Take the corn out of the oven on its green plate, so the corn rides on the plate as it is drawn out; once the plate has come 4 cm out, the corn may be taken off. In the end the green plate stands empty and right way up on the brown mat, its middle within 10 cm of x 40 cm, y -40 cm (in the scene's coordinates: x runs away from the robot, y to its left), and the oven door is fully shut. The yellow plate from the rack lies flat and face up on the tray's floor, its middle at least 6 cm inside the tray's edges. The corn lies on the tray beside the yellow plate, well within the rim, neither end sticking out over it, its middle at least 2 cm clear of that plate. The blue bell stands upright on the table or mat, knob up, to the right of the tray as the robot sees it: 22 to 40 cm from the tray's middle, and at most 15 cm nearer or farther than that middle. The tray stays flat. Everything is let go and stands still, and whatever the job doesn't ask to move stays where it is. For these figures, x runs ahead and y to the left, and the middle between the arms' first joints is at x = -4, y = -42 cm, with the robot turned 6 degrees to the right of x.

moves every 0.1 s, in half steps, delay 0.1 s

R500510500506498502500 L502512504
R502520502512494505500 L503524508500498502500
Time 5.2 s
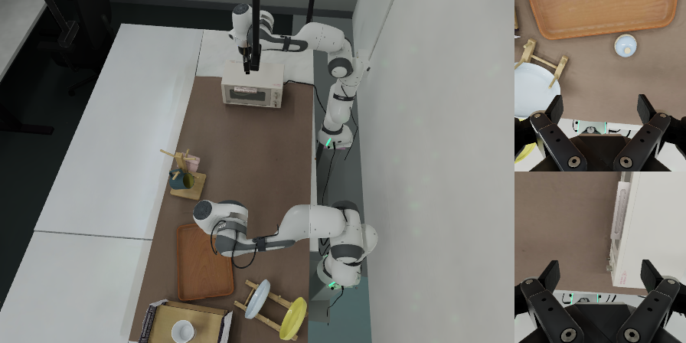C563 R490818562506600501499499600088e599780545 L474844340519598499497502600088e580781334

R504542504527488510500 L505544516500496504500
R512560505537482513500 L506560522501494508500
R524568500545478514500 L510578529501492510500
R536570499547478516500 L519586535501490512500
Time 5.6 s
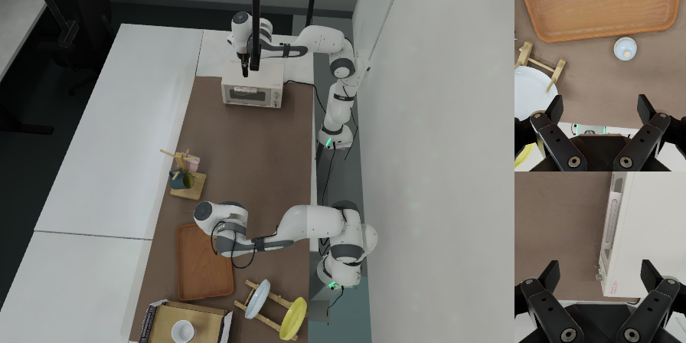C563 R486826563502599516492484598088e602779544 L473851342518598499496502600088e580781334

R540550499535484515500 L524562530501492510500
R540550501533484515500 L529560532501490510500
R537550507537482517500 L529562532501490512500
R531540510531486516500 L524548528501492512500
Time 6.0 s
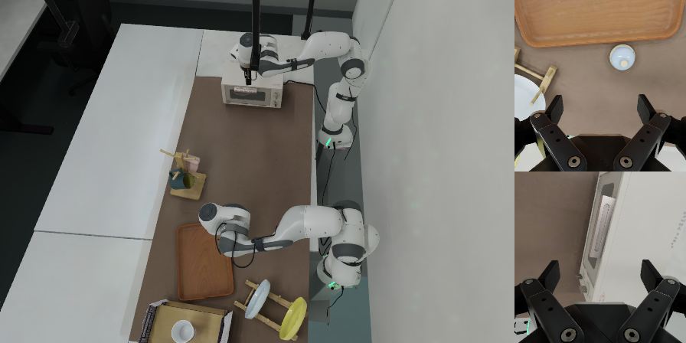C563 R488835562493594534485465593088e612778542 L474863345515599499492503600088e582781334

R530548504533484515500 L526558530501492512500
R531550506537482517500 L527566534501490512500
R527538506531486516500 L522552530501492510500
R530544504535484515500 L525558532501492512500
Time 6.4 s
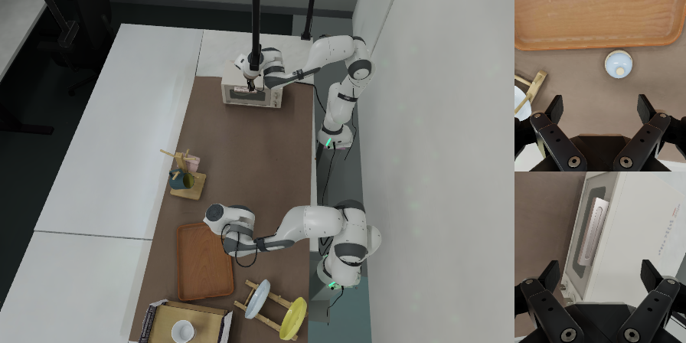C563 R489842563486587546480452585088e618778541 L475872348512599499489503599088e584780334

R529546506539482517500 L523564534503490512500
R527534506531486516500 L522548528503492512500
R526542504533484515500 L524556530503490512500
R527542510537482517500 L525562534503490512500
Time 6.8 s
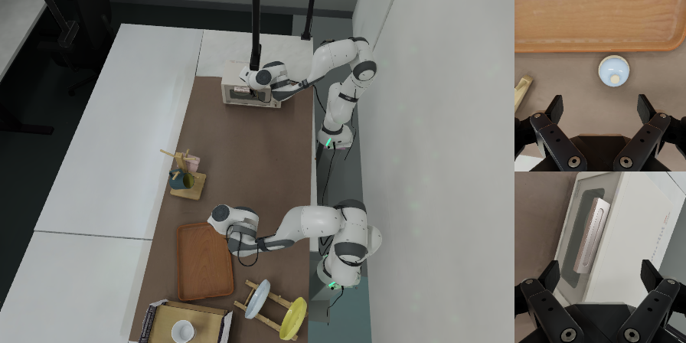C563 R490850562477578559477437574088e622778540 L476882352508600499486502599088e585780335

R523530510531486516500 L522548530503492510500
R525538510533484517500 L523550532503492510500
R523540512540482519500 L521550532503492510500
R521548516544478521500 L516550531501490510500
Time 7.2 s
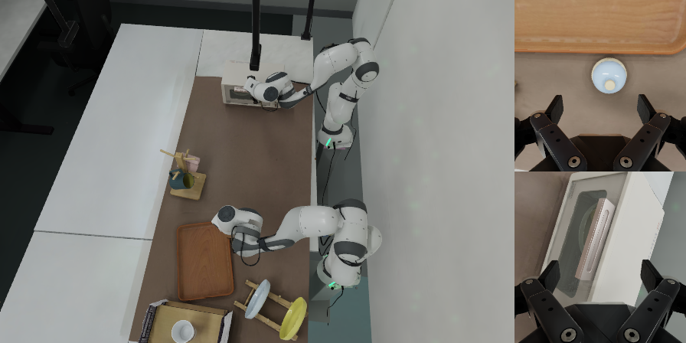C563 R491858562467565568476424561088e624779539 L478891355505600499483502599088e585780335

R523556516544478519500 L516550531501492510500
R516552525537480515500 L512534523501494508500
R505546532529484514500 L507518515500496506500
R496530526519490509500 L503506510
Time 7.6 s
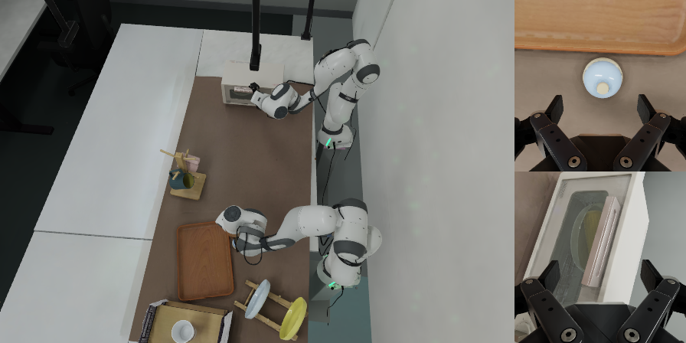C563 R493866564455546576477411540088e624779536 L480898358502600499481501598088e585780336

R486522529510494505500 L499500508
R478516528504496504500 L499498508
R476514530 L499498508
R476512528 L499498508
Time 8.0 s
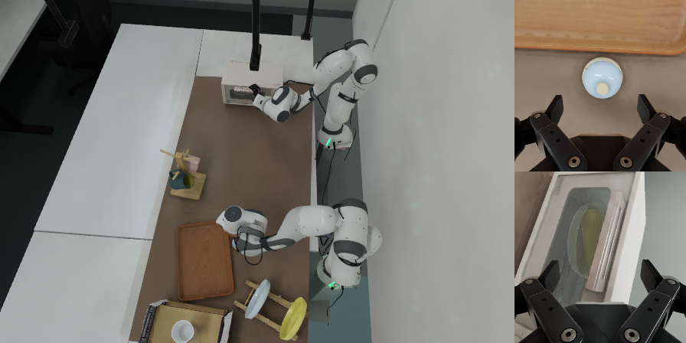C563 R493870568452541578478409534088e622779536 L481898358502600500481501598088e585780336

R476510526 L499498508
R476508522 L499498508
R476506522 L501500508
R474506522 L502500506
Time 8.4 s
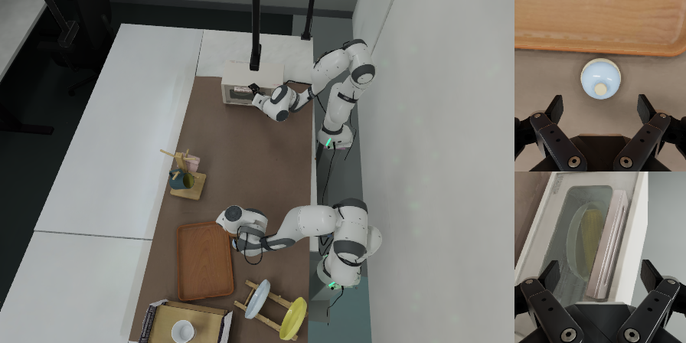C563 R492872570452540578478409534088e619778536 L480898359501600500480500598088e585780336

R474506524
R477504520 L504500496
R481502516 L502500494
R483500509 L502498496
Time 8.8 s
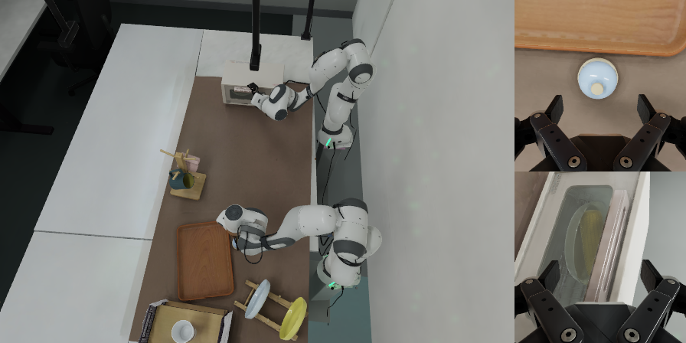C563 R490873573452540578478409534088e618778536 L480898359500600500479500598088e585780336

R485498507 L502498496
R485498507 L502498498
R487498507 L502498498
R487498507 L502498498
R487498507 L502498498
R487498507 L504498498
R487498507 L504498498
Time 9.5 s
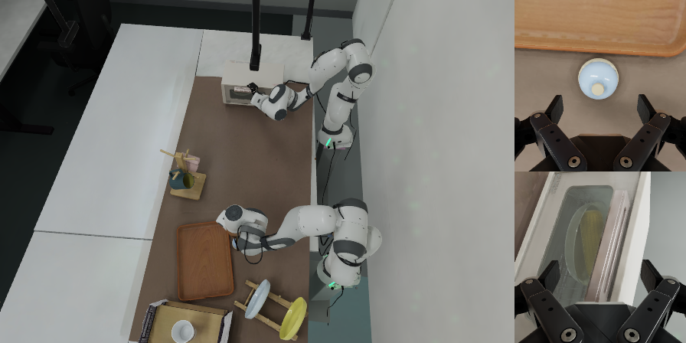C563 R490873573452540578478409534088e617778537 L480898359500600500479500598088e585780336

R489500507 L504498498
R490500505 L502498498
R494500502 L502496498
R496500498 L502496498
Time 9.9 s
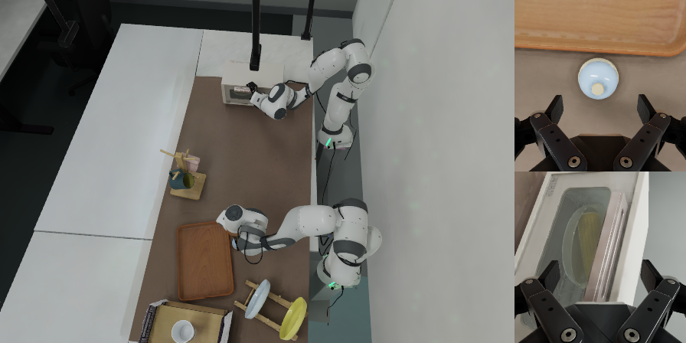C563 R489873574451540577478409534088e616778537 L480899359500600500479500598088e585780336

L502496496
L502496496
L502496498
L502496498
L502496498
L502496498
L502496498
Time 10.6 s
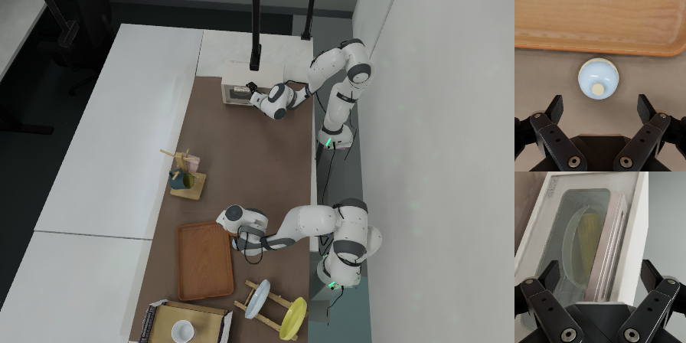C563 R488873574451540577479408534088e616778537 L480899359500600500479500598088e585780336

L502496498
L502496498
L502498498
hold
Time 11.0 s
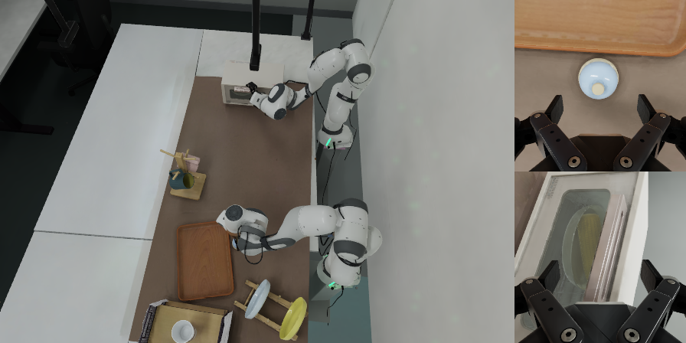C563 R488873574451540577479408534088e616778536 L480898359500600500479500598088e585780336

hold
hold
hold
R500500500502500500460
R500500500502500500460
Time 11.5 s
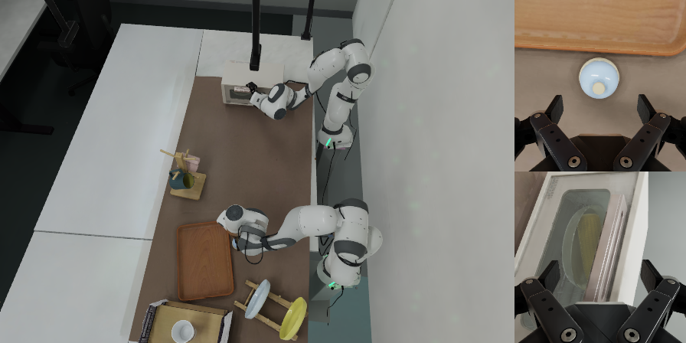C563 R488873574450540577479408534087e616778536 L480898359500600500480500598088e586780335

R500500500502500500460
R500498502502502500460
R502498502502502500460
R502498502502502502460
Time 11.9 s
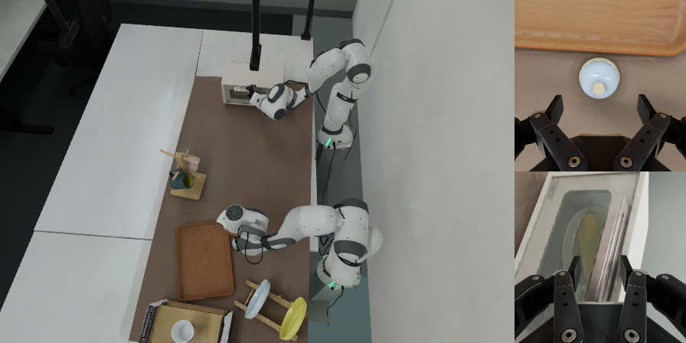C563 R488873573450540577478408534040e616778536 L480898359500600500480500598088e586780335

R502498502502502500467
R504500502500500500476
R504500502500500500476
R504500502500500500476
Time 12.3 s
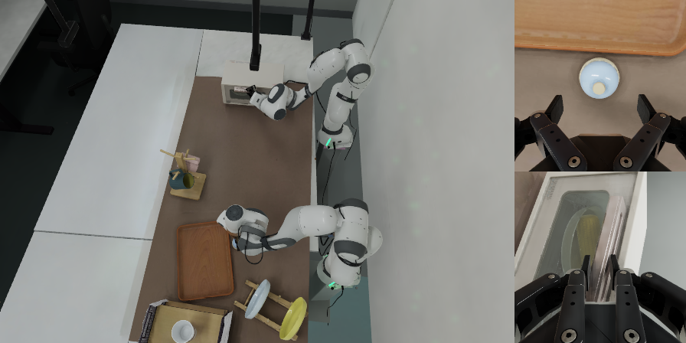C563 R488873573450539577479408533025e615778536 L480898359500600500480500598088e586780335

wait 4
R502502496504500498490 L500506500
R499502492508500497490 L500514500
R496504480516500497490 L500526500
R494506470522500496490 L498536500
R493510458528500494490 L496548500
R492514450531500491490 L492560501
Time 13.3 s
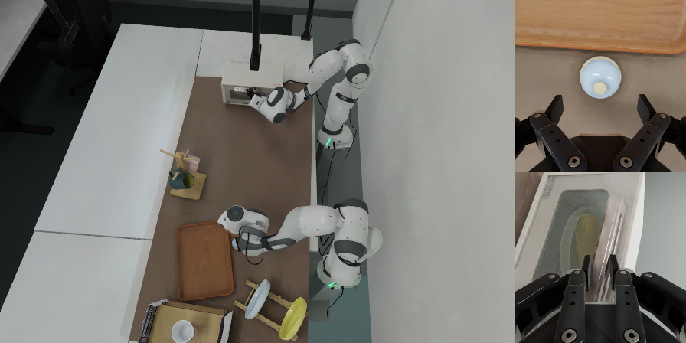C563 R488873572451534580479406527024e612779536 L482900359500600500480500598088e585780336

R492518444535500491490 L490568503
R491522441535498491490 L488576503
R491526439537498491490 L486574503
R491530439537500489490 L484568503
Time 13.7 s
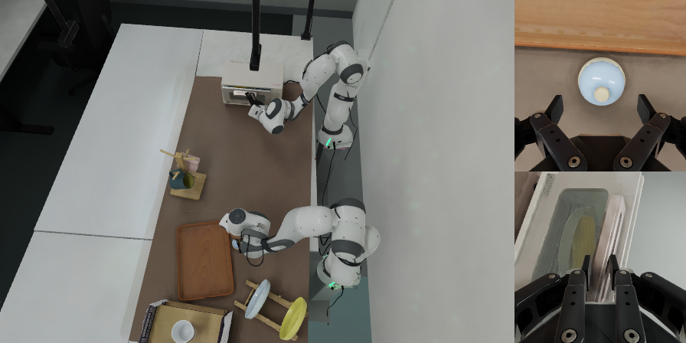C563 R487874567452520585477403511024e602780535 L482908358500600500479500598088e583781336

R491534439539500489490 L484558503
R491538439539500487490 L484548503
R492532450527500488490 L486536503
R492532454523500488490 L488526503
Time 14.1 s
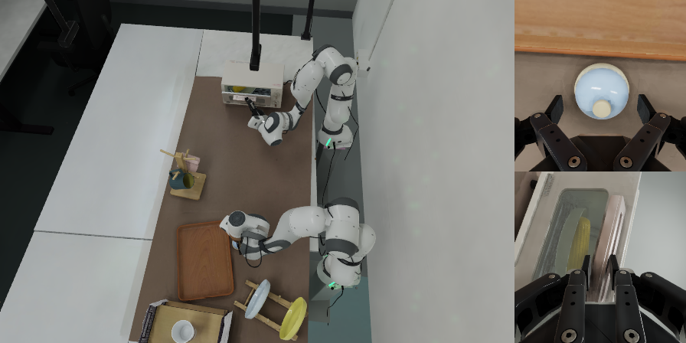C563 R487878560453503588475404490024e588784535 L482915358500600500479500598088e578782337

R493532458521502488490 L488520503
R493532462519500488490 L488516503
R493532462519500488490 L488516503
R493532464517500489490 L488516503
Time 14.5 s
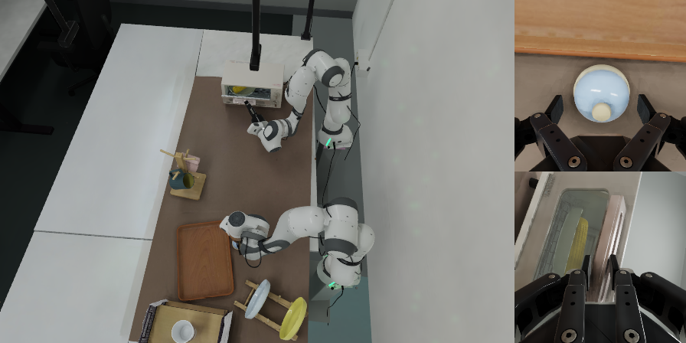C563 R486880557453495588474405482024e579788534 L482915359500600500479500598088e577782337

R493532466517502489490 L488516503
R494530470513502489490 L488514503
R494530470513502489490 L490512503
R494530472513502489490 L490506503
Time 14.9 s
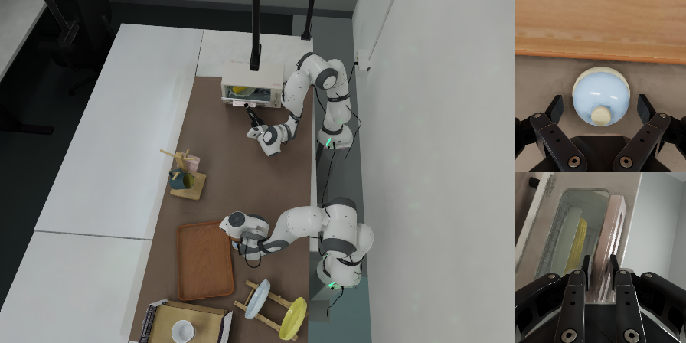C563 R486882554453489588474407474024e573792533 L482917359500600500480500598088e576782338

R494526476511500489490 L490500503
R494522480507500489490 L490498503
R495518484505500490490 L490496503
R495516486503502490490 L492498503
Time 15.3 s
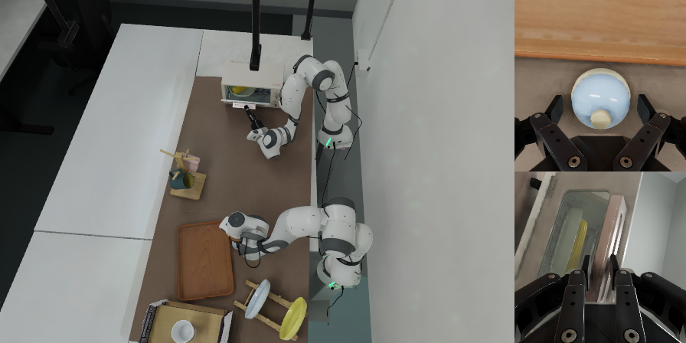C563 R486883553453486587473408471024e570794532 L481917359500600500480500598088e575783338

R495514488503502490490 L494500502
R495514488503502490490 L494500502
R495514488503502490490 L494500502
R495514488503502490490 L496500500
R495514488503502490490
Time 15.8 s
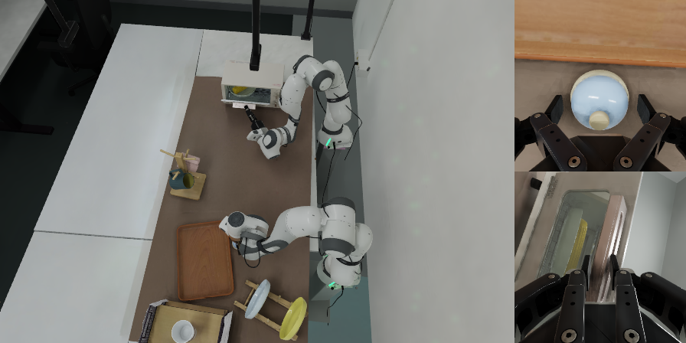C563 R486883553453486587473408471024e569794532 L481917359500600500480500598088e575783338

R495514488503502490490
R495514488501502490490
R495512490501502490490
R495512490501502490490
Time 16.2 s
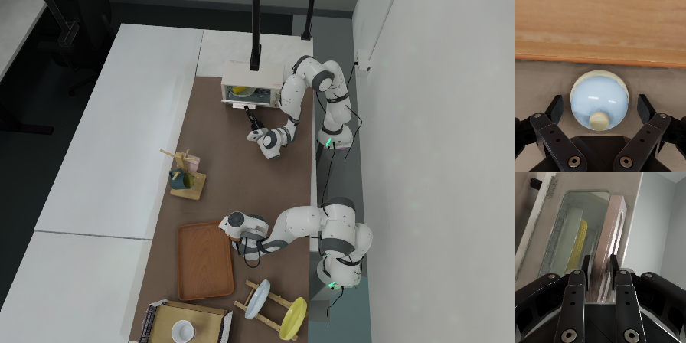C563 R486884553453485587473408470024e569794531 L481917359500600500480500598088e575783338

R495512490501502490490
R495512490501502490490
R495512490501502490490
R495512490501502490490
R495512490501502490490
R495512490501502490490
R495512490501502490514 L502498500500500498460
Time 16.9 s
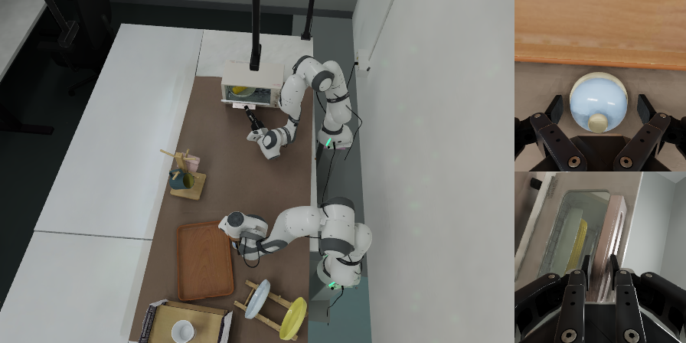C563 R486884553453485587473408470024e569794531 L480917359500600500480500598088e575783338

R495512490501502490514 L502498500500500498460
R495512490501502490514 L500498500500500500460
R497508492503502492507 L500500500502500500460
R506496500506502496500 L500500500502500500460
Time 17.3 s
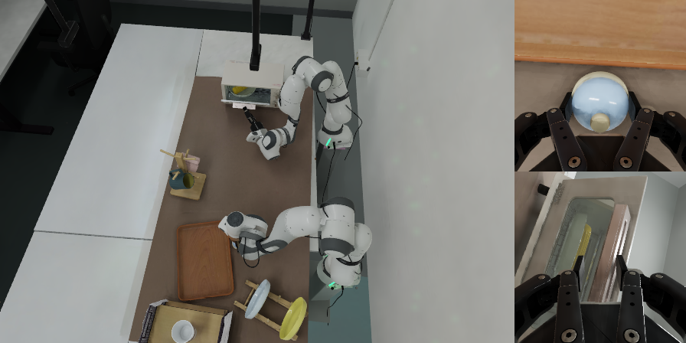C563 R485886551452488587470409471038e568795531 L480917359500600499480501598067e575783338

R510492503 L500500500502500500460
R512488505 L500500500502500500460
R511484507
R511484507
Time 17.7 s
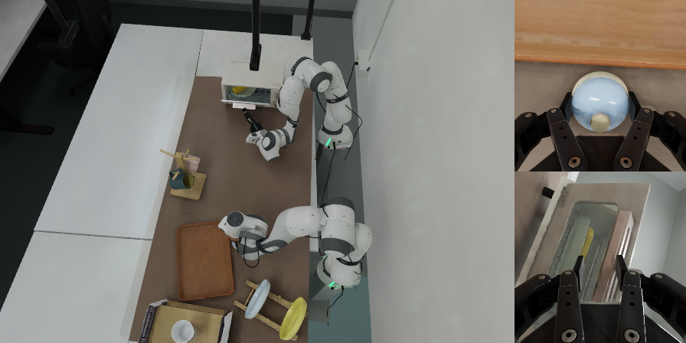C563 R484887550452489587468410471038e567796530 L480917359500600499479501598067e575783338

R511484507
R511484507
R516484495500502502500 L500488502
R519486482498502502500 L500478502
R527486460488500503500 L500460506
R536486445480500504500 L501442510
R538470453468498505500 L499422518
R540448473458496507500 L502408524
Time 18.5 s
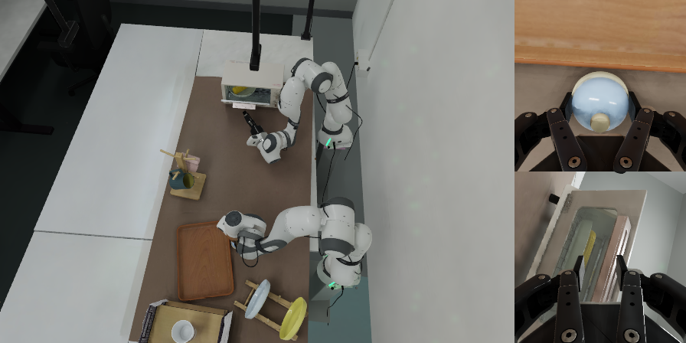C563 R485889544451494587468409475038e569794529 L479914359501600499479501598067e575783338

R538424501450494508500 L501404542
R542406523447494510500 L502408556
R549398538449494510500 L498422574
R558398544450492508500 L493438587
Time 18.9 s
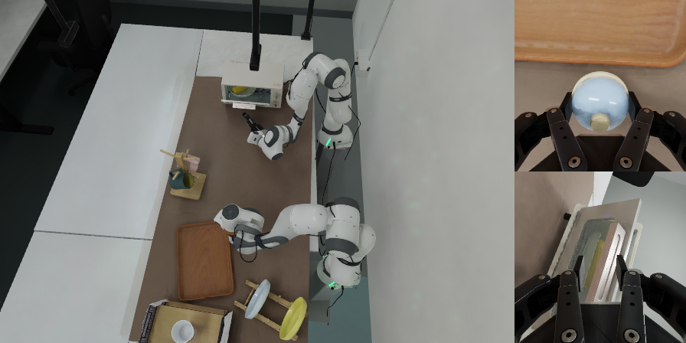C563 R485882539448518583470405502038e588785531 L476902364501600499481501598067e579782338

R560408545450492506500 L487454595
R560418549450494504500 L484466600
R556440546466498505500 L486480573
R553456556468500499500 L480494576
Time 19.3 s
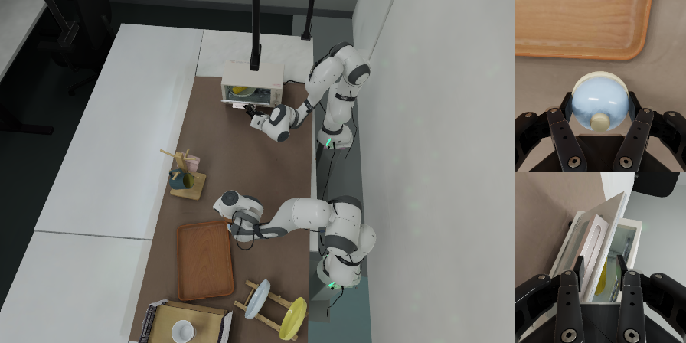C563 R487870542443538573471408525038e613779534 L475895377500600500481500598067e578782340

R551474562465502493500 L476500580
R543486557471502492500 L479502566
R540488571471504486500 L478506576
R541496581468504480500 L476512580
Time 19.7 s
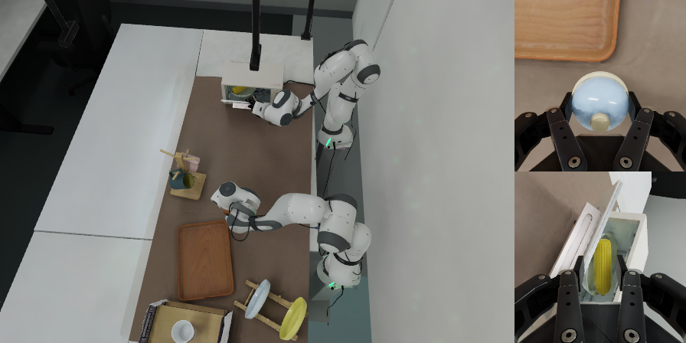C563 R489867549445551566466414538038e624779536 L472896386500600501481499598067e574784343

R540498571473504482500 L479510568
R537506567471504482500 L476512574
R537518559468504480500 L472514578
R536518543475504484500 L477510564
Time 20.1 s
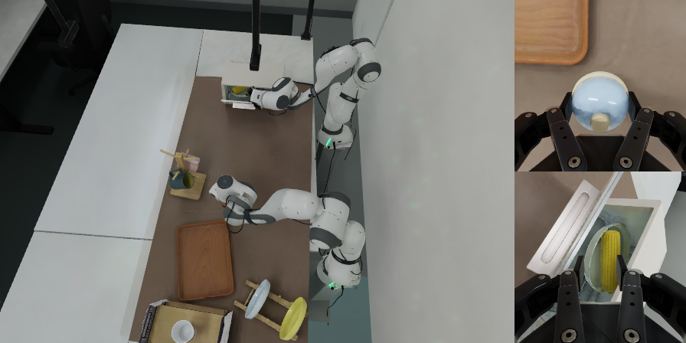C563 R490868558451565559457424548038e627779539 L469898396501600502480499598067e568786346

R530536520475504484500 L473514570
R524556494475504482500 L472520574
R519574464475502484500 L472526572494498502490
R512588447477502484500 L471532568494498502490
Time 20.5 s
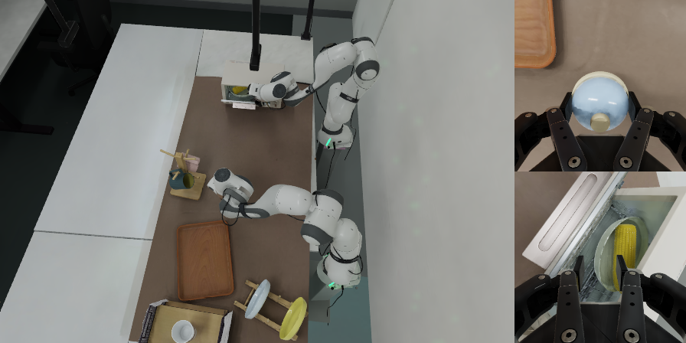C563 R491873562458575551451434557038e626779541 L466901406501600503480498598067e563790350

R510572453483502487500 L476526548494498502490
R508576451487504489500 L479530534494498502490
R506576449489504493500 L480536524494498504490
R507560457490506497500 L485526517494498504490
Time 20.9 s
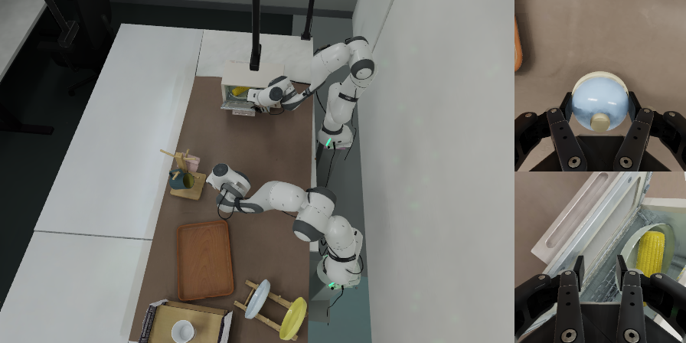C563 R491884555462581545446441560038e619778542 L464908414503600502480499598067e556795354

R507570459492506499500 L485530515496500506490
R505578461494508498500 L485532515496500506490
R506562471496506500500 L485524513499500508490
R494532470496506500500 L485524511499498508490
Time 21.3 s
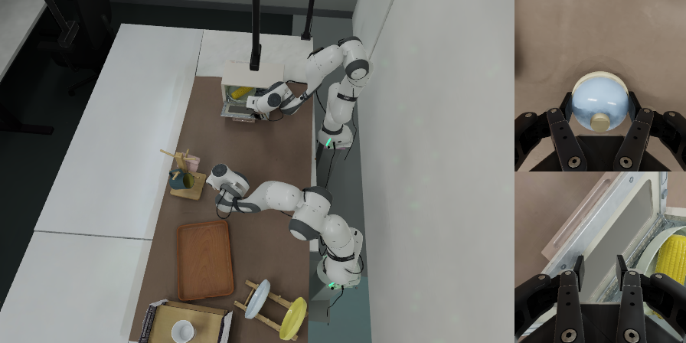C563 R492893549464583543445444562038e613778541 L464913415504600501480500598067e554797356

R483500467496506500500 L487522509499498508490
R475466468496506502500 L487514509497498508490
R479452468496508500500 L489506507497500508490
R488450473498506498500 L489498507499500508490
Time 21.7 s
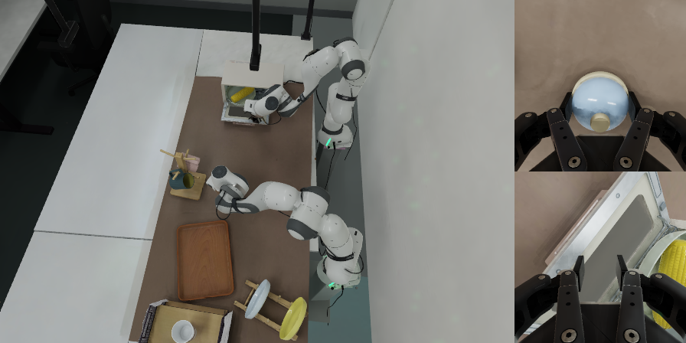C563 R488893545463583541446445563038e609779540 L464917415504600501480500598067e552798356

R494456478498506496500 L489494507499500508490
R501466484498506496500 L489494507499500508490
R507472487498506494500 L489494507499500508490
R511478489498504494500 L489494507499500508490
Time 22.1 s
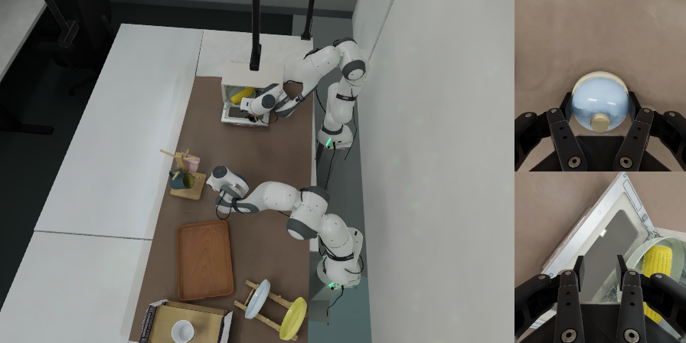C563 R483886541464584541446445564038e609779540 L464917415504600501480500598067e552799357

R513482491498504494500 L489494507499500508490
R513484491498504496500 L492494507498498506490
R513484493498506496500 L496496504
R513482491498506496500 L498498502
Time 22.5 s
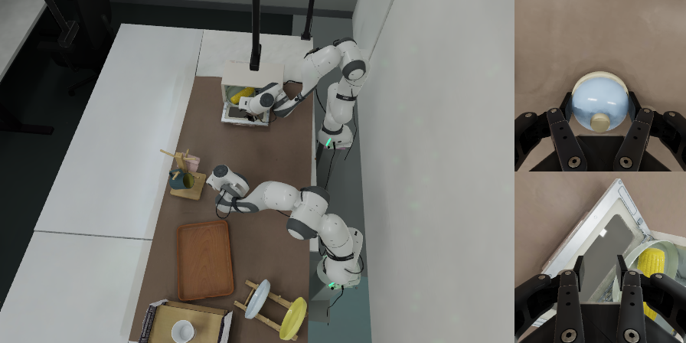C563 R482884540464584540446446564038e609779540 L462917416501600500480500598067e552799357

R515486493498506494500
R518492495500504494500
R522496496500504496500
R522500496498504496500
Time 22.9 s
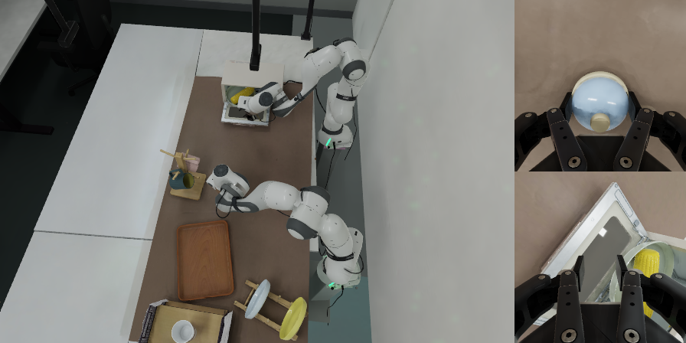C563 R481881540464584541446446564038e609779540 L462916416501600500479500598067e552799357

R522502498498506496500
R522502498498506496500
R522502498498506496500
R522502498498506496500
R522502498498506496500
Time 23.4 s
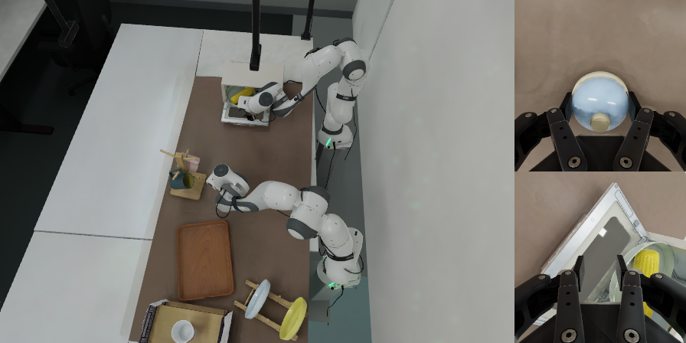C563 R481882539464584541446446564038e609779540 L462916416500600500479500598067e552799357

R520500498
R516496501
R512494501
R510494503
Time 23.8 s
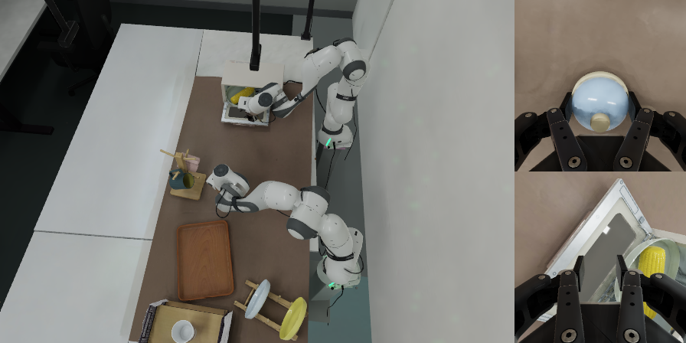C563 R483882539467585540446447566038e609779540 L462916416500600500479500598067e552799357

R508494503
R508494503
R508494503
R508494503
R508494503
R508494503
R508494503
R508494503
R508496503
R506498504
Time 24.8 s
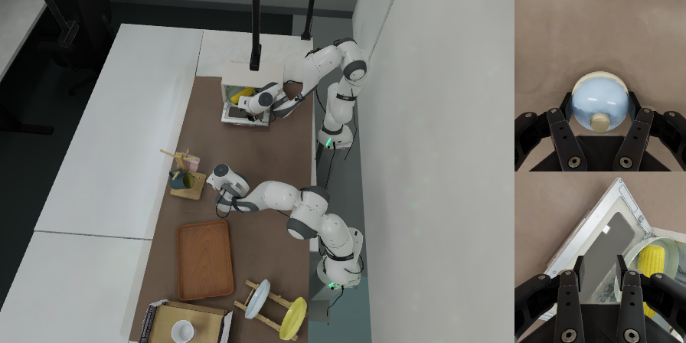C563 R483882539467585541446447566038e610778540 L462916416500600500479500598067e552799357

R504502504
hold
hold
hold
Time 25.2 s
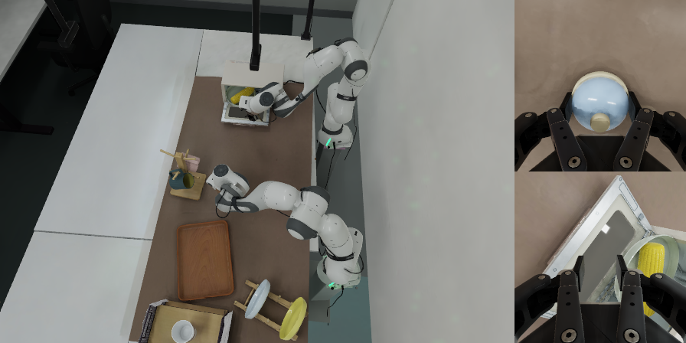C563 R484881539467585541446447566038e611778540 L462916416500600500479500598067e552799357

hold
L502498500500500500519
L502498500500500500519
L502498500500500500519
L502498500500500500514
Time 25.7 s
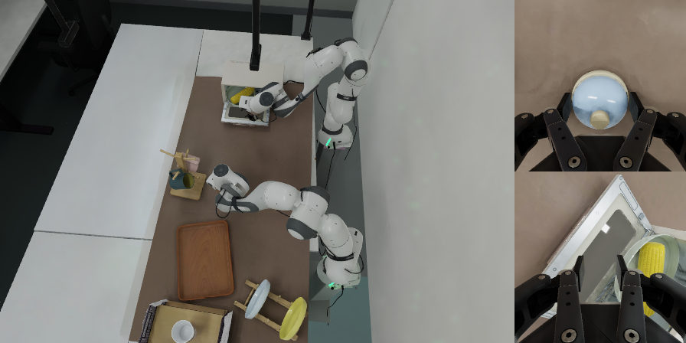C563 R484881539467585541446447566038e611778540 L462916416500600500479500598078e552799357

hold
hold
hold
hold
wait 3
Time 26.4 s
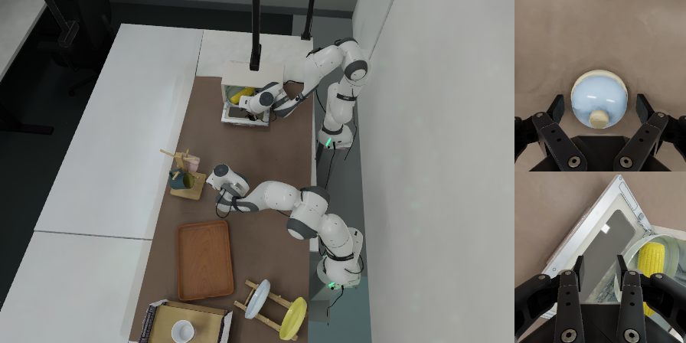C563 R484881539467585541446447566038e611778540 L462916416500600500479500598086e552799357

hold
R503502508502500496500 L502484498
R505504516501502490500 L502466498
R508506525503502486500 L502438498
R509506533505504482500 L504414496
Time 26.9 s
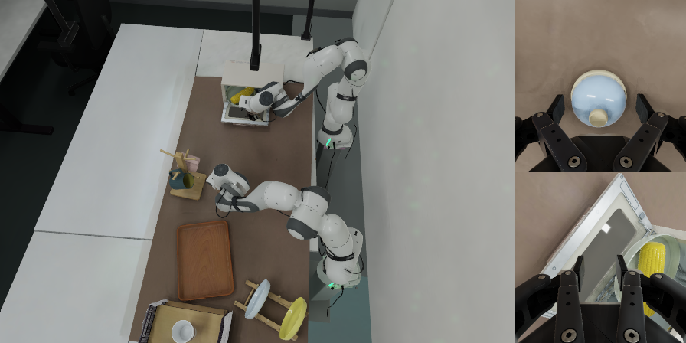C563 R484882540468586540445448566038e611778540 L462915417500600500479500598086e553798356

R505502532505504482500 L508410495
R503502540504506478500 L517406483496498496500
R504504546504508474500 L524410472494494494500
R499506542504508476500 L526428470494494494500
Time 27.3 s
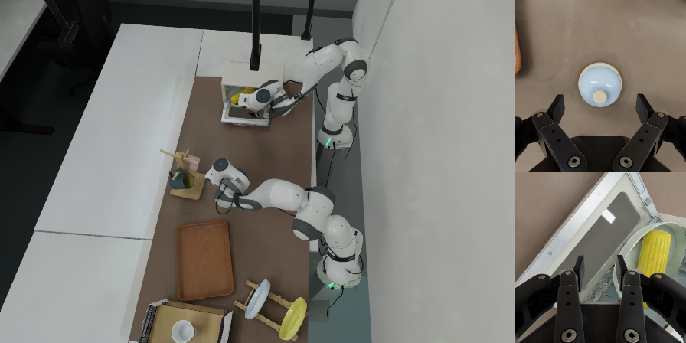C563 R488882546478588543441453566038e610778540 L462900415499600499478501598086e558794354

R497510542504506476500 L532440453489490493500
R497512540504506476500 L539450439485488491500
R497512542504506474500 L544456426483484491500
R497512542504508474500 L550458418481484491500
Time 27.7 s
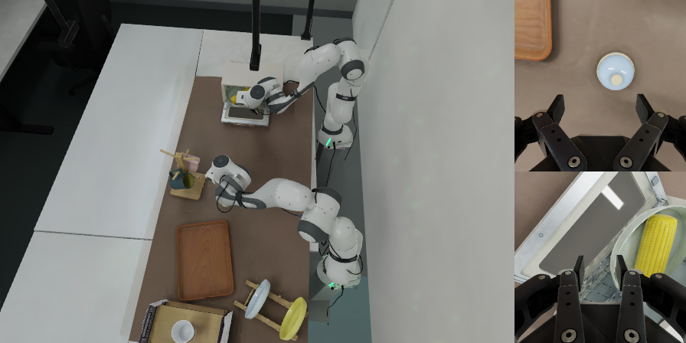C563 R490883552488589544437459566038e607779541 L466891408502600493472507596086e563790352

R497512540504508476500 L555460413481482491500
R497512540504506476500 L561460411481482491500
R494510531505506482500 L553470430485486493500
R494510529505506482500 L553470430485488493500
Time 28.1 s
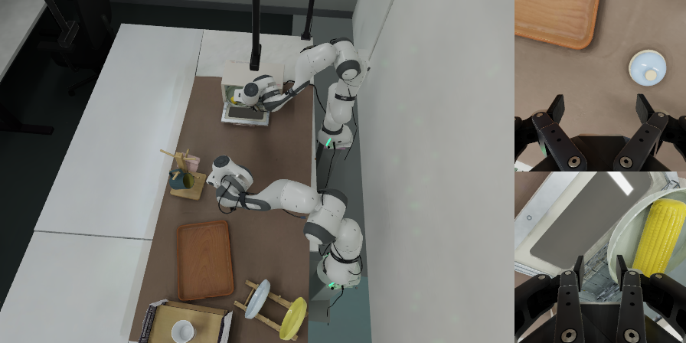C563 R491884557497589546435464567038e603779541 L471886398506599486465516592086e567788349

R496512530505506482500 L554470425483486493500
R499512532504506480500 L560468417481484491500
R496512528503504484500 L551472434485488493500
R494516525503504488500 L551470432485488493500
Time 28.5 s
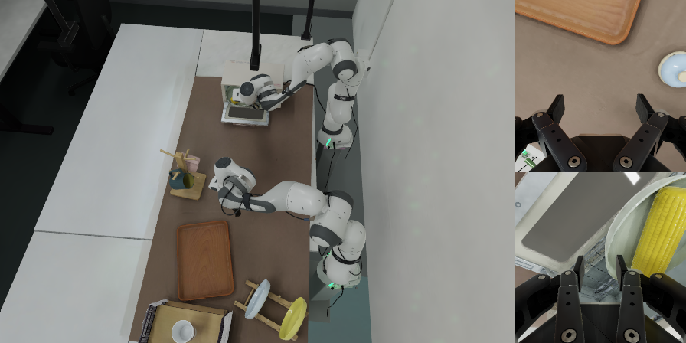C563 R493886562505588547433468567038e600780541 L477881387511597477457525587086e572785346

R494520521501504490500 L552468428485486493500
R494524521501504492500 L558466419483484491500
R493520519502504494500 L549472436487488493500
R491520517502502494500 L551470434485488493500
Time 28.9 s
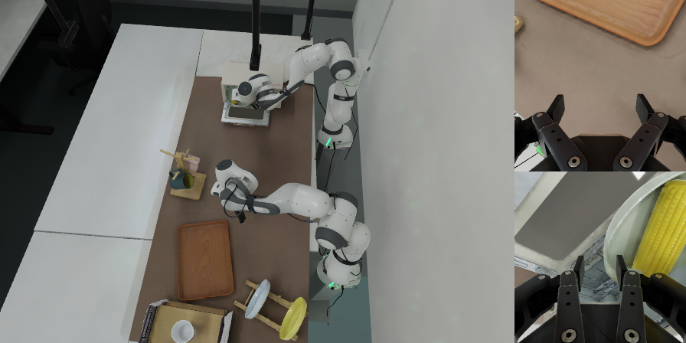C563 R493888564508588547433470568038e598780541 L482877378515595471452532582086e575783344

R491520517 L555468429485486493500
R489522517 L560466423483484491500
R489520515 L551472438487488493500
R489520515 L551472436487488493500
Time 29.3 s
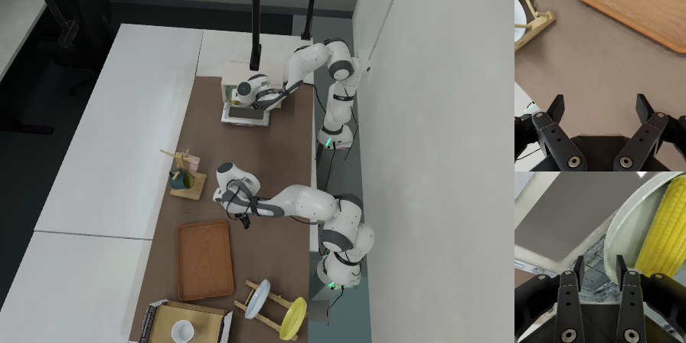C563 R494890566509588547433471568038e596781542 L487872368520592465447540575086e579782342

R491520515 L555470431485486493500
R491522517 L560468423483484491500
R493518515 L551474438487488493500
R493514513 L553476436487488493500
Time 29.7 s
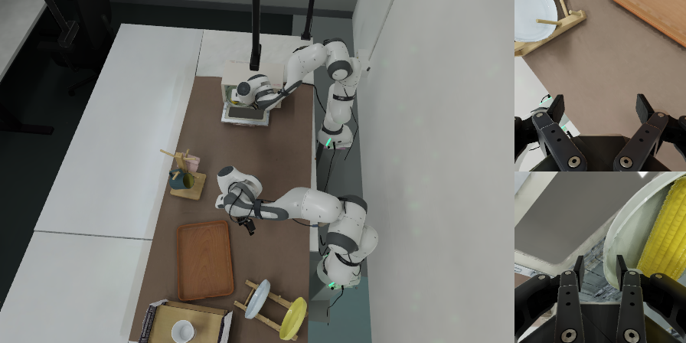C563 R493892567510588546433471569038e595781542 L493867358525588459442547566086e583781340

R493510511 L557478431485486493500
R493508511 L562476423483484491500
R493508511 L551482438489488493500
R493506509 L553482436489488491500
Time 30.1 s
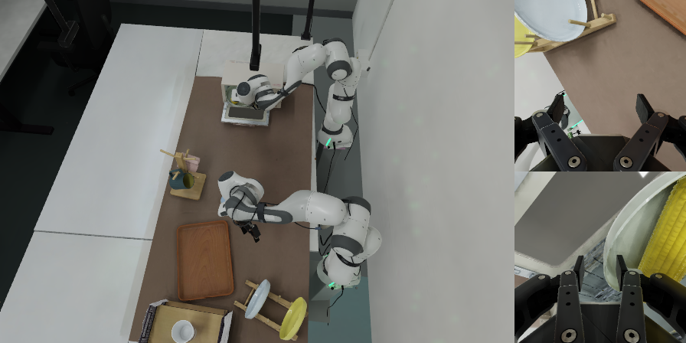C563 R494893567510588546433472569038e594781542 L499863347531583454438555556086e586780338

R492504507 L557482431487486491500
R492500505 L562482423483484491500
R492496503 L553486440487488493500
R492494503 L555488437489488493500
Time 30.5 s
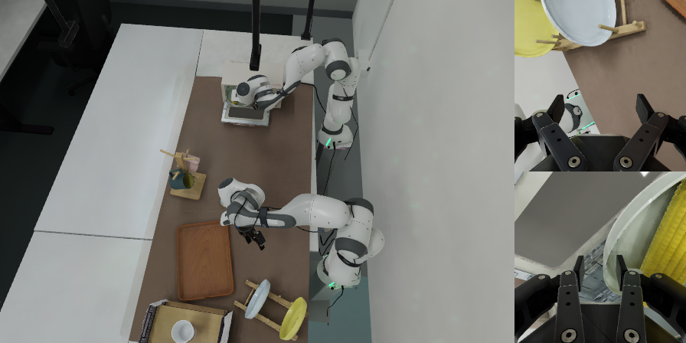C563 R494895568510588546433472569038e594781542 L504861337537579450435560547086e589780336

R492494501 L559488433487486491500
R494496498 L564486423485484489500
R496498498 L553490438489488491500
L555490437489486493500
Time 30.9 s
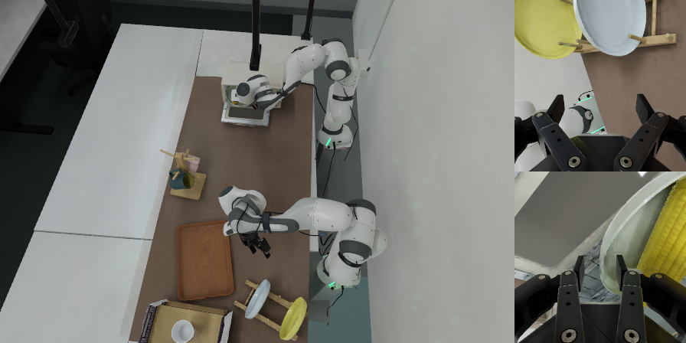C563 R493894568510588547433471568038e593781542 L511859327543573447434565536086e591779335

L557488433487486493500
L564486425485484491500
L554490442489488491500
L555490439489486491500
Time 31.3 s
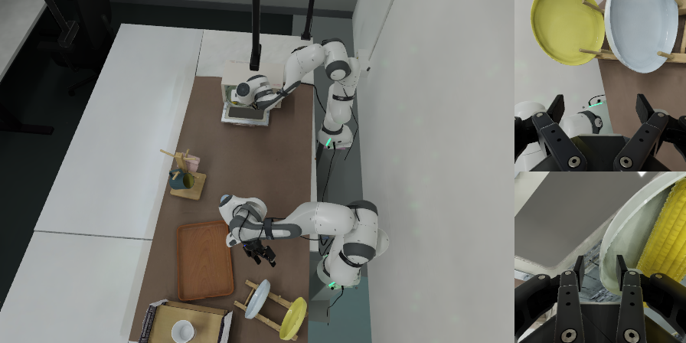C563 R493894568510588547432471568038e593781542 L516857316550567445433570525086e593779333

L557488435487486491500
L562486427485484491500
L554490444489488493500
L556490441489486493500
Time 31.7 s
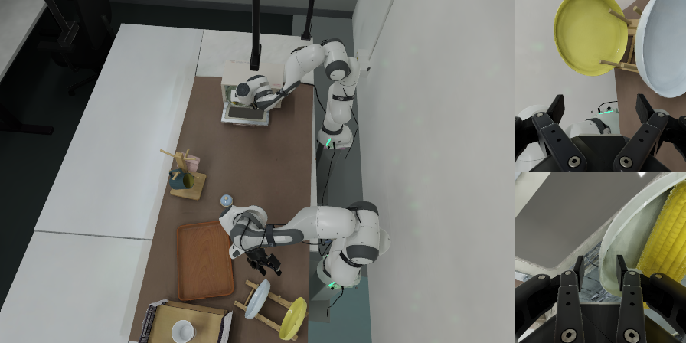C563 R492894568510588547432471568038e593782542 L522855306556561444433573513086e595779332

L559488437489486491500
L563486429487484491500
L554490444491488493500
L556496445491488493500
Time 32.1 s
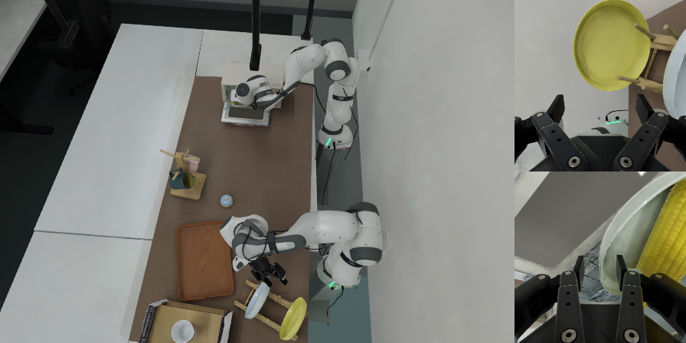C563 R493894568510587547433471568038e593782542 L528853295563555444435576501086e596779331

L556498451493490492500
L557500453493490492500
L553502458496492494500
L547502466498494494500
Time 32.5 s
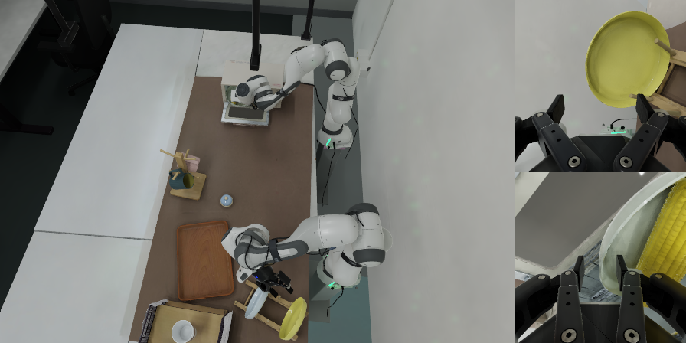C563 R493894568510587548433471568038e593782542 L534852287567550445437577492086e597779330

L542502475500496496500
L537504481
L533504485502498498500
L529506488
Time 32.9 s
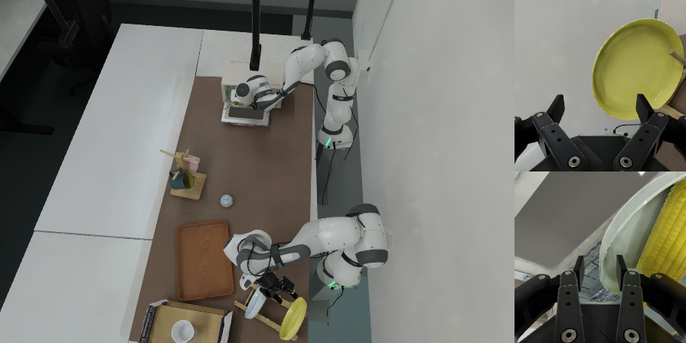C563 R493894568510587548433471568038e593782542 L538852282570547446438577488086e599779330

L529506490502500498500
L527508488
L525508490
L522508494
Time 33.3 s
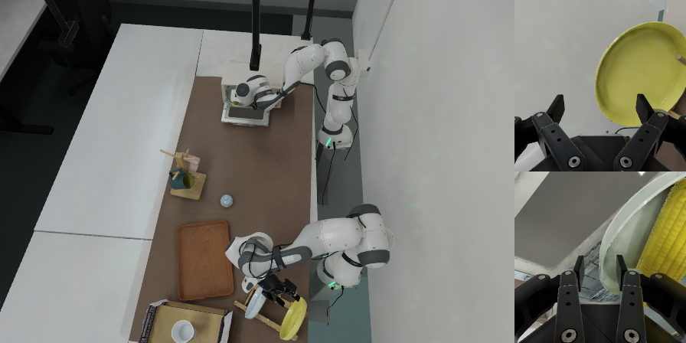C563 R493894568510587548433471568038e593782542 L541852280571546446439578485086e600779329

L518506497
L514506499
L512506499
L512508501
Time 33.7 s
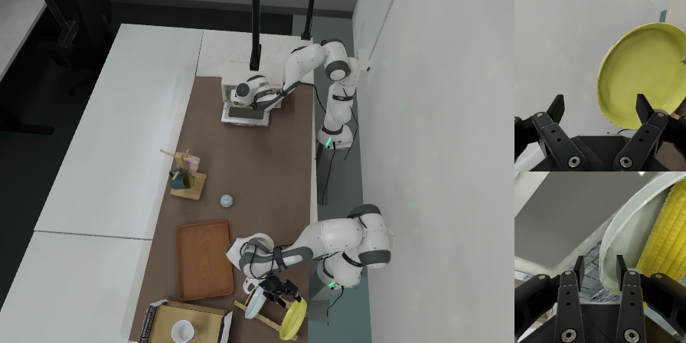C563 R493894568510587548433471568038e593782542 L542852279571546446439578485086e601779329

L512508501
L510506501
L506506502
L504506502
L504506502
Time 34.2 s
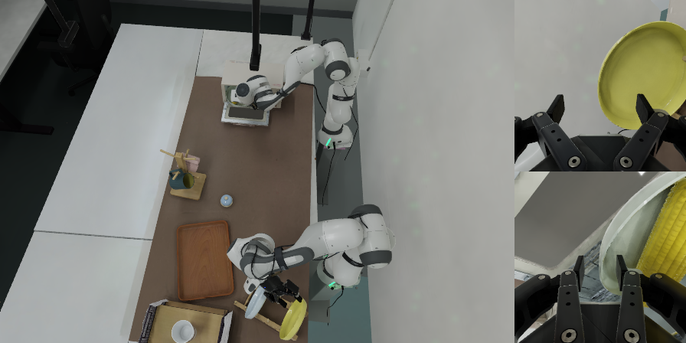C563 R493894568510587548433471568038e593782542 L543852279571546447439578485086e601779329

L504506502
L504506502
L504506502
L502504502
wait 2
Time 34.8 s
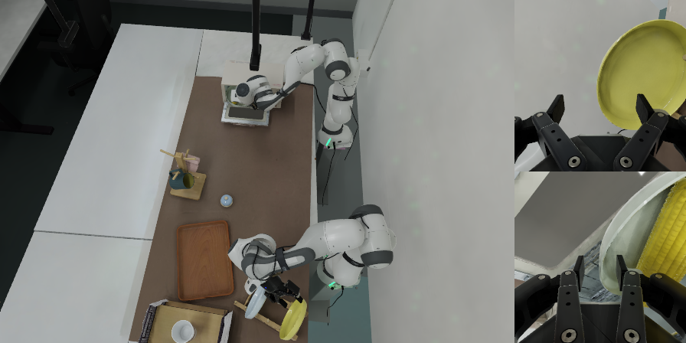C563 R493894568510587548433471568038e593782542 L543853279571547447438578487086e602779329

hold
L498500504
L498500502
hold
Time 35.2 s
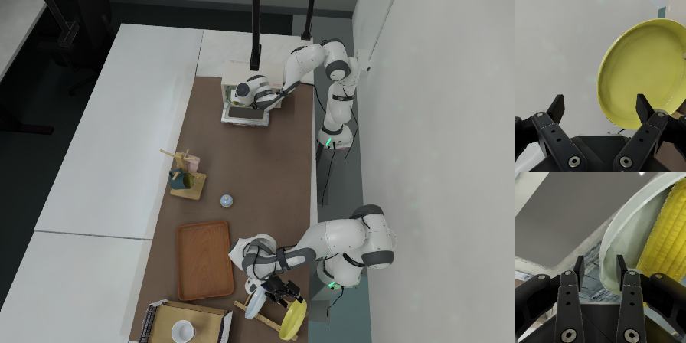C563 R493894568510587548433471568038e593782542 L543853279570547447439578488086e603779329

hold
hold
R500500500500500500462 L498500502500500498460
R500500500500500500462 L498500502500498498460
R500500500500500500463 L498500502500498498460
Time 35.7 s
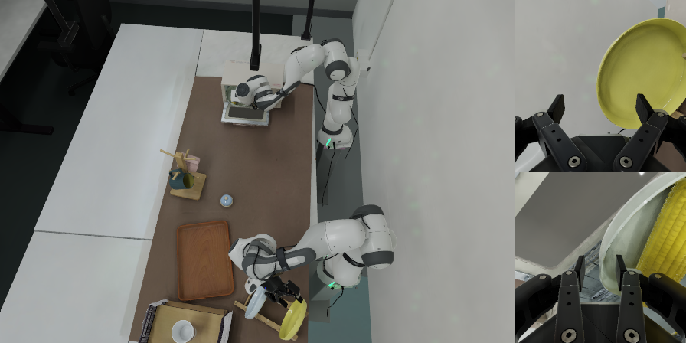C563 R493894568510587548433471568028e593782542 L543853279570547447439578488078e603779329

R500500500500500500480 L498500502500498498471
L498500502500498498486
L498500502500498498495
hold
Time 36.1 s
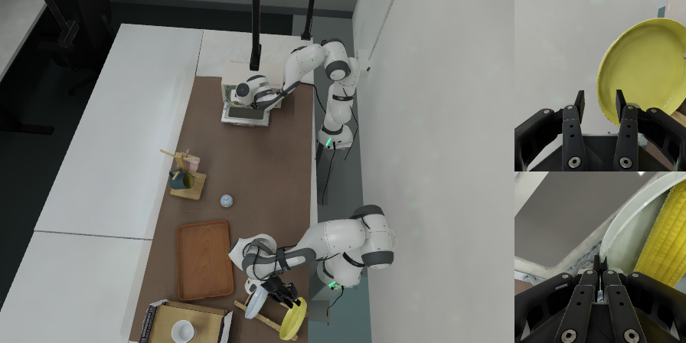C563 R492894568510587548433470568004e593782542 L543853279570547447439578488041e603779329

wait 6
R502496498 L502502500
R502490496502502502496 L506504496
R498480480 L513508491
R497472466504500504496 L517510489
R491470439 L525514484
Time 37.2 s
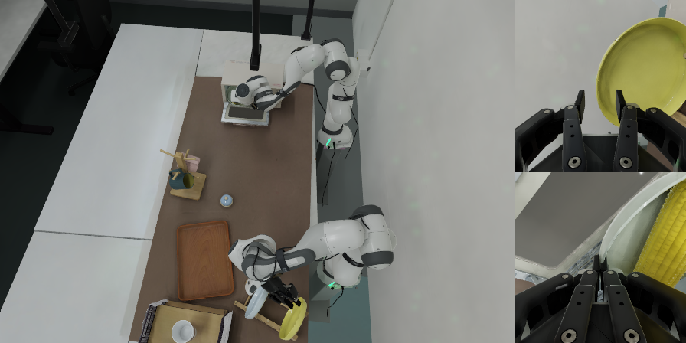C563 R493894567510587548433470568004e593782542 L544854279571547447439579488041e602779329

R490472419 L528518480
R490476425 L526516480
R490482419 L526516478498504504500
R489486417 L524514474496506506500
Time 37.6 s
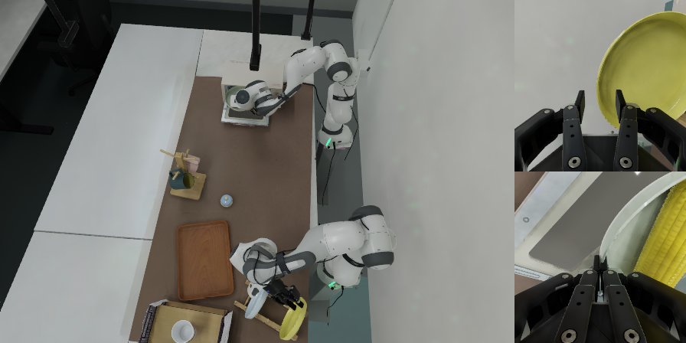C563 R492891555508586551433467566004e593782539 L547856278574545449442580487041e603779328

R490490425 L520512474497506508500
R489496417 L522510474497506508500
R489500409494500498496 L522510476497506508500
R489502417 L522508476497506510500
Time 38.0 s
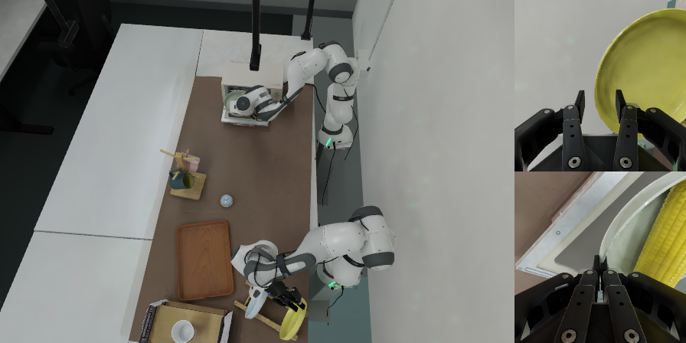C563 R491889544507586551432466566004e593782537 L549858276574544449443581487041e603779328

R495504410494494498496 L518506478497506510500
R501504408496490498496 L515502481497506510500
R505506411496488498496 L513500483497506510500
R513506407496482498496 L511500483497506510500
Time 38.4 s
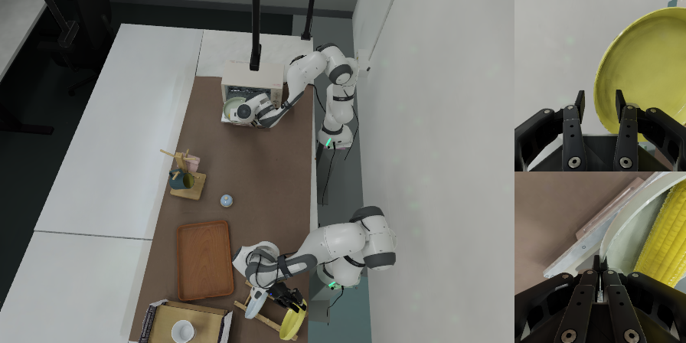C563 R491889533505586551429467562004e592782535 L550858276574544449443581487041e604779328

R519508406496478498496 L511500483497506510500
R523510406496474498496 L511502483497506508500
R529512407496470498496 L511502483497506508500
R531514407496468498496 L511502483497506508500
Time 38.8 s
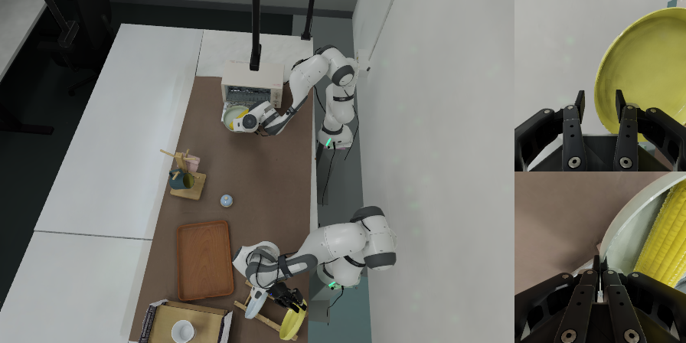C563 R494890519500586551423467554004e592782533 L550858275574544449443581487041e604779328

R529512411496464498496 L509500483497506510500
R529510413496462500496 L509500483497506510500
R529506415498460500496 L511500487497504508500
R528502418498460502496 L509500489497504508500
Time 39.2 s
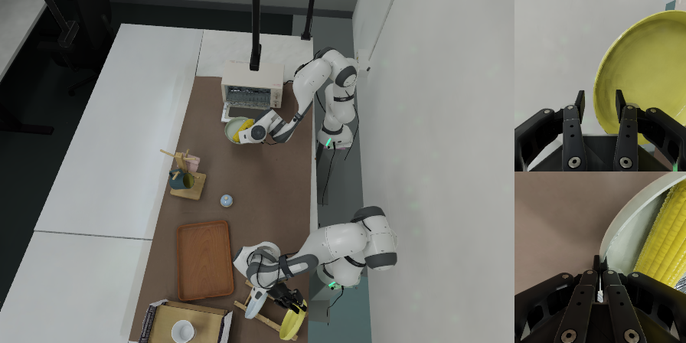C563 R499894503492587549414469541004e594782530 L550858275573545448441580487041e605779328

R528500418498458502496 L507500491496504506500
R528500418498458502496 L505500492496504506500
R528500420498458502496 L505500492496502506500
R528498420500458502496 L505498492496502506500
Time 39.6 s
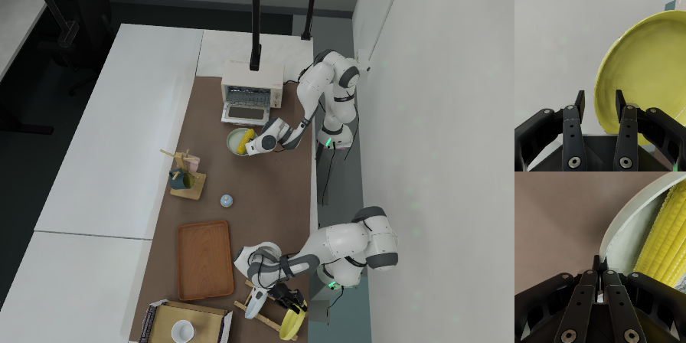C563 R504895489484587547408469525004e595782528 L550859274573545448441580488041e606779327

R528500418500458502496 L505498492496502506500
R526500418500458502496 L505498492496502506500
R525502416498458502496 L505498492496502506500
R523506414498458500496 L505498492496502506500
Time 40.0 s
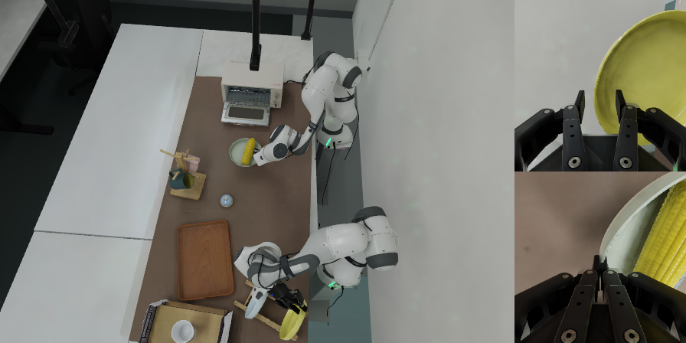C563 R509896477476587544406469510004e597782526 L550859274573545448441580487041e606779327

R523508414498458500496 L506498494498502506500
R521514412500458500496 L506500498
R521522408500460500496
R516524423500466500496
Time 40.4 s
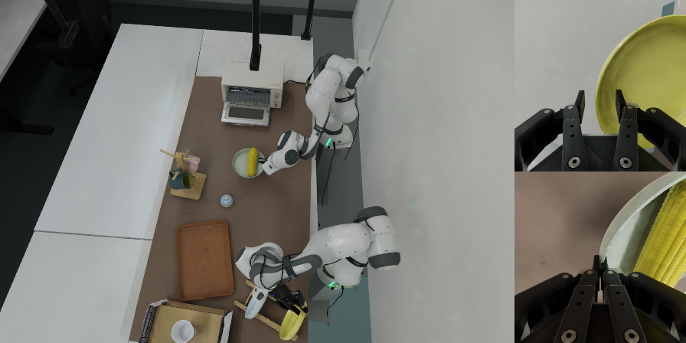C563 R515897463467586538406468491004e597783524 L551858273571547448439578487041e608779328

R508534429500472498496
R501540436500476498496
R494534446498480498496
R491538457498486498496
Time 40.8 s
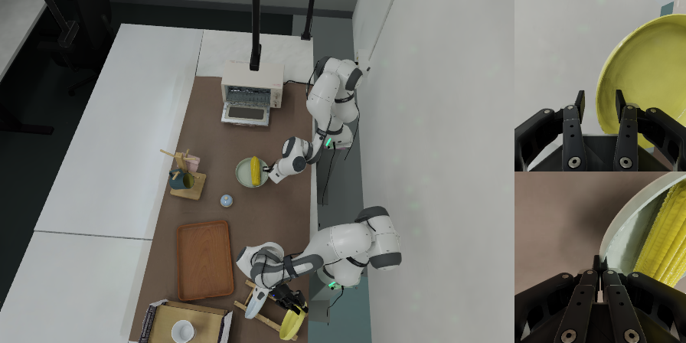C563 R518901455463586535407468481004e595784522 L551858273571547447439578488041e608779328

R487538465498492500496
R488536471498494500496
R488532471
R490528473
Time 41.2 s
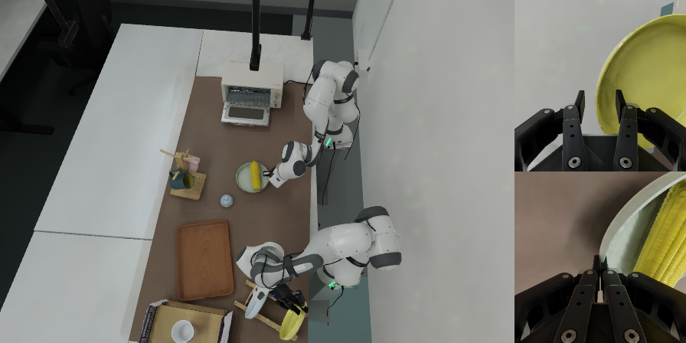C563 R518906452463587534408469477004e591786519 L551858273571547447439578488041e608779328

R488522475
R488520477
R488520479
R488522479
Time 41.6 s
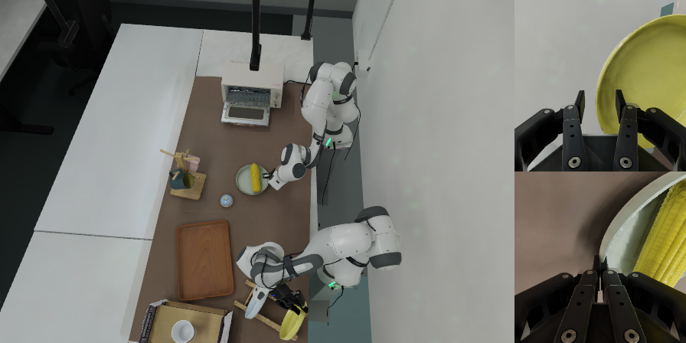C563 R518910451463587534407470477004e589787518 L551858273571547447439578487041e608779328

R490518481
R488512481
R489506483
R489502483
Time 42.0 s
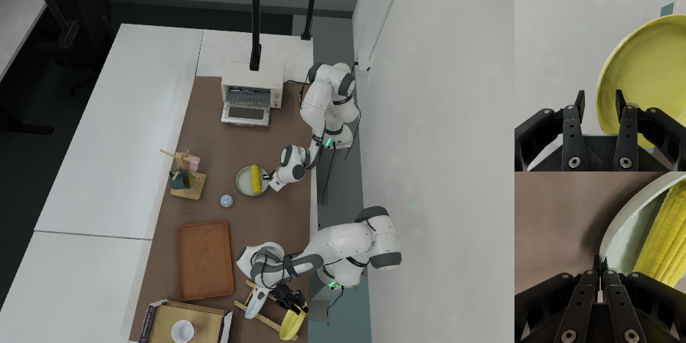C563 R518912450463587534407470477004e587788517 L551858273571547447439578487041e608779328

R489502485
R489502487
R489504487
R491504489
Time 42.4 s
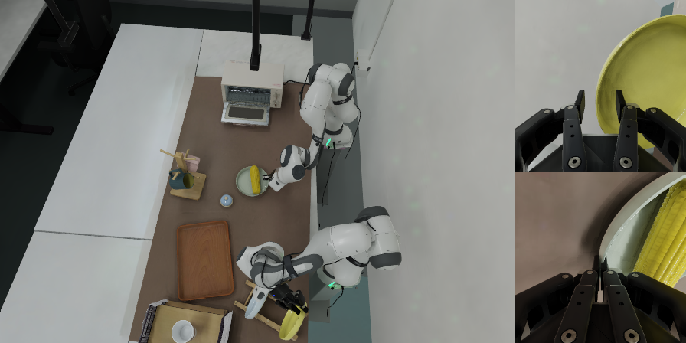C563 R517912450463587533408469477004e587788517 L551858273571547447439578487041e608779328

R491504491
R491504491
R491504491
R493502492
R496502494
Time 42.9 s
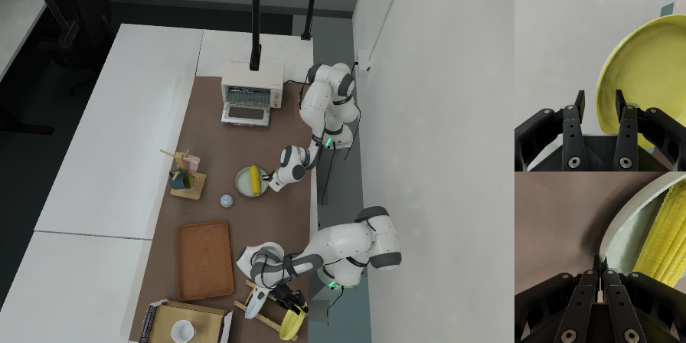C563 R517912449463587533408469477004e587788516 L551858273571547447439578487041e608779328

R496502494
R496502494
R496502494
R496502494
R496502494
R496502496
R498502496
hold
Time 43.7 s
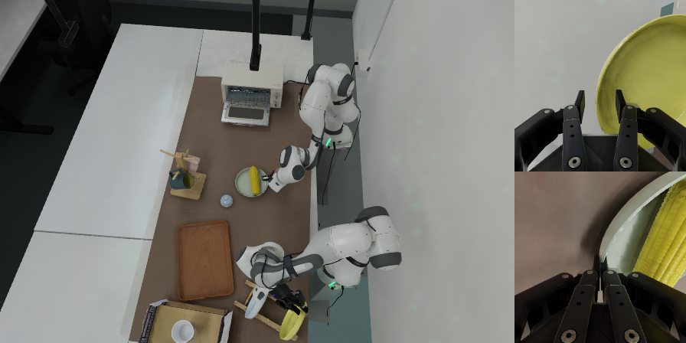C563 R516912449462587532408469477004e587788516 L551858273571547447439578487040e608779328

hold
hold
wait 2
R500498502500500500524 L500500500500500500460
R500498502500500500524 L500500500500500500460
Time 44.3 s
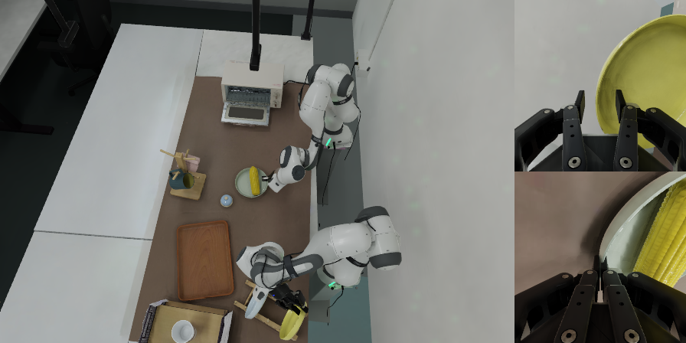C563 R516912448462587532408469477004e587789516 L551858273571547447439578487040e608779328

R500498502500500500524 L500500500500500500461
R500500502500500500511 L500500500500500500476
R502500504 L498500500500500500491
R502502504 L496504500
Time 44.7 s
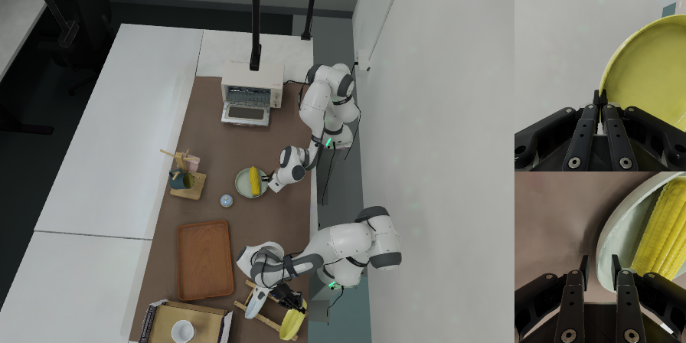C563 R516912448462587532408468477028e587788516 L551858273571546447439578487004e609779328

R502502504 L496504500
R502502504 L496504500
R502502504 L496502500
R502502504 L496502500
R502502504 L496502500
R504502504 L496502500
R506490502 L498490500
R508480499 L498478498
R510460499 L500448498
R514442497 L504418496
R516422503500502500500 L508392495
R523410510502504500500 L512376497
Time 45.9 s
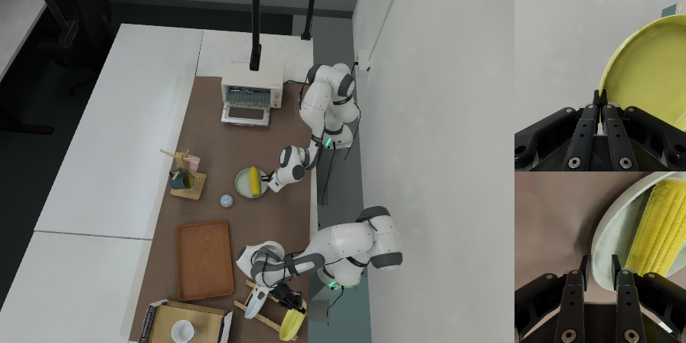C563 R515909447461587531409467477028e588788516 L551854273571547447438578486004e610780328

R524414526502506502500 L508374503504502500496
R523420538502510504500 L505376508506502500496
R519442557500514506500 L484390521510504505496
R516462575501518508500 L466402533515506509496
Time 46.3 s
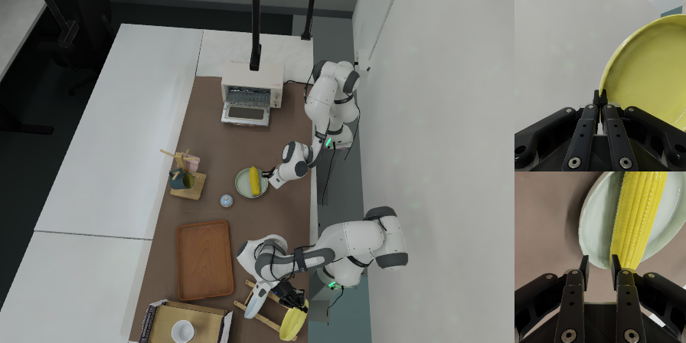C563 R515898448458585532409463480028e593785519 L551838273568550447436576488004e615780328

R514478579499518508500 L461418539517506509496
R511486587499520510500 L452432552523506510496
R507486590497522512500 L447442562527506512496
R501486588497522514500 L441448569529506514496
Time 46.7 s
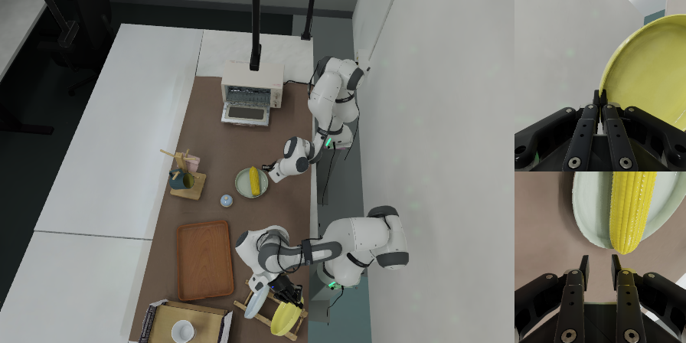C563 R515896458457583536410458490028e598783523 L543826277560560446428569496004e616781329

R495486595495522518500 L432460574529506514496
R492486599496522520500 L422472576529506516496
R495486589495518518500 L427484568527506512496
R495486591497518518500 L421506566527508512496
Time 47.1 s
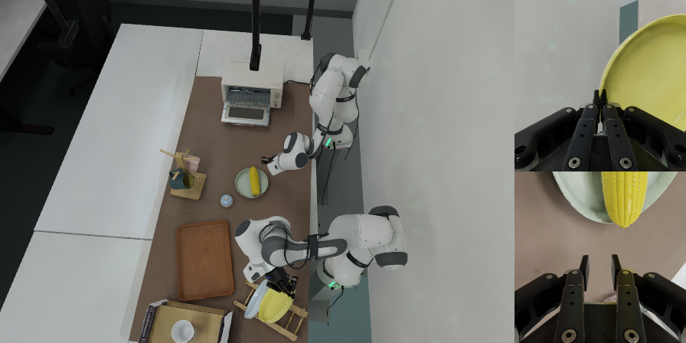C563 R513896469455579541413450501028e601781526 L534821285549572451420559506004e615780329

R493484593496520520500 L417524565527508512496
R495486587495518518500 L423530562525506510496
R495486585495518518500 L426542560523506510496
R495486585497518518500 L428552560521504510496
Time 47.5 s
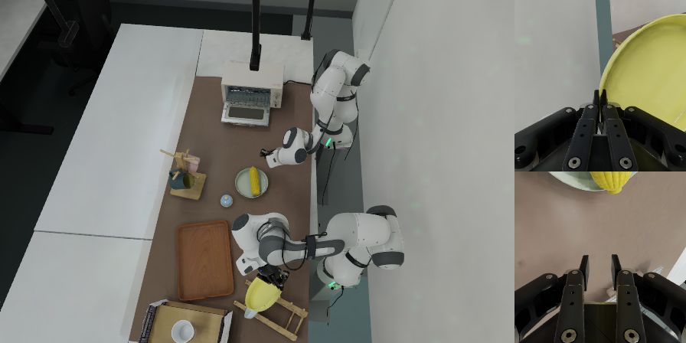C563 R511896478453576544418444509028e604780528 L525824291541580456416552515004e613780329

R495486587497520518500 L427562562521504512496
R499486566497514514500 L448550550517502507496
R497486566497514514500 L452556550517502507496
R496484571497514516500 L450562552519502509496
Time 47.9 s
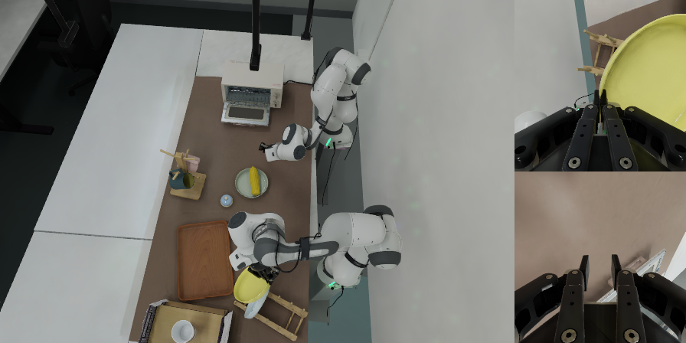C563 R509896488451573548424438517028e606780530 L516831297534585460413544521004e610780329

R494486579495516518500 L442572559521502512496
R499486566497512514500 L458558547519500509496
R499486568497514514500 L458560549519500509496
R498484570497516514500 L452564552519502511496
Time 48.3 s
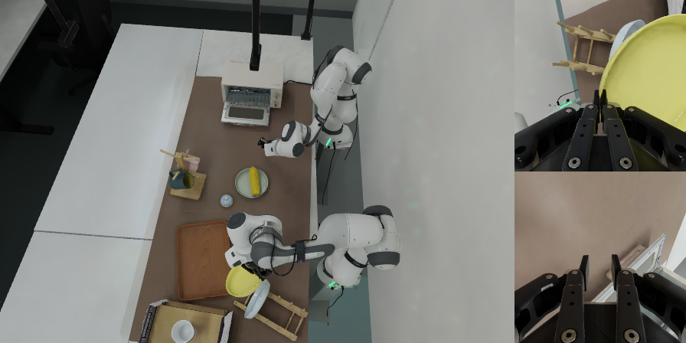C563 R508896496450570551430433523028e607779531 L509838302526590465411536527004e609779329

R494484579497518518500 L444572559521502512496
R497486566497514514500 L458558549517500507496
R500486570497514514500 L458562549519500507496
R500484572497514514500 L452564554519502509496
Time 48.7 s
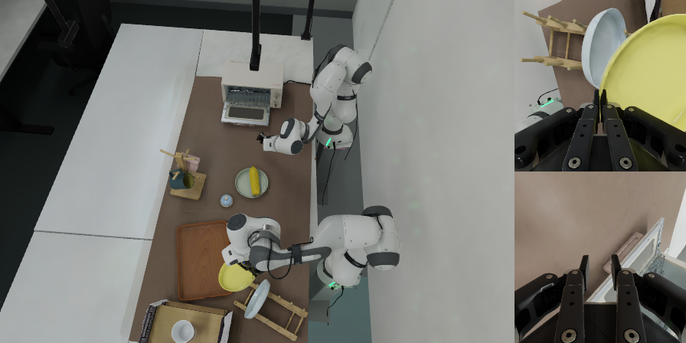C563 R506896505450567555437428530028e608779533 L501847308518594471409527531004e609779328

R496484581497518518500 L442572559521502512496
R499484566497514514500 L458558549519502507496
R499486566497514514500 L456560550519502507496
R500486570497514514500 L452564552519502509496
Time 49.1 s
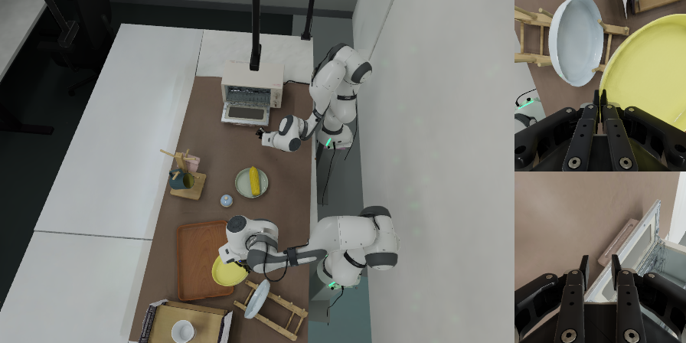C563 R504895512450564558444425535028e609779534 L495854312511596476408519535004e607779328

R498484578497518518500 L442570557521502512496
R501486566497514514500 L458558547519502507496
R501484562497514512500 L456562550519502507496
R501484562497514514500 L452564552519502509496
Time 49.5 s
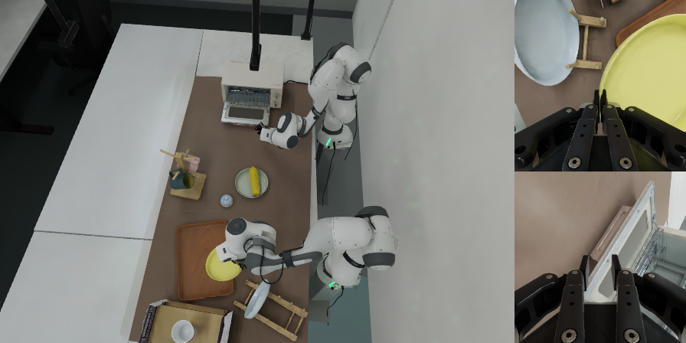C563 R502896521451562561453422541028e609779534 L487863318502598483408509539004e604779328

R499484568497514514500 L442570557521504510496
R503484558499510512500 L457558545519504507496
R504484552499510510500 L455562546519504507496
R506484546499510510500 L450564548519506509496
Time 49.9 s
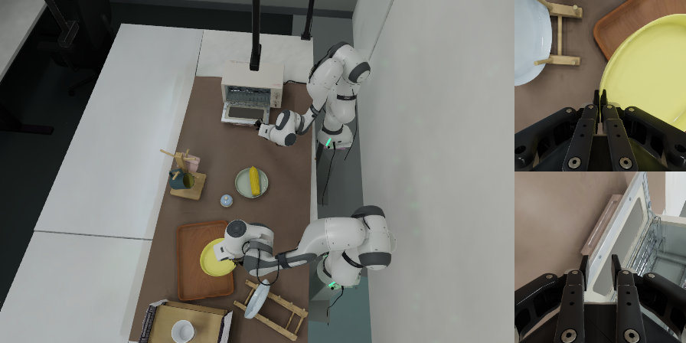C563 R501895527451560564459420544028e608779535 L481870323496599488408501540004e601779328

R506484548499510510500 L442570553521508510496
R505484542499508508500 L455558544519508507496
R509484533500504506500 L453562542519508507496
R510484523 L447564544519508509496
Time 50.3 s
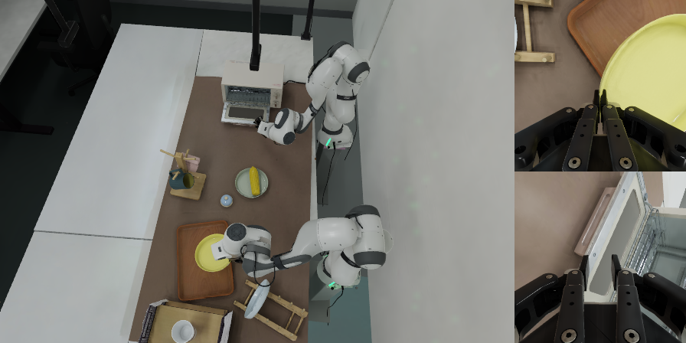C563 R500895531452559565464419546028e608779535 L474878329488599495410491542004e597779329

R510484519 L440572549519508513496
R511484517 L453560540517506507496
R511484517 L453566540515506507496
R511484517 L447568542517506509496
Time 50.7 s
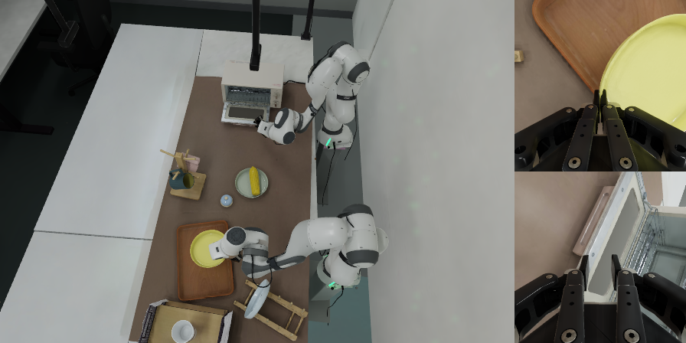C563 R500895531452558565464419546028e608779535 L467885334481598502412482544004e591779330

R511484517 L441572547519508513496
R511484517 L443584543517508511496
R509486515 L451588534513506509496
R507488509 L458580527510504505496
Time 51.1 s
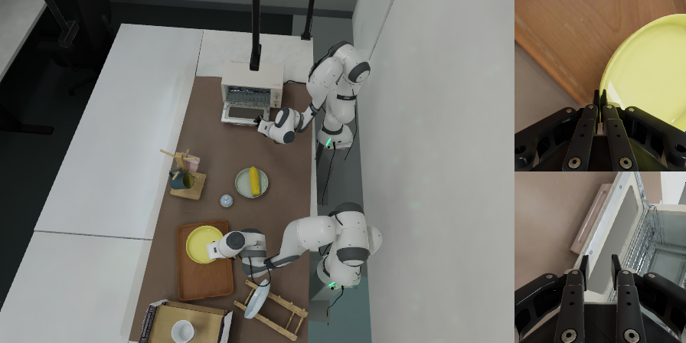C563 R501895533452558566465418546028e609779536 L460894340474596511415472545004e583780332

R504494504 L469572518506504504496
L477562514
L483552511
R498502496 L487544511
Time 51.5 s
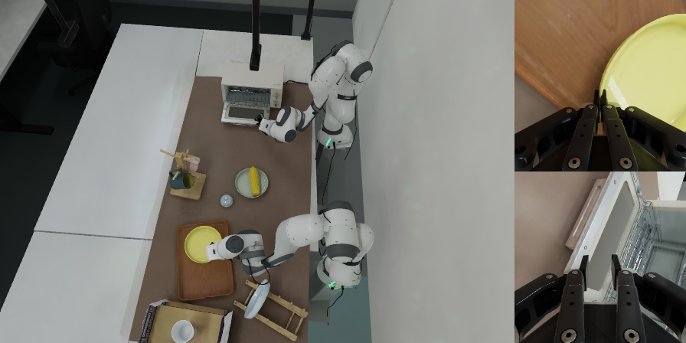C563 R502893534451557566466418546028e612779536 L457904342472595513417469546004e575782334

R498502496 L487538511
R498502496 L489530511
L489530511
L491532511
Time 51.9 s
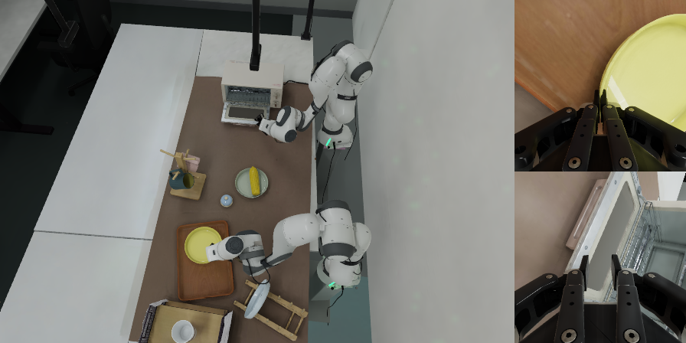C563 R502893534451557566466418546028e612779536 L456907342472595513417469546004e573783335

L491534511
L491538509
L491534509
L491528509
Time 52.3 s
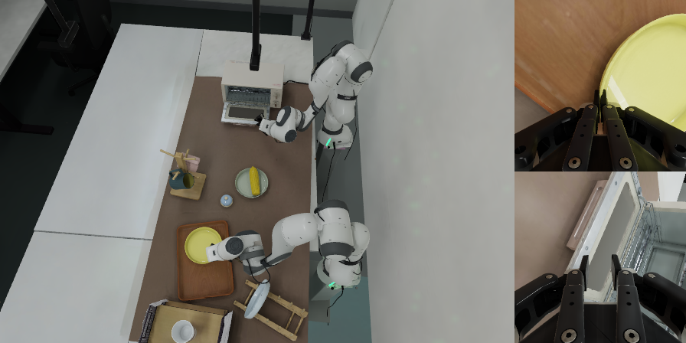C563 R502893534451557566466418546028e612779536 L456909342472595514417469546004e572784336

L493522509
L491518509
L491516509
L491516509
L491516509
L491516509
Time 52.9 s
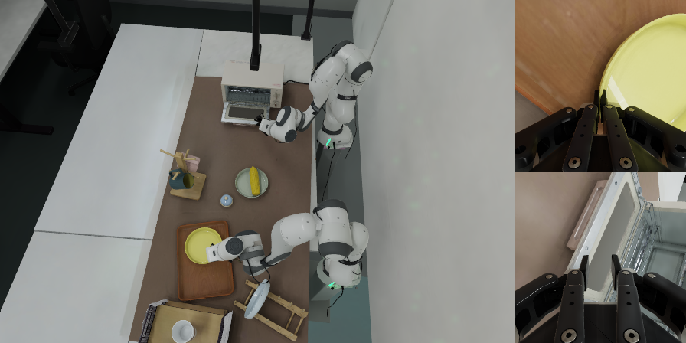C563 R502893534451557566466418546028e612779536 L456910342472595514417469546004e571784336

L491514507
L491512507
L490506505
L492502503
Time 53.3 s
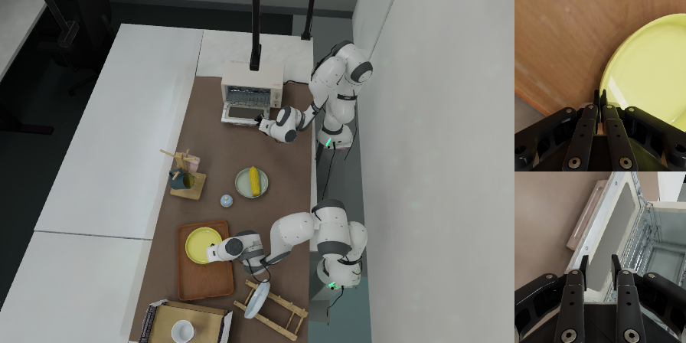C563 R502893534451557566466418546028e612779536 L456912343473595515417469546004e569785337

L492498501
L494498500
L494498500
L494498500
L494498500
L494498500
L494498500
L496500500
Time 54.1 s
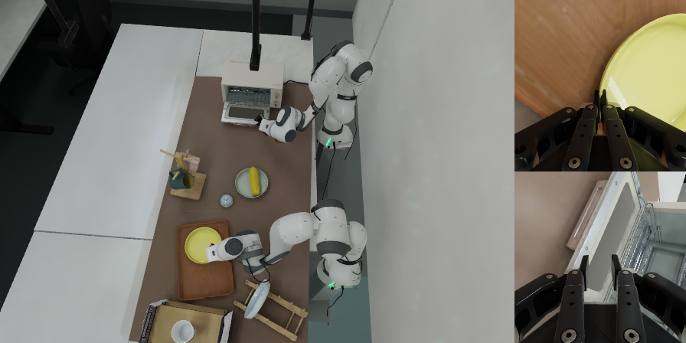C563 R502893534451557566466418546028e612779536 L455912343472595515417468546004e569785337

hold
hold
hold
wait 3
R500502500500500500540 L502500500502500500526
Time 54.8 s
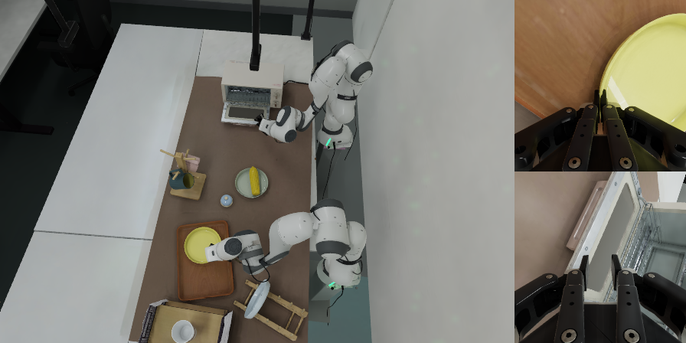C563 R502893534451557566466418546028e612779536 L455912343472595515417468546004e569785337

R500502500500500500540 L502500500502500500526
R500502500500500500540 L502500500502500500526
R500502500500500500540 L504500500500500498515
R500502500500500500531 L504502498
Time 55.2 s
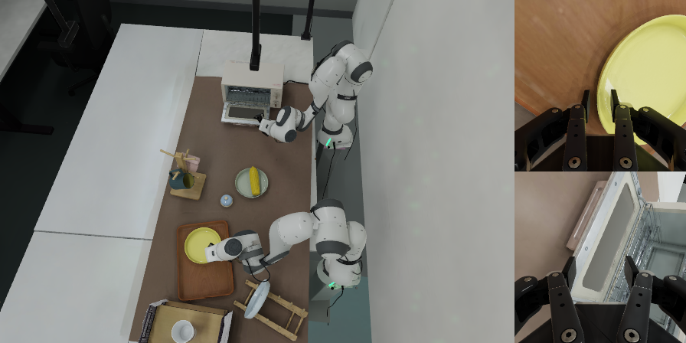C563 R502893534451557566466418546063e612779536 L455912343472595515417468545029e569785337

R500502500500500500518 L504502498
R500500500500500500505 L506502498
L506504500
L506504500
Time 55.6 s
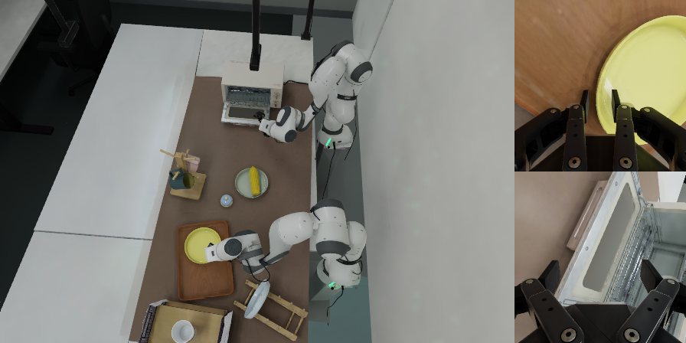C563 R502893534451557566466418546088e612779536 L455911343472595516417468545031e569785337

L506504500
L506504498
L506504498
L506504498
L506504500
R500506506502502502500 L508488497
R503512512504504504500 L510472497
R504520520506508504500 L514442495
R506526528506510506500 L519416492
R506524524507508508500 L525410492
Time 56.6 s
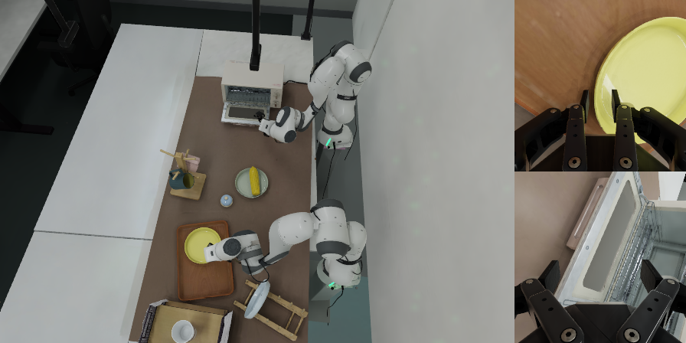C563 R502895536452557567466418545088e610779536 L454908343472595515417468546031e571784336

R506526530509510509500 L534398497
R509528535509512509500 L540396501
R508524529509510509500 L538416503
R509522533507508508500 L546432524502492496500
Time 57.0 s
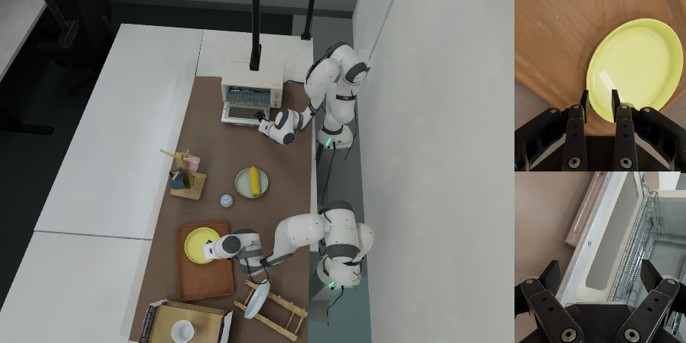C563 R502899539454554571469416544088e606779535 L455897343472595516417468546031e577782334

R509520539505508508500 L554446546502488494500
R507512534502506506500 L549464542500488494500
R509510533502506506500 L553478558499488492500
R510510531502504506500 L557490566501486492500
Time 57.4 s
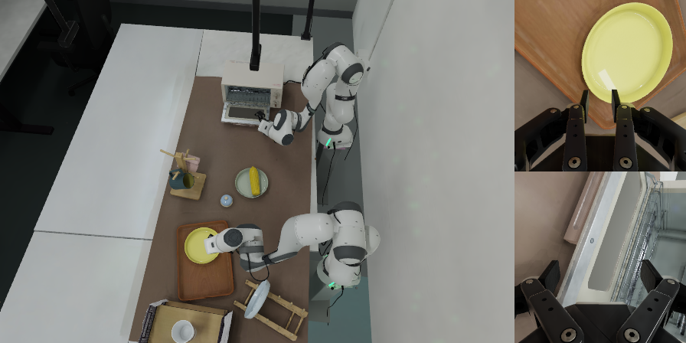C563 R502902543455552573471415543088e602780535 L458890349474595517415469543031e583781333

R512510531502504506500 L564496575501484490500
R512510525500504506500 L557494556499486492500
R512510523500504504500 L559494556499486492500
R510508521 L559492558499486492500
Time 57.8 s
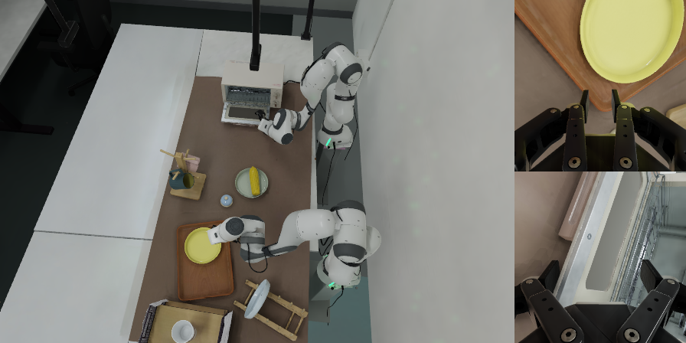C563 R503903547456551574472414543088e601780535 L463890362478596519411472536031e584780334

R510510523 L563494567499484492500
R510508523 L556492554498486494500
R512506521 L557494556498486494500
R511504517 L559494558498484494500
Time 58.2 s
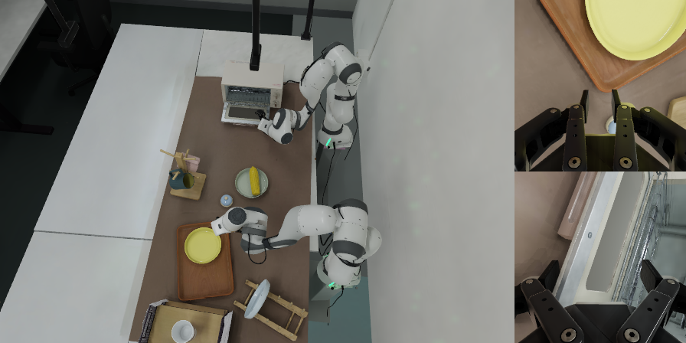C563 R503904548456551574472414543088e601780535 L467891373481596519408475531031e585780335

R511502515 L561494565499484492500
R511502513 L554494550498486494500
R511502513 L554494552498486494500
R511502513 L552496554498484494500
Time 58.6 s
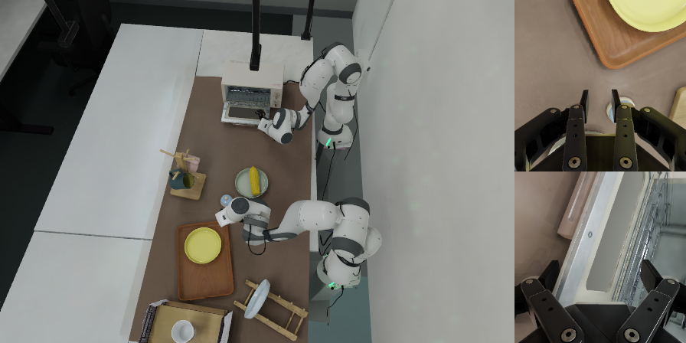C563 R503904548456551574472414543088e600780535 L472892384483597520406479525031e585780337

R511502513500504506500 L555496564499482492500
R511502513 L548496550498486494500
R509502511 L546498553498486494500
R507500509 L543498557499484492500
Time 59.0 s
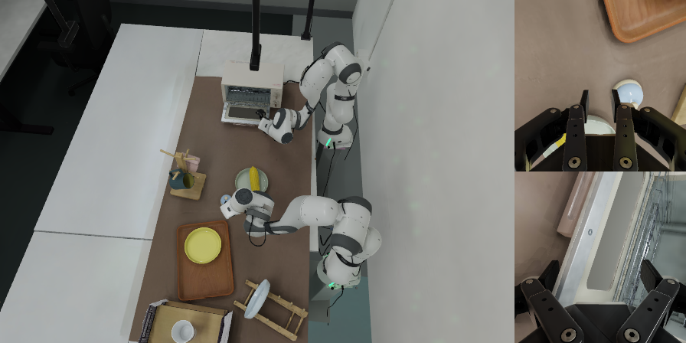C563 R503905549456551574473414544088e600780535 L478892395486597521403482519031e586780339

R505498508 L543500567499482492500
R505498508 L536500555500486494500
R505498508 L533502562499486492500
R505498508 L531504566499484492500
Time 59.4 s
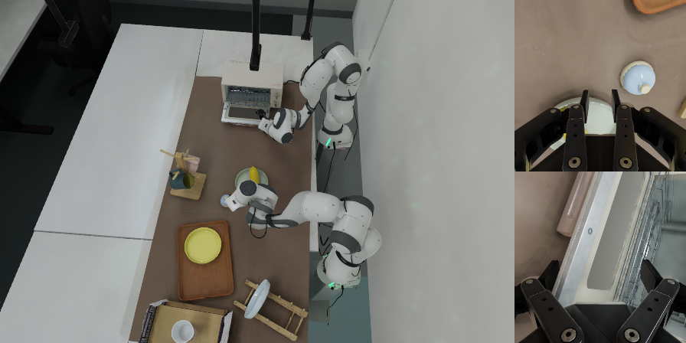C563 R504905549456551574473414544088e600780535 L483892405488597522402485513031e586780340

R505498508 L532508578501482490500
R505498508 L525508564499484492500
R504498506 L527508568501484490500
R504498504 L528508572501484490500
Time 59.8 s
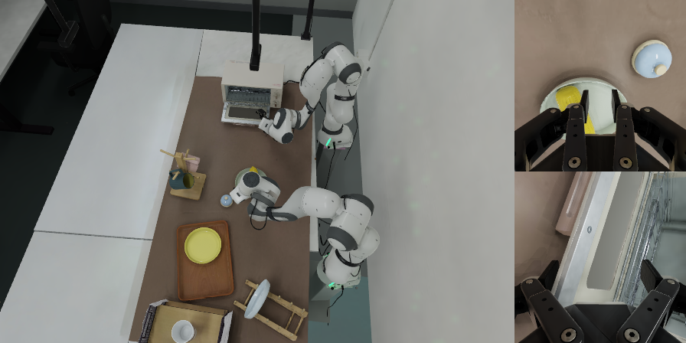C563 R504905549456551574475414544088e600780535 L489893417491597523401489506031e585781343

R502496502 L530508580501482490500
R502496502 L527506568501484492500
R502496502 L528506570501484490500
R502496502 L525506566501484490500
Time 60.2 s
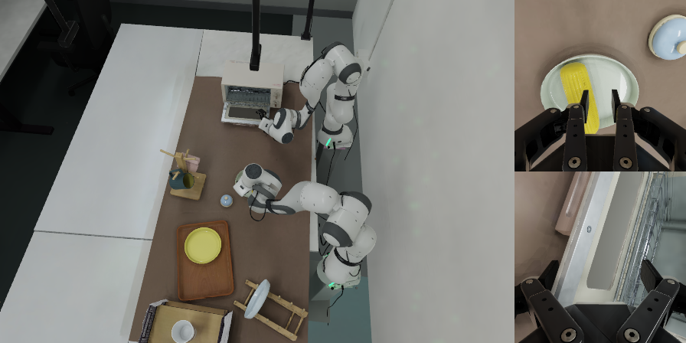C563 R504905549456551574475414544088e600780535 L493894428493597524400493500031e582782346

R502496502 L525506564501484492500
R502496502 L523504560501486492500
R502496502 L520504549502488494500
R502496502 L513502539502488494500
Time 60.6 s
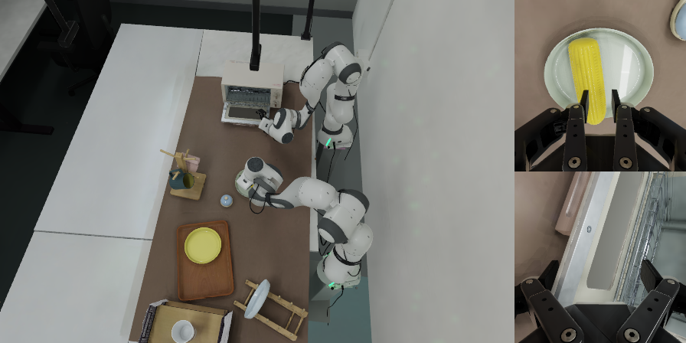C563 R504905549456551574475414544088e600780535 L496895436495597525400496495031e580783348

R502496502 L510502531502490494500
R502498502 L510502527500490496500
R502498502 L510500525500490496500
L512500523500490496500
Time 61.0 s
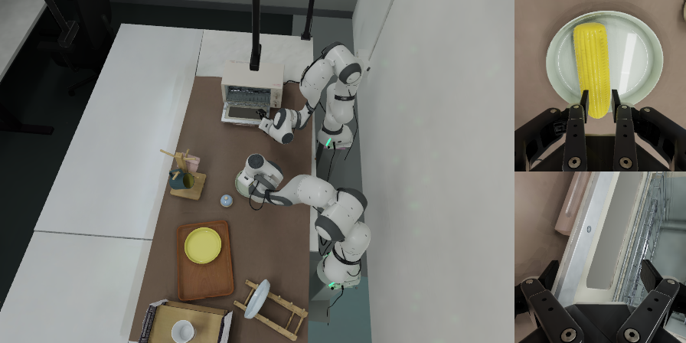C563 R504904549456550574475413543088e600780535 L498895441496597526400498493031e579783350

L510500521500492496500
L510500519500492496500
L507500515500492496500
L507500509500494498500
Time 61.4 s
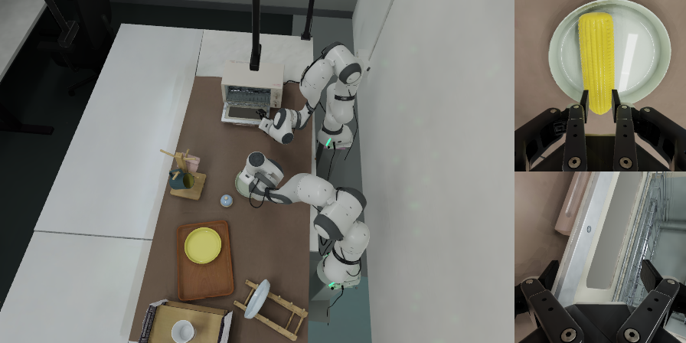C563 R504904549456550575475413543088e600780535 L499895444497597526400499491031e578784351

L504498506500494498500
L504498504500494498500
L504498504500494498500
L504498504500494498500
L504498504500494498500
L504498504500494498500
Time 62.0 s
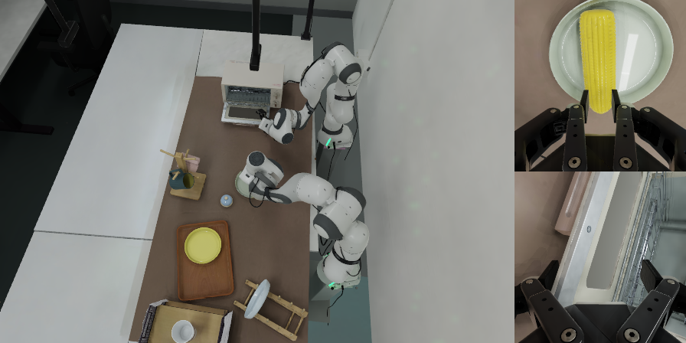C563 R504904549456550575475413543088e600780535 L499896445497596526400500490031e578784351

L502498502
hold
hold
hold
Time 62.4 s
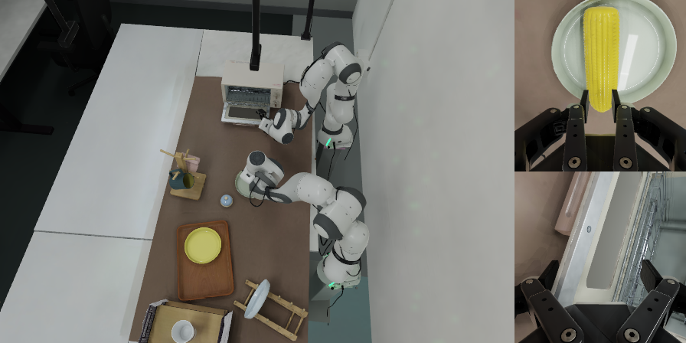C563 R504904549456550575475413543088e600780535 L500895445497596526401500489031e578784351

hold
hold
hold
hold
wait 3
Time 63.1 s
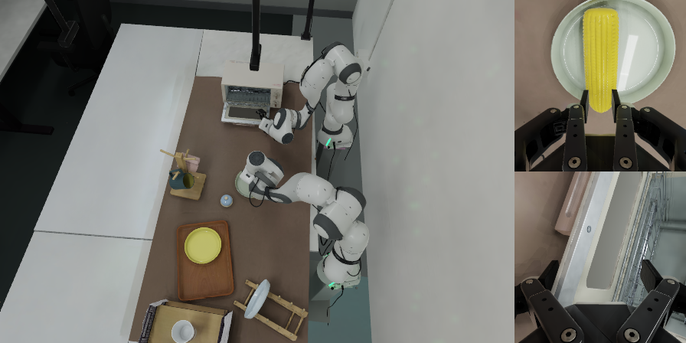C563 R504904549456550575475413543088e600780535 L499895445497596526401500488031e578784351

hold
R502486504 L500506500498500500540
R504472506500504498500 L500512500498500500540
R505442512500508498500 L500520502498500500540
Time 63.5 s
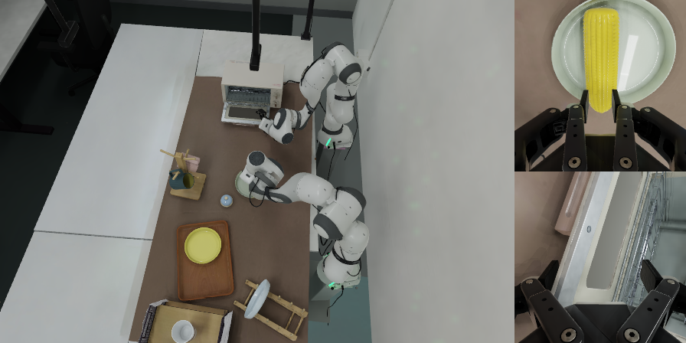C563 R504904549456550575475413543088e602780535 L500896445498597526401501488043e578784351

R507416517500512498500 L498528502500500502535
R507418517500510498500 L496526502500500502523
R508412525500512500500 L494534504500500504511
R507412532500514500500 L492540505
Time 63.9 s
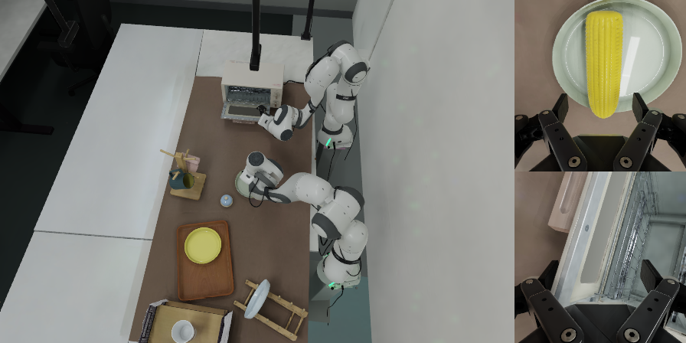C563 R505895551459550576477413544088e608779536 L500898445499597525401502488078e576785352

R506428528500514500500 L492536505
R507430534498514498500 L494542504
R505430536496514498500 L494546504
R498444522494510498500 L496540502
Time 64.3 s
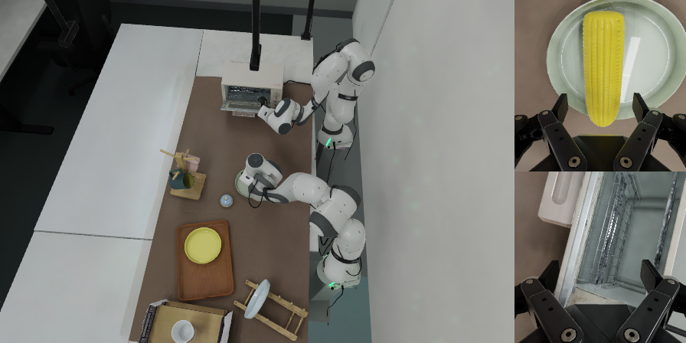C563 R507884558466548580480412544088e617778538 L500903446499597525401503488079e574786354

R496440528494512500500 L496540500500502506500
R495440535494512500500 L498538500500502506500
R490448529494510500500 L498530498500502506500
R488454531494508502500 L498526498501502508500
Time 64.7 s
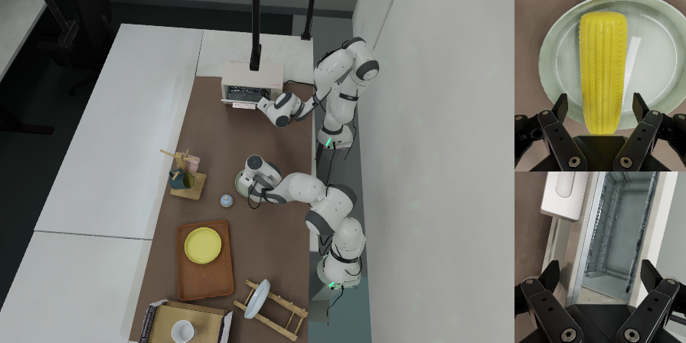C563 R509876567473548583483413545088e623778540 L500909446500597525401503487079e571788356

R488460527494508502500 L498520498501502508500
R486466523494506502500 L498516498501502508500
R483470517494504502500 L500514498501504508500
R481474510494504502500 L500512498501504508500
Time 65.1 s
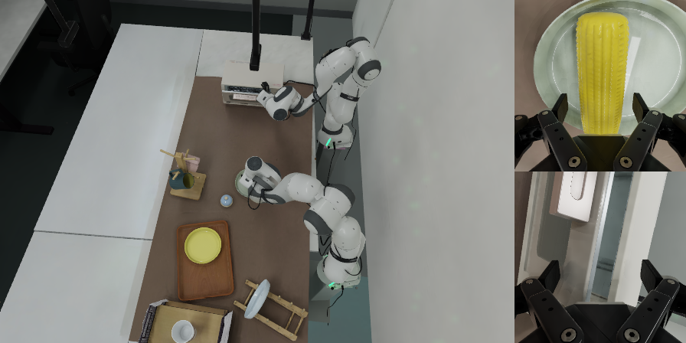C563 R511872573477548584485413546088e626779541 L499911446500597525401503487079e570788357

R480476504494502502500 L500510498501504508500
R478478500 L500508496501504508500
R478480500 L500508496501504508500
R478480500494500502500 L500506496501504508500
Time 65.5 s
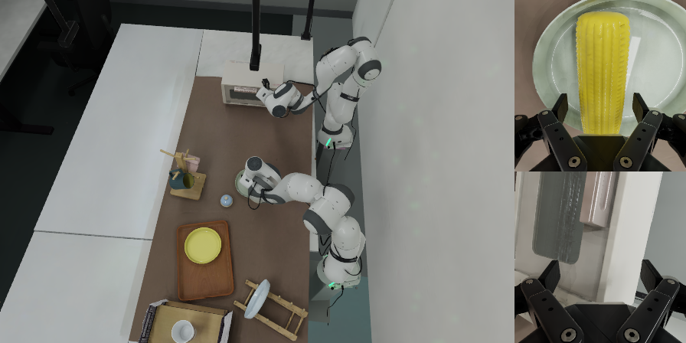C563 R512870578480549585487413547088e627779542 L500912447500597525401503487079e570789357

R478480500 L500506496501504508500
R476480498 L500506496501504508500
R475482492 L500506496501504508500
R473482486 L500506496501504508500
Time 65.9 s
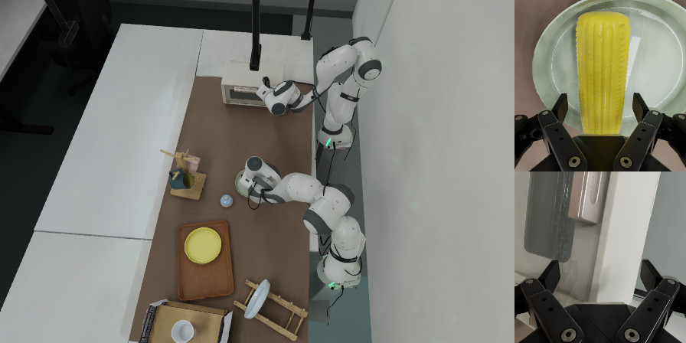C563 R512870580481549585487413547088e628779542 L499912447500597526401503487079e570789357

R473484482496496504500 L502506496500504506500
R473486482496496504500 L502504496
R473486482496496502500 L502500496
R473486482496496502500 L500498496
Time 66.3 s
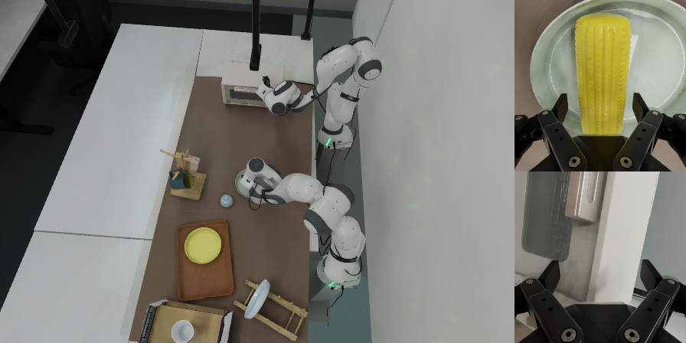C563 R513869580481549585487413548088e628779542 L500913447498597526401501487079e570789357

R473486482496496502500 L498496496
R473486482496496504500 L498496498
R473486482496496504500 L498496498
R475488482 L498496496
R477492484 L498496498
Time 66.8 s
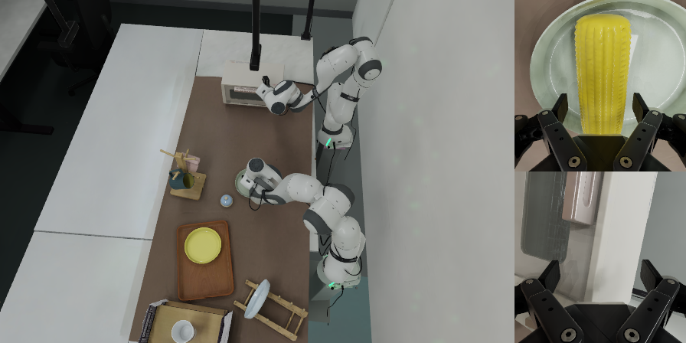C563 R512868580481549585488413548088e628779542 L500913447498596526401501488079e570789357

R479494484 L498496496
R479496484 L498496496
R481496483 L498496496
R481496483 L498496496
R481496483 L498496496
R481496483 L500496496
R481496483 L500496496
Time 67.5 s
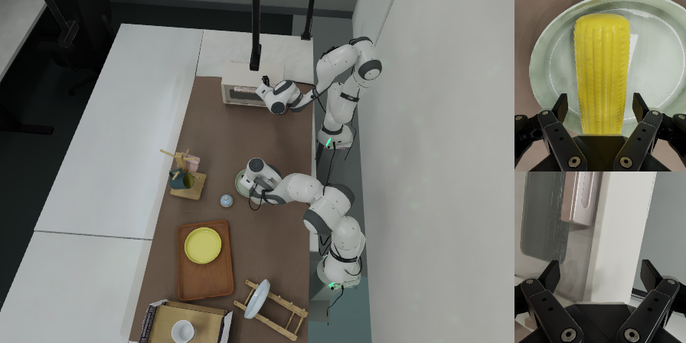C563 R511868580481549585488413548088e628779542 L500913447498596526401501488079e570789357

R481496485 L500496496
R487500491 L500496496
R492502495 L500496496
R496506496 L500496498
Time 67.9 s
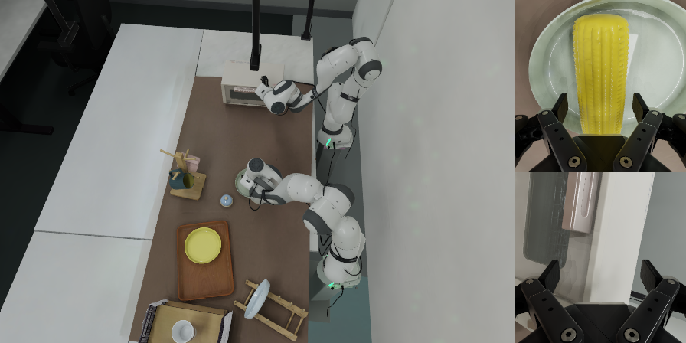C563 R510867578479549584488413548088e628779541 L499913446498596526401501488079e570789357

R496506496 L502496498
R496506496 L502496500
R496506498 L502496498
R496506498 L502496498
R496506498 L502496498
R496506498 L502496498
R496506496 L502496498
R496506498 L502496498
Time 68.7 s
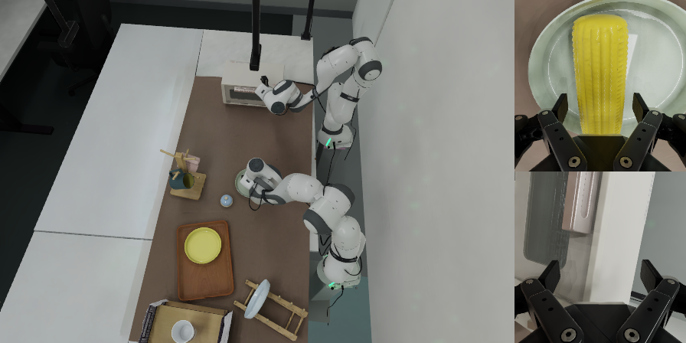C563 R509867578479550584488413548088e628779541 L499913446497597526401500489079e570789357

R496504498 L502496498
R496504498 L502496498
R496504498 L502496498
R496504498
R498504498
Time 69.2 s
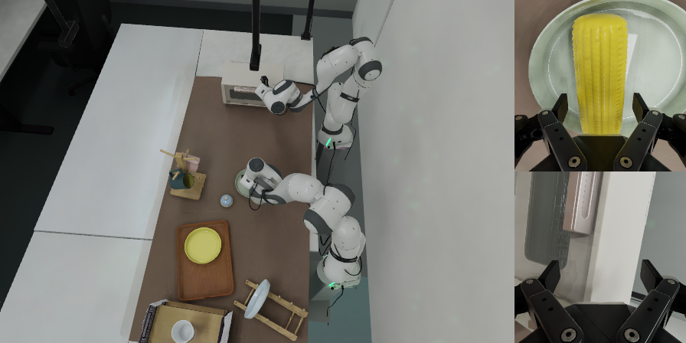C563 R509867578479550584488413549088e628779541 L499913446497596526401500489079e570789357

R498504498
R498504500
R498504500
R498504500
R498504500
R498504500 L500502500500500500460
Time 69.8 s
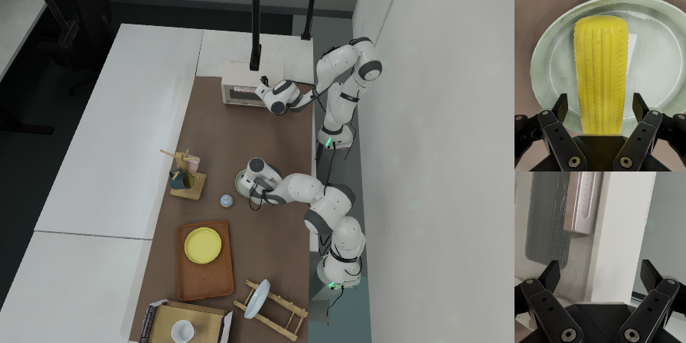C563 R509867578479550584488413549088e628779541 L500912446497597526401500489079e570788357

R496504500 L500502500500500500460
R496504500 L500502500500500500460
R496502500 L500500500500500500460
L500502500500500500460
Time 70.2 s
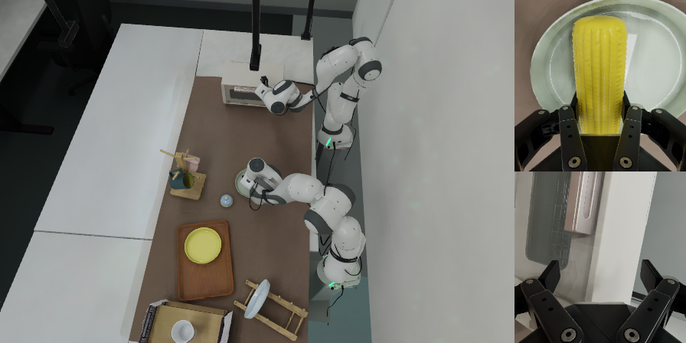C563 R509867578479550584488413549088e628779541 L500912446497597526401500489048e570788357

L500502500500500500460
L500502500500500500460
L500502500500500500460
hold
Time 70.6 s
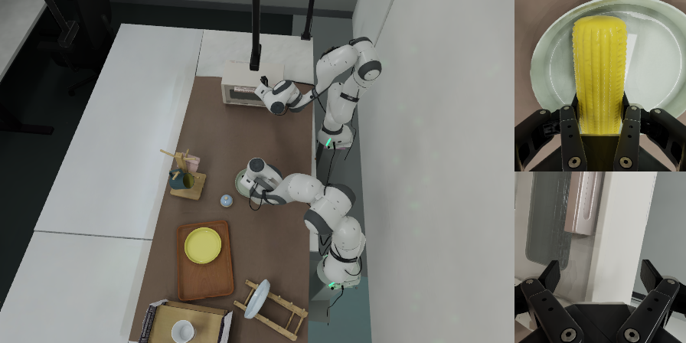C563 R509868578479550584488414549088e627779541 L500912446497597526401500489047e570788357

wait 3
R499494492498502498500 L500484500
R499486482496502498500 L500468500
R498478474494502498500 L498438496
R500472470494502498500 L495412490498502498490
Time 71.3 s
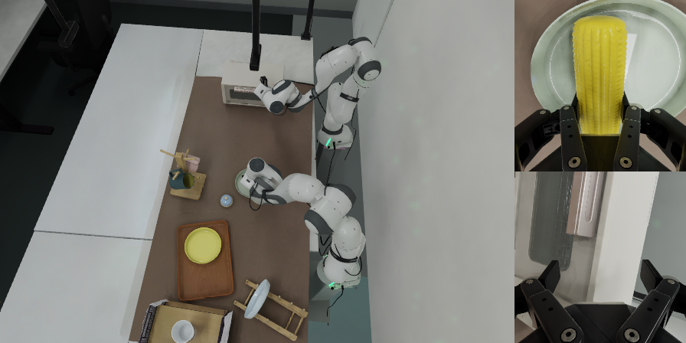C563 R508867577479552583488415551088e627779541 L499911446497596526401500489047e571788356

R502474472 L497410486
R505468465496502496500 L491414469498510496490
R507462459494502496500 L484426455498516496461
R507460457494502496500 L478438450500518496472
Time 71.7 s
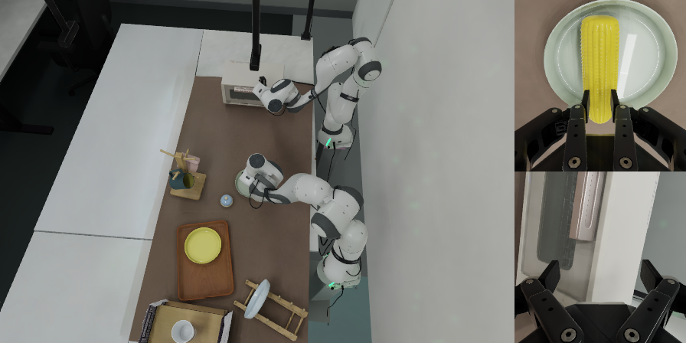C563 R507864573481555581488417554088e627779540 L499899443496597526400499491021e577785352

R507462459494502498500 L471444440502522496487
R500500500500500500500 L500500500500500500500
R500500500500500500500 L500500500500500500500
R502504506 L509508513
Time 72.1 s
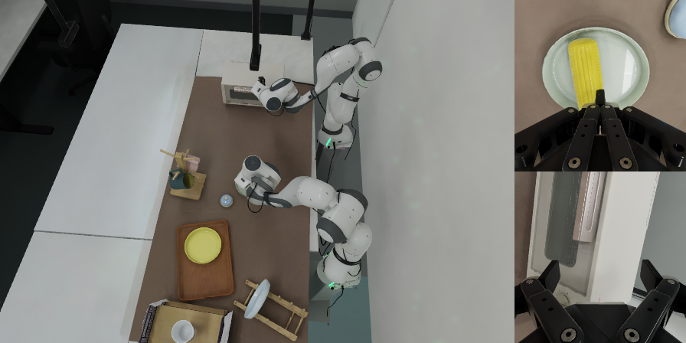C563 R506861568481558579488419557088e627779540 L495893436496597524400497497000e580783348

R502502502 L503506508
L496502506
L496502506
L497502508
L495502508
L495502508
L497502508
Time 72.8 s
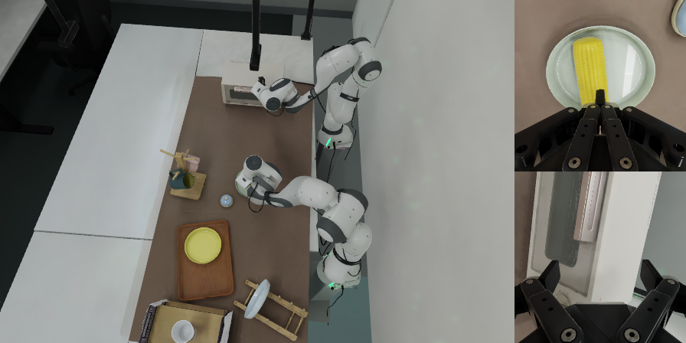C563 R506861569482558579487419557088e627779540 L496894436497597524400497498000e580783348

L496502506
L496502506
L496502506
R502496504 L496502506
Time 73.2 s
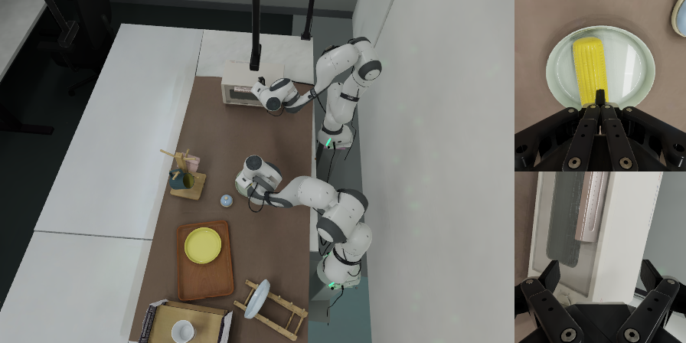C563 R506862568482559579487419557088e627779541 L496894436497597524400497498000e580783348

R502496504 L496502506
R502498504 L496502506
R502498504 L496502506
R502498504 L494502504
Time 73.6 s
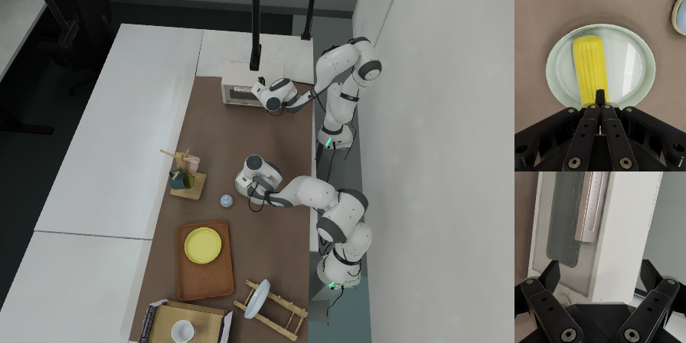C563 R506862568482559579487419557088e627779541 L496894437497597524400497498000e580783349

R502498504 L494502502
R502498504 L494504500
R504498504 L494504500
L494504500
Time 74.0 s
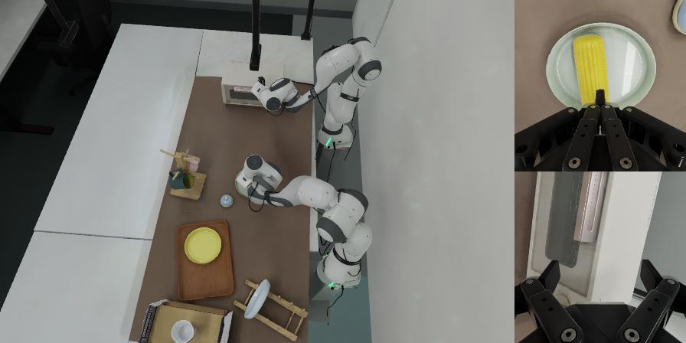C563 R506861568482558579487419557088e627779541 L496894437497597524400497498000e580783349

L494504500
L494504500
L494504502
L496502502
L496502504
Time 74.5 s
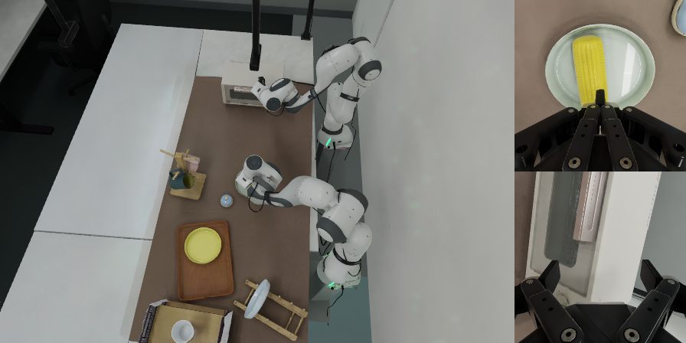C563 R506861569482558579487418556088e627779541 L496894437497597524400497497000e580783349

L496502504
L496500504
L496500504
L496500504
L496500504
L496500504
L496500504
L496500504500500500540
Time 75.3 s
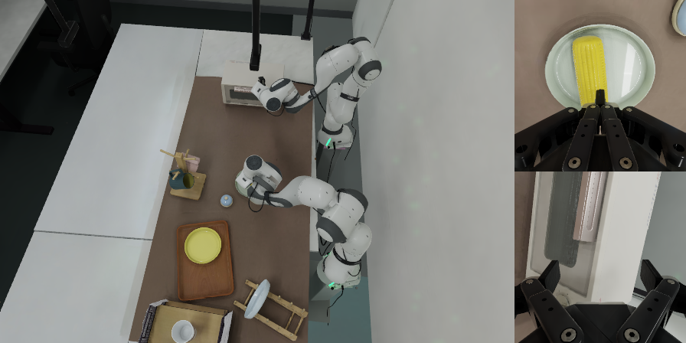C563 R506862569482558579487418556088e627779541 L496894437497597524400497497000e580783349

L496500504500500500540
L498500502500500500540
L498498502500500500540
L498498502500500500540
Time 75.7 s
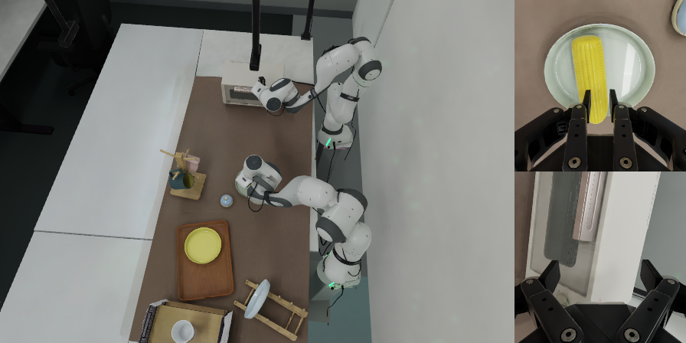C563 R506861569482558579487418556088e627779541 L496894437497597524400497497032e579783349

L498498502500500500540
L498498502500500500528
L498498502500500500516
hold
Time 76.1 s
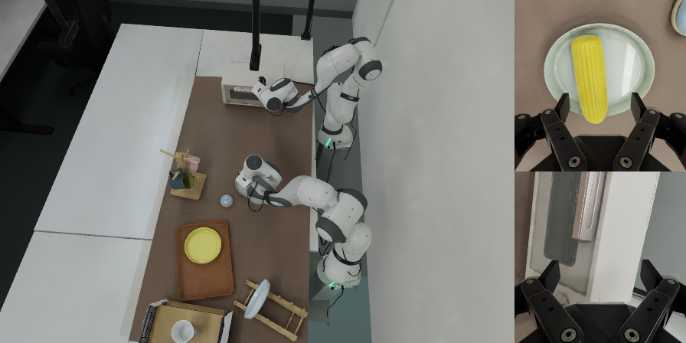C563 R506861569481558579488418556088e627779541 L496894437496597524400497497078e579783349

hold
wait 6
R500496494 L507502515506496498500
R499492490 L513504533512492497500
R501484482496500498500 L518524551518490495500
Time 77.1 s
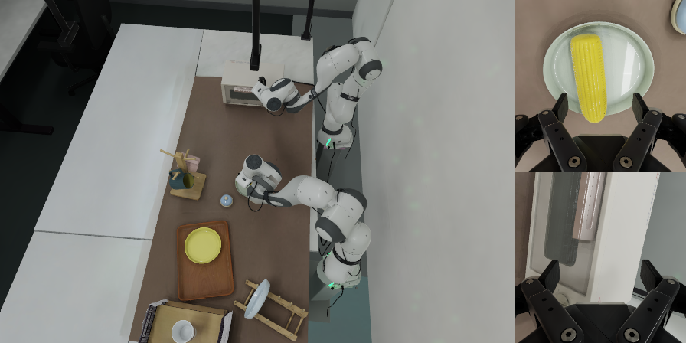C563 R506861569481558579487418556088e627779541 L496894438496597524400497496078e579783349

R504476476 L521544561522488494500
R504478478 L520544547518490495500
R506480475494502496500 L514554529514492495500
R506484475492504495500 L511552515510496497500
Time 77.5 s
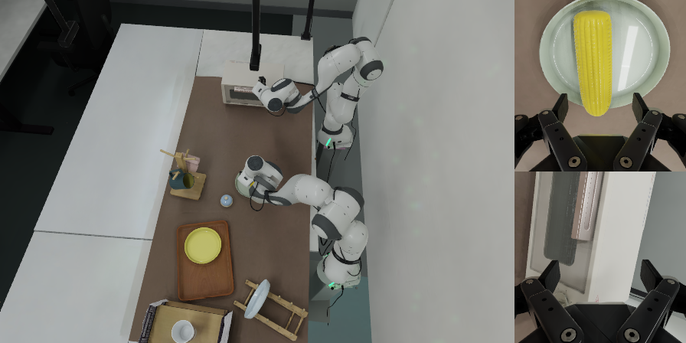C563 R506859567480557580488418556088e628779541 L497899445496595531400499492078e576785352

R506486477492504495500 L509548509508498497500
R504488478492502495500 L511542507
R504492480491502493500 L511534507
R507494481491502493500 L510528505
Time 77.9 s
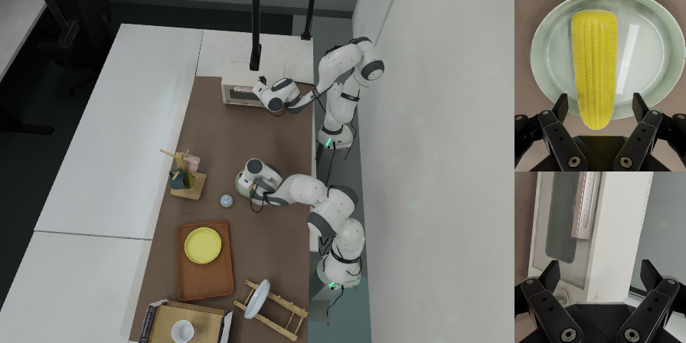C563 R507856565480558579489418557088e629779541 L497907446497595532401500489078e572787354

R507494483491502493500 L510522505
R507494483492502495500 L510520503
R507494483492502495500 L510520503
R507492483491502493500 L510520503
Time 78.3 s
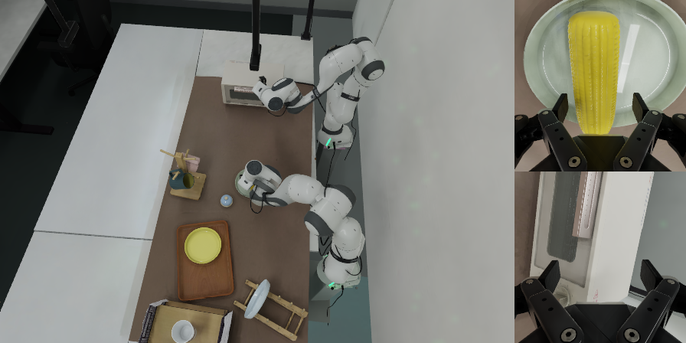C563 R507856564480558579488419557088e630779542 L497910447497595532401501489078e570788356

R507494483491502493500 L510518503
R505496486493502492500 L510514503
R505498486494502494500 L510508501
R505500488494502494500 L510502501
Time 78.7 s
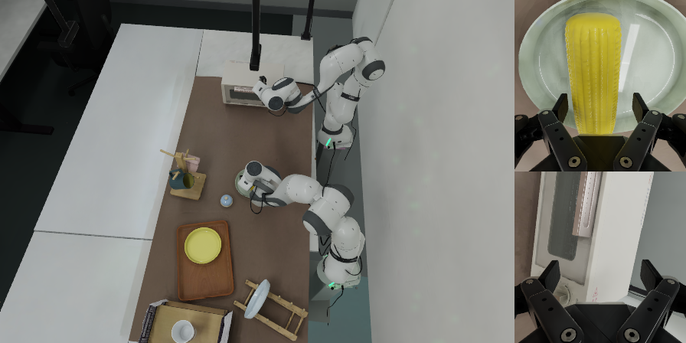C563 R507855563480559578488419558088e630779542 L497912447497595532401501489078e569789356

R503500488494502494500 L510500501
R503500490494504494500 L510500501
R503500490494504494500 L510500501
R503500490494502494500 L510500501
R503502488494502494500 L510500499
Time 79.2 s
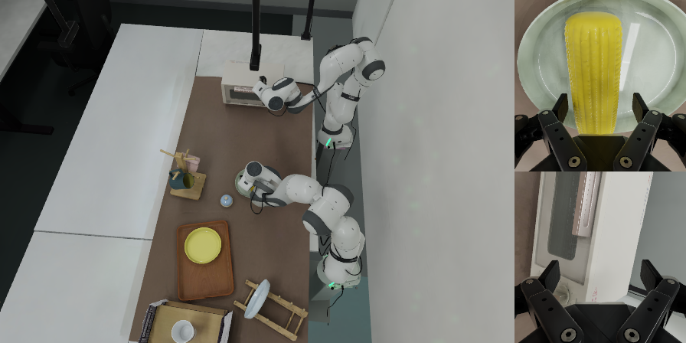C563 R507855563480559579488419558087e630779542 L497912448497594533401501490078e569789357

R503502488494502494500 L508500495
R503502488494502494500 L504496494
R503502490494502494500 L502494494
R503502490494502494500 L500492494
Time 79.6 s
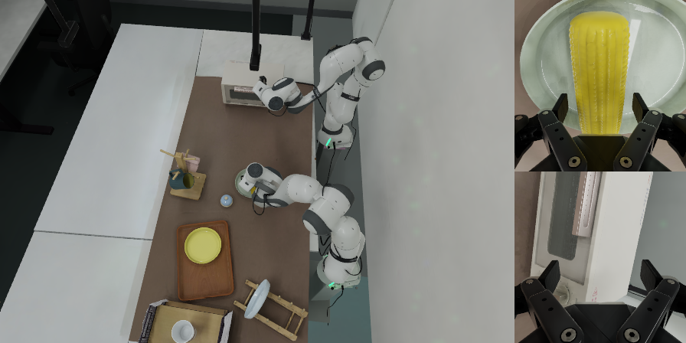C563 R507855563480559578488419558087e630779542 L498913448498594534400501491078e569789357

R503500492494502494500 L500492496
R501500492496502494500 L500492496
R502500494496502494500 L502492496
R502500494496502496500 L502492496
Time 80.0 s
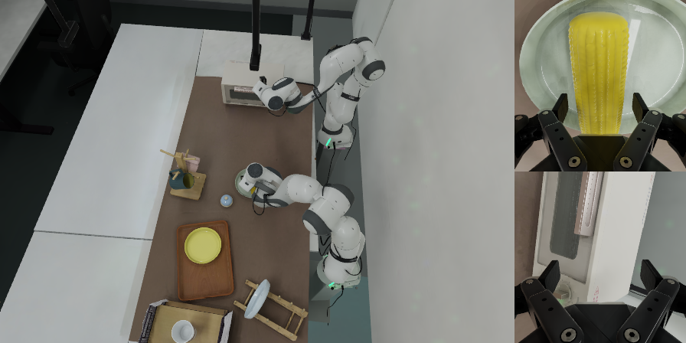C563 R507855562481560578488420558087e630779542 L498913448498594534400501491078e569789357

R502502494496502496500 L502492496
R502502494496502496500 L500492496
R502502494496502496500 L500492496
R502502494496502496500 L500492496
R500500496 L502492496
L502492496
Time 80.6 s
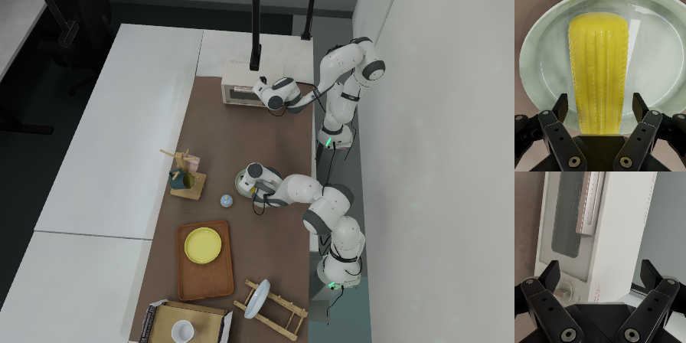C563 R508855562482561577487421560087e630779542 L498913448497594534400501491078e569789357

L502492496
L502492496
R498504500 L502492496
R498504502 L502492496
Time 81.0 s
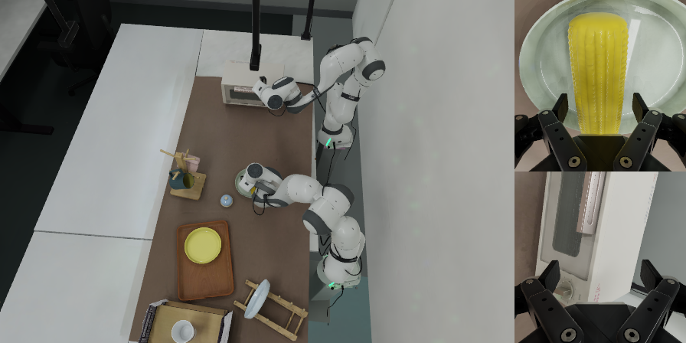C563 R508854561482562577487421560087e630779542 L498913448497594534400501491078e569789357

R498504502 L502494496
R498504502 L504496496
R498504502 L504498498
R498504502 L504500498
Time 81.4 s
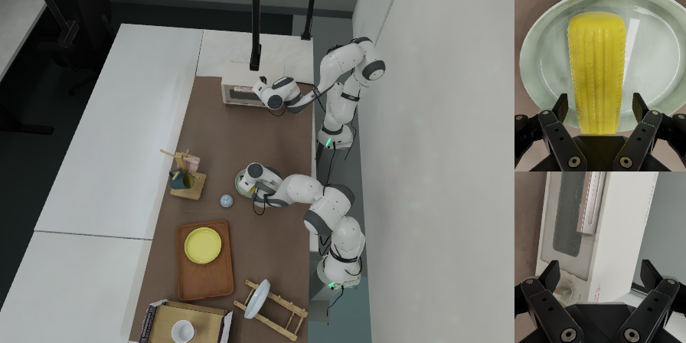C563 R508854561482562577487421560087e630779542 L498912448497594534400500490078e570788357

R498504502 L504500498
R498504502 L504502498
R498504502 L504502498498500500460
R498504500 L504502498498500500460
R498504500 L502500498498500500460
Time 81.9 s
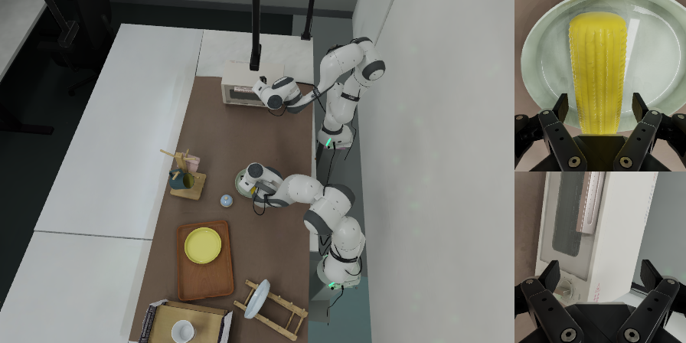C563 R508854562482561577487421560087e630779541 L498912448497594534400500491070e570788356

R496502498 L502500498498498500460
L502500496498498500460
L502502496498498500460
L502502498498498500460
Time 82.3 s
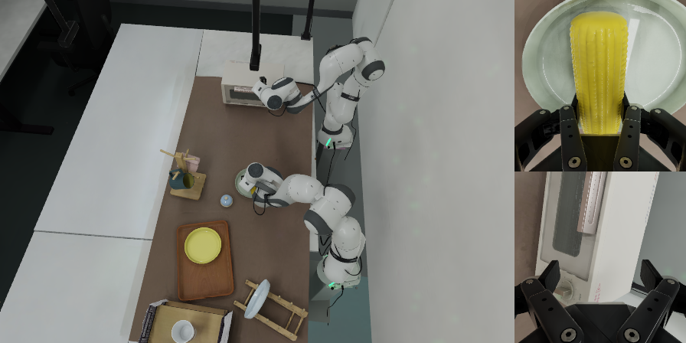C563 R508855562483561577487421560087e630779541 L498912448497594534400500491047e570788357

L500502498498498500460
hold
hold
hold
hold
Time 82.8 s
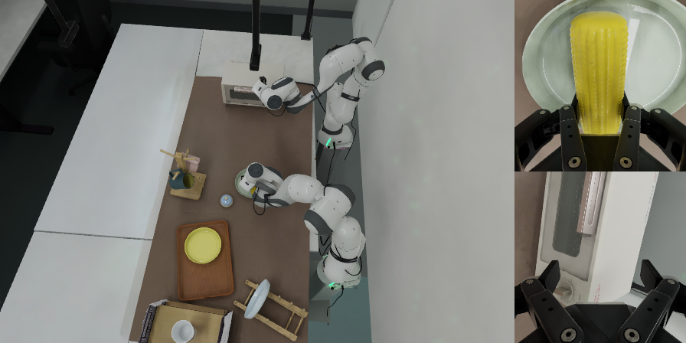C563 R508855562483561577487421560087e630779541 L498912448497594534400500491047e571788356

L502484496
L504468496
L501432488498500500490
L500402480496502498490
L490390453496512498490
L479388431496520498490
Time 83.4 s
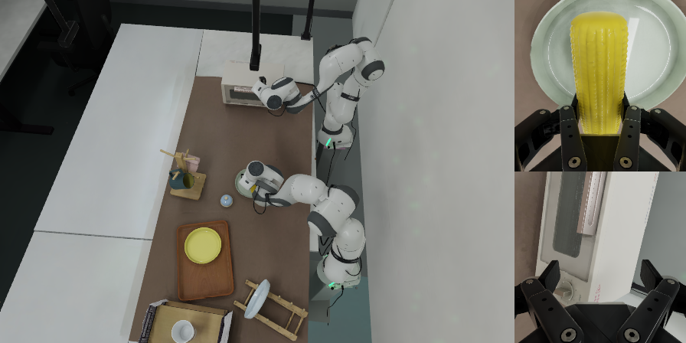C563 R507855561483561577487421560087e629779541 L498904447496594535400500491047e574786354

L467408414496526500490
L461432409496530500490
L461450413496530498490
L471468438498524496490
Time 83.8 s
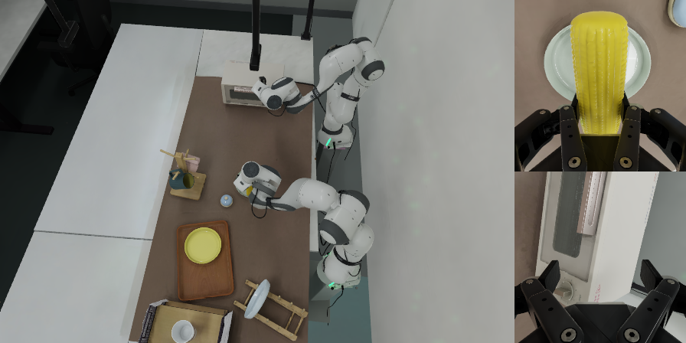C563 R507855561483561577487421560087e629779541 L494890434499594533400498502047e581782346

L472470444498526496490
L471466442500528498490
L467460432500530498490
L471464442500524498490
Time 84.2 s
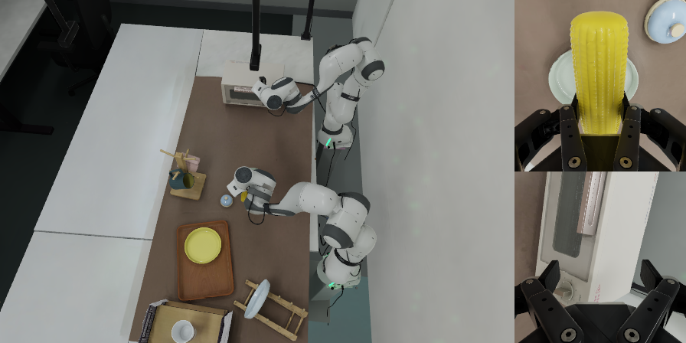C563 R507855561483561577487421560087e629779541 L489886423503595531401498516047e582781343

L469466436500526498490
L469470432500528498490
L466472422500532496490
L471478438500524496490
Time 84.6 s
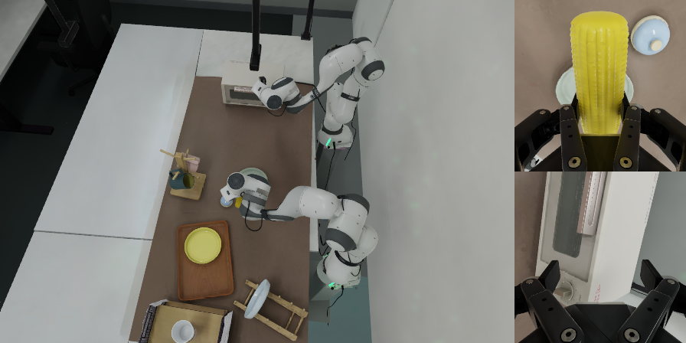C563 R507855561483561577487421560087e629779541 L486882414506595531403498526047e583781342

L467482434498526498490
L464490431498528498490
L461494419498532498490
L465498433496526498490
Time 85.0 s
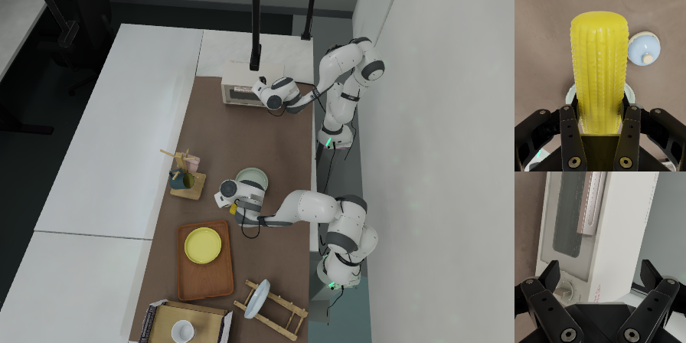C563 R507855561483561577487421560087e629779541 L482879404509595531407497537047e582781340

L460506427496526498490
L456516425494530498490
L451522414492534499490
L452524428492528497490
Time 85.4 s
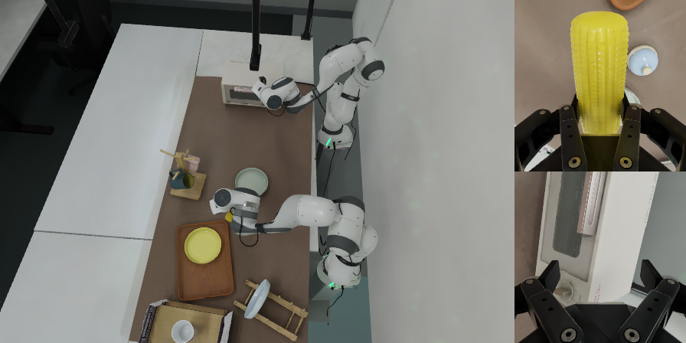C563 R507855561483561577487421560087e629779541 L479879394512595530412496548047e581781339

L450526424492528497490
L448528420492530497490
L445530410492534497490
L452526424494528496490
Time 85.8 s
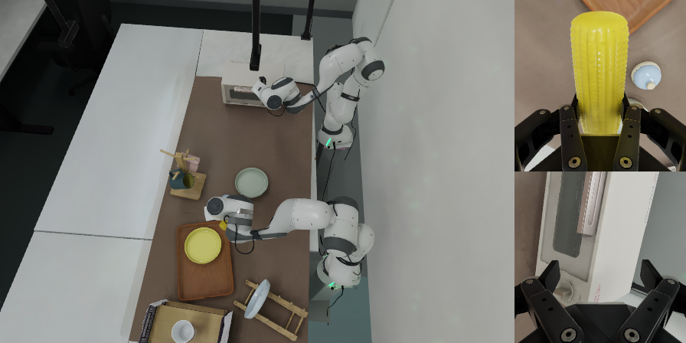C563 R507855561483561577487421560087e629779541 L474881383515595527419496558047e577782338

L450526422494528496490
L449528418492532497490
L447530408492534497490
L454526421494528496490
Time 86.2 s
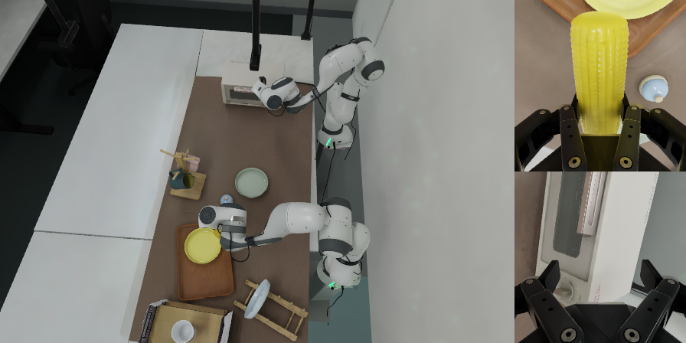C563 R507855561483561577487421560087e629779541 L470883373517595525427496568047e572784338

L451528418494528496490
L451528412492530497490
L448530404492534497490
L454526419494528494490
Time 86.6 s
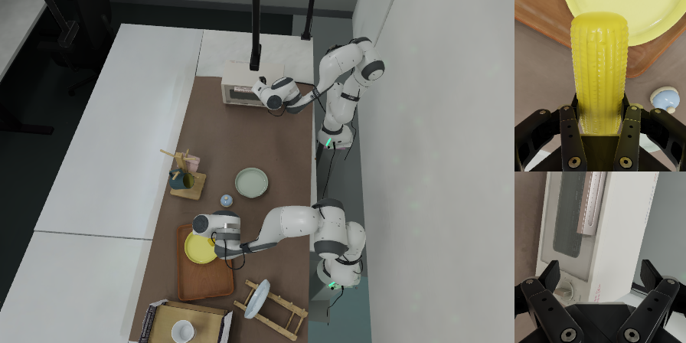C563 R507855561483561577487421560087e629779541 L464886361519596521437495578047e566786337

L453528415494528494490
L451528412494532494490
L448530402492534495490
L455528415494528494490
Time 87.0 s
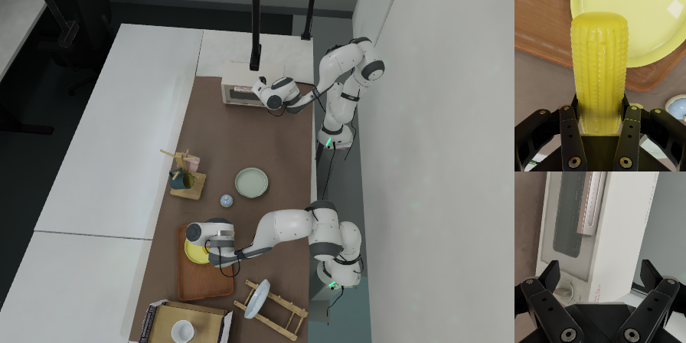C563 R507855561483561577487421560087e629779541 L460889350521596517448496585047e561789336

L453528413494528494490
L453530407494530494490
L450532400494534494490
L457528413494528494490
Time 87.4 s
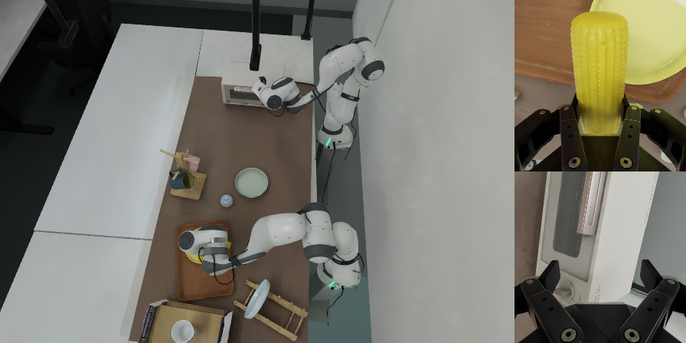C563 R507855561483561577487421560087e629779541 L455891341522597514458496590047e556791335

L457532411494528494490
L455534407494530494490
L452536397494532494490
L461530417494526494490
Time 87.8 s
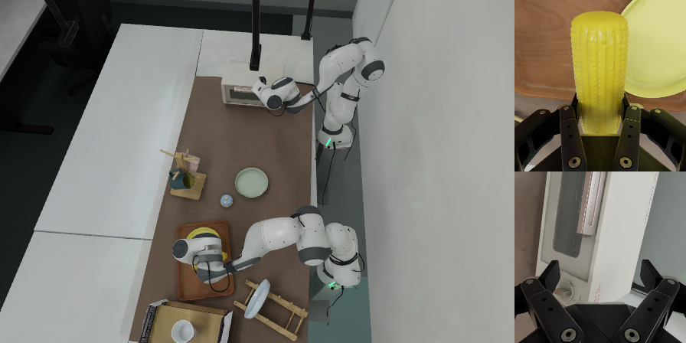C563 R507855561483561577487421560087e629779541 L451893330522597510470497595047e551795333

L463544419494524494490
L466554424495524492490
L471552434495520492490
L474558446496516494490
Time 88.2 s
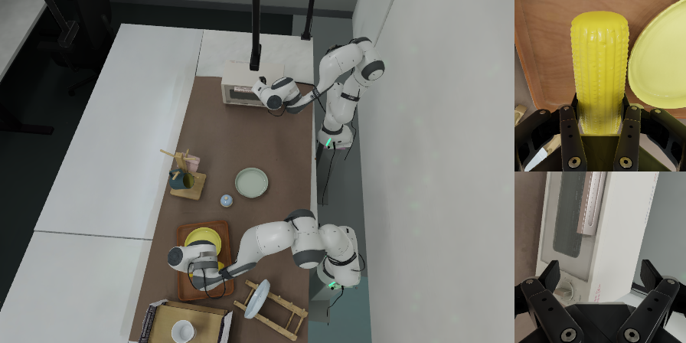C563 R507855561483561577487421560087e629779541 L447898320523597507481498598047e546799331

L479560458496512494490
L481560465496508496490
L481556467496508496490
L481548467496506498490
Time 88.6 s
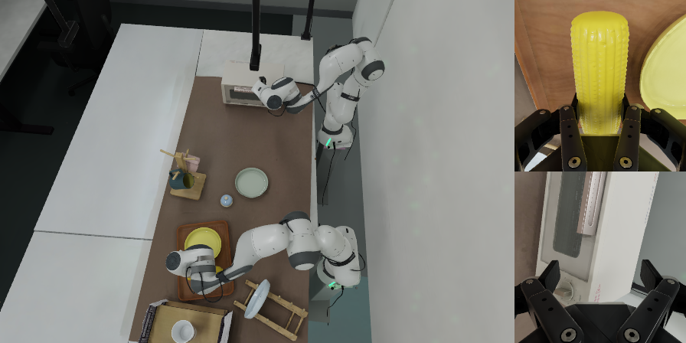C563 R507855561483561577487421560087e629779541 L446904319525597506483498598047e543802331

L484544469496506498490
L484540471496506498490
L486538473496506498490
L486540473496506498490
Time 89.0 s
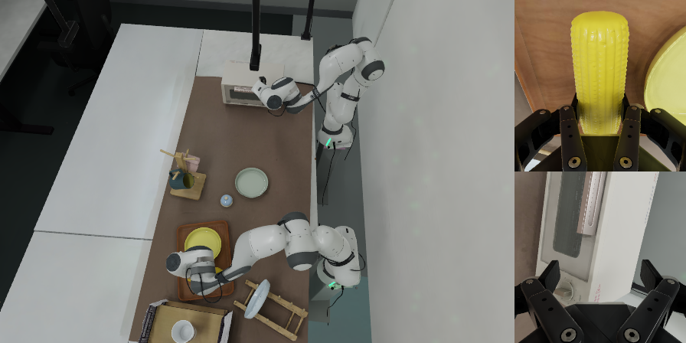C563 R507855561483561577487421560087e629779541 L445907318525597506483499599047e541803331

L488542473496506498490
L488538475496506498490
L490532475496506498490
L490526475496506498490
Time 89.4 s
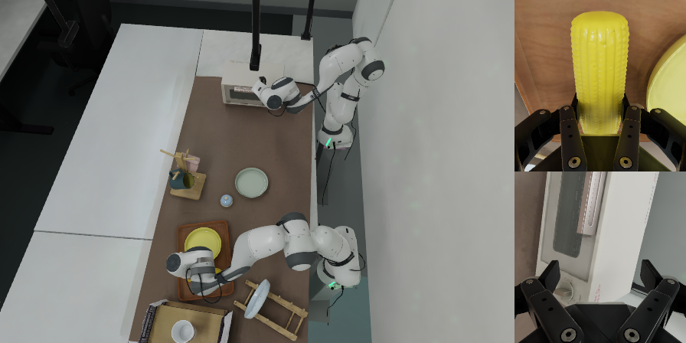C563 R507855561483561577487421560087e629779541 L445910318525597505483499599047e540804331

L492524475496506498490
L492522475496506498490
L492522475496506498490
L492522477496506498490
L492522477496506498490
L492520481
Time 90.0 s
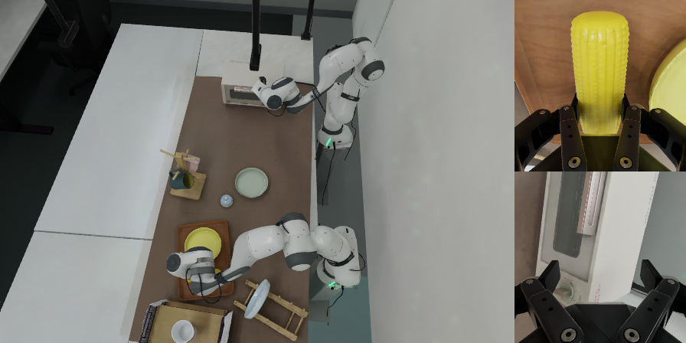C563 R507855561483561577487421560087e629779541 L445911317525597504484500599047e540804331

L491518483
L491516485
L491514485
L491514485
L491514485
L491514485
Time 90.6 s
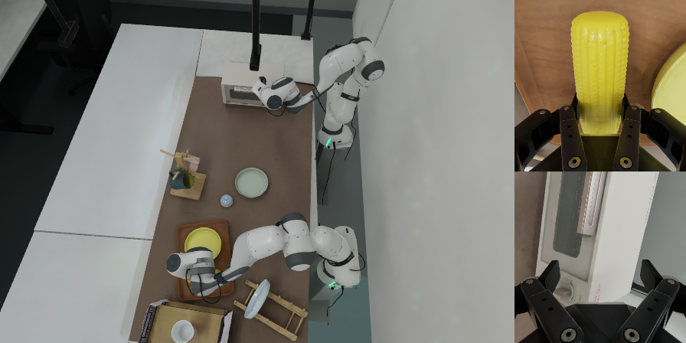C563 R507855561483561577487421560087e629779541 L445911316525597504485500599047e540805331

L491514487
L491510491
L494506496
L494500500
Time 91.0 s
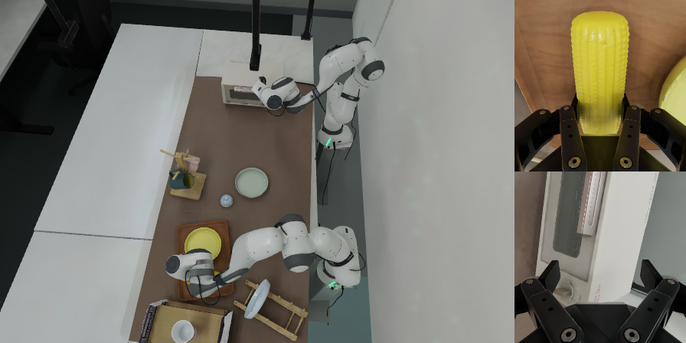C563 R507855561483561577487421560087e629779541 L444913315526597503486501599047e539806330

hold
hold
hold
hold
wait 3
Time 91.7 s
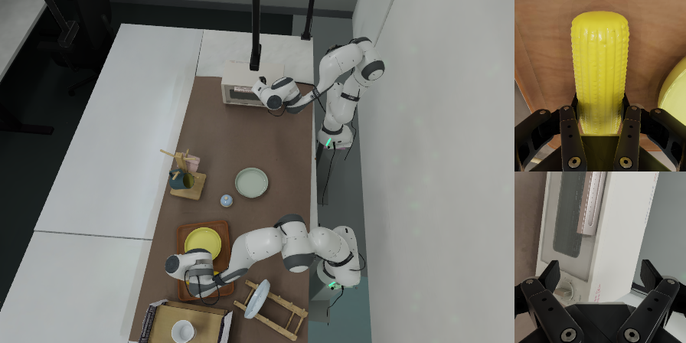C563 R507855561483561577487421560087e629779541 L444913315525597503486501599047e538806330

hold
hold
L502500500502500498528
L502500500502500498528
L504500500500500498528
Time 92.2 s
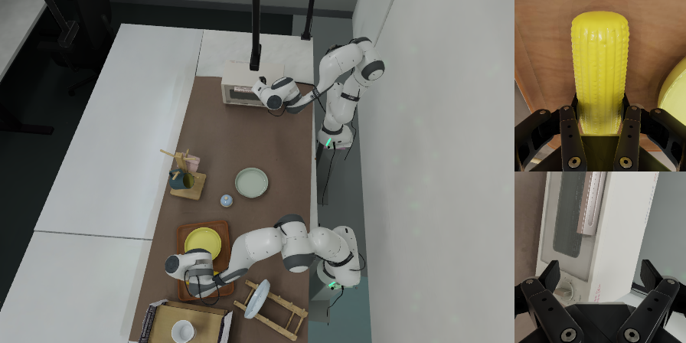C563 R507855561483561577487421560087e629779541 L443913315525597503486501599050e538806330

L504500500500500498522
L504500502500500498510
L504498502
L504498502
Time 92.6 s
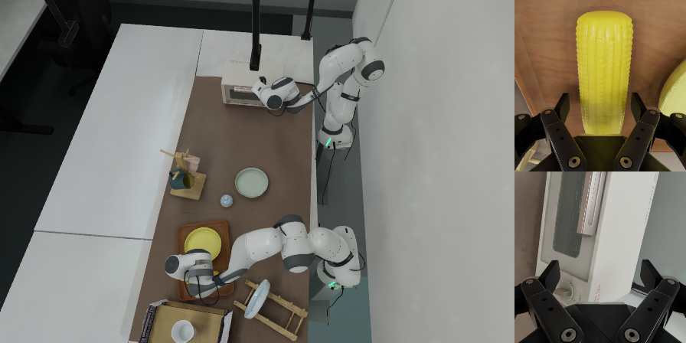C563 R507855561483561577487421560087e629779541 L443913314525597503486501599075e538807330

L504498502
L506498502
L506498502
L504498502
L504498502
L502480502
L500462502
L498420500
L496384498
L496356498
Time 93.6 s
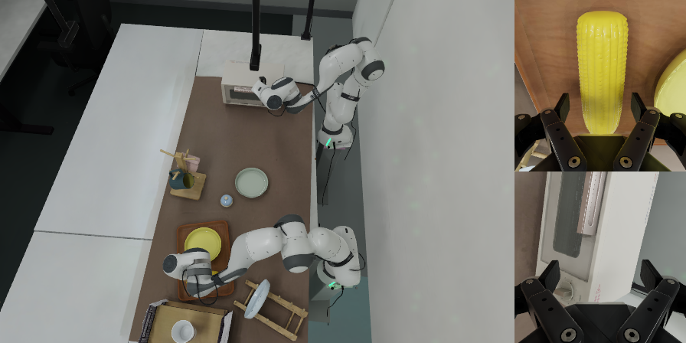C563 R507855561483562577487421560087e629779541 L442908315526596503486501599075e538806329

L498340498
L500358498
L502384498
L504432500
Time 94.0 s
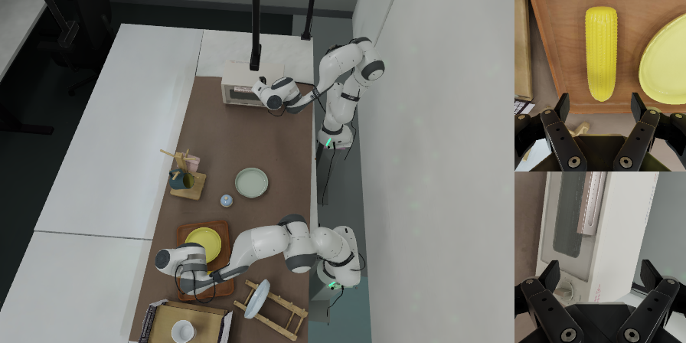C563 R507855561483562577487421560087e629779541 L440887314526597503487500599075e540804329

L506468500
L508490501
L510498501
L508498501
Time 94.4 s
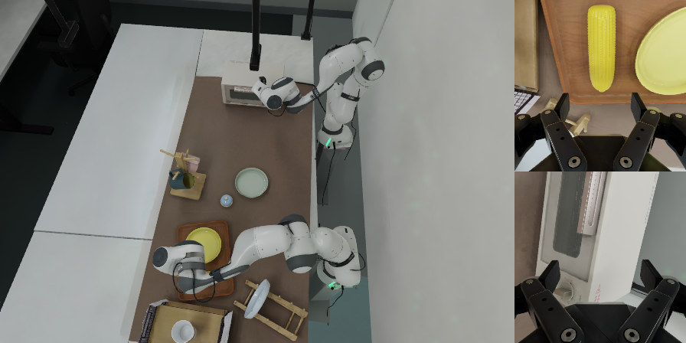C563 R507855561483561577487421560087e629779541 L440881314526597503487500599075e540804329

L508498501
L506498502
L506498502
L506498502
L506498502
L506498502
L506498502
L506498504
L506498504
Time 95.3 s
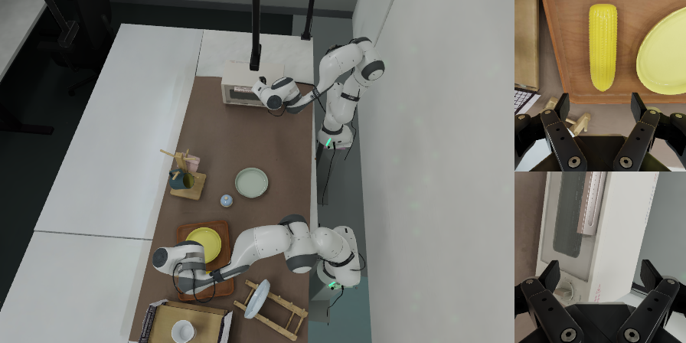C563 R507855561483561577487421560087e629779541 L440881314526596503486501599075e540804329

L506498506
L506498506
L506498506
L504498506
L504498506
L504498504
L504498504
L504498504
L504496504
L504496504
L504496502
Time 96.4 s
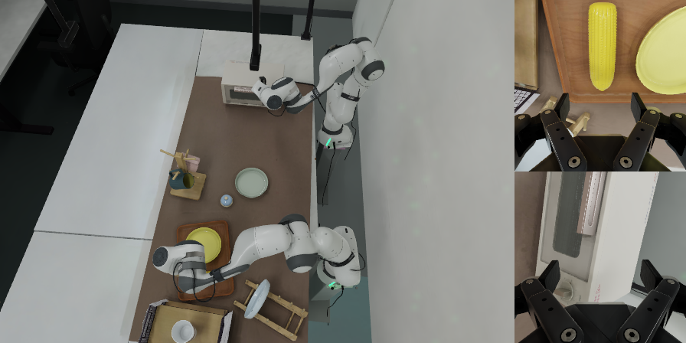C563 R507855562483561577487421560087e629779541 L441881314526596503486501599075e541804329

done
